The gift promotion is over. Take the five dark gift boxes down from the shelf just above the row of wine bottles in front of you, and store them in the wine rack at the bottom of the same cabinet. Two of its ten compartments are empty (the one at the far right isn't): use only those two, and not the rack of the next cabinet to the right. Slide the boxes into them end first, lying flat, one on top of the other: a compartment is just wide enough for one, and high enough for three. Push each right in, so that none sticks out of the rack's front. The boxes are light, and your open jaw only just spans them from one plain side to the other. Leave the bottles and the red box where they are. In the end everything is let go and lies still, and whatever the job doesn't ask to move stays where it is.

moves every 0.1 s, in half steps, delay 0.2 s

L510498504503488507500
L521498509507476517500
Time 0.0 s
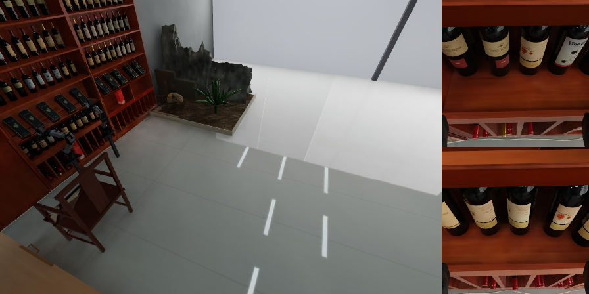C540 R014885906422553533539500592098 L000887747424556533539499592098

L535490516511474526500
L541476516514474533500
L538460519516478539500
L534450521518482540500
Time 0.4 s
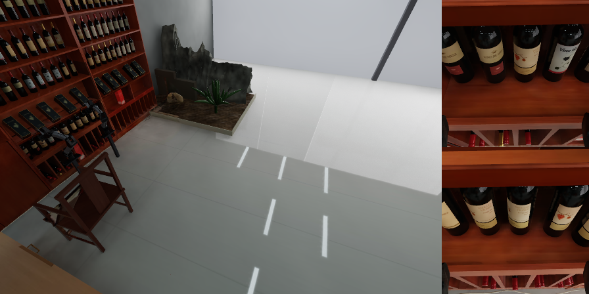C540 R014885906422553533539500592098 L000885754416543534538501593098

L527442530515492531500
L520434539514502524500
L501432528509500516500
L487426516506498509500
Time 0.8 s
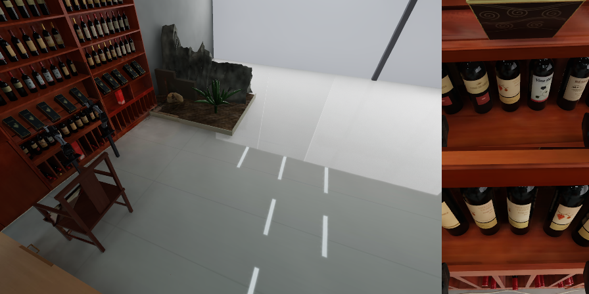C540 R014885906422553533539500592098 L000876763412523541543501590098

L478432505504494505500
L478442500503494503500
L486466497503494501500
L493478499
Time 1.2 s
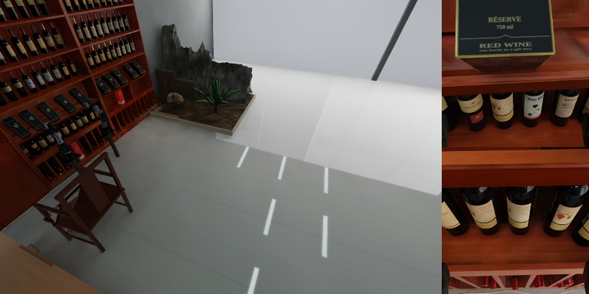C540 R014885906422553533539500592098 L000866766411519541542501591098

L497486497
L498486496
L498486496
L498486496
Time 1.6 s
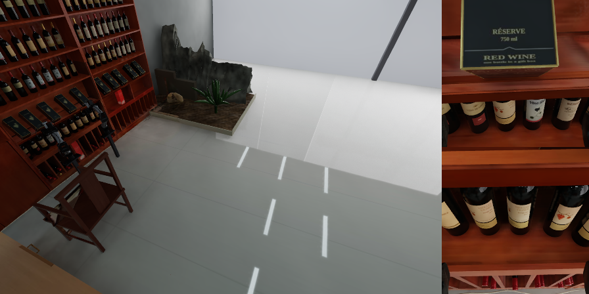C540 R014885906422553533539500592098 L000865766411519540541501591098

L498490496
L498494496
hold
hold
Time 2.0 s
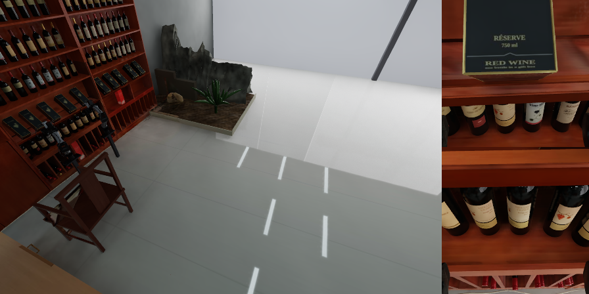C540 R014885906422553533539500592098 L000864766410518540541500591098

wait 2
L481498508
L464494517
L459494521500500500500
L466494522501504502500
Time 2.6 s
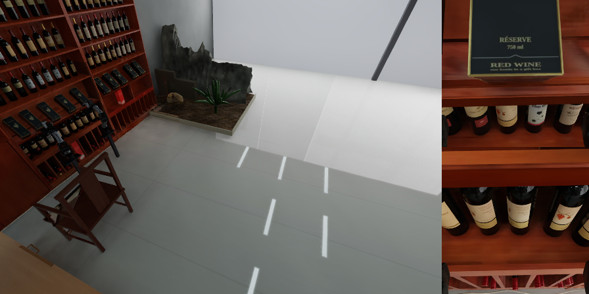C540 R014885906422553533539500592098 L000863765409518537537500593098

L483490516502506504500
L492488512502506504500
L500488511502506504500
L502490510502506504500
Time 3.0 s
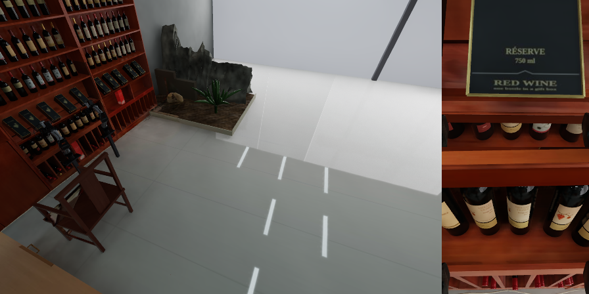C540 R014885906422553533539500592098 L000864767408520535535500594098

L504492509502508504500
L506492509502508504500
L506492509500508504500
L506492509500506504500
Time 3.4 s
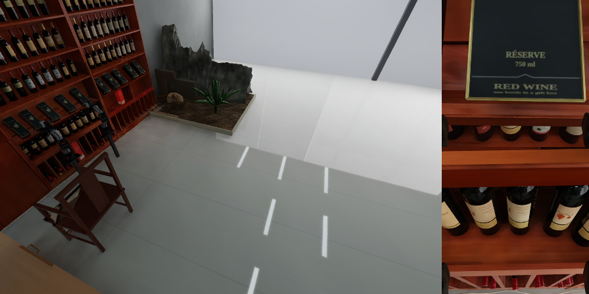C540 R014885906422553533539500592098 L000863767408519535536500593098

L505494507499506503500
L504498505
L505498507
L504498505
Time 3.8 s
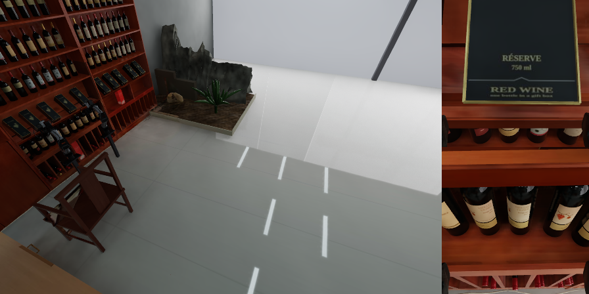C540 R014885906422553533539500592098 L000863768409519537538500593098

L492498507501502502500
L483498511501502502500
L464502519
L447510524
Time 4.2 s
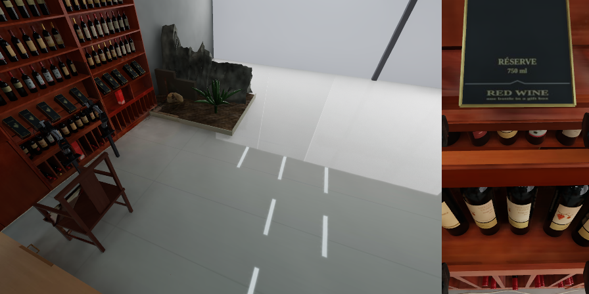C540 R014885906422553533539500592098 L000861769409516539539499592098

L437508526
L437506526497500497500
L450500520
L463500515
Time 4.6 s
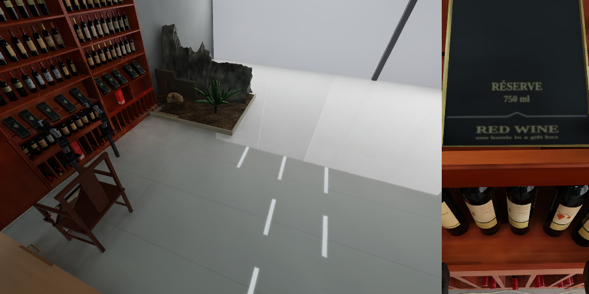C540 R014885906422553533539500592098 L000863773409518538539500592098

L481494506501498502472
L490494502501498502472
L495496498500498500481
L495496498500498500483
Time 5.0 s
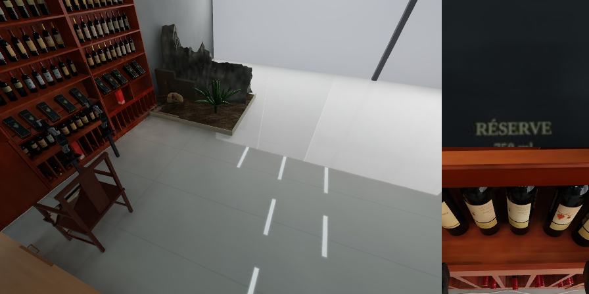C540 R014885906422553533539500592098 L000864775410519538539500592088

L495494498498498496484
L495492498496498495484
L498466496499498498490
L500442496501496502490
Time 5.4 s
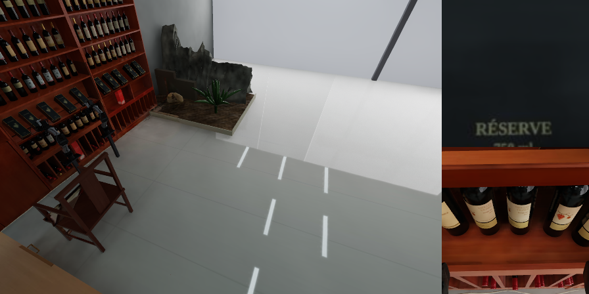C540 R014885906422553533539500592098 L000863775410520538539501592087

L510424492504498505490
L516408491506498509490
L513420495509498511490
L507440497509498511490
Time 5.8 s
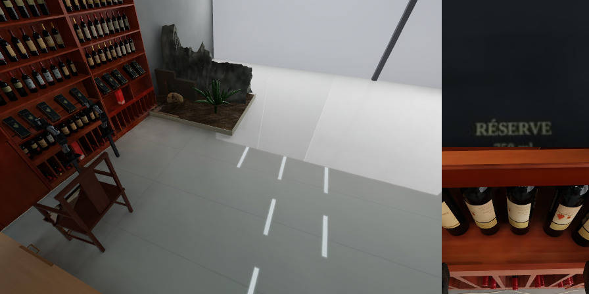C540 R014885906422553533539500592098 L000857774411525537539502592087

L503478497504498505490
L501488497
L501490497
L503490497
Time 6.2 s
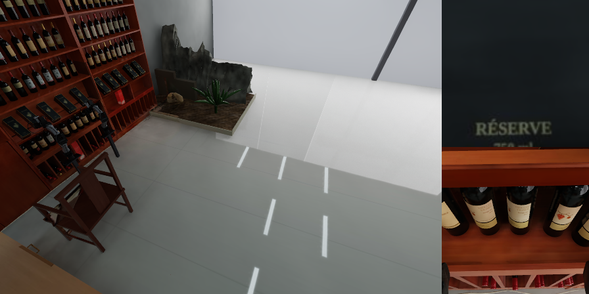C540 R014885906422553533539500592098 L000851773410520538539501592087

L503490497
L501490497
L503490497
L501492497
L501494497
L502496499
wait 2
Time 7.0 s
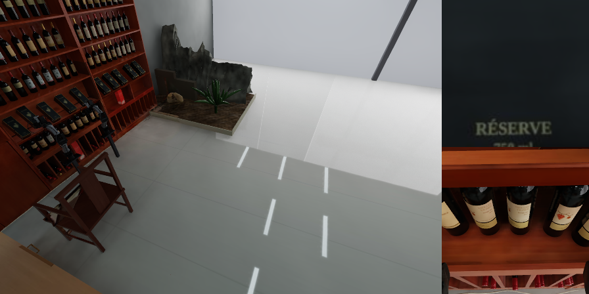C540 R014885906422553533539500592098 L000850773409519537538501592087

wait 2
L527504502502508499490
L554512506502516499490
L578512505503522501490
L585522507500524500490
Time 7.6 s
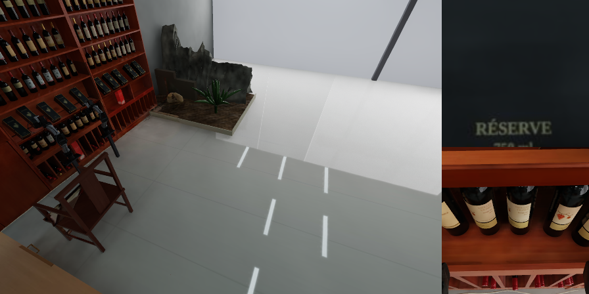C540 R014885906422553533539500592098 L000848773410517539540500592087

L580532515497526499490
L575542521494528496490
L570550523491528493490
L565550523489526494490
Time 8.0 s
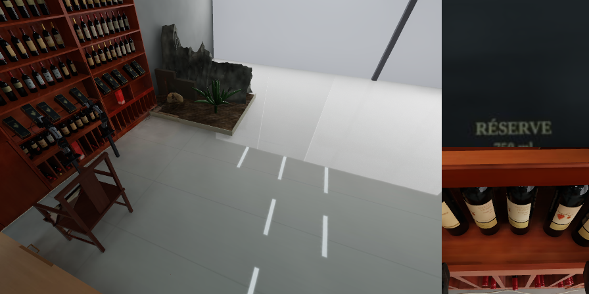C540 R014885906422553533539500592098 L000846773414511551551499586087

L566548525488528496490
L566550525488528496490
L565552528486530497490
L566550529484530498490
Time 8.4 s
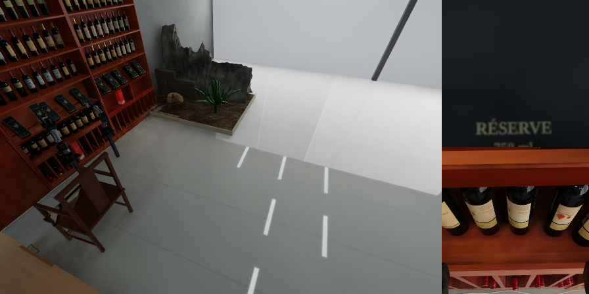C540 R014885906422553533539500592098 L000848776424511564565499576087

L563558537480532498490
L563560537478532498490
L562564535479532496490
L562566535480532493490
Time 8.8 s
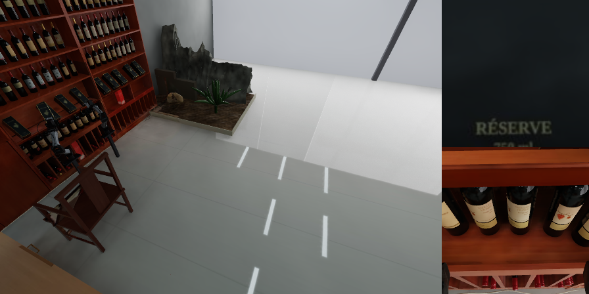C540 R014885906422553533539500592098 L000851780439513578579501561087

L560572532478530489490
L561576529476530488490
L562582525475528486490
L561584518475528486490
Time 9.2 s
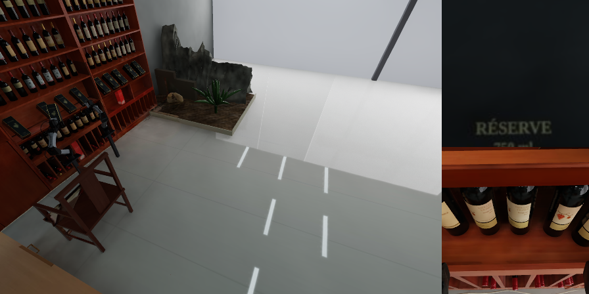C540 R014885906422553533539500592098 L000858785457522588590503544087

L555592512474526483490
L551596509474522483490
L550602506470520480490
L546606503468518479490
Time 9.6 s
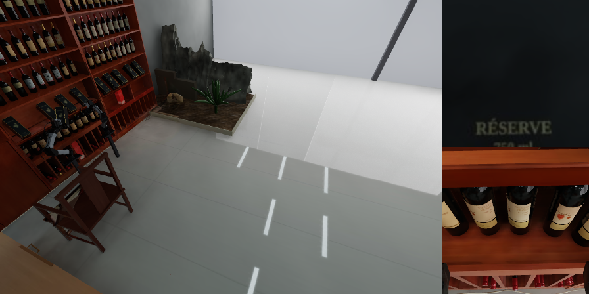C540 R014885906422553533539500592098 L004868787471533590595501531087

L536610498468512479490
L533610497468510479490
L531612496466508479490
L527612498464506480490
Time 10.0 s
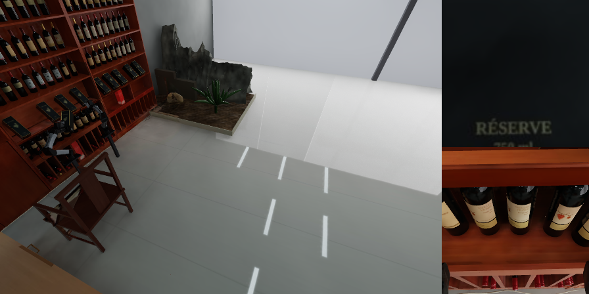C540 R014885906422553533539500592098 L009882786481548586597496524087

L521616498461502479490
L516620498458498481490
L514624492457496479490
L512622487459494480490
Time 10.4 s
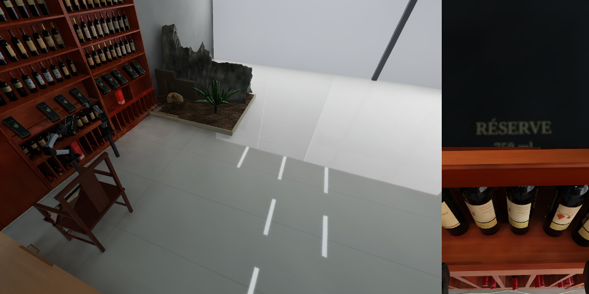C540 R014885906422553533539500592098 L012895786487562577597492523087

L510616483461492479490
L510614481463492478490
L510612481463492478490
L510610481466492479490
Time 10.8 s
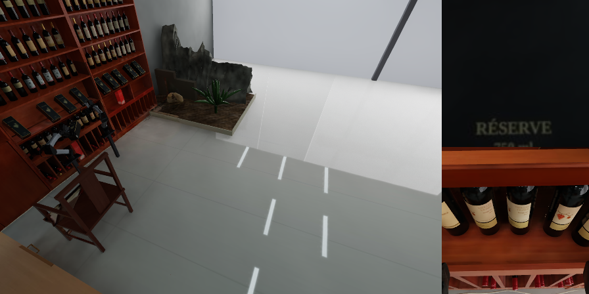C540 R014885906422553533539500592098 L014910785491575566595488528087

L510606481468492479490
L509606479468490479490
L507608474466490479490
L508608471464490480490
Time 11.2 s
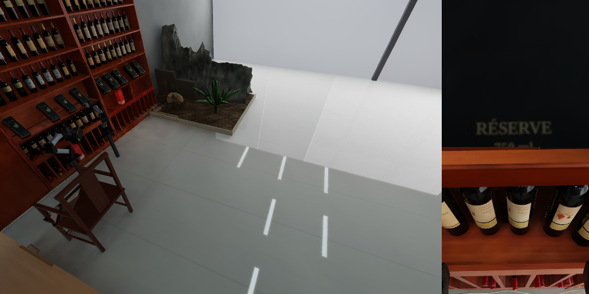C540 R014885906422553533539500592098 L014923783494584554593484534087

L506608467464490480490
L507608465464488480490
L505608459464488480490
L503608455462488481490
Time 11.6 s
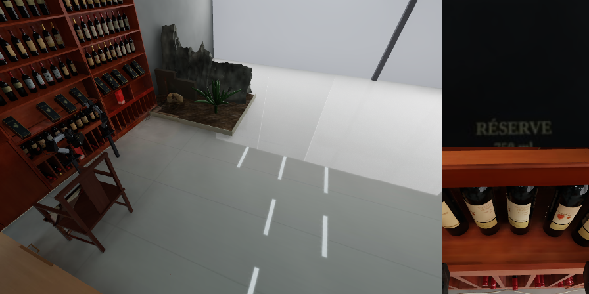C540 R014885906422553533539500592098 L014937781498591541590484541087

R502500499 L500604452462488481490
R502502499501498502500 L501602450463488483490
R503496490504488509500 L499600444463488483490
R503494481505476517500 L497598439464490485490
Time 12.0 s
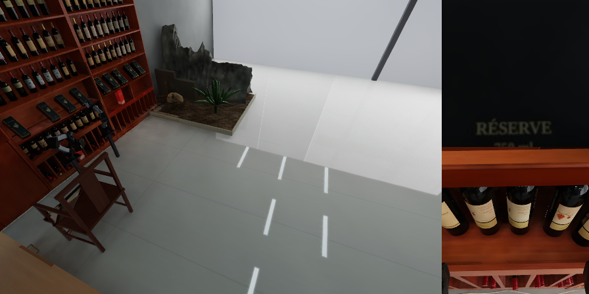C540 R014885906422553533539500592098 L013952778502597526585485550087

R517486495508476529500 L494598433464490485490
R532480509509480539500 L495594429464490486490
R536474520509486539500 L493588425465490488490
R535466516507486538500 L493580423467490492490
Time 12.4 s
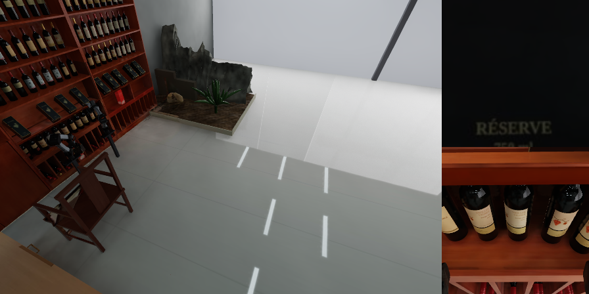C540 R019883910416541535539500592098 L009965774504599513580489559087

R526458522506490532500 L491572426469490493490
R522452521506494526500 L494566427472492494490
R510464509502492516500 L498548436476496495490
R499464509498494512500 L500546442476496495490
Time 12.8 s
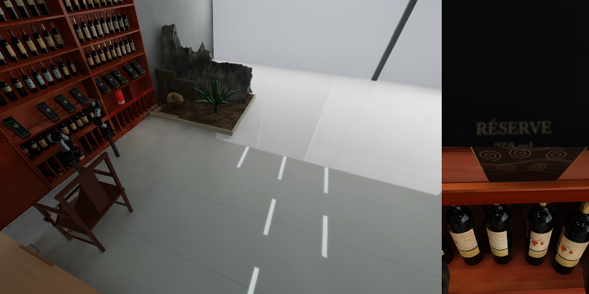C540 R026876917412523541541498591098 L006975769506600503575493566087

R493454509501496508500 L497544450479496496490
R494442511505500507500 L499546449479494496490
R491438506507500506500 L502536452481496495490
R490444502507500506500 L503528455484498493490
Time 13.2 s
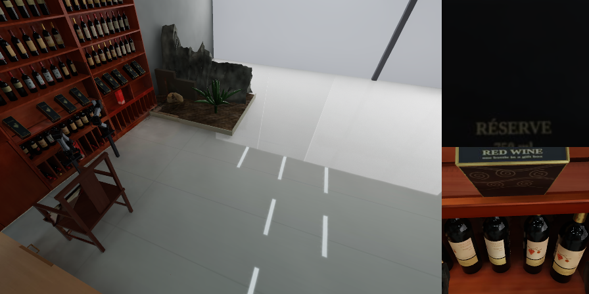C540 R027873920411521540541501591098 L003981767505600499573497568087

R490454502 L507522458484500493490
R491460504 L507520465487500494490
R491460504 L508518467487500494490
R493464503 L507516469489500494490
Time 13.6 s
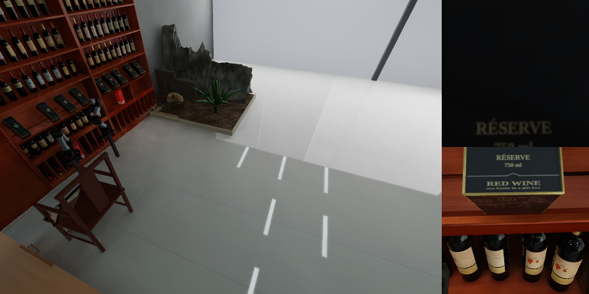C540 R025868920410519540541500591098 L002984766506600497572498570087

R494466500503498503500 L505514470489500494490
R490468497 L505512474490500496490
R492472497 L505510476490500496490
R494476496 L508508473490500496490
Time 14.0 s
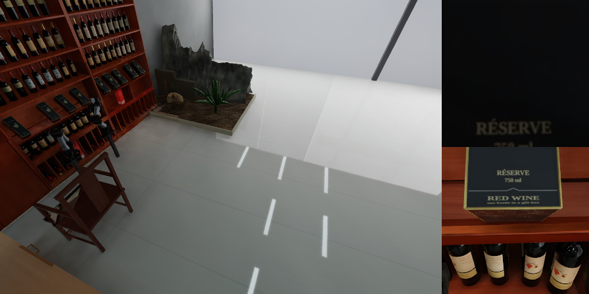C540 R025866920410518540540499592098 L002985766506600496571498570087

R497480499 L510508470490500496490
R497482499 L510508470490500496490
R497482499 L510508470490500496490
R497482499 L510508472491500495490
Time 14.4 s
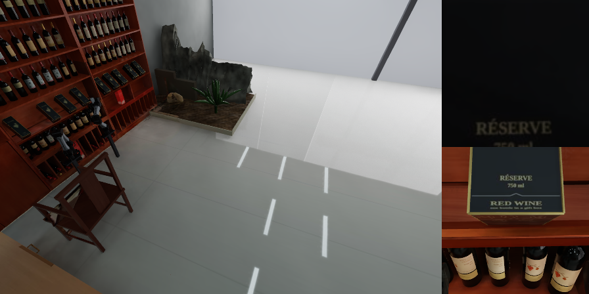C540 R024865920410518539540499592098 L002985766506600496571498570087

R497484499 L509506475492500497490
R499490498 L509504479494500496490
R500496500 L507502484
L503500492
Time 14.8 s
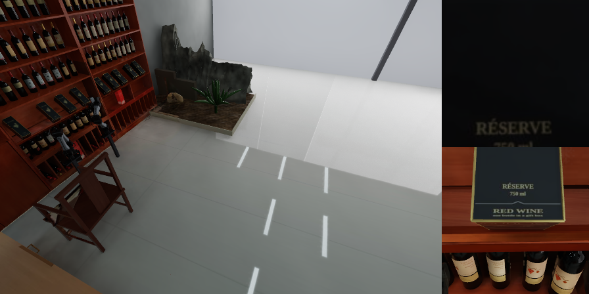C540 R024863920409517539539499592098 L002986764507600493571499570087

L504500494
hold
hold
hold
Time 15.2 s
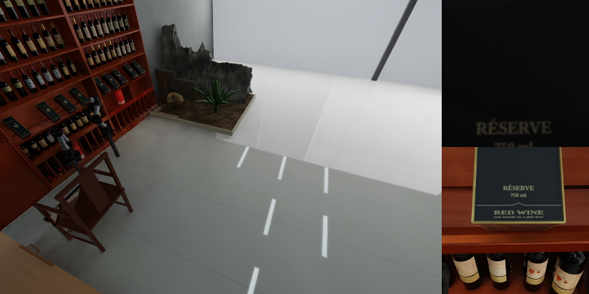C540 R024863920409517539539499592098 L002986763508599492571500570087

hold
R484502515498504496500 L488512518
R468502528496508495500 L475524534499498498490
R463504530496508495500 L466530540
R466502529499508498500 L457528548508500503490
R480496519503506501500 L460524529507504506490
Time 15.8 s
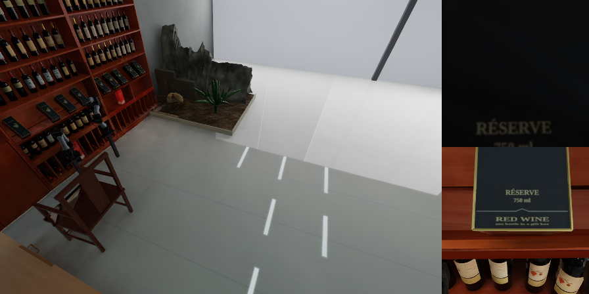C540 R019863921410520538539500592098 L001990764510599488570501571087

R490492513 L464522508503506503490
R497494508 L471518482498506501490
R499492503 L471514466498506501490
R500490500 L472512468500500504490
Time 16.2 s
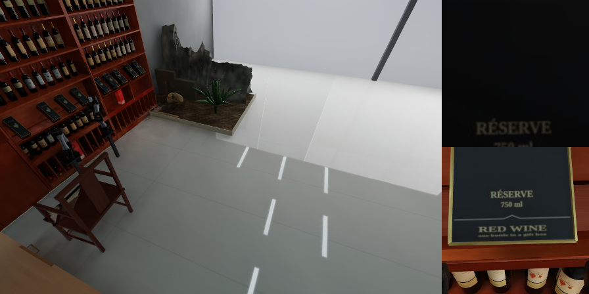C540 R016865925411521539540501591098 L000993764511599490570500572087

R500490500 L476510467500496504490
R500490500 L484510483500488504490
R500494500 L487512494500480506490
R500496500 L483514518503470512490
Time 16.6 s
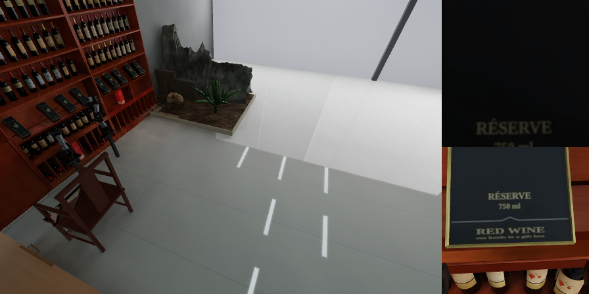C540 R015864925411521540541501591098 L000995760511599492570498572087

L477516539505460517490
R503500501 L474520563507454523490
R503500503500502500500 L470522579509450529490
R495500509500504500500 L469526584511450532490
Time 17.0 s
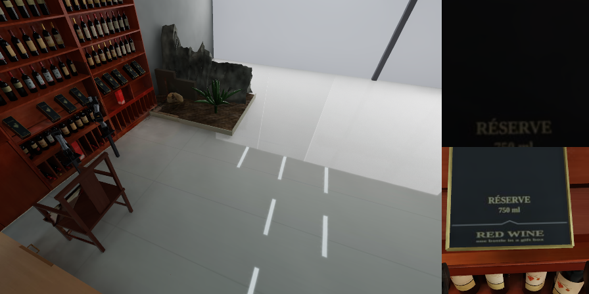C540 R015864925411520540541500591098 L000997765509599496564497577087

R485500517 L475528577509452533490
R468502522 L479540560509460533490
R455504527 L478552552514468535490
R446506531 L471560544515476537490
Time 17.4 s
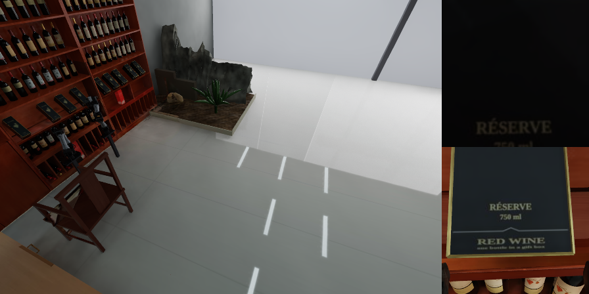C540 R013862925410518541541499591098 L000999777494600504550499587087

R443508534495504498500 L466560538514482535490
R452510530495504498500 L456558535512486534490
R465502521 L446554533509488533490
R482498514500502500471 L442554528506492532490
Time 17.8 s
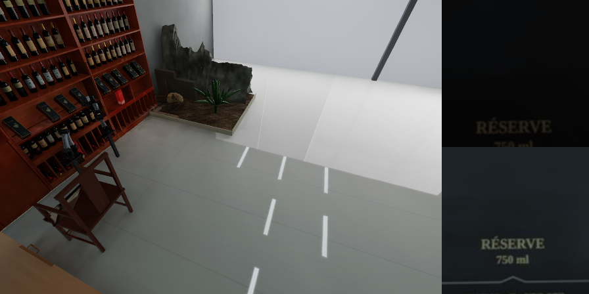C540 R003864930410520539540500592098 L000999783478597512542499591087

R491500510500502500471 L441552524506496530490
R497502508499502498481 L440552522505498528490
R497504508499502498483 L438550523504500526490
R497500508497502497484 L433548525506500526490
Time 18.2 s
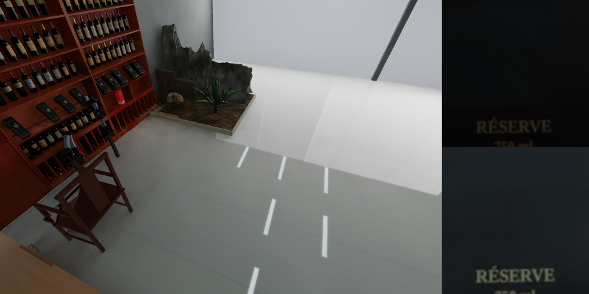C540 R001863931410520539540500592087 L000999788466593516541499591087

R499498509494502496484 L431546528506500526490
R502472506497500497490 L438534527505500522490
R502456504500500500490 L447522524503500518490
R500454504 L460510518503500514490
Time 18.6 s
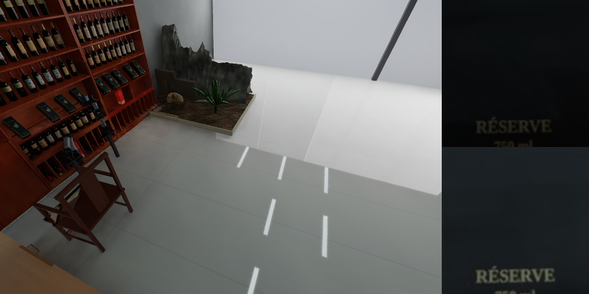C540 R001862930410522539540502592087 L000999792457588520540499592087

R504450505507500506490 L468508517503500512490
R507444506507500508490 L472506516503500512490
R509442505507500508490 L473506513502500510490
R510450503507500506490 L475504512504498509490
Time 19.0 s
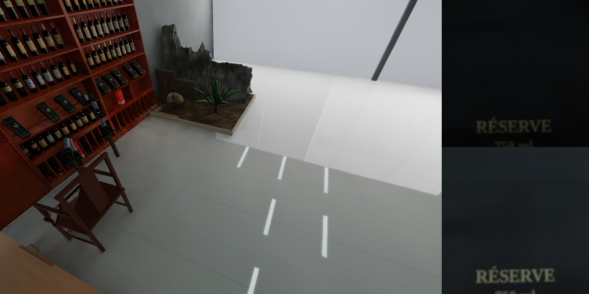C540 R002858930411524539540502592087 L000999794454586520540500591087

R511466500 L477504512503498507490
R510476498 L480502510503498507490
R507482497 L479504511503498507490
R506486498 L479504511503498507490
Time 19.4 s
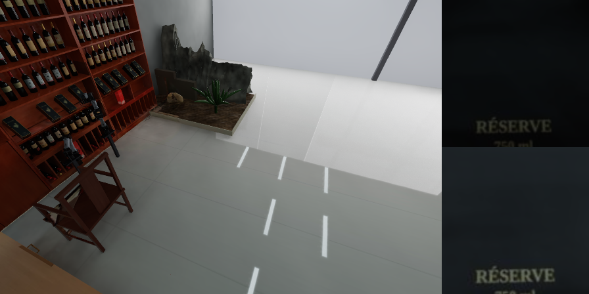C540 R003852930411521540541500591087 L000999795452585521540500592087

R506490498 L477506512503498507490
R506490498 L479506511503498507490
R506490498 L483504507502498506490
R506490498 L489502505502498506490
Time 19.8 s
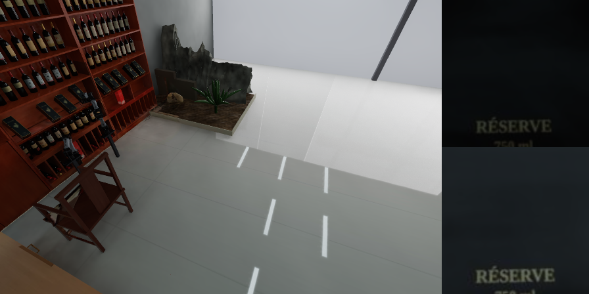C540 R003851930411521540541500591087 L000999796451585521540500592087

R503492497 L491500504
R500496496 L491500504
R500498496 L491500504
L493500503
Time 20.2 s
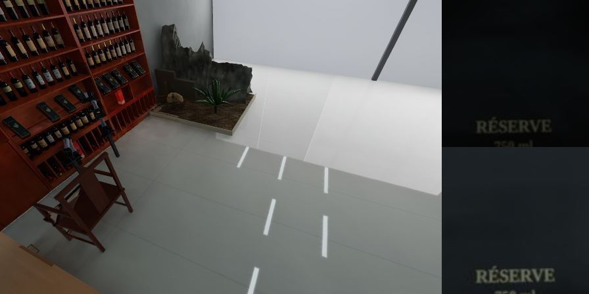C540 R003850931411520540541500591087 L000999796451584521540500592087

L493498503
L494498502
L494498502
hold
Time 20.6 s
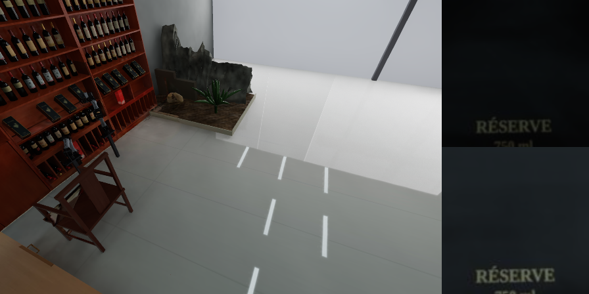C540 R003850930410520539540500592087 L000999796450584522539500592087

hold
hold
hold
R508502473500492500490 L508502493499500498514
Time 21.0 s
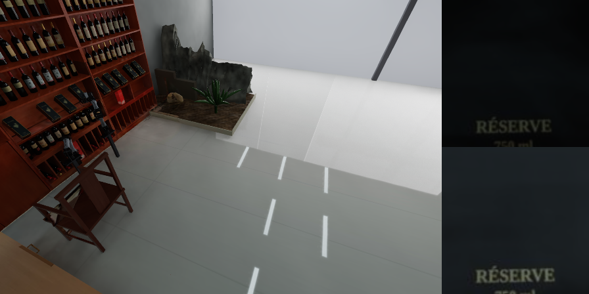C540 R003850930410520539540500592087 L000999796449583522539500592087

R518506443503482501490 L516502485497498497511
R529506421504474505490 L534504471496496495508
R532510409506470504490 L550506458495494493500
R529522411503468501490 L568506451495494493500
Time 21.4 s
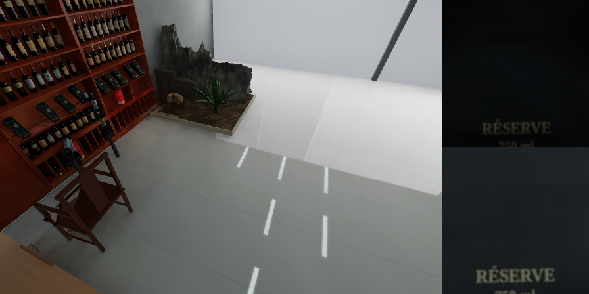C540 R006849925408518535536499593087 L000999796447582521538500593097

R524532417500468500490 L577508449495496493500
R523538419500468500490 L573506455496496495500
R523538419498468501490 L562504462497496499500
R520538421497466499490 L540504482504494505500
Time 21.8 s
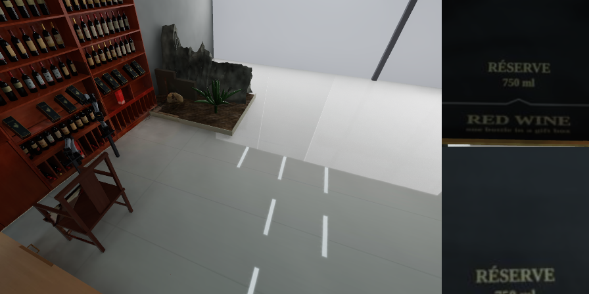C540 R013847910404513523523496597087 L000999791447582520538501593097

R517540424497466499490 L523506497509492511500
R512542424500464500490 L503508497509492516460
R513540419502464499490 L491508499506492521460
R510544418501462497490 L472510501504492526460
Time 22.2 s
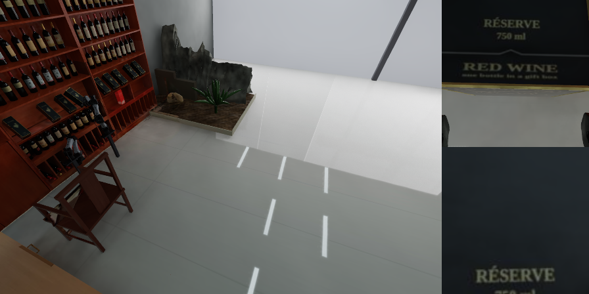C540 R018848896401510509508492599087 L000999792441577524536499593076

R510544418504462498490 L459512506506492530472
R509546421504462498490 L450512510506490530484
R507548422506462498490 L446512511504490531500
R504552425505462496490 L439508514505490533500
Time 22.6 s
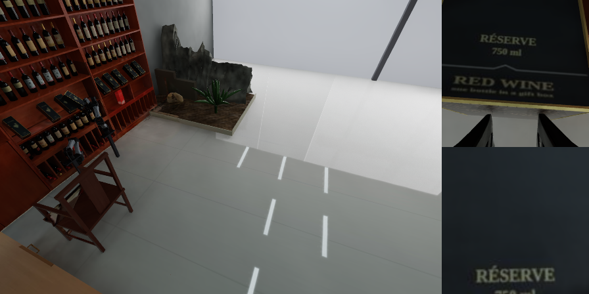C540 R021852883401511493492488599087 L000999795428565526532497595031

R504558429506462493490 L437508515505490533500
R500566437506464489490 L441508513504488531500
R498572442508466488490 L446508515505488528500
R500578446507466486490 L460508514505490522500
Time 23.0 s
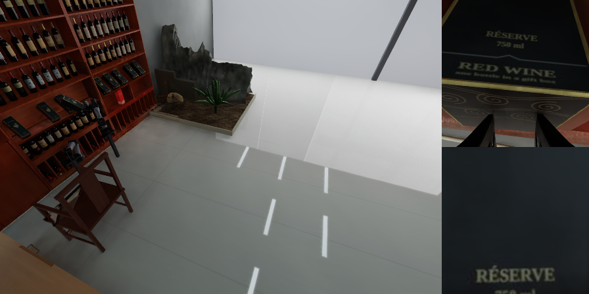C540 R022858870404514475473485595087 L000999800416547526526494596031

R501584450508468482490 L472512511505492517500
R501588454507470480490 L490510506502496510500
R503592455508470477490 L503508501499500503500
R507596458507474474490 L520508485497498499500
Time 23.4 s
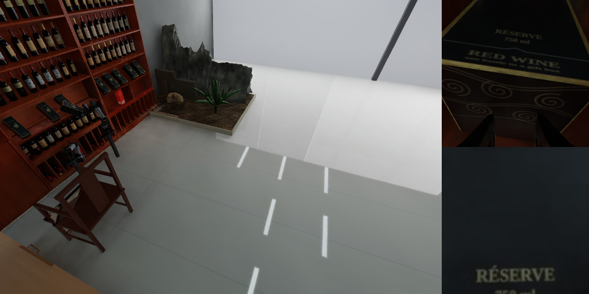C540 R024866859412521457453483587087 L000999803409535523521491597031

R509598459508476471490 L534508473500494500500
R512602465506482467490 L549502472500494500500
R513606469504488462490 L565502469502496499500
R511608478506494461490 L571492467
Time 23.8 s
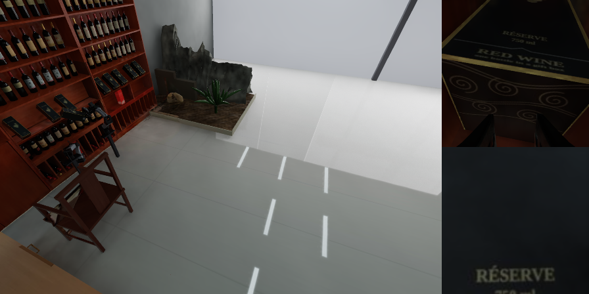C540 R026878851423533445438485577087 L000999801408533521519491598031

R509608485505500459490 L571482467
R505610491506506457490 L566470460500496500500
R504610494506508457490 L561454464
R504610498508512456490 L558454472509500505500
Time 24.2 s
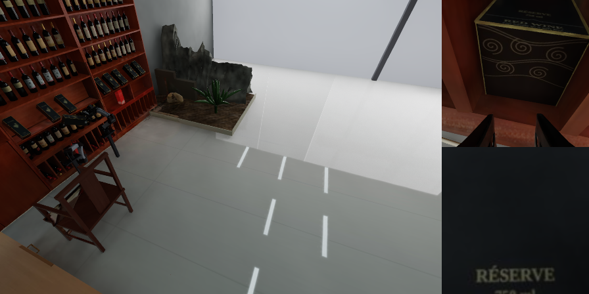C540 R029891847433548442432492573087 L000999793408534519519496598031

R505610502508514456490 L560462471512504508500
R505612502508516456490 L563474468512508508540
R503614503509518453490 L563478464513510510540
R505618502511520452490 L566474465516514507540
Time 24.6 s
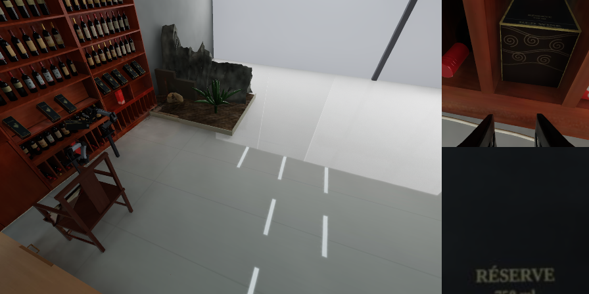C540 R030904845442562446433501574087 L000999789408530523523494597051

R507620501513522452490 L567470462517516506528
R512620504513524452490 L561458460514518503516
R513618506514524454490 L557446464513518501500
R516614507515526457490 L545428477510514498500
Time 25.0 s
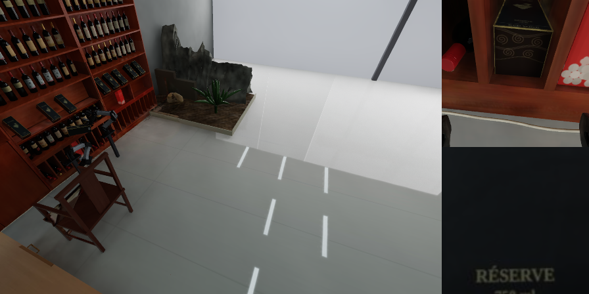C540 R031919844454575453438510578087 L000999784410525535535493594097

R519614505518524458490 L542414498517512493500
R524614505518526458490 L533408506514506492500
R526616507520528459490 L527406502508502493500
R525602509518528465490 L520420501505500491500
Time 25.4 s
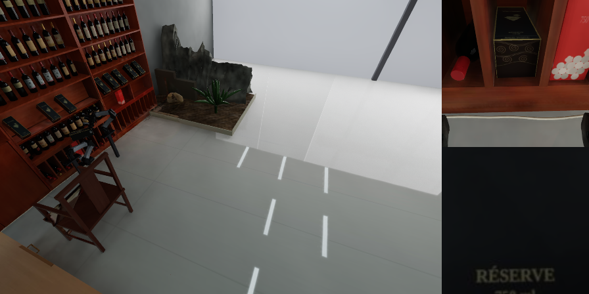C540 R032933843465585461447516583086 L000999780413524542543498590097

R529600512519528466490 L519424503509498490500
R529600512521528466490 L514426498503498490500
R534608514524528462490 L510420498501496491500
R538610519525530462490 L511418500501496491500
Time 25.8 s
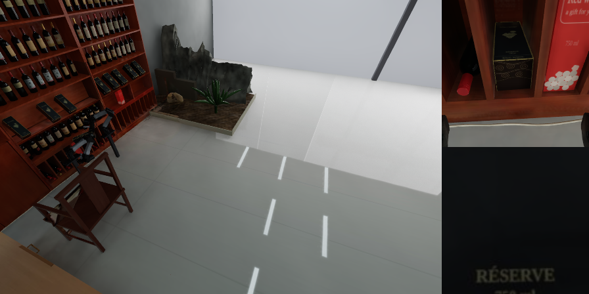C540 R034946842476592470458518589086 L000999780412524541543501590097

R539608523526532463490 L506418498497496493500
R541606527527532465490 L502420495495496493500
R537600526528532469490 L497420493491496495500
R535598529528534469490 L495422493490496496500
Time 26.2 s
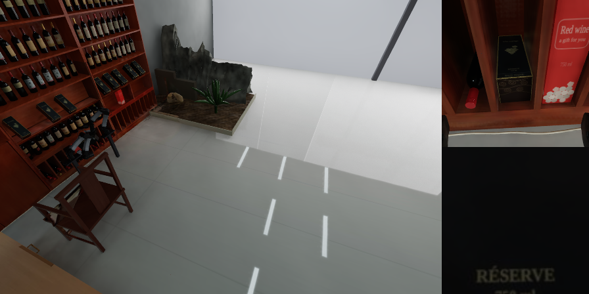C540 R037961841491598481473517595086 L000991781411525539541503591097

R528594532529532471490 L494420502492496497500
R525594535529530471490 L495420509493496499500
R521588535528526473490 L496422510491498499500
R511568532522518480490 L498422516494500500500
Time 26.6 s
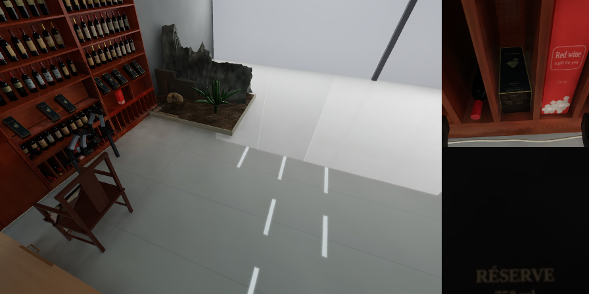C540 R038975842504599491490509599086 L000977784411525538540504592097

R498550527516512487490 L498422520494500502500
R490540523512508493490 L496422523495500504500
R498528522511504495490 L495420526497500503500
R507518523509502496490 L496418528
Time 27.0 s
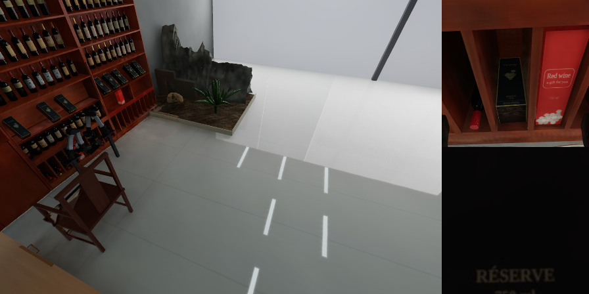C540 R037984844513599496498504600086 L000964788410525537539504592097

R511512521509502496490 L498418531498500501500
R510512520510500498490 L495416530
R514510518509498496490 L493414526
R514510518510498498490 L492416523495502504500
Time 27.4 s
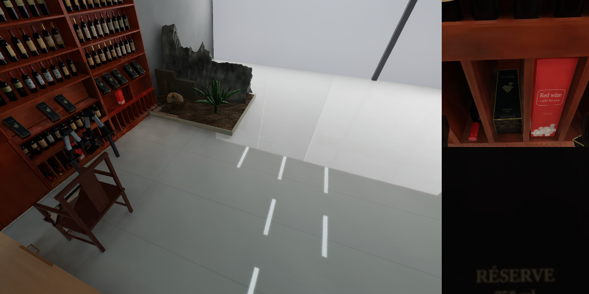C540 R036985844513599496500504600086 L000951793410524536538501593097

R514508518509498496490 L492416523495502504500
R515510520509498496490 L490414519493502505500
R514508518507498497490 L490414519493502503500
R512506514506498498490 L491412521494504500500
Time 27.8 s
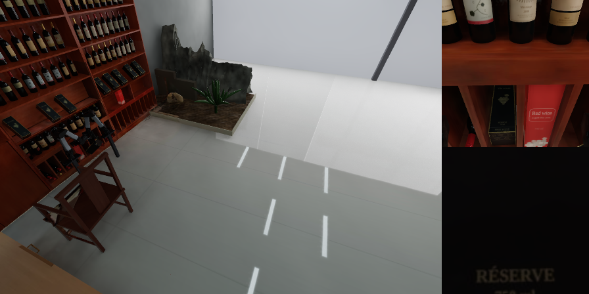C540 R036986845514599497500503600086 L000937797410523536538501593097

R513504510 L494412522493504499500
R513504510 L496422521493506499500
R514504507 L496424521497506497500
R510502504 L494424517495508498500
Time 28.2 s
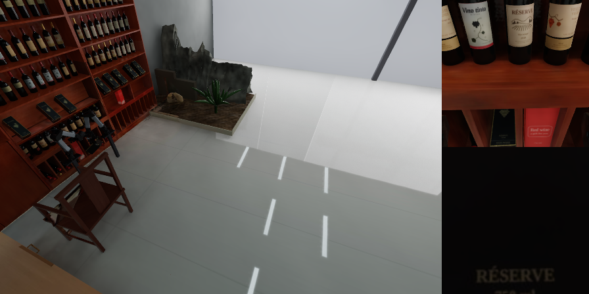C540 R037986846514599499499501600086 L000923801409521536537502593097

R505500502 L492420518496508495500
L492416518495508498500
L492416518495508498500
L494420517495510498500
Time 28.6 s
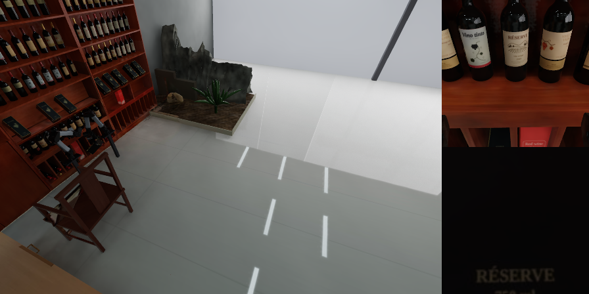C540 R038986846515599500499500600086 L000910804409520537538501593097

L493418516497510497500
L493416514497510497500
L491416515497510497500
L490416519495510498500
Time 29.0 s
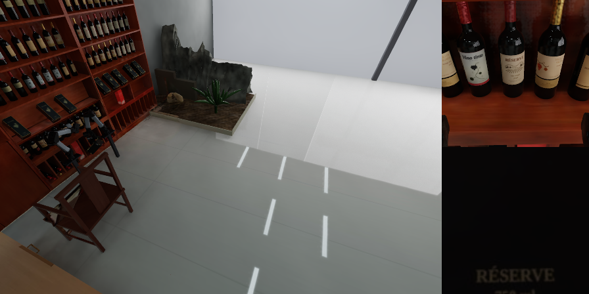C540 R038986846515599500499500600086 L000896806409519537538501592097

L490416523493512499500
L492432523493512499500
L490436523491512499500
L490444523491512499500
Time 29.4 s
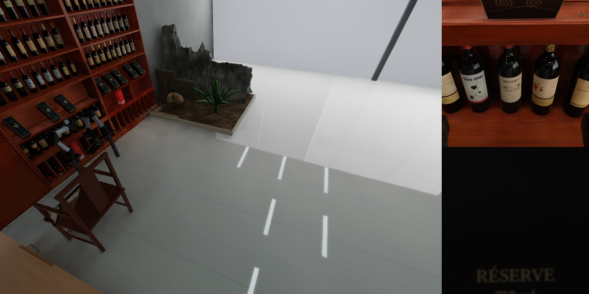C540 R038986846515599500499500600086 L000881809409518538539499592097

L492444523494510500500
L495456519493510499500
L495466515495510498500
L494474513497510497500
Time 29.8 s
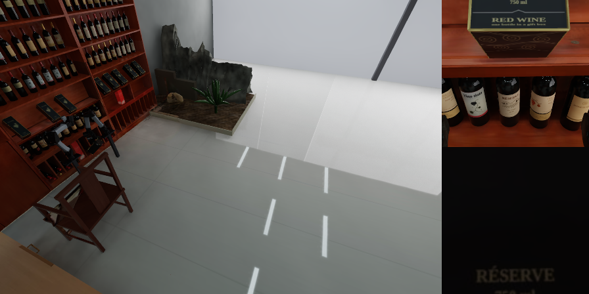C540 R038986846515599500499500600086 L000871811409517538539501592097

L496476510498508496500
L498478512498508496500
L500484511498508496500
L500486511498508496500
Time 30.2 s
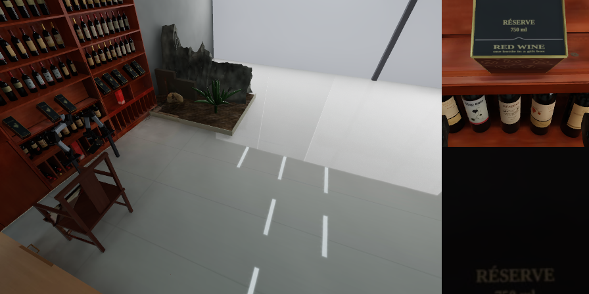C540 R038986846515599500499500600086 L000867812409516538538500592097

L499486509498508496500
L499486509498508496500
L499490509497510497500
L504494509497510497500
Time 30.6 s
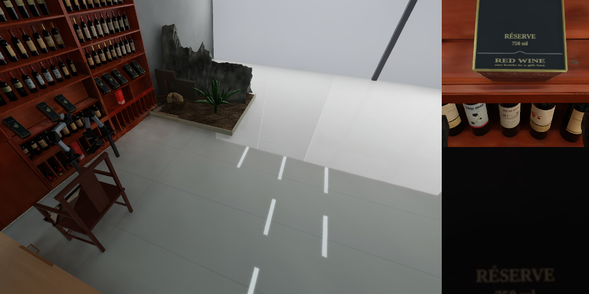C540 R038986846515599500499500600086 L000864812409516537538499593097

L506498510497510497500
L506498510498510496500
L506500510498510496500
L506500510498510496500
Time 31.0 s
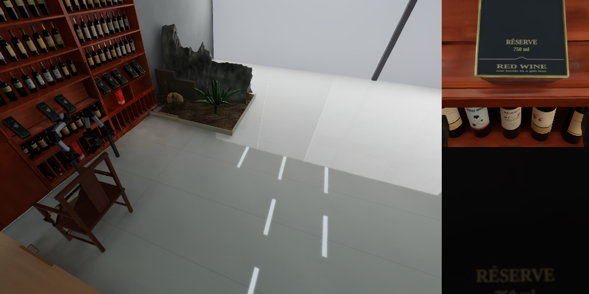C540 R038986846515599500499500600086 L000863812409516537538500593097

L506500510498508496500
L505498507498508496500
L504500505
hold
hold
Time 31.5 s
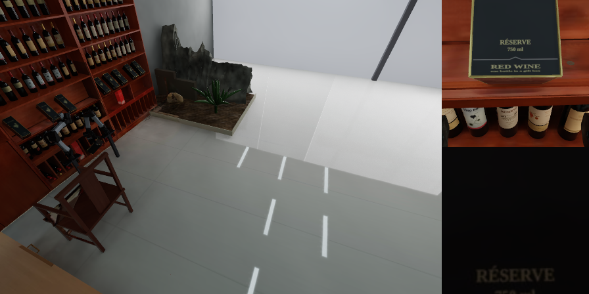C540 R038986846514599500499500600086 L000863814410517540541500591097

hold
hold
L498498496
hold
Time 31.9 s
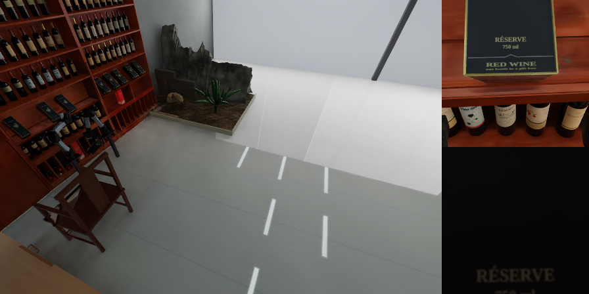C540 R038986846514599500499500600086 L000864814411518541542500591097

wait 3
R480514498501502502490 L481498508499500498500
R458528498502504504490 L464498517497500497500
R451536501 L459498521
R449534501 L466506527497502499500
R467530515503496501490 L479508524
R483530526504494500490 L488506518
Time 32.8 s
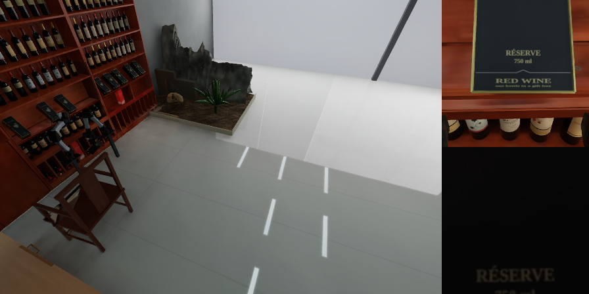C540 R033990847514599499502501600086 L000862814410519539539499592097

R498526542506494498490 L495504515
R508522551506494498490 L499504513
R513520553506500498490 L501504513
R518518551507504497490 L501504513
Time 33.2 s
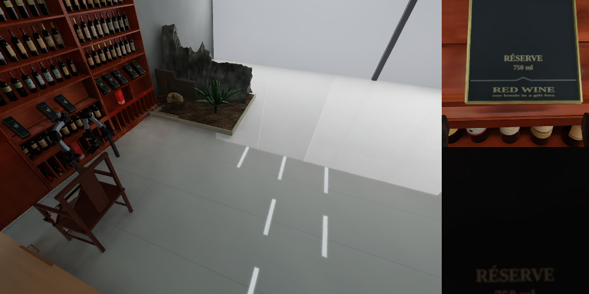C540 R030993851513599498503501600086 L000863815410519539540500592097

R504518531506510500490 L500504511
R492518518508520503490 L500504511
R472520501510530509490 L501504508
R456520488512538513490 L500502504
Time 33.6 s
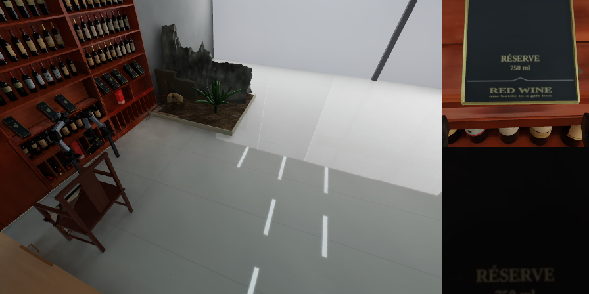C540 R031995854511599496503504600086 L000863816410519540540500591097

R451526475513544516490 L502500504
R443532467515548520490 L502500506498502501500
R443536467518548523490 L494502511
R445538466521544524490 L484502515498504501500
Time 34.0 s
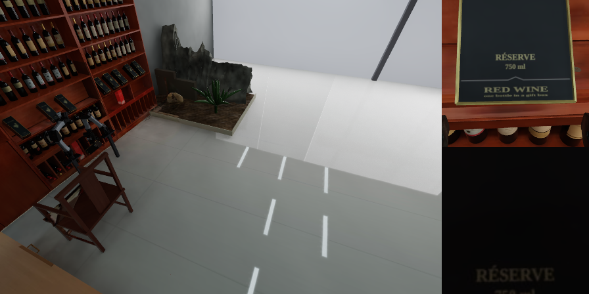C540 R025998849503600495516505599086 L000863817410520540541500591097

R447550476520538528490 L465500521
R446562483519530536490 L453500523
R449570497519522536490 L446500526
R452570504520516533490 L443502525497502499500
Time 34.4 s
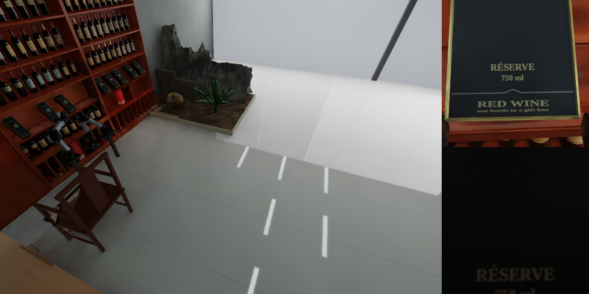C540 R017999842487599501531503595086 L000863819410519540540500591097

R445566514519512531490 L455502523
R437564519520510528490 L468500517500502500500
R434562524519506527490 L485500510500502500473
R435560526519504525490 L495498504500502500473
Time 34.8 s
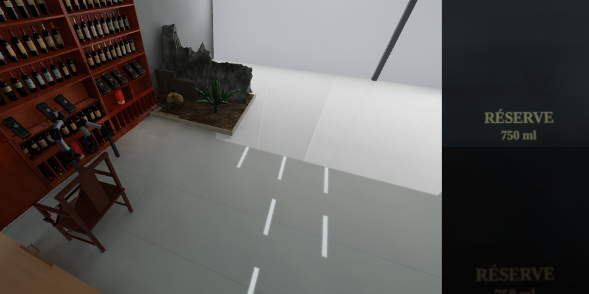C540 R010999842472596508536502593086 L000864823410520539540500592097

R436560528519502525490 L498498501500500500482
R437560530518500523490 L498498501500500500485
R437558532517498521490 L501494502497500499485
R437554532516498519490 L503490503495500498485
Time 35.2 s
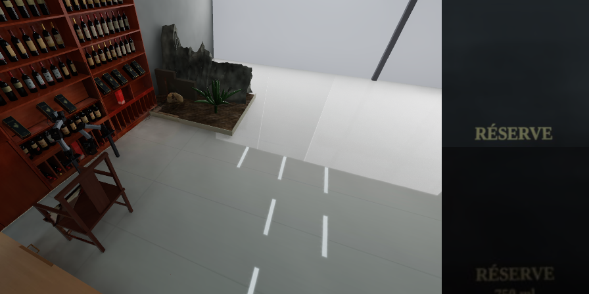C540 R000999845461591513538503593086 L000863823410519539540500592086

R443544530515498516490 L504464498498498501490
R455532527514500514490 L503448497504498500490
R467520520513500510490 L503444497510500503490
R474518517512500508490 L507442495512500502490
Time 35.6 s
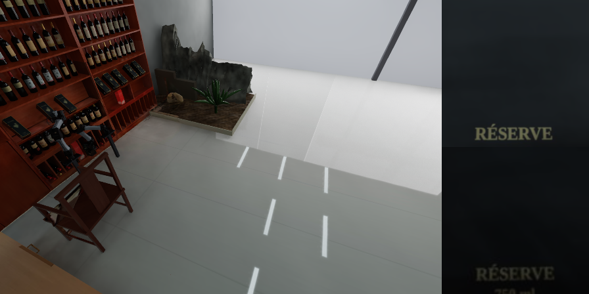C540 R000999848454587516537502593086 L000861823410522537539504592086

R476516516509500507490 L510448494507500501490
R476516516509500507490 L512454493505500502490
R480514515509500507490 L514464492
R484514513509500507490 L514470492
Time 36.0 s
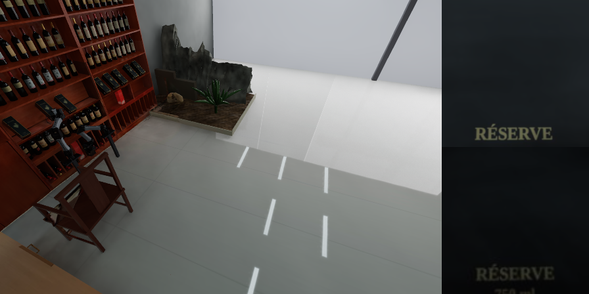C540 R000999850453586518537501593086 L000854823410521539540502592086

R486512512507502506490 L513476495
R484514513507502506490 L511480495
R479516513507504506490 L509486494
R480518515507504506490 L508488493
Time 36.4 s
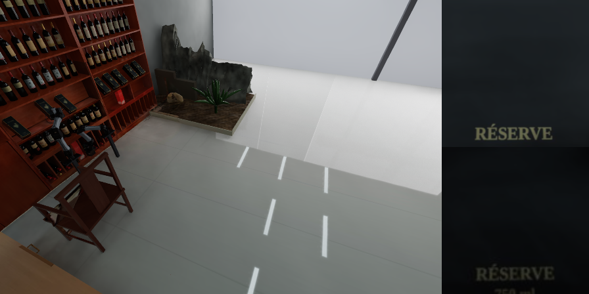C540 R000999850452586518537501593086 L000851823410521539540501591086

R484516513507502506490 L508488493
R490514513506502504490 L508488493
R496512510506502504490 L506490493
R497512510506502504490 L503492492
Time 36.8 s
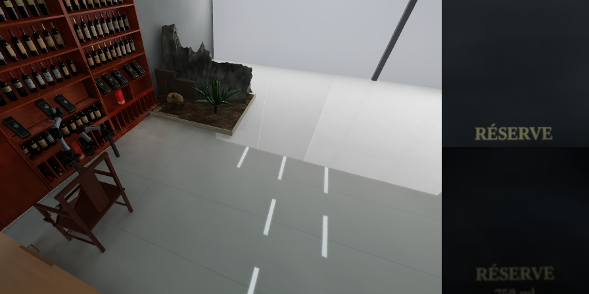C540 R000999851450585519537502593086 L000851823410520540541501591086

R497512510506502504490 L501494493
R497510510506502504490 L500494494
R499508509505502502490 L500494496
R500504506 L501496497
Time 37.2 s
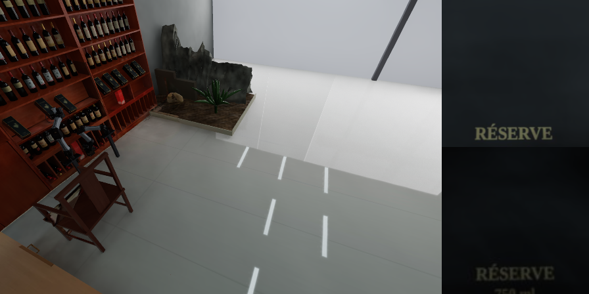C540 R000999851449584519537501593086 L000850822410520538539502592086

R500502506
hold
hold
hold
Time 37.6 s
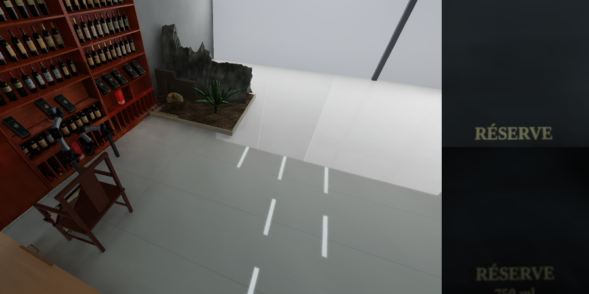C540 R000999852449584521538500593086 L000850822410520538539502592086

hold
hold
R513500501499504498514 L526510485503504497490
R529502501499506498513 L551520471502506495490
R535502501501506497509 L555524465501504493490
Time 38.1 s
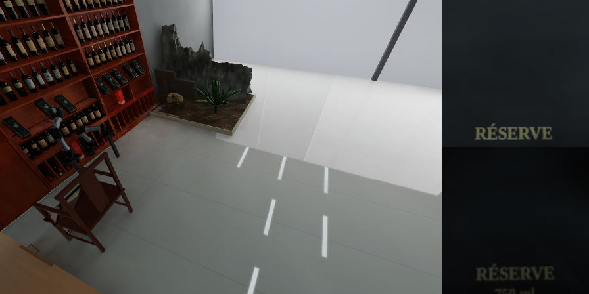C540 R000999852449583521538500592089 L000850822410520539540501592086

R562506494500504494500 L557528466501504493490
R585508485499502492500 L560538471501504493490
R594510481498502490500 L562548477499506492490
R583510486500502494500 L565548478499506492490
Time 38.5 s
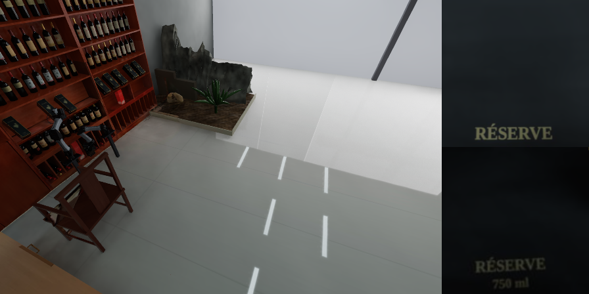C540 R000999852448582523540500592097 L000852817413522545545498589086

R566508488504502498500 L566548476499506492490
R558506494505502502500 L561544475500506494490
R533506497508500510500 L560544473501504493490
R513508506512498514500 L562548473501504493490
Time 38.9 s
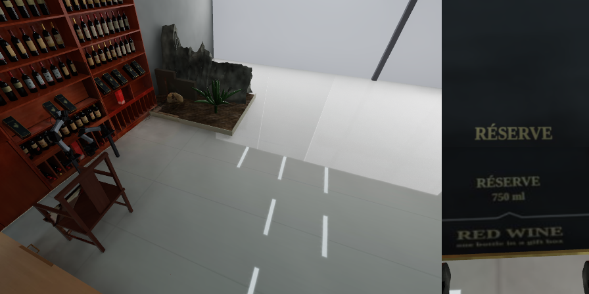C540 R000999848446580524539499592097 L000858814418527551552497585086

R500508511515498516500 L559546476502504495490
R480510519518498518460 L557548477504504494490
R461508520521498524460 L558550472502504495490
R460510525521498520460 L552546474502504495490
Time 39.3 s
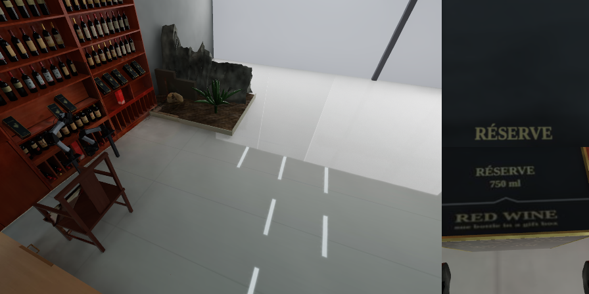C540 R000999849436572528540500592076 L000864810424530557559495581086

R460512534521498520472 L550546475504504494490
R450508536520500522483 L552550474504504494490
R451510533521500520500 L550552475505502496490
R456510529522500517500 L551554482503502497490
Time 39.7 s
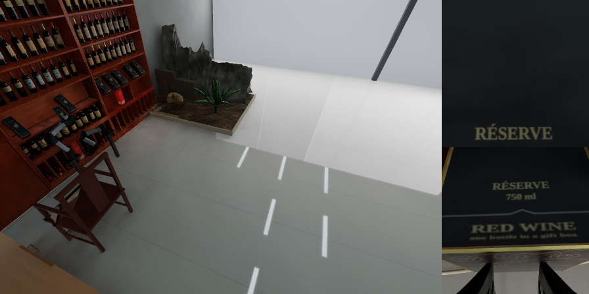C540 R000999852424557532541502591031 L008871806431534563565493575086

R459510525520500518500 L548558485502500499490
R467510524517502515500 L550562486501502497490
R474512521514502514500 L551568488499502498490
R483510511508500510500 L549572482497500497490
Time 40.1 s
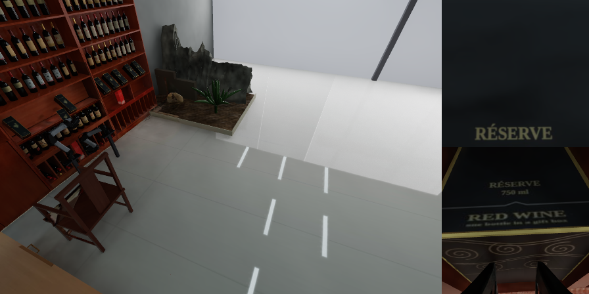C540 R000999856418542538543501590030 L018878802437538568570490571086

R490512502505498507500 L545574477495500493490
R507510497503500501500 L539582473494496490490
R522510495 L531588470490494487490
R532510494499502498500 L526592468488492487490
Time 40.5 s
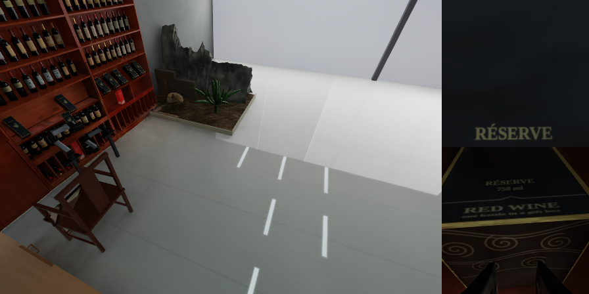C540 R000999858416535541545502589030 L026888798442543569572488568086

R547506483497502499500 L512596465485486484490
R562500471496502500500 L498600464482480483490
R561496469496502502500 L488594466483478485490
R565486474497502499500 L486592465481474484490
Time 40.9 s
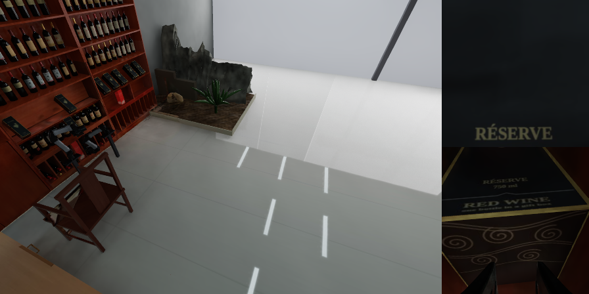C540 R000999856416533543546502589030 L030900793444554563567484572086

R571478478 L482592466480472482490
R563472468498496494500 L481596464478470483490
R542466450496490495500 L476600462476470484490
R512488471491490495540 L479600465474470485490
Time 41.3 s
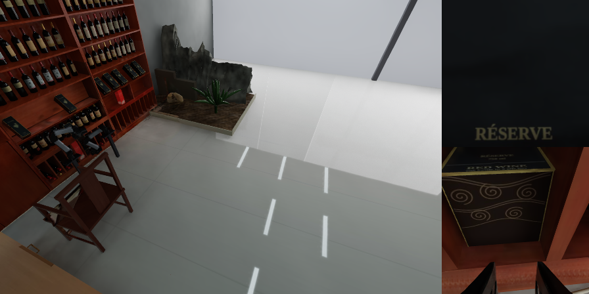C540 R000999853417535544546497589030 L029912787445566552556483581086

R500514500488492492540 L480600467472472485490
R501542534488492486540 L483602474473472487490
R510564550489490479529 L485606478473474487490
R519578553493488473517 L487602479474476489490
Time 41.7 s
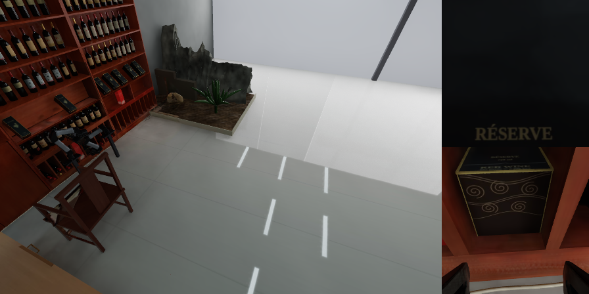C540 R000999853417536542545502589081 L028925784448577538541484590086

R523572547492486469500 L488604481474480489490
R521564541487484468500 L491604484473480487490
R521556537485484469500 L489600483474482489490
R528548538483486464500 L489600483475484491490
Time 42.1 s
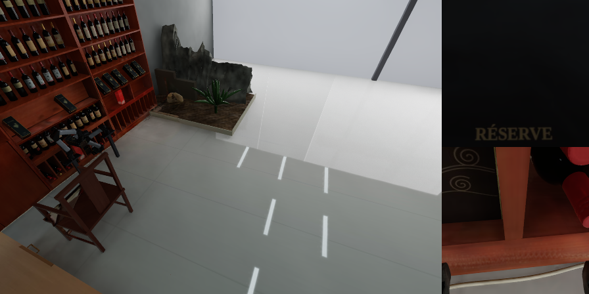C540 R000999866423547543548498588097 L029939785454585527528486595086

R530540537482490460500 L491600482475484491490
R544514538483496459500 L489600483475484491490
R541484531485500467500 L485598480475484491490
R529462525486502476500 L485596480477484490490
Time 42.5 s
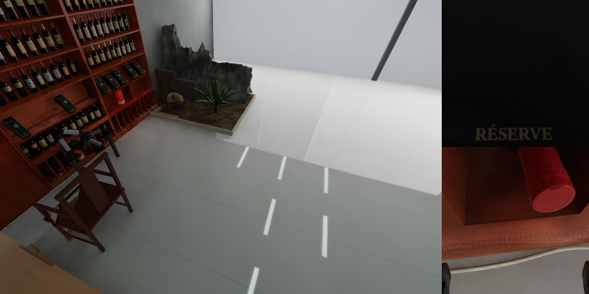C540 R001999878435563543551493586097 L031953788461590518518489598086

R518444508489502483500 L483598479477484492490
R516430491492500486500 L482600477477484492490
R510420483494498491500 L481598473477484492490
R502414478496500495500 L474596474478486494490
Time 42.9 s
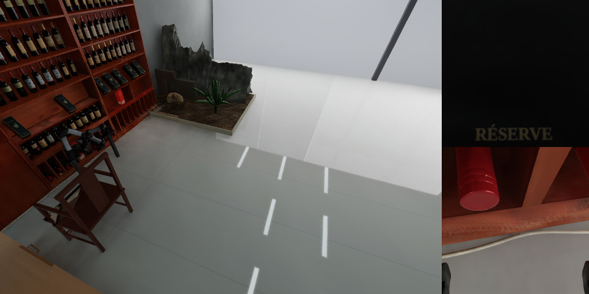C540 R006999884445570545555489583097 L031966791467594511509491599086

R499410477 L469594476480488498490
R497412477497502499500 L466590475480492499490
R496410480498502501500 L458574470480496504490
R498410479500502500500 L452558468483500507490
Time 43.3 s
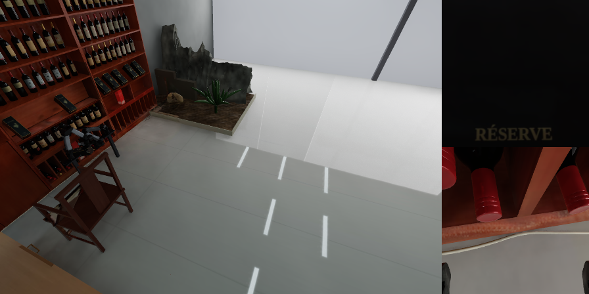C540 R006999882446570546554488583097 L030979794472596507500493600086

R501412480 L450548466484502509490
R496410480500500504500 L457536463484504509490
R499410481500500504500 L464528459484504509490
R501414482501500502500 L471522460484504509490
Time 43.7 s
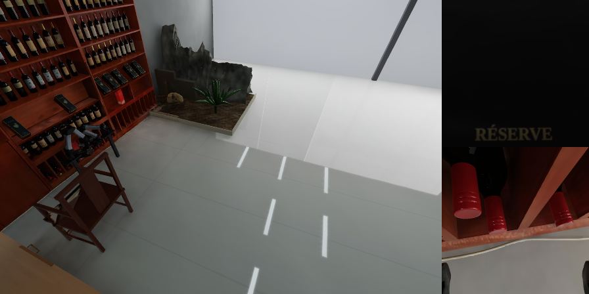C540 R004999880445569548555487582097 L026984795472596506498494600086

R500412483502500504500 L473520461486502508490
R497408482500500506500 L473520461486502508490
R500414483500498506500 L473520461486502508490
R497414482499498509500 L478516468488502507490
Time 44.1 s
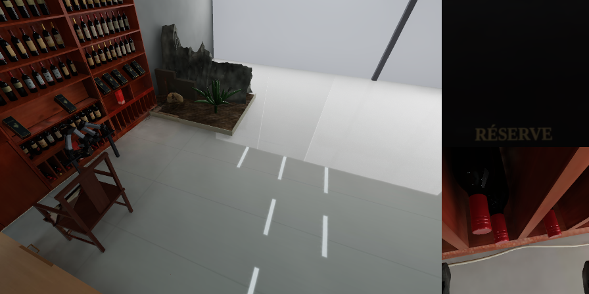C540 R003999878445567550555485582097 L025985794472596505499495600086

R497414482501498508500 L487508484493502505490
R497416482500498511500 L493502494
R497412482501496513500 L497502497
R504414483502494510500
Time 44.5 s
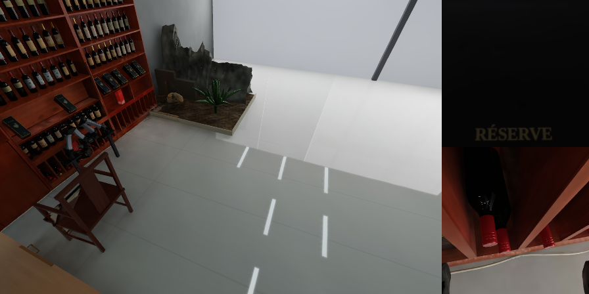C540 R000989875441563550555486582097 L023987791469595500500499600086

R507418486503494507500
R505418485504494509500
R507416486506492509500
R508422488507490506500
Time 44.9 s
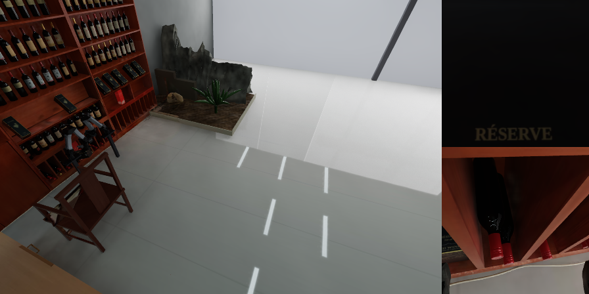C540 R000975874437558551555487583097 L023987790469595500500500600086

R503422486506490509500
R500426485504490509500
R497424482503492512500
R492422480501492513500
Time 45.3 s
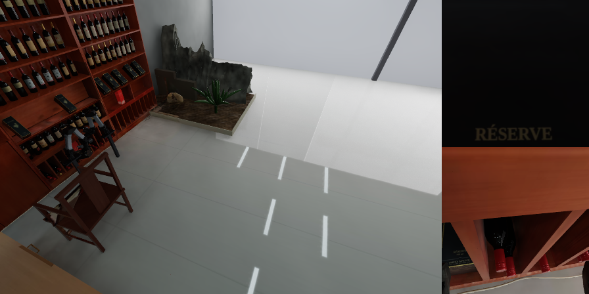C540 R000961872431552551553488584097 L023987790469595500500500600086

R494416479501492513500
R492408480500490515500
R494404481500490517500
R499406481502490514500
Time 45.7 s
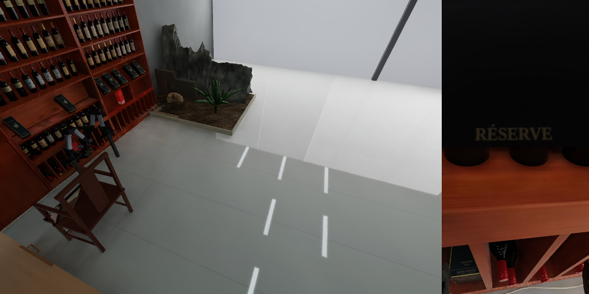C540 R000949871427547550552490585097 L023987790469595500500500600086

R503406481503490512500
R504406483501490513500
R504404483500488515500
R507406484502488514500
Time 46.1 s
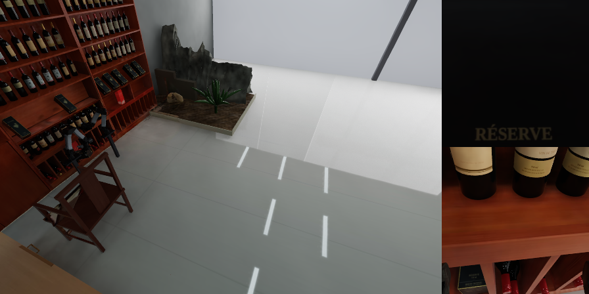C540 R000934870423541549550491586097 L023987790469595500500500600086

R507410486503488512500
R510410487502488510500
R512408487502488510500
R512410487500486511500
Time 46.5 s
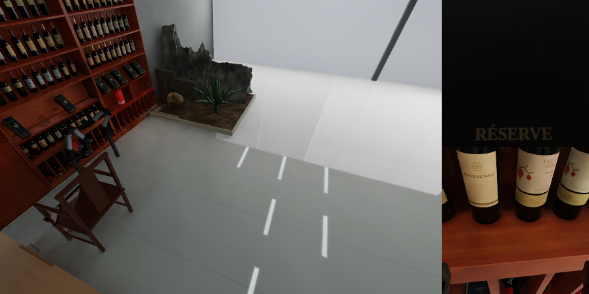C540 R000920870419534547548493587097 L023987790469595500500500600086

R513408488500486511500
R514410488500486511500
R514412486502486510500
R514412486501484508500
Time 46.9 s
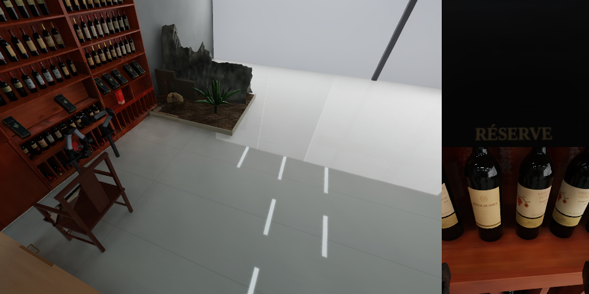C540 R002905869415529545545496589097 L023987790469595500500500600086

R515412483501482508500
R512420482500482506500
R508420484502482504500
R503420486503482503500
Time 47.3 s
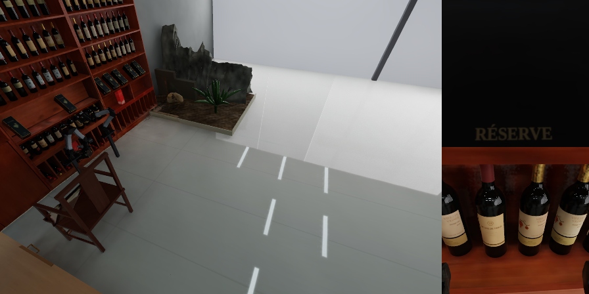C540 R005890869412523542542498591097 L023987790469595500500500600086

R500430485501482502500
R496436484501482502500
R493444488500484500500
R490446487500484500500
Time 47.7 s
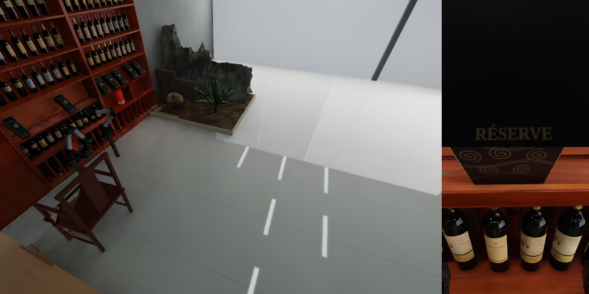C540 R006877870410519539540499592097 L023987790469595500500500600086

R492454486500484500500
R494468485499486498500
R494476485499486498500
R493480488497488499500
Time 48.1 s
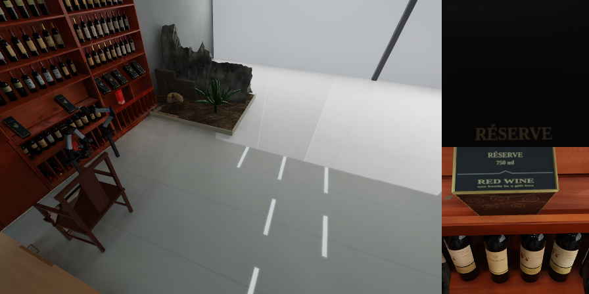C540 R005869871410517539540499592097 L023987790469595500500500600086

R494480490497488499500
R495482489497490499500
R495484489497490499500
R495484489497490499500
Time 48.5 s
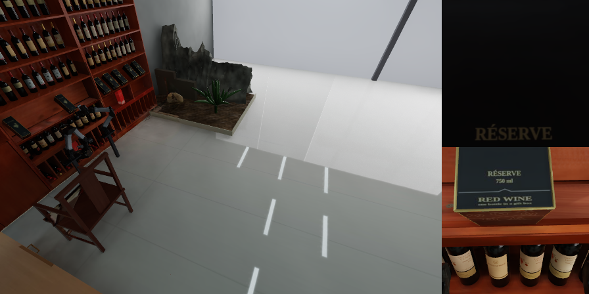C540 R004865872410516540540500592097 L023987790469595500500500600086

R495488489497488499500
R497492488497488499500
R497494488499488498500
R498494486499488498500
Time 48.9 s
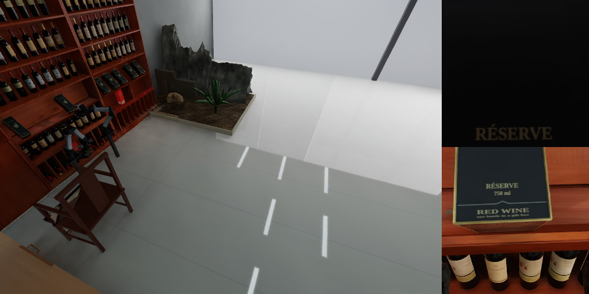C540 R003863872410516540541500591097 L023987790469595500500500600086

R498496486499488498500
R498498486497488499500
R498498486497488499500
R498498486497488499500
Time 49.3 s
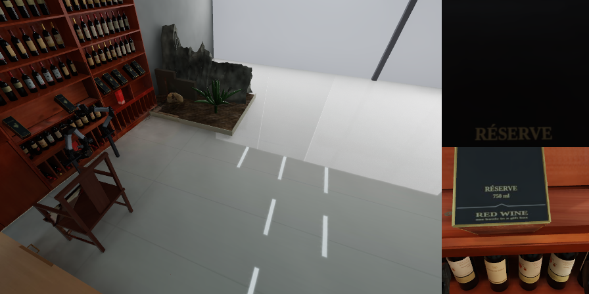C540 R003863873410516541541500591097 L023987790469595500500500600086

R499498487497490499500
R501498491499494498500
R502498495
hold
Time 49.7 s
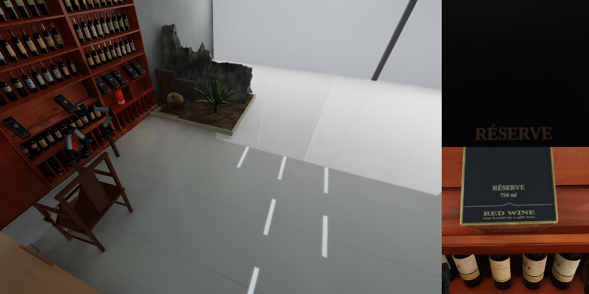C540 R003863871408517537537500593097 L023987790469595500500500600086

hold
hold
R483500500498496496500 L477498503503506501490
R465498499497492493500 L455496505504510505490
R458500502497494493500 L447498513502510506490
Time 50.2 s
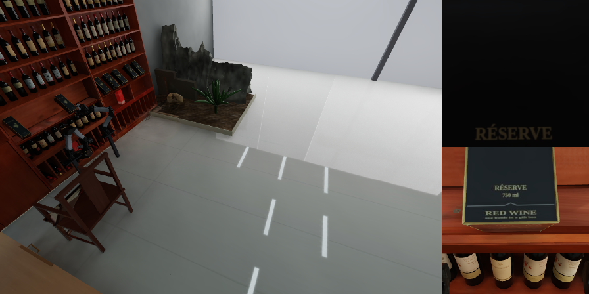C540 R003862871408517536537500593097 L022988790469595501500499600086

R457506505500496496500 L452498526503512507490
R470504506 L464496538505510507490
R483498505 L468498537501506508490
R492498501 L475498545499504507490
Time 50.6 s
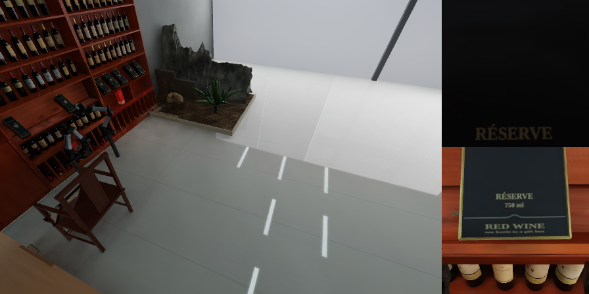C540 R000863873409520535536500593097 L014989792468595502501498600086

R494496500 L482498557500502506490
R496496500 L488498557502506506490
R496498502 L491500547500508506490
R496498502 L487496531501514508490
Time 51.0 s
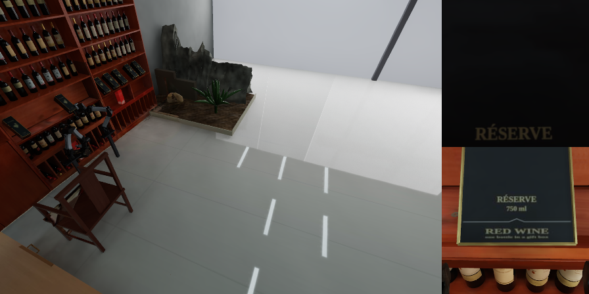C540 R000863872408521534535500594097 L012990798467594501501499600086

R496498502 L485490526503520507490
L473488513504528509490
L464490502505536511490
R497502499 L454492486503544514490
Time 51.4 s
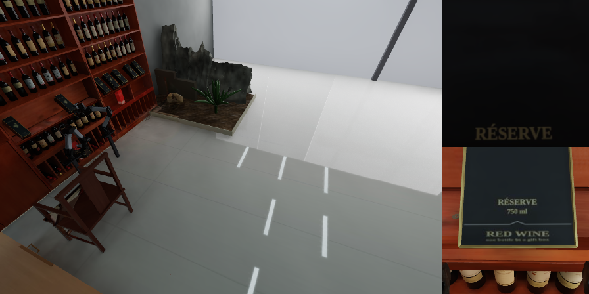C540 R000862872408520534535500594097 L010992797466594500504502600086

R498502496499498498500 L448492478502548514490
R490502497 L445496471500546515490
R481500501 L444500469497542514490
R466498507 L438506475496538517490
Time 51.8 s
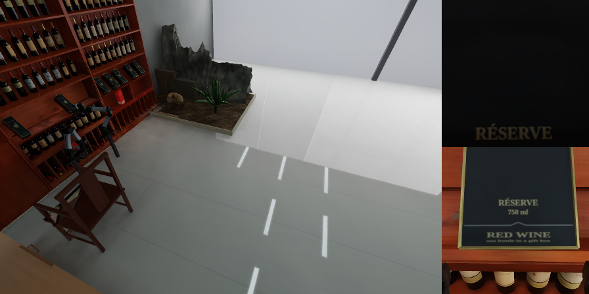C540 R000863872408520534535500594097 L003995790463593506520501598086

R453496512501496502500 L430512481497532519490
R446494515 L426520504499528520490
R444496516500496500500 L429526522500526517490
R451498511 L428526529502524514490
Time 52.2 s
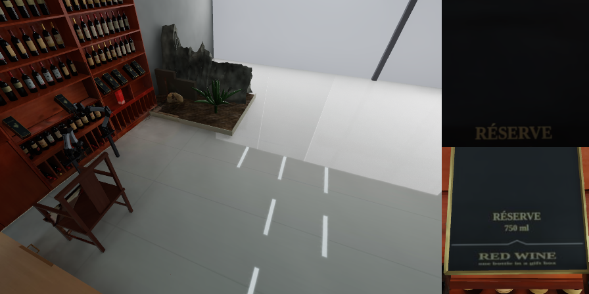C540 R000863876409520536536500593097 L000998787459590515532499595086

R463492509 L426522536503522512490
R478488505499498503472 L423522540502516510490
R487490501499498503472 L426522541501514508490
R495490498499498503481 L429524542503512507490
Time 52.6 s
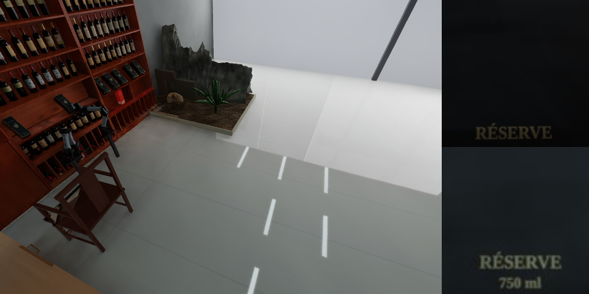C540 R000865878409522536536499593089 L000999790454587519536499593086

R495490498501498502484 L430526541503510507490
R497490497500498500484 L443524534502508506490
R497488497500498496484 L453520528502508506490
R498466496499500498490 L464516523504508505490
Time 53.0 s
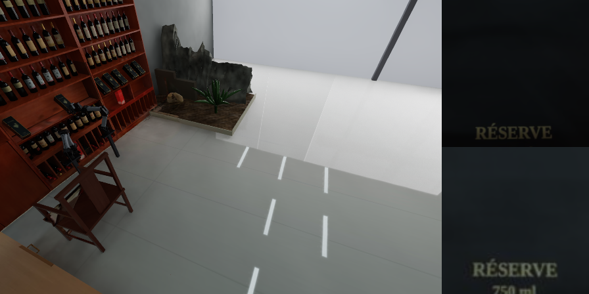C540 R000864878409522536536499593086 L000999793451585519537501593086

R500452496 L470514521504506505490
R498450496499500507490 L478510520503506503490
R500446494500500511490 L480506519503504503490
R501442493499500513490 L480504519504504505490
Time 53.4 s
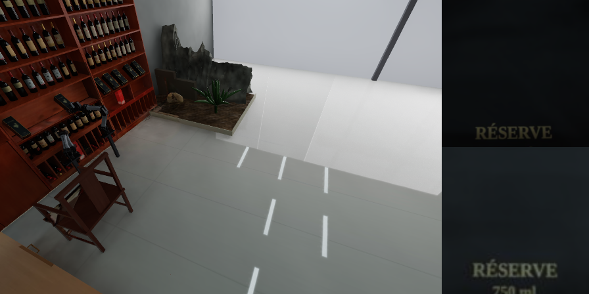C540 R000862879411527536536497593086 L000999794450585519538501592086

R502436495499500513490 L480502519506502504490
R502438495499500513490 L482500518506502504490
R506450493498500512490 L484500519506502504490
R509460494499500509490 L484500519503502503490
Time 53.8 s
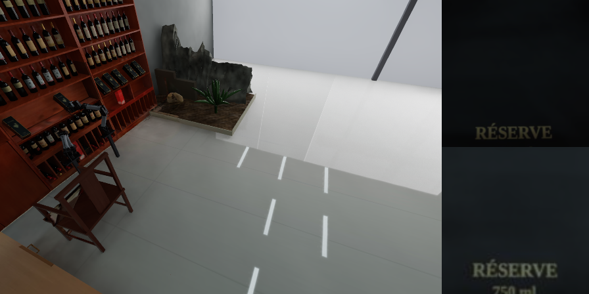C540 R000856878410525535536498593086 L000999794450584520538501592086

R510468494 L483500518
R512470493 L487498516
R512472493 L491498515
R512476493 L493496514
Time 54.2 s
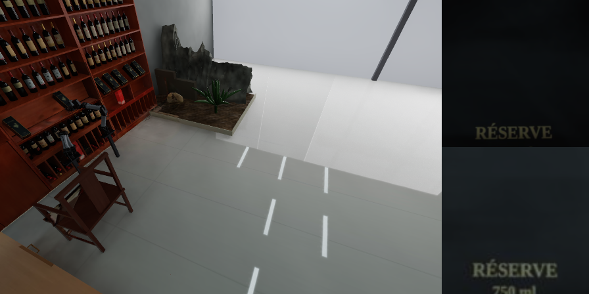C540 R000853878409523535536499593086 L000999795449584520538501593086

R511480495 L493496514
R510484498 L493496514
R509486501 L493498514
R509486501 L495498509
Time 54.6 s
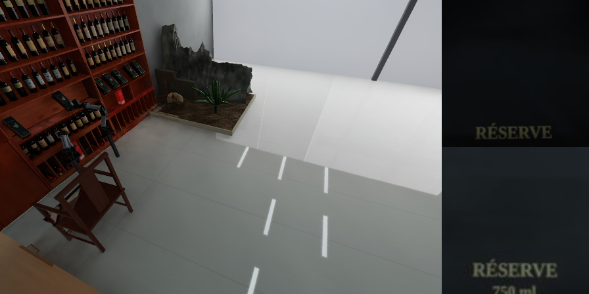C540 R000852877409523534535499594086 L000999796449583521538501592086

R509486501 L498500505
R509486501
R508488503
R506492504
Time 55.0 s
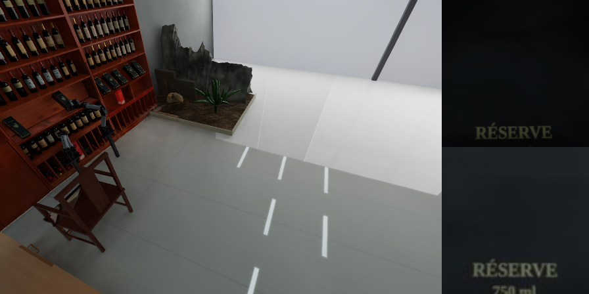C540 R000851877409522534535499594086 L000999796448583521539501592086

R505496502
R504496500
R504496500
R504496498
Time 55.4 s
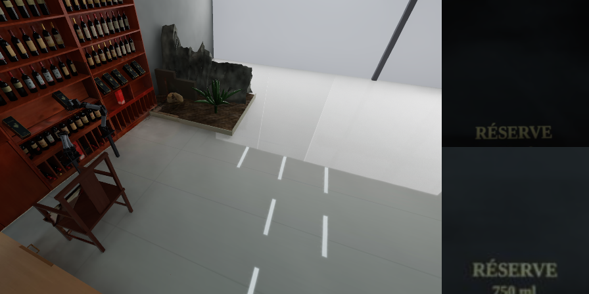C540 R000850877409522536536499593086 L000999797449583522539500592086

R504496498
R502496499
hold
hold
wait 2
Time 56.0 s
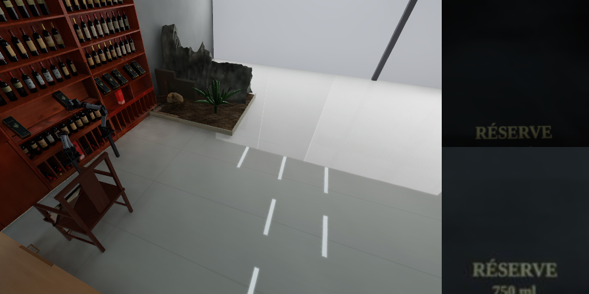C540 R000850877409521535536499593086 L000999797449583522539500592086

R521494489494496502490 L509502490497498499514
R546486479489494505490 L515504479495498498512
R560486463486490503490 L528502469496494500509
R562490455484488502490 L541500462496492502500
R556502451484486498490 L557500455498490501500
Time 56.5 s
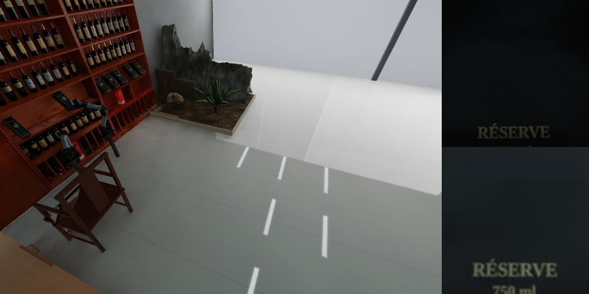C540 R000849873408523531532502595086 L000999796448583521539500592097

R549514450483486494490 L569500452497492499500
R546518449484486492490 L569500446496492500500
R547518451482486492490 L563500442494494502500
R548516453483488494490 L539502463499492509500
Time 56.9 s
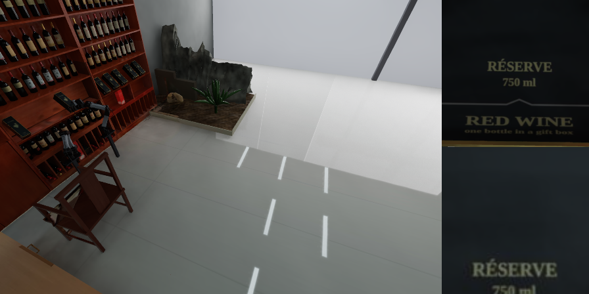C540 R000850863406528518521509597086 L000999791448583520538501593097

R548516454481488495490 L518502482504490516500
R546518453482488492490 L494500500510488524460
R544522454483488490490 L479498506509488529460
R543524452482488488490 L462500507506488532460
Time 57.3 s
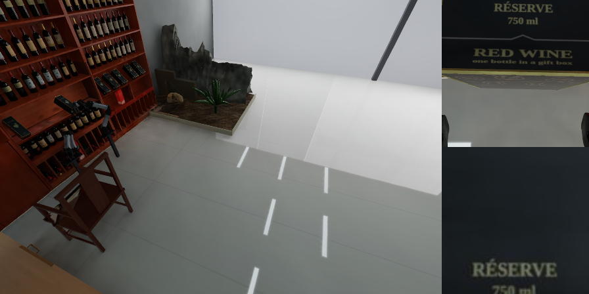C540 R009853854406534504510516598086 L000999790442578522536500593077

R543526452482488488490 L451502507505486535472
R544524454480488489490 L445504507505486535483
R547524455478488489490 L441502509505486535500
R545530456482490488490 L436500507504486535500
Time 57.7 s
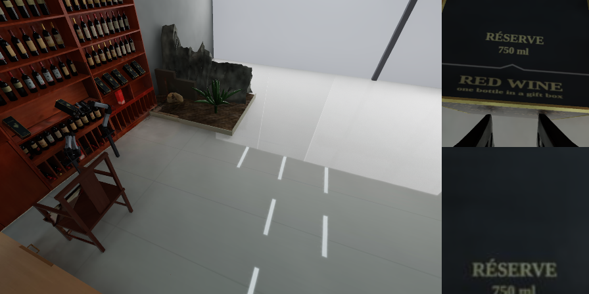C540 R019857844409540488498524597086 L000999795429566525531497595030

R545538458483492485490 L438500506503484533500
R541550457487494484490 L444500505502484532500
R540554456489494483490 L448498506503484529500
R542562459492494480490 L457500505504486526500
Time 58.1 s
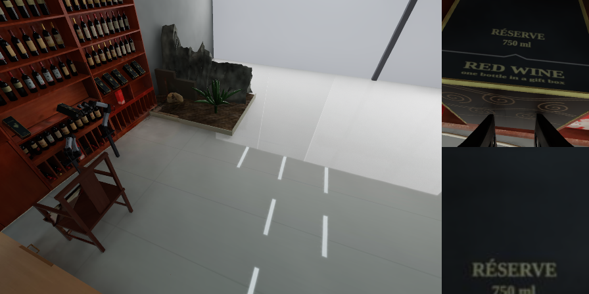C540 R029860837416545471487535593086 L000999799417551525525494597030

R546568460493494477490 L465502505505486524500
R548574463494496474490 L483504500502490514500
R547578466495498472490 L496502495499494507500
R540588477496502469490 L510500481499494503500
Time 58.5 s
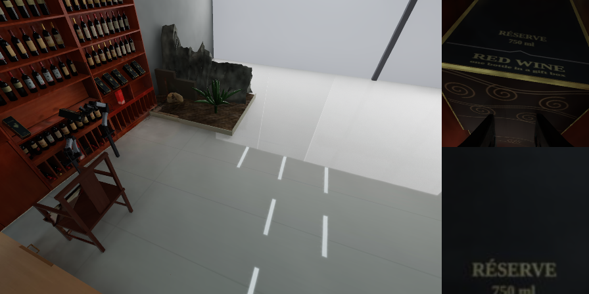C540 R038867830425552459482544588086 L000999802411539522520491598030

R540596486499506466490 L521502466499492503500
R534606499503510464490 L536498462500490504500
R529608508505514464490 L553496455499490503500
R521608520507518465490 L566486460502492504500
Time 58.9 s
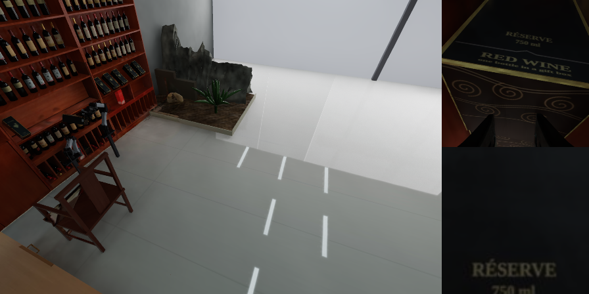C540 R045878828435562455490551585086 L000999801409537519517491598030

R516608528510518466490 L566474465503492503500
R509604537515520468490 L560466461506492504500
R505600545518520471490 L552452464511492506500
R503598544519518473490 L554436480514496503540
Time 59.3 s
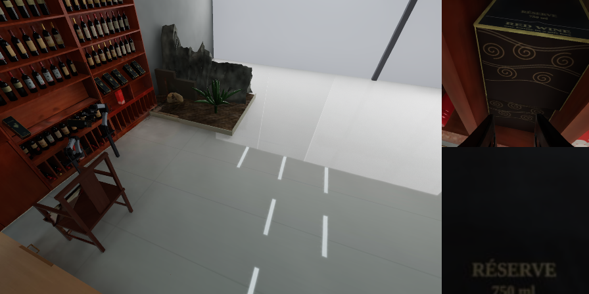C540 R048891832444572460507553585086 L000999794409538518517495598030

R505598545521516472490 L561428490511500500540
R506594541521512472490 L563426500512502497540
R507600523520504470490 L561424497516504496529
R509610505520496468490 L559424487516504496517
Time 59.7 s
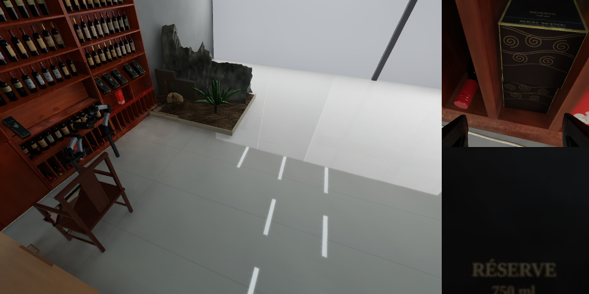C540 R048903839450581469526548584086 L000999791410539519520498598080

R512612497521490466490 L556428477511504495500
R513612490519482466490 L552428474513504495500
R513612484517478467490 L549428472512506493500
R511614480517476467490 L547430468512506493500
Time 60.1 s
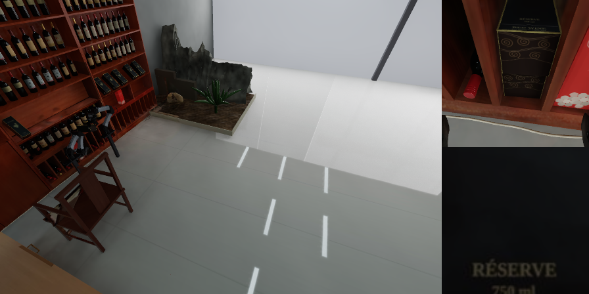C540 R047916839461588473535541584086 L000999788413543523526501597097

R510616483516472470490 L548432465504508490500
R507616484512470471490 L552434468498512486500
R509606490511468474490 L548442474500512483500
R509608494514466475490 L540440482495510483500
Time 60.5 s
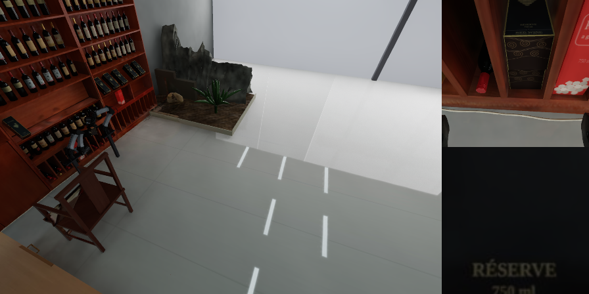C540 R046929834473592472532536588086 L000988782415547526532507594097

R506610498514464477490 L529434482485510484500
R508604503513466478490 L523438488488510486500
R510604520518464480490 L513440488488510486500
R513606532520464481490 L499438477480510489500
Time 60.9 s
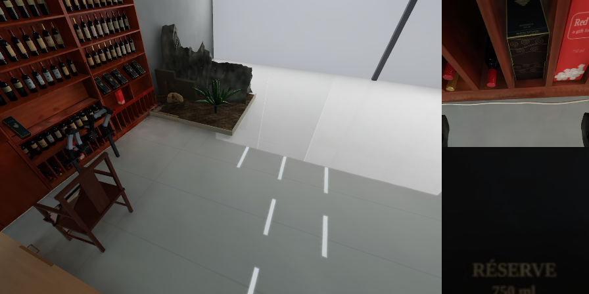C540 R042943831483595473524530592086 L000976780420554526538511592097

R511604539523462482490 L491434473479510491500
R523598557531462481490 L483440474482510492500
R531590572536462481490 L478446472484510493500
R530574574534468482490 L467446466484510498500
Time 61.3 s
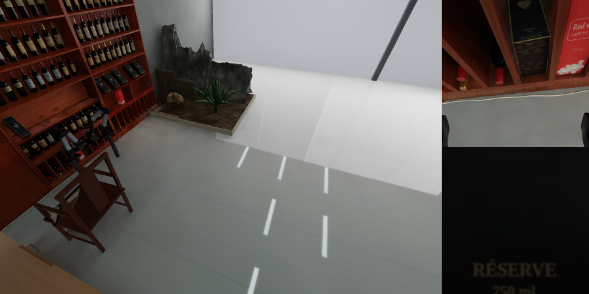C540 R040956834492598481512520597086 L000964776424560524542517589097

R523560573534474482490 L460444465485510500500
R520548565530480484490 L464452469485510500500
R515540548521488487490 L465450478489512500500
R507534534513494490490 L465446484492512501500
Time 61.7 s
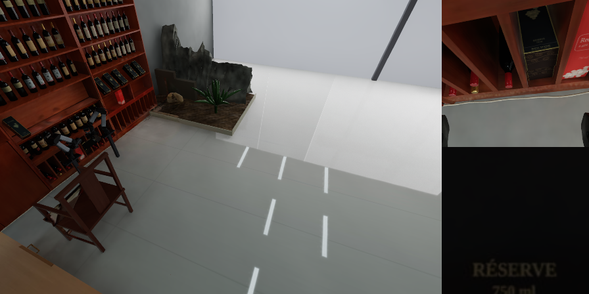C540 R041963842500600494502506600086 L000953772425562523542518589097

R503532524510498492490 L465438493496512502500
R512528523510498492490 L463434494500512504500
R517522521508498493490 L461432490502512506500
R518518518506498493490 L462436487502514506500
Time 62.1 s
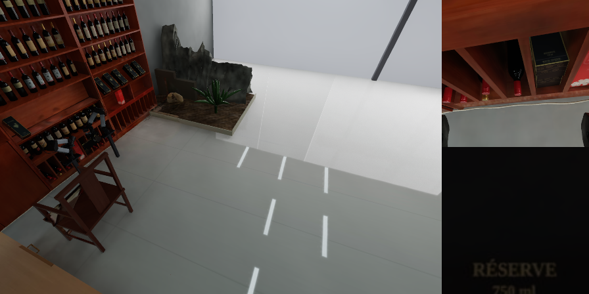C540 R040966844501600497501503600086 L000943769424560524541517590097

R518518518505498491490 L464436486503516507500
R519518520505498491490 L466436486504518509500
R521518520507498491490 L468432489508518510500
R522516517505498491490 L470428490509520511500
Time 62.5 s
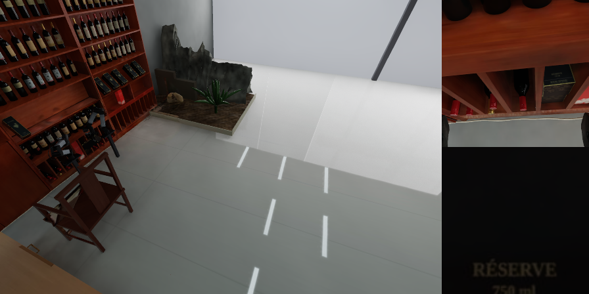C540 R039966844501600497501503600086 L000933764421555526539513591097

R519514514506498493490 L473426492512520513500
R510508509 L477426492512522514500
R504504505 L477424492513524516500
R503502503 L477424492514524518500
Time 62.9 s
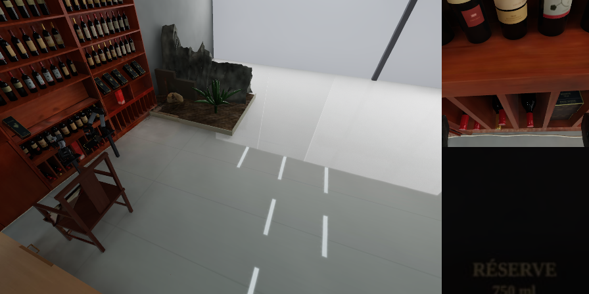C540 R041968846504600500500500600086 L000922758417549527536510593097

L482428499513526516500
L485428500514528518500
L483424496515526520500
L485428495514526518500
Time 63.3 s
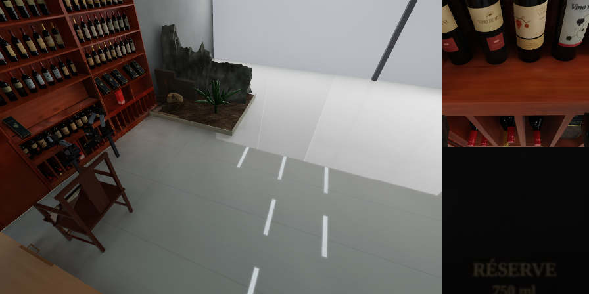C540 R042968846504600500499500600086 L000912750413540529534507594097

L488428496514528518500
L491426493514526518500
L492422490513526521500
L494422490515526520500
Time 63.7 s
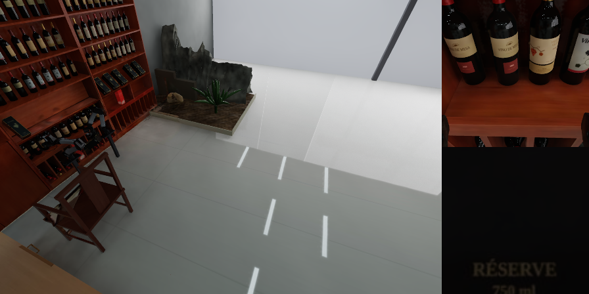C540 R042968846504600500499500600086 L000902742410530531533503594097

L494422485516524519500
L495424487518524517500
L497422486516522517500
L498422484515522516500
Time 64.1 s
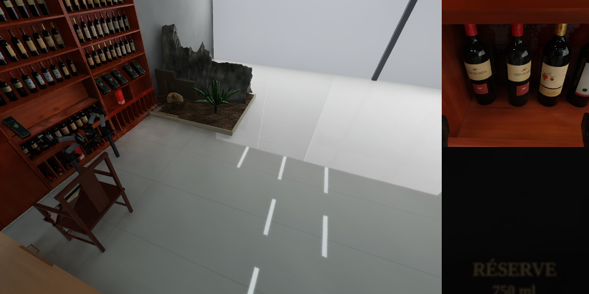C540 R042968846504600500499500600086 L000891733408519533534501594097

L499422481514520514500
L495422487512516513500
L496424495506514510500
L496430500504510509500
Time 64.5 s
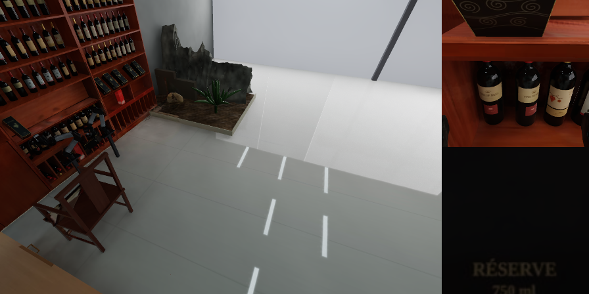C540 R042968846504600500499500600086 L000879726407511536536499593097

L497440499503508507500
L499458503502506506500
L499464509502506504500
L500466515502508504500
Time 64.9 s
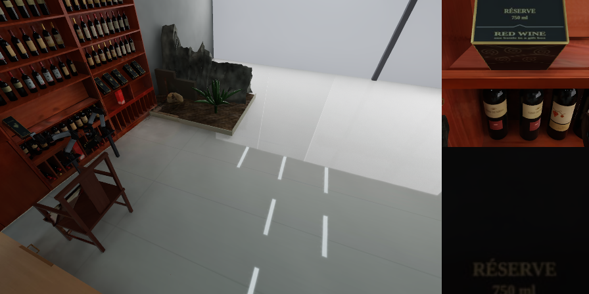C540 R042968846504600500499500600086 L000871723407507537537500593097

L500466517502508504500
L500470517502506504500
L500474517501506502500
L500476517503506501500
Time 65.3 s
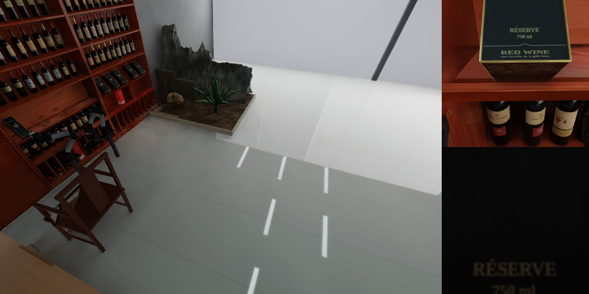C540 R042968846504600500499500600086 L000867723407506537537501593097

L500478517503506501500
L501480519503508501500
L503484518502506499500
L502488516
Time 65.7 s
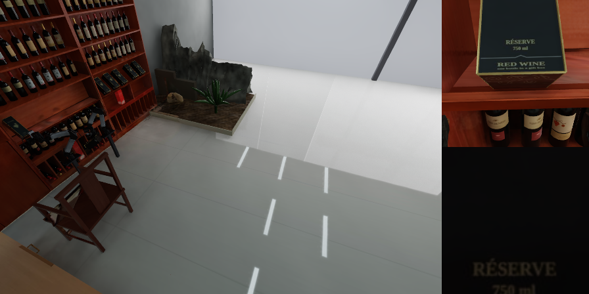C540 R042968846504600500499500600086 L000864724408505538538502592097

L504490516
L503490512
L505492511
L505492511
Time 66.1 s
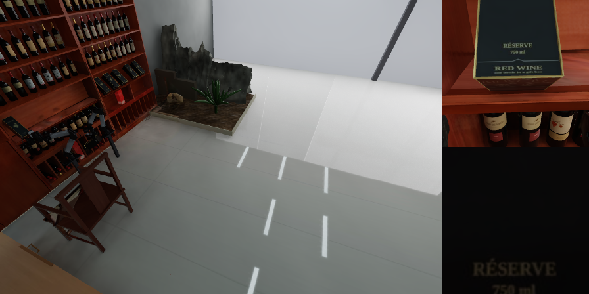C540 R042968846504600500499500600086 L000864724408506539539501592097

L505492511
L504494509
L502496506
hold
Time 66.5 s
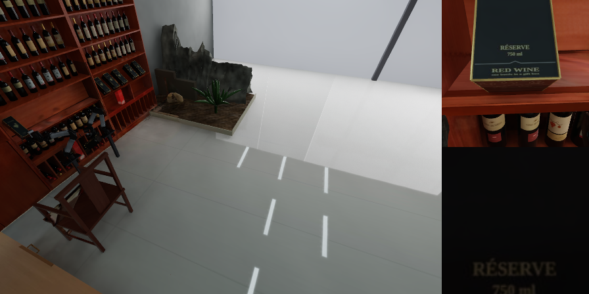C540 R042968846504600500499500600086 L000863725409506540540501592097

hold
R471500492497502503490 L481500501502496499500
R444502484495502504490 L463500504499490498500
R432508487496502506490 L458498508499490498500
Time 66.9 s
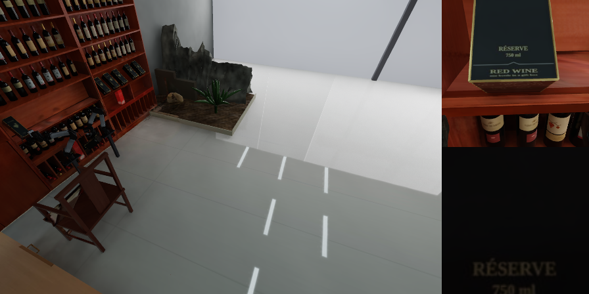C540 R041968846504600500500500600086 L000863726409506541541500591097

R428510488497498508490 L455498505499492498500
R448512504499494507490 L465498499498492501500
R466516518502492504490 L478496498499494503500
R478512531502490504490 L487500494
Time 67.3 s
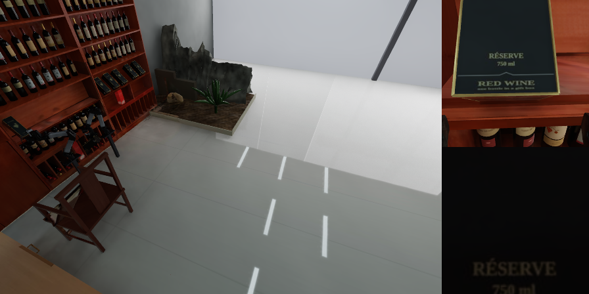C540 R034971846502600499503501600086 L000863730409508541541499591097

R486510540502490504490 L494496496
R498512548503496501490 L496498495
R504514548504502500490 L497498497
R495512530503508501490 L497498497
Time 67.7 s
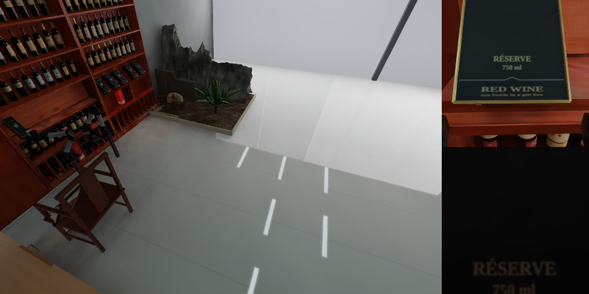C540 R031973852501600500504500600086 L000863729408508539539499592097

R490514519503516503490 L497498497
R472512501503528507490 L497500497
R455510486505536513490
R449516471506544515490 L497502497
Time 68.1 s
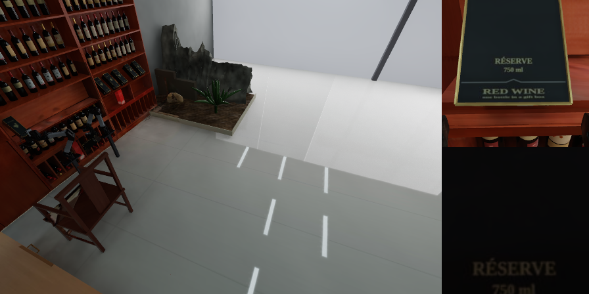C540 R030974853499600497504503600086 L000863729408507539539500592097

R441518461507548517490 L498502496
R435522457508548520490 L488502498500496500500
R434522454510544524490 L480502499
R432532461511536528490 L464502506
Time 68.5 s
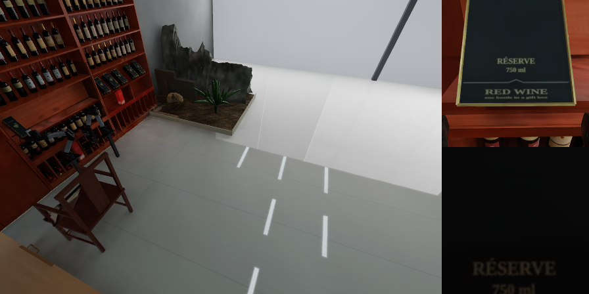C540 R024978846492600498520504598086 L000863729408507538538500592097

R431542468513530532490 L451502511
R430552483513522532490 L445498518
R432554493513516532490 L443494519
R429552505514510529490 L453492517500496500500
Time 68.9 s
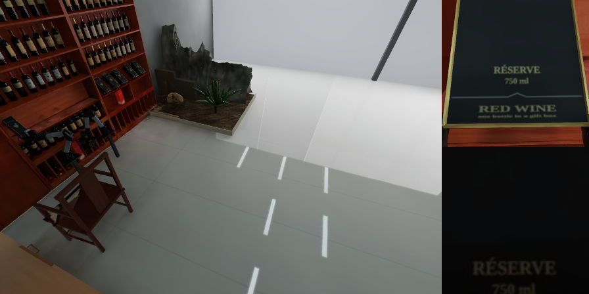C540 R016986841478597505534503594086 L000864732408507539539500592097

R427552510515506526490 L461492511501498502500
R423550512516502524490 L478492505501498502472
R421550513513500523490 L488492503501498502472
R421548517513498523490 L496492500500498500482
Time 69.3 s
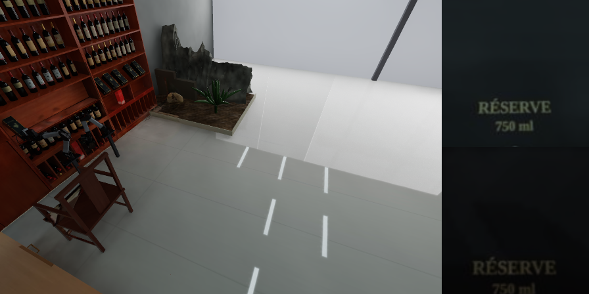C540 R007996841466593511538503592086 L000864735408507539540500592089

R422548521513496521490 L496492500500498500484
R423548523512496519490 L497490497501500497485
R423546523512496519490 L497488497502500495485
R438540523512496514490 L501464497499500498490
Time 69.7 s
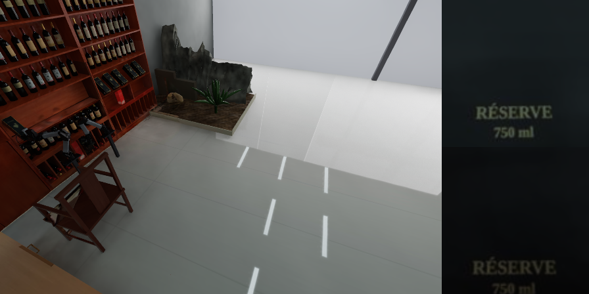C540 R000999845456589515539503592086 L000864736408508539539499592086

R454530521512494508490 L501448497499500503490
R470518516509496505490 L500450496499500507490
R476514516509496505490 L501446493497500510490
R478516515509498505490 L506442493497500510490
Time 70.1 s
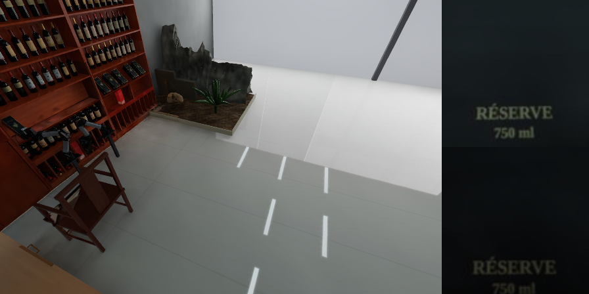C540 R000999848452586518538502592086 L000861735409511539539497592086

R481516516508498503490 L509442496497502510490
R481514516508500503490 L512448497497502510490
R482510514508500503490 L513458499497502508490
R480510510506500504490 L515472500
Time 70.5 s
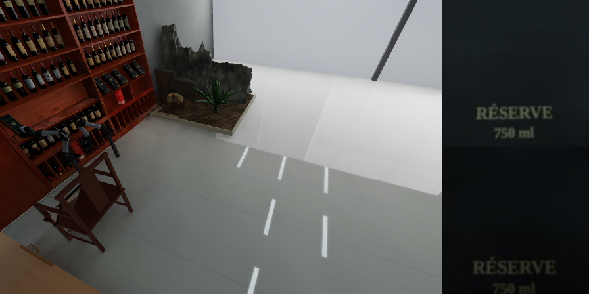C540 R000999850452586518538501593086 L000854735408509538538499592086

R479510511506500504490 L513476499
R477512512505500507490 L510480498
R476514514505502507490 L509482496
R479514513506502504490 L509484496
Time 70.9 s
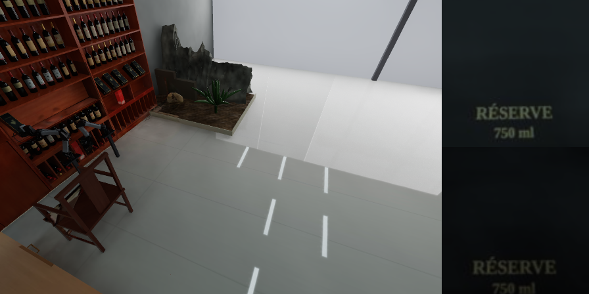C540 R000999850451585519538501593086 L000852735408509538538499592086

R483510511505502502490 L510486498
R486508508 L511486500
R490508508 L511486500
R490508508 L511486500
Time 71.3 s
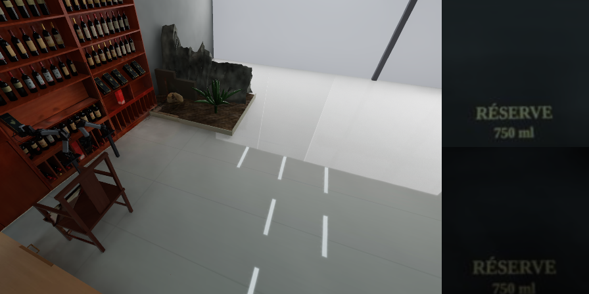C540 R000999851450584519538502592086 L000851734408509538538499593086

R490508508 L510488503
R494506507 L509490505
R498504505 L508494503
R500502504 L507494501
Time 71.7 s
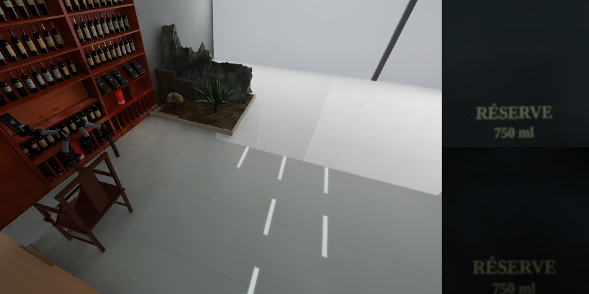C540 R000999851449584520539501592086 L000850734408508539539499592086

L504494500
L504496500
L504496500
L504496500
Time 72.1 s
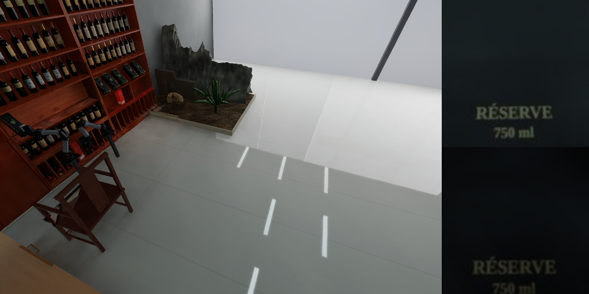C540 R000999852449584521538500592086 L000850734408508539540499592086

hold
hold
hold
hold
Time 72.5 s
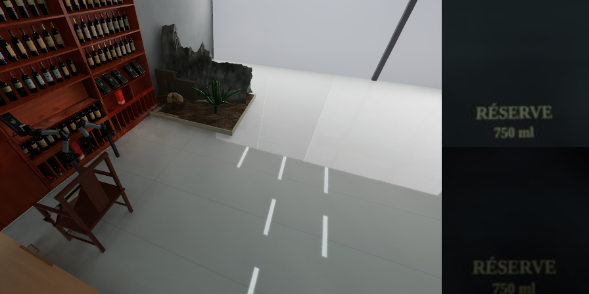C540 R000999852449584521538500592086 L000849734408507539540500592086

R508500499500500500514 L520494518497502503490
R517498500499502498512 L542484535493504505490
R530492494499504498509 L559488545493506503490
R542488487496504502500 L563494550493508499490
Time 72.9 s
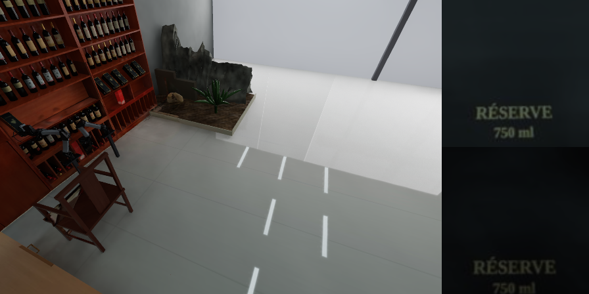C540 R000999852449583522539499592097 L000848736409507540540501592086

R558490479496504502500 L558504548493508494490
R565490474 L551510546494508491490
R570496480499502498500 L549506545495508493490
R568500487502502499500 L551500546496508495490
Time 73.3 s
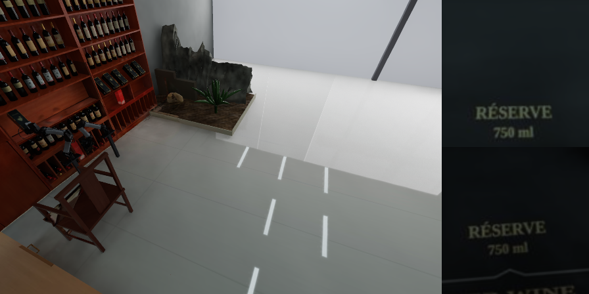C540 R000999851450583523540498592097 L000848745412511547547502588086

R546500490505502507500 L553500545496508495490
R523500488505502513500 L552502544496510495490
R501502497508502519460 L547508541498510490490
R484502504512500523460 L543514543498510486490
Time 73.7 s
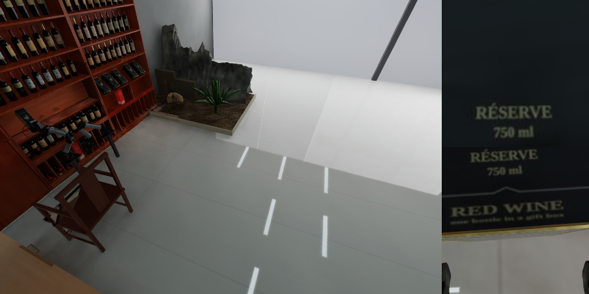C540 R000999848446580525539498592097 L000848754417515554555502584086

R469504515517502526460 L543514543500510485490
R459506521519500527472 L544512540500510485490
R452504526521500526484 L547508537501508487490
R450504531523502525500 L551506535501510487490
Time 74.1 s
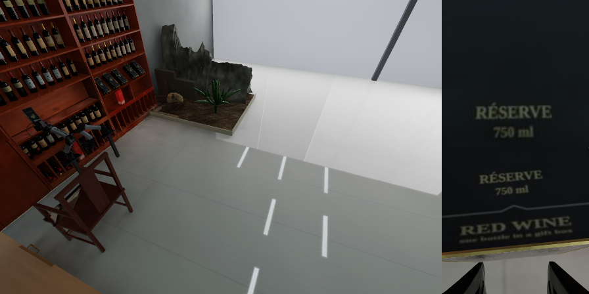C540 R000999849434569529541501591034 L000850763425523562563499577086

R447504534523504525500 L551508535500510485490
R444504533521504526500 L550508534500510485490
R450504531521504524500 L550508534502510484490
R453504528520504522500 L547514531500510483490
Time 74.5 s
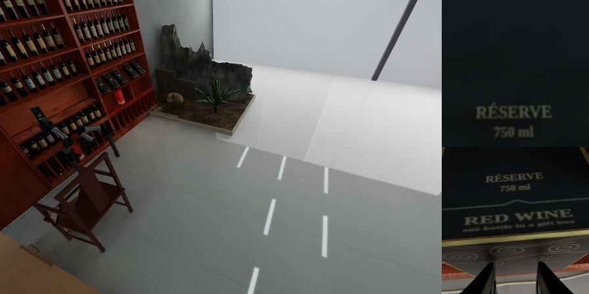C540 R000999853423553536544502590031 L000851770435527571573497568086

R463506520514504518500 L544518534498510479490
R470508512511504517500 L541520537495510478490
R488506503506500509500 L541524542495510476490
R502506495 L538530547492510475490
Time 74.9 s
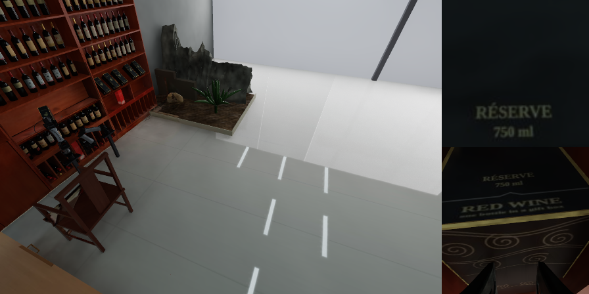C540 R000999857418538542547504588031 L000853776448534579582491557086

R524502495500500500500 L543532543490508476490
R541502494500504500500 L550528538491508478490
R557500486500504500500 L553530528493506477490
R564496476 L550534523491502478490
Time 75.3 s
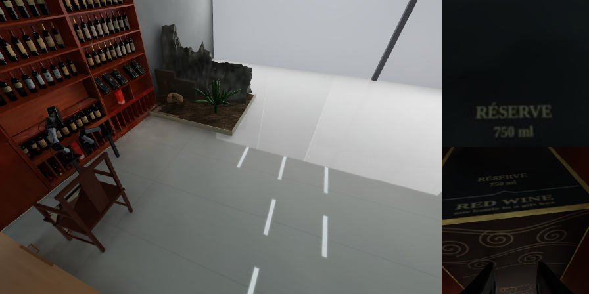C540 R000999858418535545550503587031 L000857783465543583588485545086

R567488473498502501500 L548546517487500477490
R564480476 L545554516485498478490
R563466481 L543560511484494476490
R557452481495502504500 L547570505482494477490
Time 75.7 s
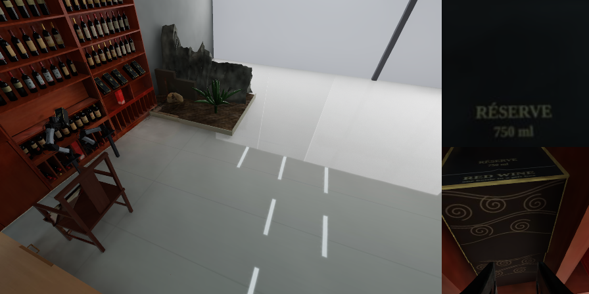C540 R000999854419535547550500587031 L007861784480550584591477535087

R561458475495498509540 L542582496479488474490
R568472470494494513540 L533584486480484472490
R571486473498492512540 L523576482483478474490
R576500484499490513528 L517578489480476478490
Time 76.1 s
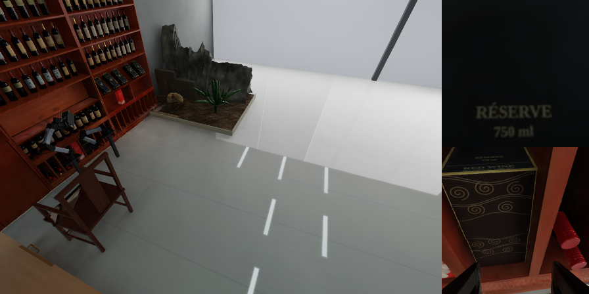C540 R000999851418534546548500588070 L018871783491560579589469534087

R582514495501490513516 L516586496476472479490
R584518500502486510500 L512598502472470483490
R579512498500486511500 L512602504469470487490
R574502485492482512500 L509604505467466488490
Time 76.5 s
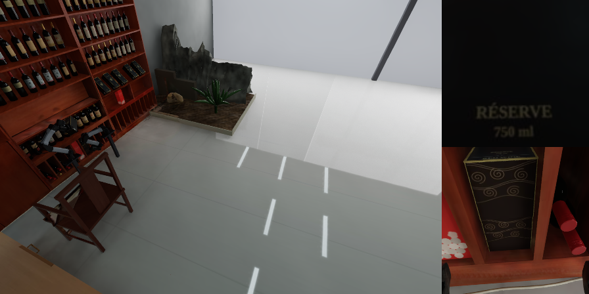C540 R006999847412527539541502591097 L023882780496569572582461543087

R571494473484478513500 L510606504466466486490
R573488466481472508500 L503606503469462487490
R573486468482470499500 L501602502472460485490
R563472470485476491500 L499602503475458486490
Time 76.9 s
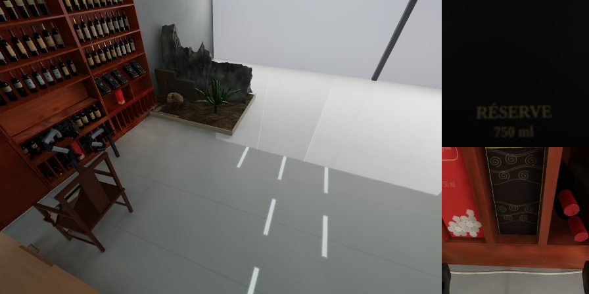C540 R017999841406524526527502596097 L025897780493581559571463559087

R552458464481482486500 L496604502473458487490
R545446458476490479500 L494608500470456490490
R547444466482492473500 L494606500469456493490
R543438478490498470500 L496606502472458494490
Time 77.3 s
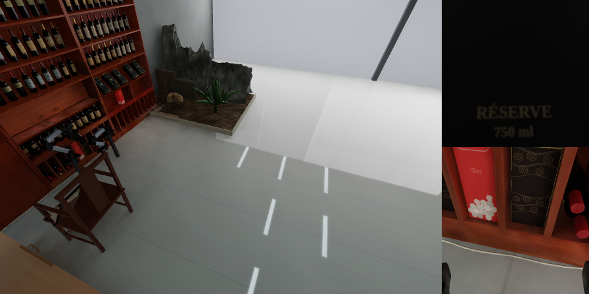C540 R027999838405529514513496599097 L026910780492588547556465575087

R540436488495500465500 L494606500472458496490
R534434499498502464500 L494606500472458496490
R529434508504502462500 L493606499471458499490
R518436517505504459500 L491608499472458501490
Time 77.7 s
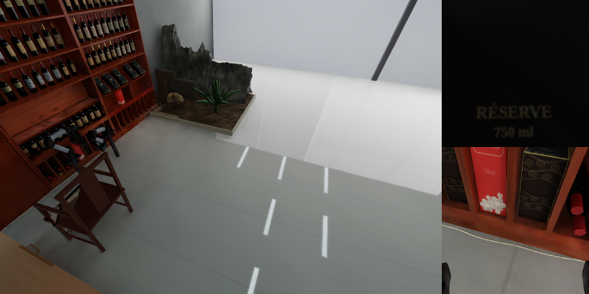C540 R031997834409540513511493599097 L027925782489594533540473588087

R506438519506502457500 L490610497471456503490
R500450522508502460500 L487596494476460505490
R492456533510500461500 L486592503481462512490
R485460543506500463500 L487588516485460517490
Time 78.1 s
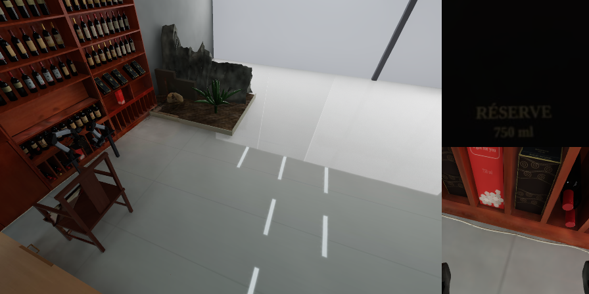C540 R031985835418554516514493599097 L028939785487597520522483596087

R484464545505500465500 L483584518484462519490
R488466550506496467500 L475586508481470527490
R488466550504494468500 L473586507479478532490
R491470547501492471500 L472576505480484532490
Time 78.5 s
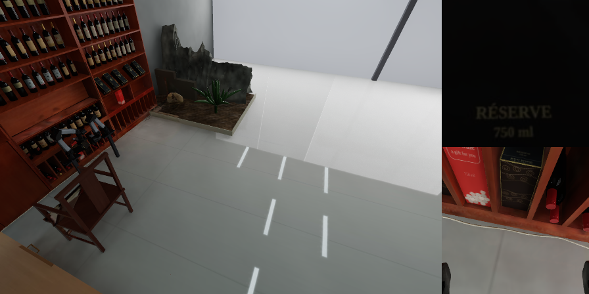C540 R025976843427564521521491597097 L029951790482598510507491599087

R490466539499490477500 L466552501489488526490
R488464535495490478500 L460532497496492521490
R485458532492490481500 L457522494499494518490
R487456531492488486500 L458522487494494517490
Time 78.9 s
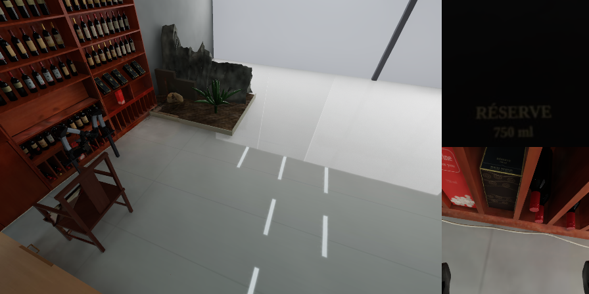C540 R021967852433571525525490596097 L028960792476597503502498600087

R488452529491486489500 L463522478492498518490
R485446526488486492500 L470522473490500517490
R486442525487484494500 L472520473490500517490
R492442527488484496500 L471520471490500517490
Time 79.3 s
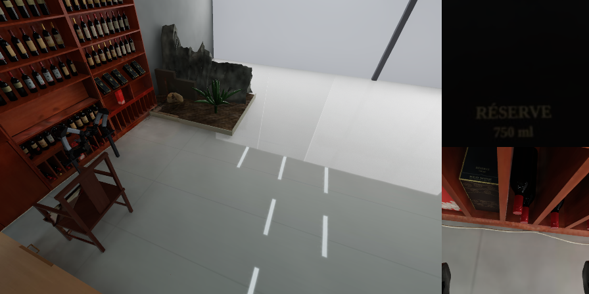C540 R019959863438574526529491595097 L026960794475597504500495600087

R495444526488482498500 L472520473490500517490
R499442524489482500500 L476516477491500515490
R503440524489480500500 L484510487496500510490
R503440523490480502500 L491504495
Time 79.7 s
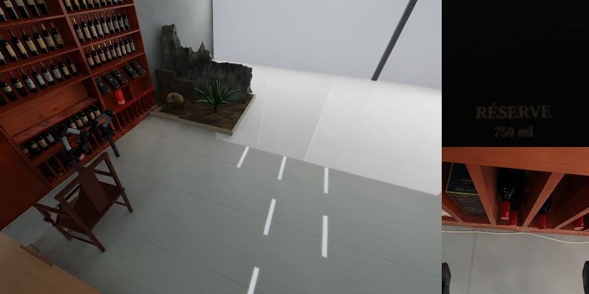C540 R019950873440576526532493595097 L024962791471596501500499600087

R504436520490480506500 L495502498
R507432517490478508500
R506430515492478512500
R506428515490478513500
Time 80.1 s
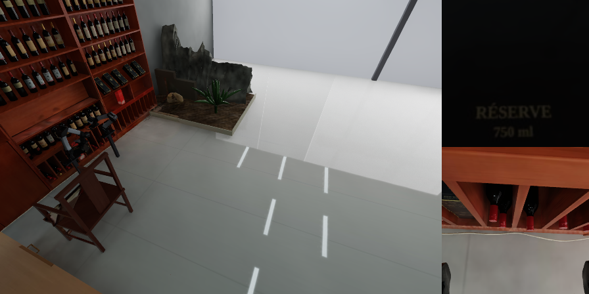C540 R023941884442576527535494593097 L023963791468595501500499600087

R509426516490478513500
R506430509493478514500
R500426506496478517500
R504426509496480517500
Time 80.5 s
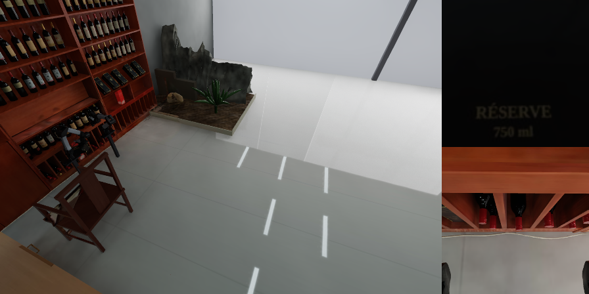C540 R027931892441576528538496592097 L023963791468595501500499600087

R503426512496484517500
R493444499498480516500
R488448492497482514500
R490452491496486512500
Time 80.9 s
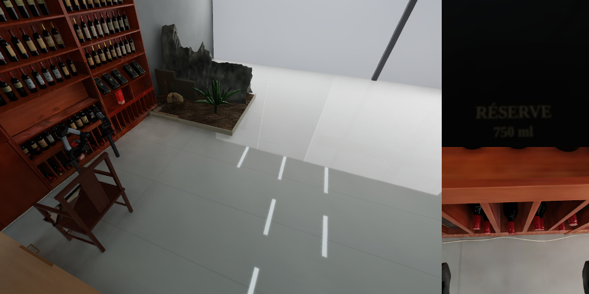C540 R031922899439574529540497591097 L023963791468595501500499600087

R490450496498492512500
R489456494498492512500
R491462493497494510500
R491468493496494510500
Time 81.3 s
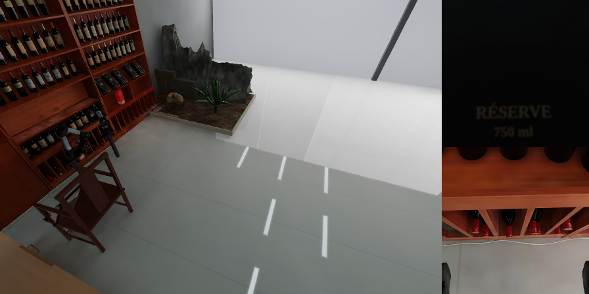C540 R031916901439573530541497591097 L023963791468595501500499600087

R490470491496494510500
R489472489496492510500
R485470484497490510500
R481470480497488510500
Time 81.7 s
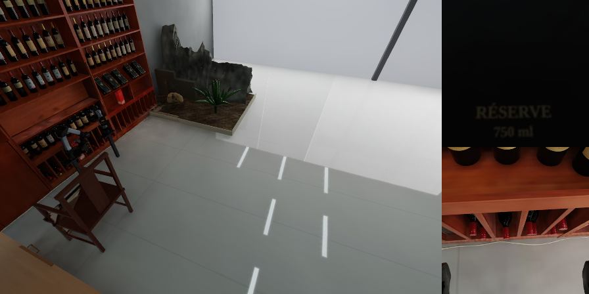C540 R032914903440573532544497590097 L023963791468595501500499600087

R483474479497486510500
R485480478495488509500
R487486479495488509500
R485486480495488509500
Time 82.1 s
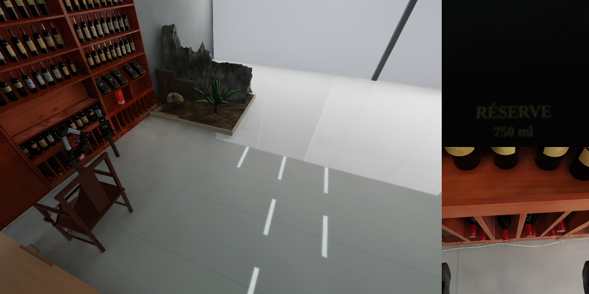C540 R032912903439573532543496590097 L023963791468595501500499600087

R485486478496488510500
R485484478496488510500
R488486481497490508500
R490488487499494507500
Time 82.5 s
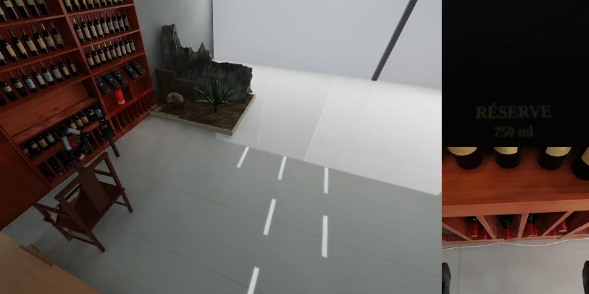C540 R031911902438572530542498591097 L023963791468595501500500600088

R494494491500496504500
R498496494
hold
hold
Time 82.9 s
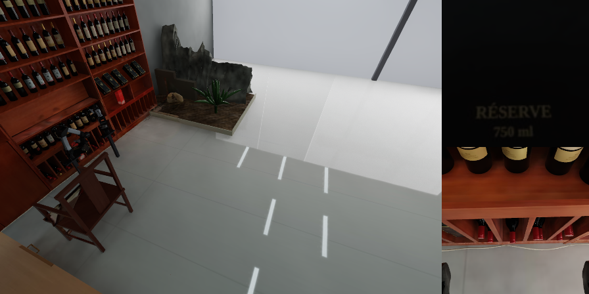C540 R030910901435571528539500592097 L023963791468595501500500600088

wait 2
L481498501503504501490
L462496502505510502490
L454498510503510503490
L456492524506510504490
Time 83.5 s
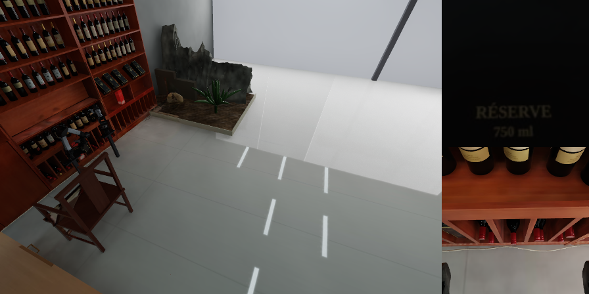C540 R030910900435571527539500592097 L021964790468595500500500600088

L464490538509506505490
L465490542507504506490
L471492551505502507490
L478492563506502509490
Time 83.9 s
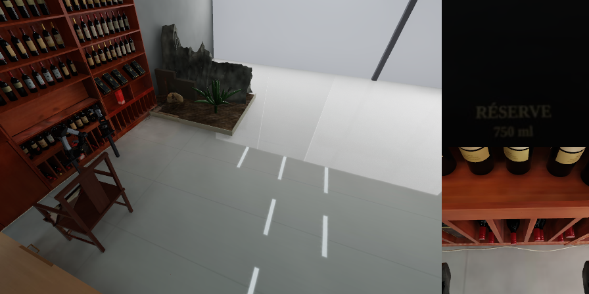C540 R030910900435571527539500592097 L015965792469595501501499600088

L484494561504504509490
L485496549502506510490
L480494532502512510490
L476488521504516509490
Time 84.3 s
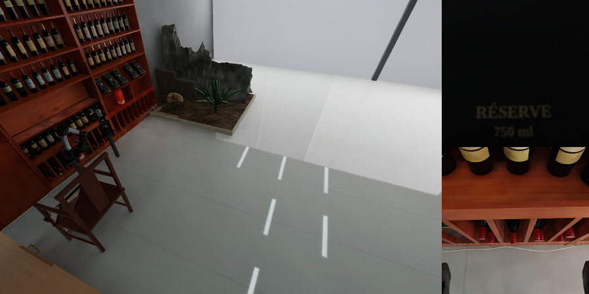C540 R030910900435571527539500592097 L014967798467595500502500600088

L466488507505524513490
L457492496506534515490
L449494480507542517490
L442492474508544519490
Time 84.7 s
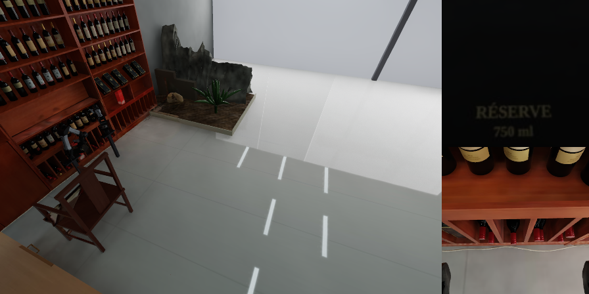C540 R030910900435571528539500592097 L011970796465594500507502600087

L438496469503544523490
L437502467499542524490
L431510474500536526490
L426518478501532528490
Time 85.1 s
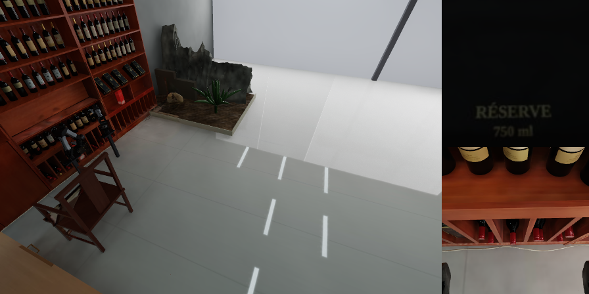C540 R030910900435571528539500592097 L003974788462592509524501597087

L425524490501528528490
L424526499500524526490
L420522520501520523490
L403514542504518526490
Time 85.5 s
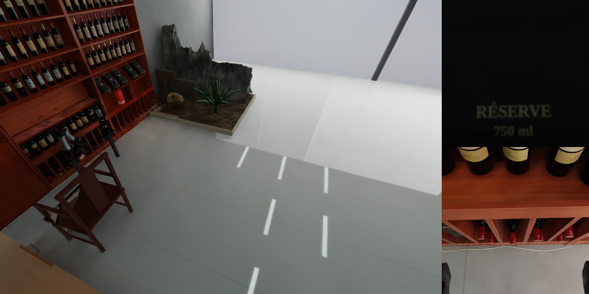C540 R030910901435571528539500592097 L000980784459589517536499593087

L376492567511512539490
L374466573515506548490
L372442578517498558490
L372428582521494563490
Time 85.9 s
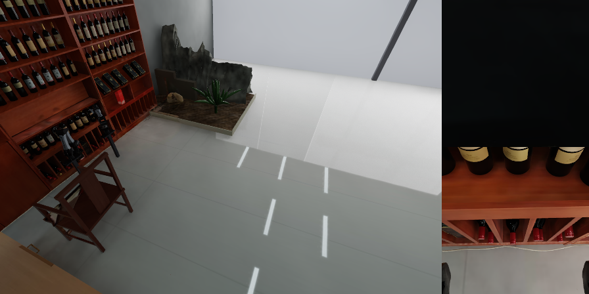C540 R030910901435571528539500592097 L000992780475596516544497590087

L370424585522492565490
L371424587522492565490
L371424587524492564490
L371424587524492564490
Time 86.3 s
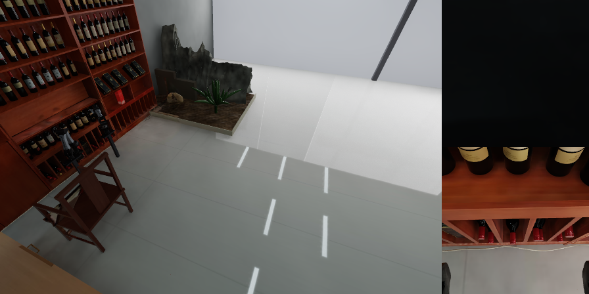C540 R030910901435571528539500592097 L000992779476596515545497589087

L371424587522492565490
L373424586523492566490
L371424587524492566490
L371424587524492566490
L373424586523492566490
L371422587522492565490
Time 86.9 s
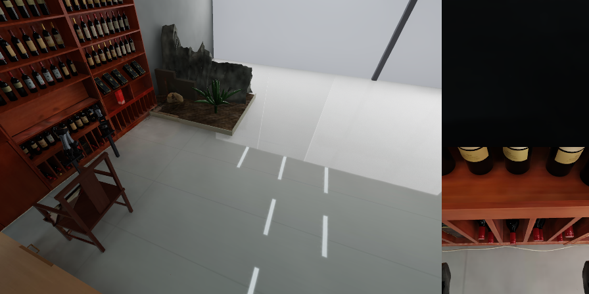C540 R030910901435571528539500592097 L000992779477596515545497589087

L500500500500500500490
hold
L494496507
L491494510504498505490
L489494511504498505490
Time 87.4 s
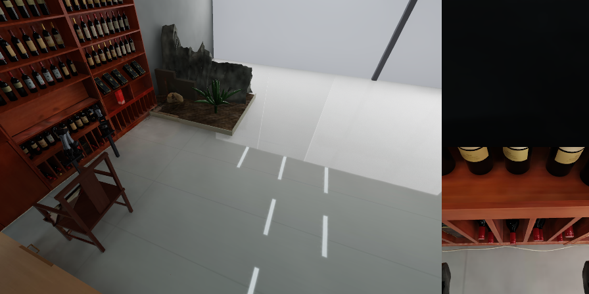C540 R030910901435571528539500592097 L000993779477596515546497589087

L489494511504498505490
L492490523510492503490
L495486535513486501490
L507464549510480494490
L517444562508474488490
L523428573509468485490
L527424573511466485490
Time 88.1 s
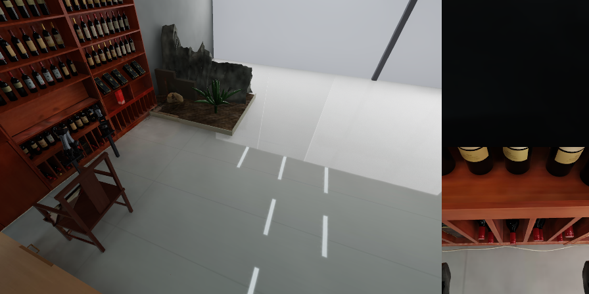C540 R030910901435571528539500592097 L000990781479597511542498591087

L532424573510466483490
L536424572510466483490
L535428566508466482490
L535432559505468481490
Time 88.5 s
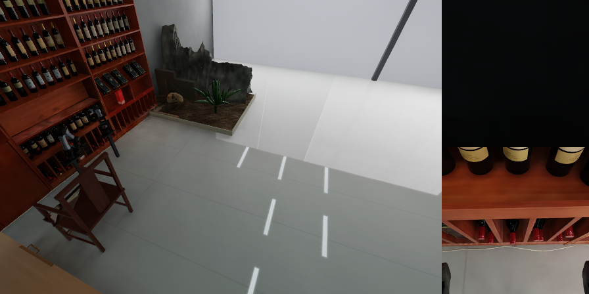C540 R030910901435571528539500592097 L003980789484598506527499596087

L517440543504484490490
L501446530503498497490
L478468500504514505490
L460484482506524510490
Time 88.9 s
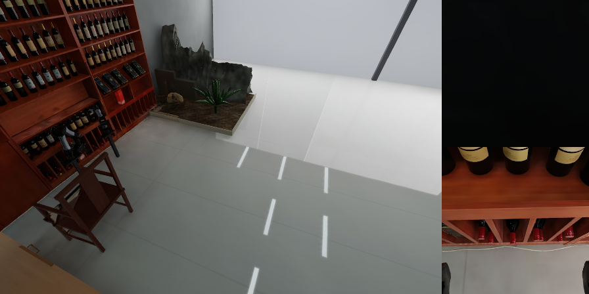C540 R030910901435571528539500592097 L006973793489599501518501598087

L449502460503530514490
L440514449498530516490
L436526455495526519490
L433534462496520521490
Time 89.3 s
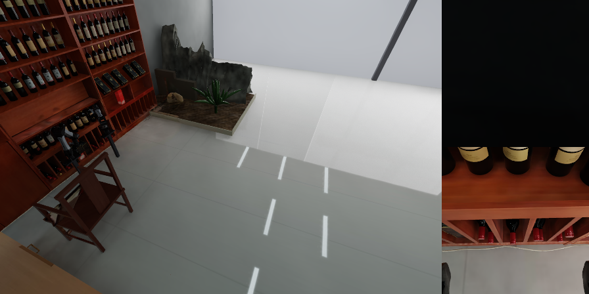C540 R030910901435571528539500592097 L000974789486599505529499596087

L424532483498516522490
L420530494498514522490
L419522507499510520490
L418516516501510519490
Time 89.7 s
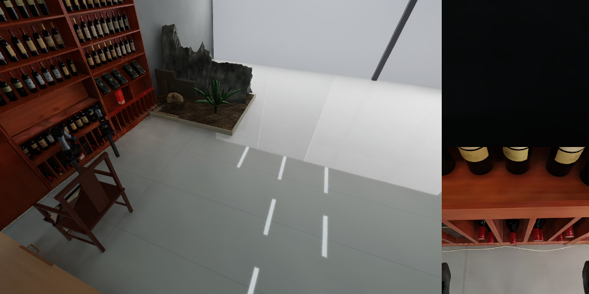C540 R030910901435571528539500592097 L000979788478597511537498593087

L419516518500506517490
L418514522500502517490
L437506519501502513490
L445506518500500511490
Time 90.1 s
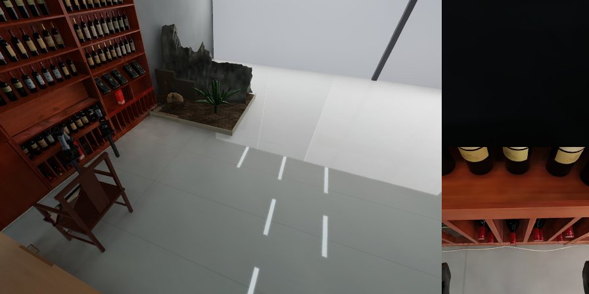C540 R030910901435571528539500592097 L000984790472595513540499592087

L450508516502498510490
L453508517504496509490
L458506515503496507490
L462504513503498507490
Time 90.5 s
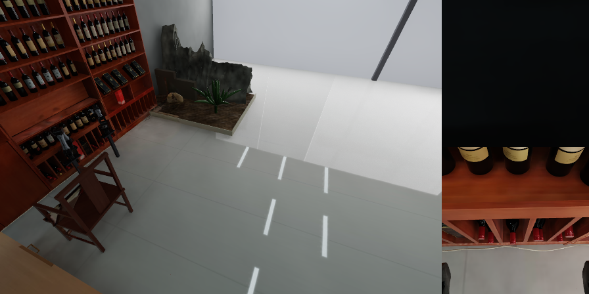C540 R030910901435571528539500592097 L000987792469594514540499592087

L464502512502496506490
L468502511502496506490
L464500517505494507490
L459498521506494509490
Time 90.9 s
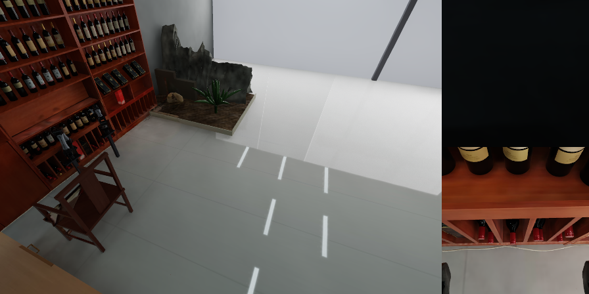C540 R030910901435571528539500592097 L000989792468594514541500591087

L453494523507492508490
L456490524508492510490
L454484525510492509490
L455482527510490509490
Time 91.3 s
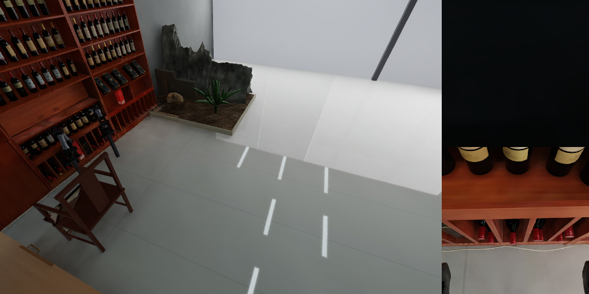C540 R030910901435571528539500592097 L000991792469594513542502591087

L455480527510490509490
L455480527510490509490
L455480527510490509490
L455480527510490509490
L455480527510490509490
L473484518511490511509
L487488512511490511500
L490488508511490511500
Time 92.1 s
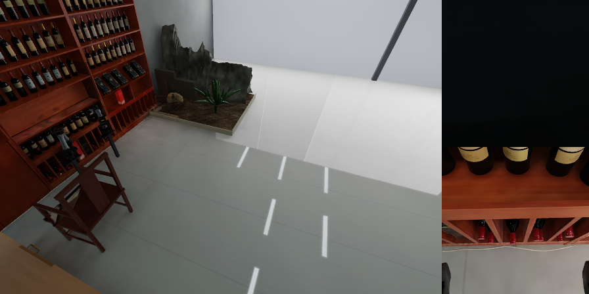C540 R030910901435571528539500592097 L000991792469594513542502591087

L490488506509492518500
L491488504510494524500
L488492503509494527509
L490496502509494527500
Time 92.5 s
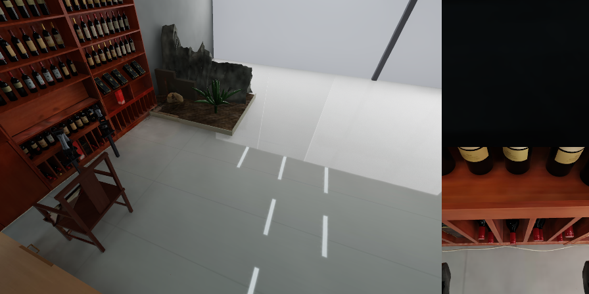C540 R030910901435571528539500592097 L000990793461590519539498592088

L487500499507496527500
L488502496505496528500
L481500497505496528500
L480500499505498528500
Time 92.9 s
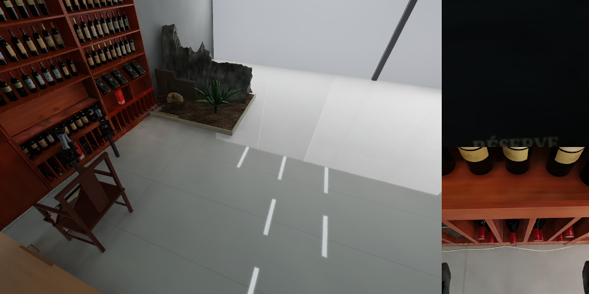C540 R030910901435571528539500592097 L000990795447581525538496592089

L486500497501498519500
L488500496499500518500
L487498501499502520500
L486498502499502520500
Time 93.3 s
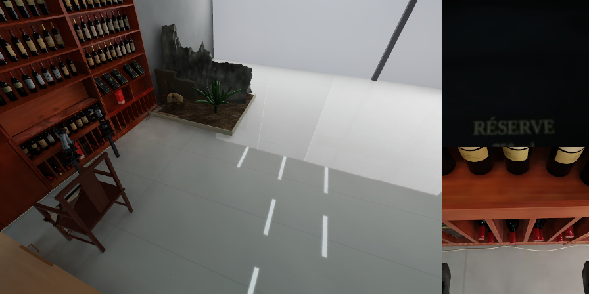C540 R030910901435571528539500592097 L000990796438573528536496593090

L488502498497502519500
L486500502499502518500
L491500499497502514500
L495500498495502509500
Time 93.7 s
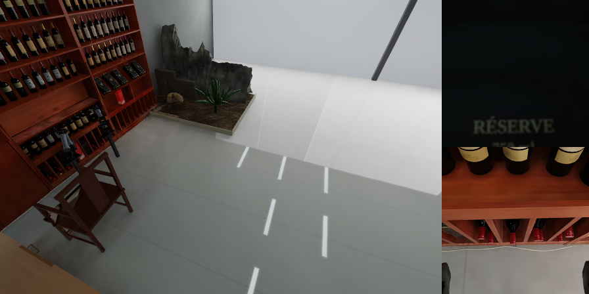C540 R030910901435571528539500592097 L000990797431566530537496593090

L497498499496502506500
L498496501
hold
hold
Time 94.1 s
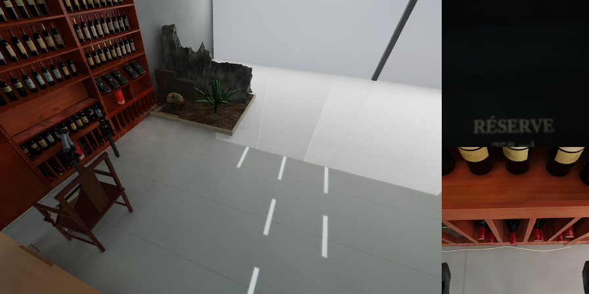C540 R030910901435571528539500592097 L000990796430564530537497593090

hold
hold
hold
hold
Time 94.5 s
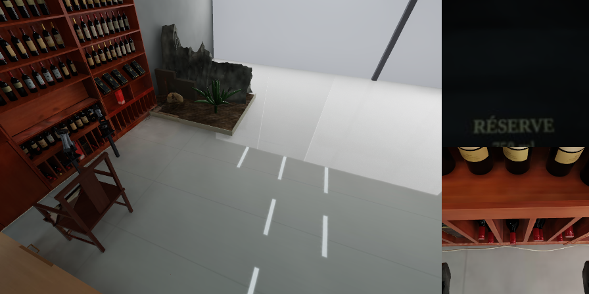C540 R030910901435571528539500592097 L000989796429564529537499593090

hold
hold
L502498510501500493490
L501496519503500486490
L502494521504500483490
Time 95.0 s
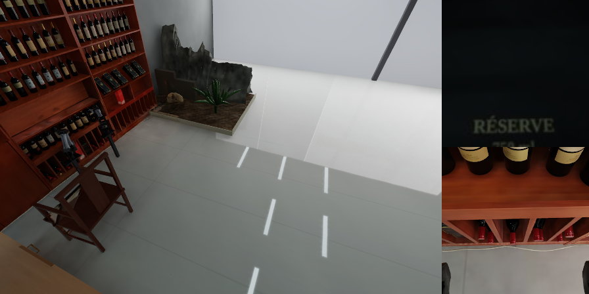C540 R030910901435571528539500592097 L000990796429564529538500593090

L499482524509498485482
L499478524507498486482
L498482520507498486483
L496482521509498490490
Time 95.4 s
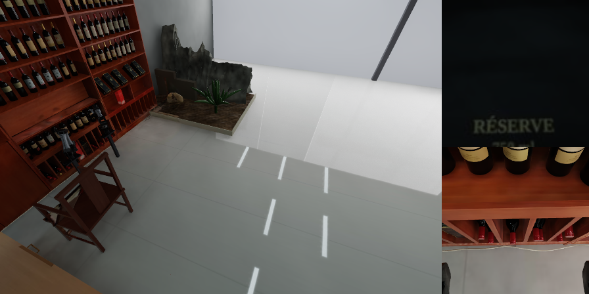C540 R030910901435571528539500592097 L000992795435572524539504592088

L496486521510498492490
L501486513509500494514
L505488507509500494511
L519488494509496496508
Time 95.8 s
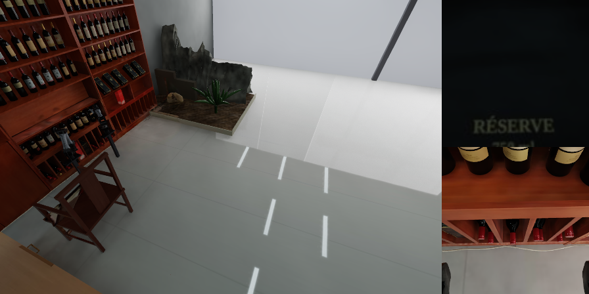C540 R030910901435571528539500592097 L000992795436574523539504592089

L533486485510494498500
L548486480510492498500
L556488479510492498500
L554492480508492499500
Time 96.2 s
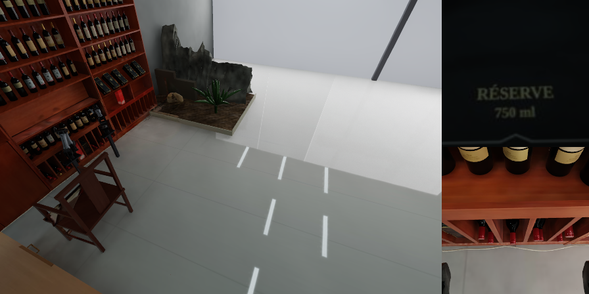C540 R030910901435571528539500592097 L000992792436574523539504592097

L550496480506492500500
L530496499512490504500
L512496514516486507500
L492502516513486510460
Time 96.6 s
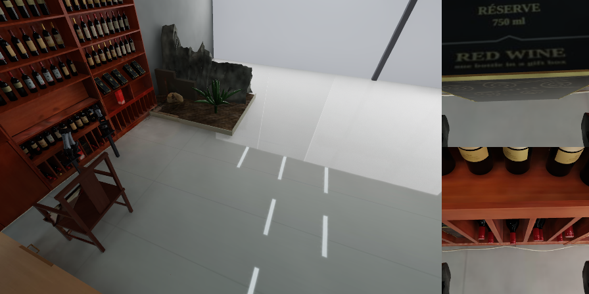C540 R030910901435571528539500592097 L000991790436572524539504592097

L481510508505488513460
L464512512505490517460
L451514513502492521472
L443518514500494522484
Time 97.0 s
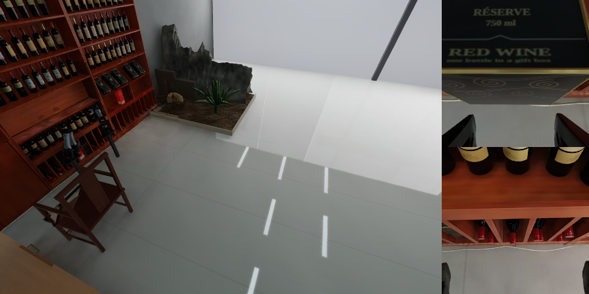C540 R030910901435571528539500592097 L000992792429565526535501594046

L435518511498492522500
L432518513498492522500
L430518513498492522500
L432520513498492522500
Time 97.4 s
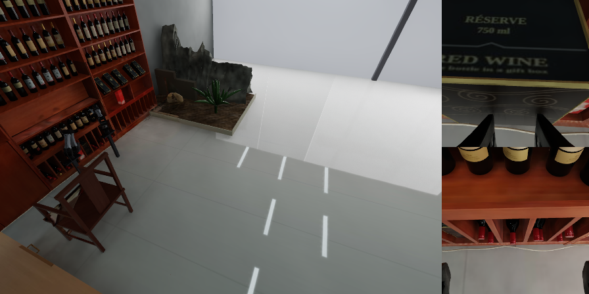C540 R030910901435571528539500592097 L000994797420554526531499595031

L434522512498492522500
L442520511499492520500
L447520508499490518500
L462518507499494513500
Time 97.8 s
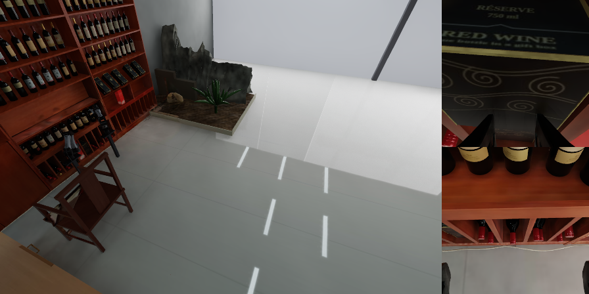C540 R030910901435571528539500592097 L000996801412541525526498597031

L474516506501496508500
L491514493499496503500
L500512485499496498500
L518510475499494498500
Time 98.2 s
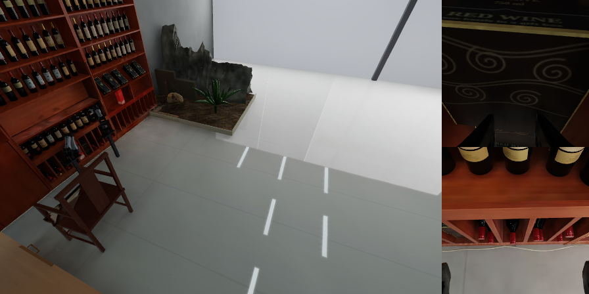C540 R030910901435571528539500592097 L000997802409534523523498597031

L534510471501492497500
L550504464503494497500
L562498466505494496500
L563490468505496496500
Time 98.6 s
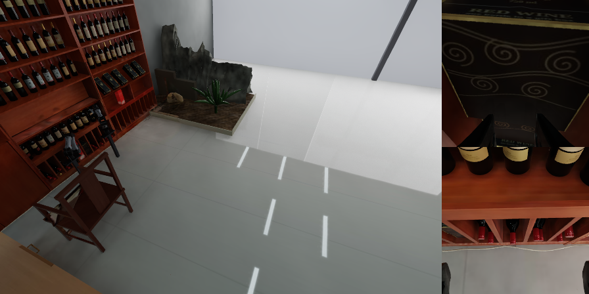C540 R030910901435571528539500592097 L000997799408533520521499598031

L558478472506496498500
L550462484512498497540
L542448498516500496540
L531440507516498491540
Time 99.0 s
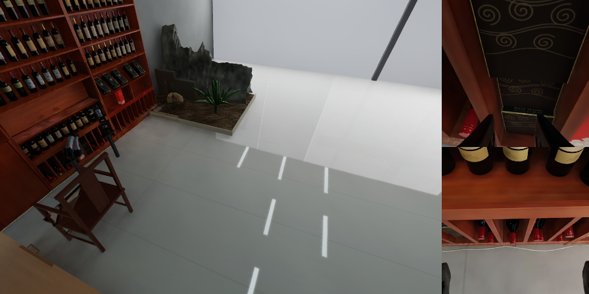C540 R030910901435571528539500592097 L000996793409535520522504597051

L523438510514498488528
L516438513513496488516
L515444511509498490500
L510464509510498492500
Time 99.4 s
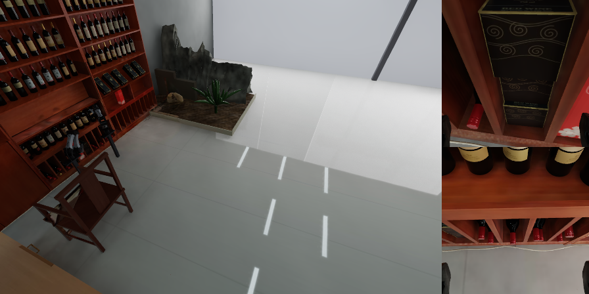C540 R030910901435571528539500592097 L000987793410539519523504597097

L507480506510500494500
L503494503509500494500
L503496501506500493500
L502496506507500495500
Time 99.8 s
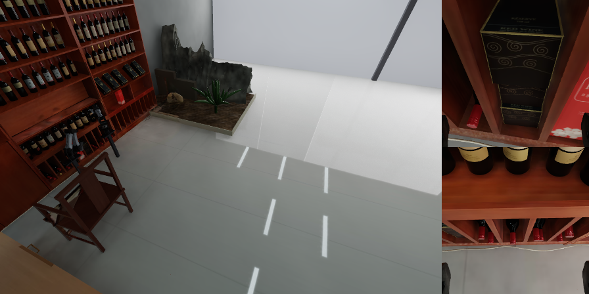C540 R030910901435571528539500592097 L000983793410540519522502597097

L502496506507500495500
L502498506505500496500
L503500503
hold
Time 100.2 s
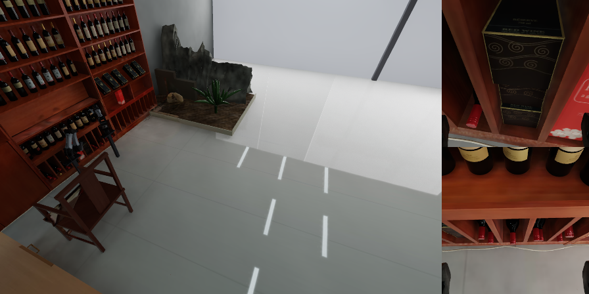C540 R030910901435571528539500592097 L000983794410540520522500598097

hold
hold
hold
hold
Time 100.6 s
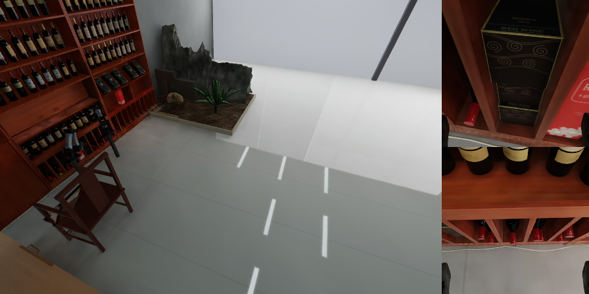C540 R030910901435571528539500592097 L000983794411541520522499598097

hold
hold
hold
hold
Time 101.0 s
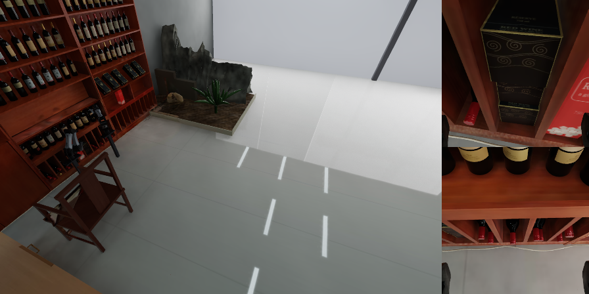C540 R030910901435571528539500592097 L000983794411541520522499598097

hold
hold
hold
hold
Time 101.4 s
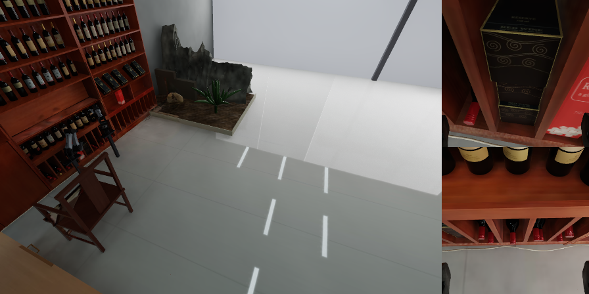C540 R030910901435571528539500592097 L000983794411541520522499598097

hold
hold
hold
hold
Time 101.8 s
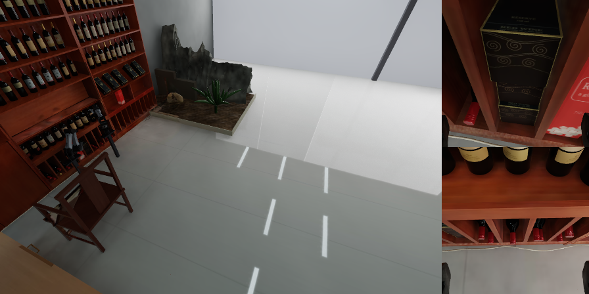C540 R030910901435571528539500592097 L000983794411541520522499598097

done
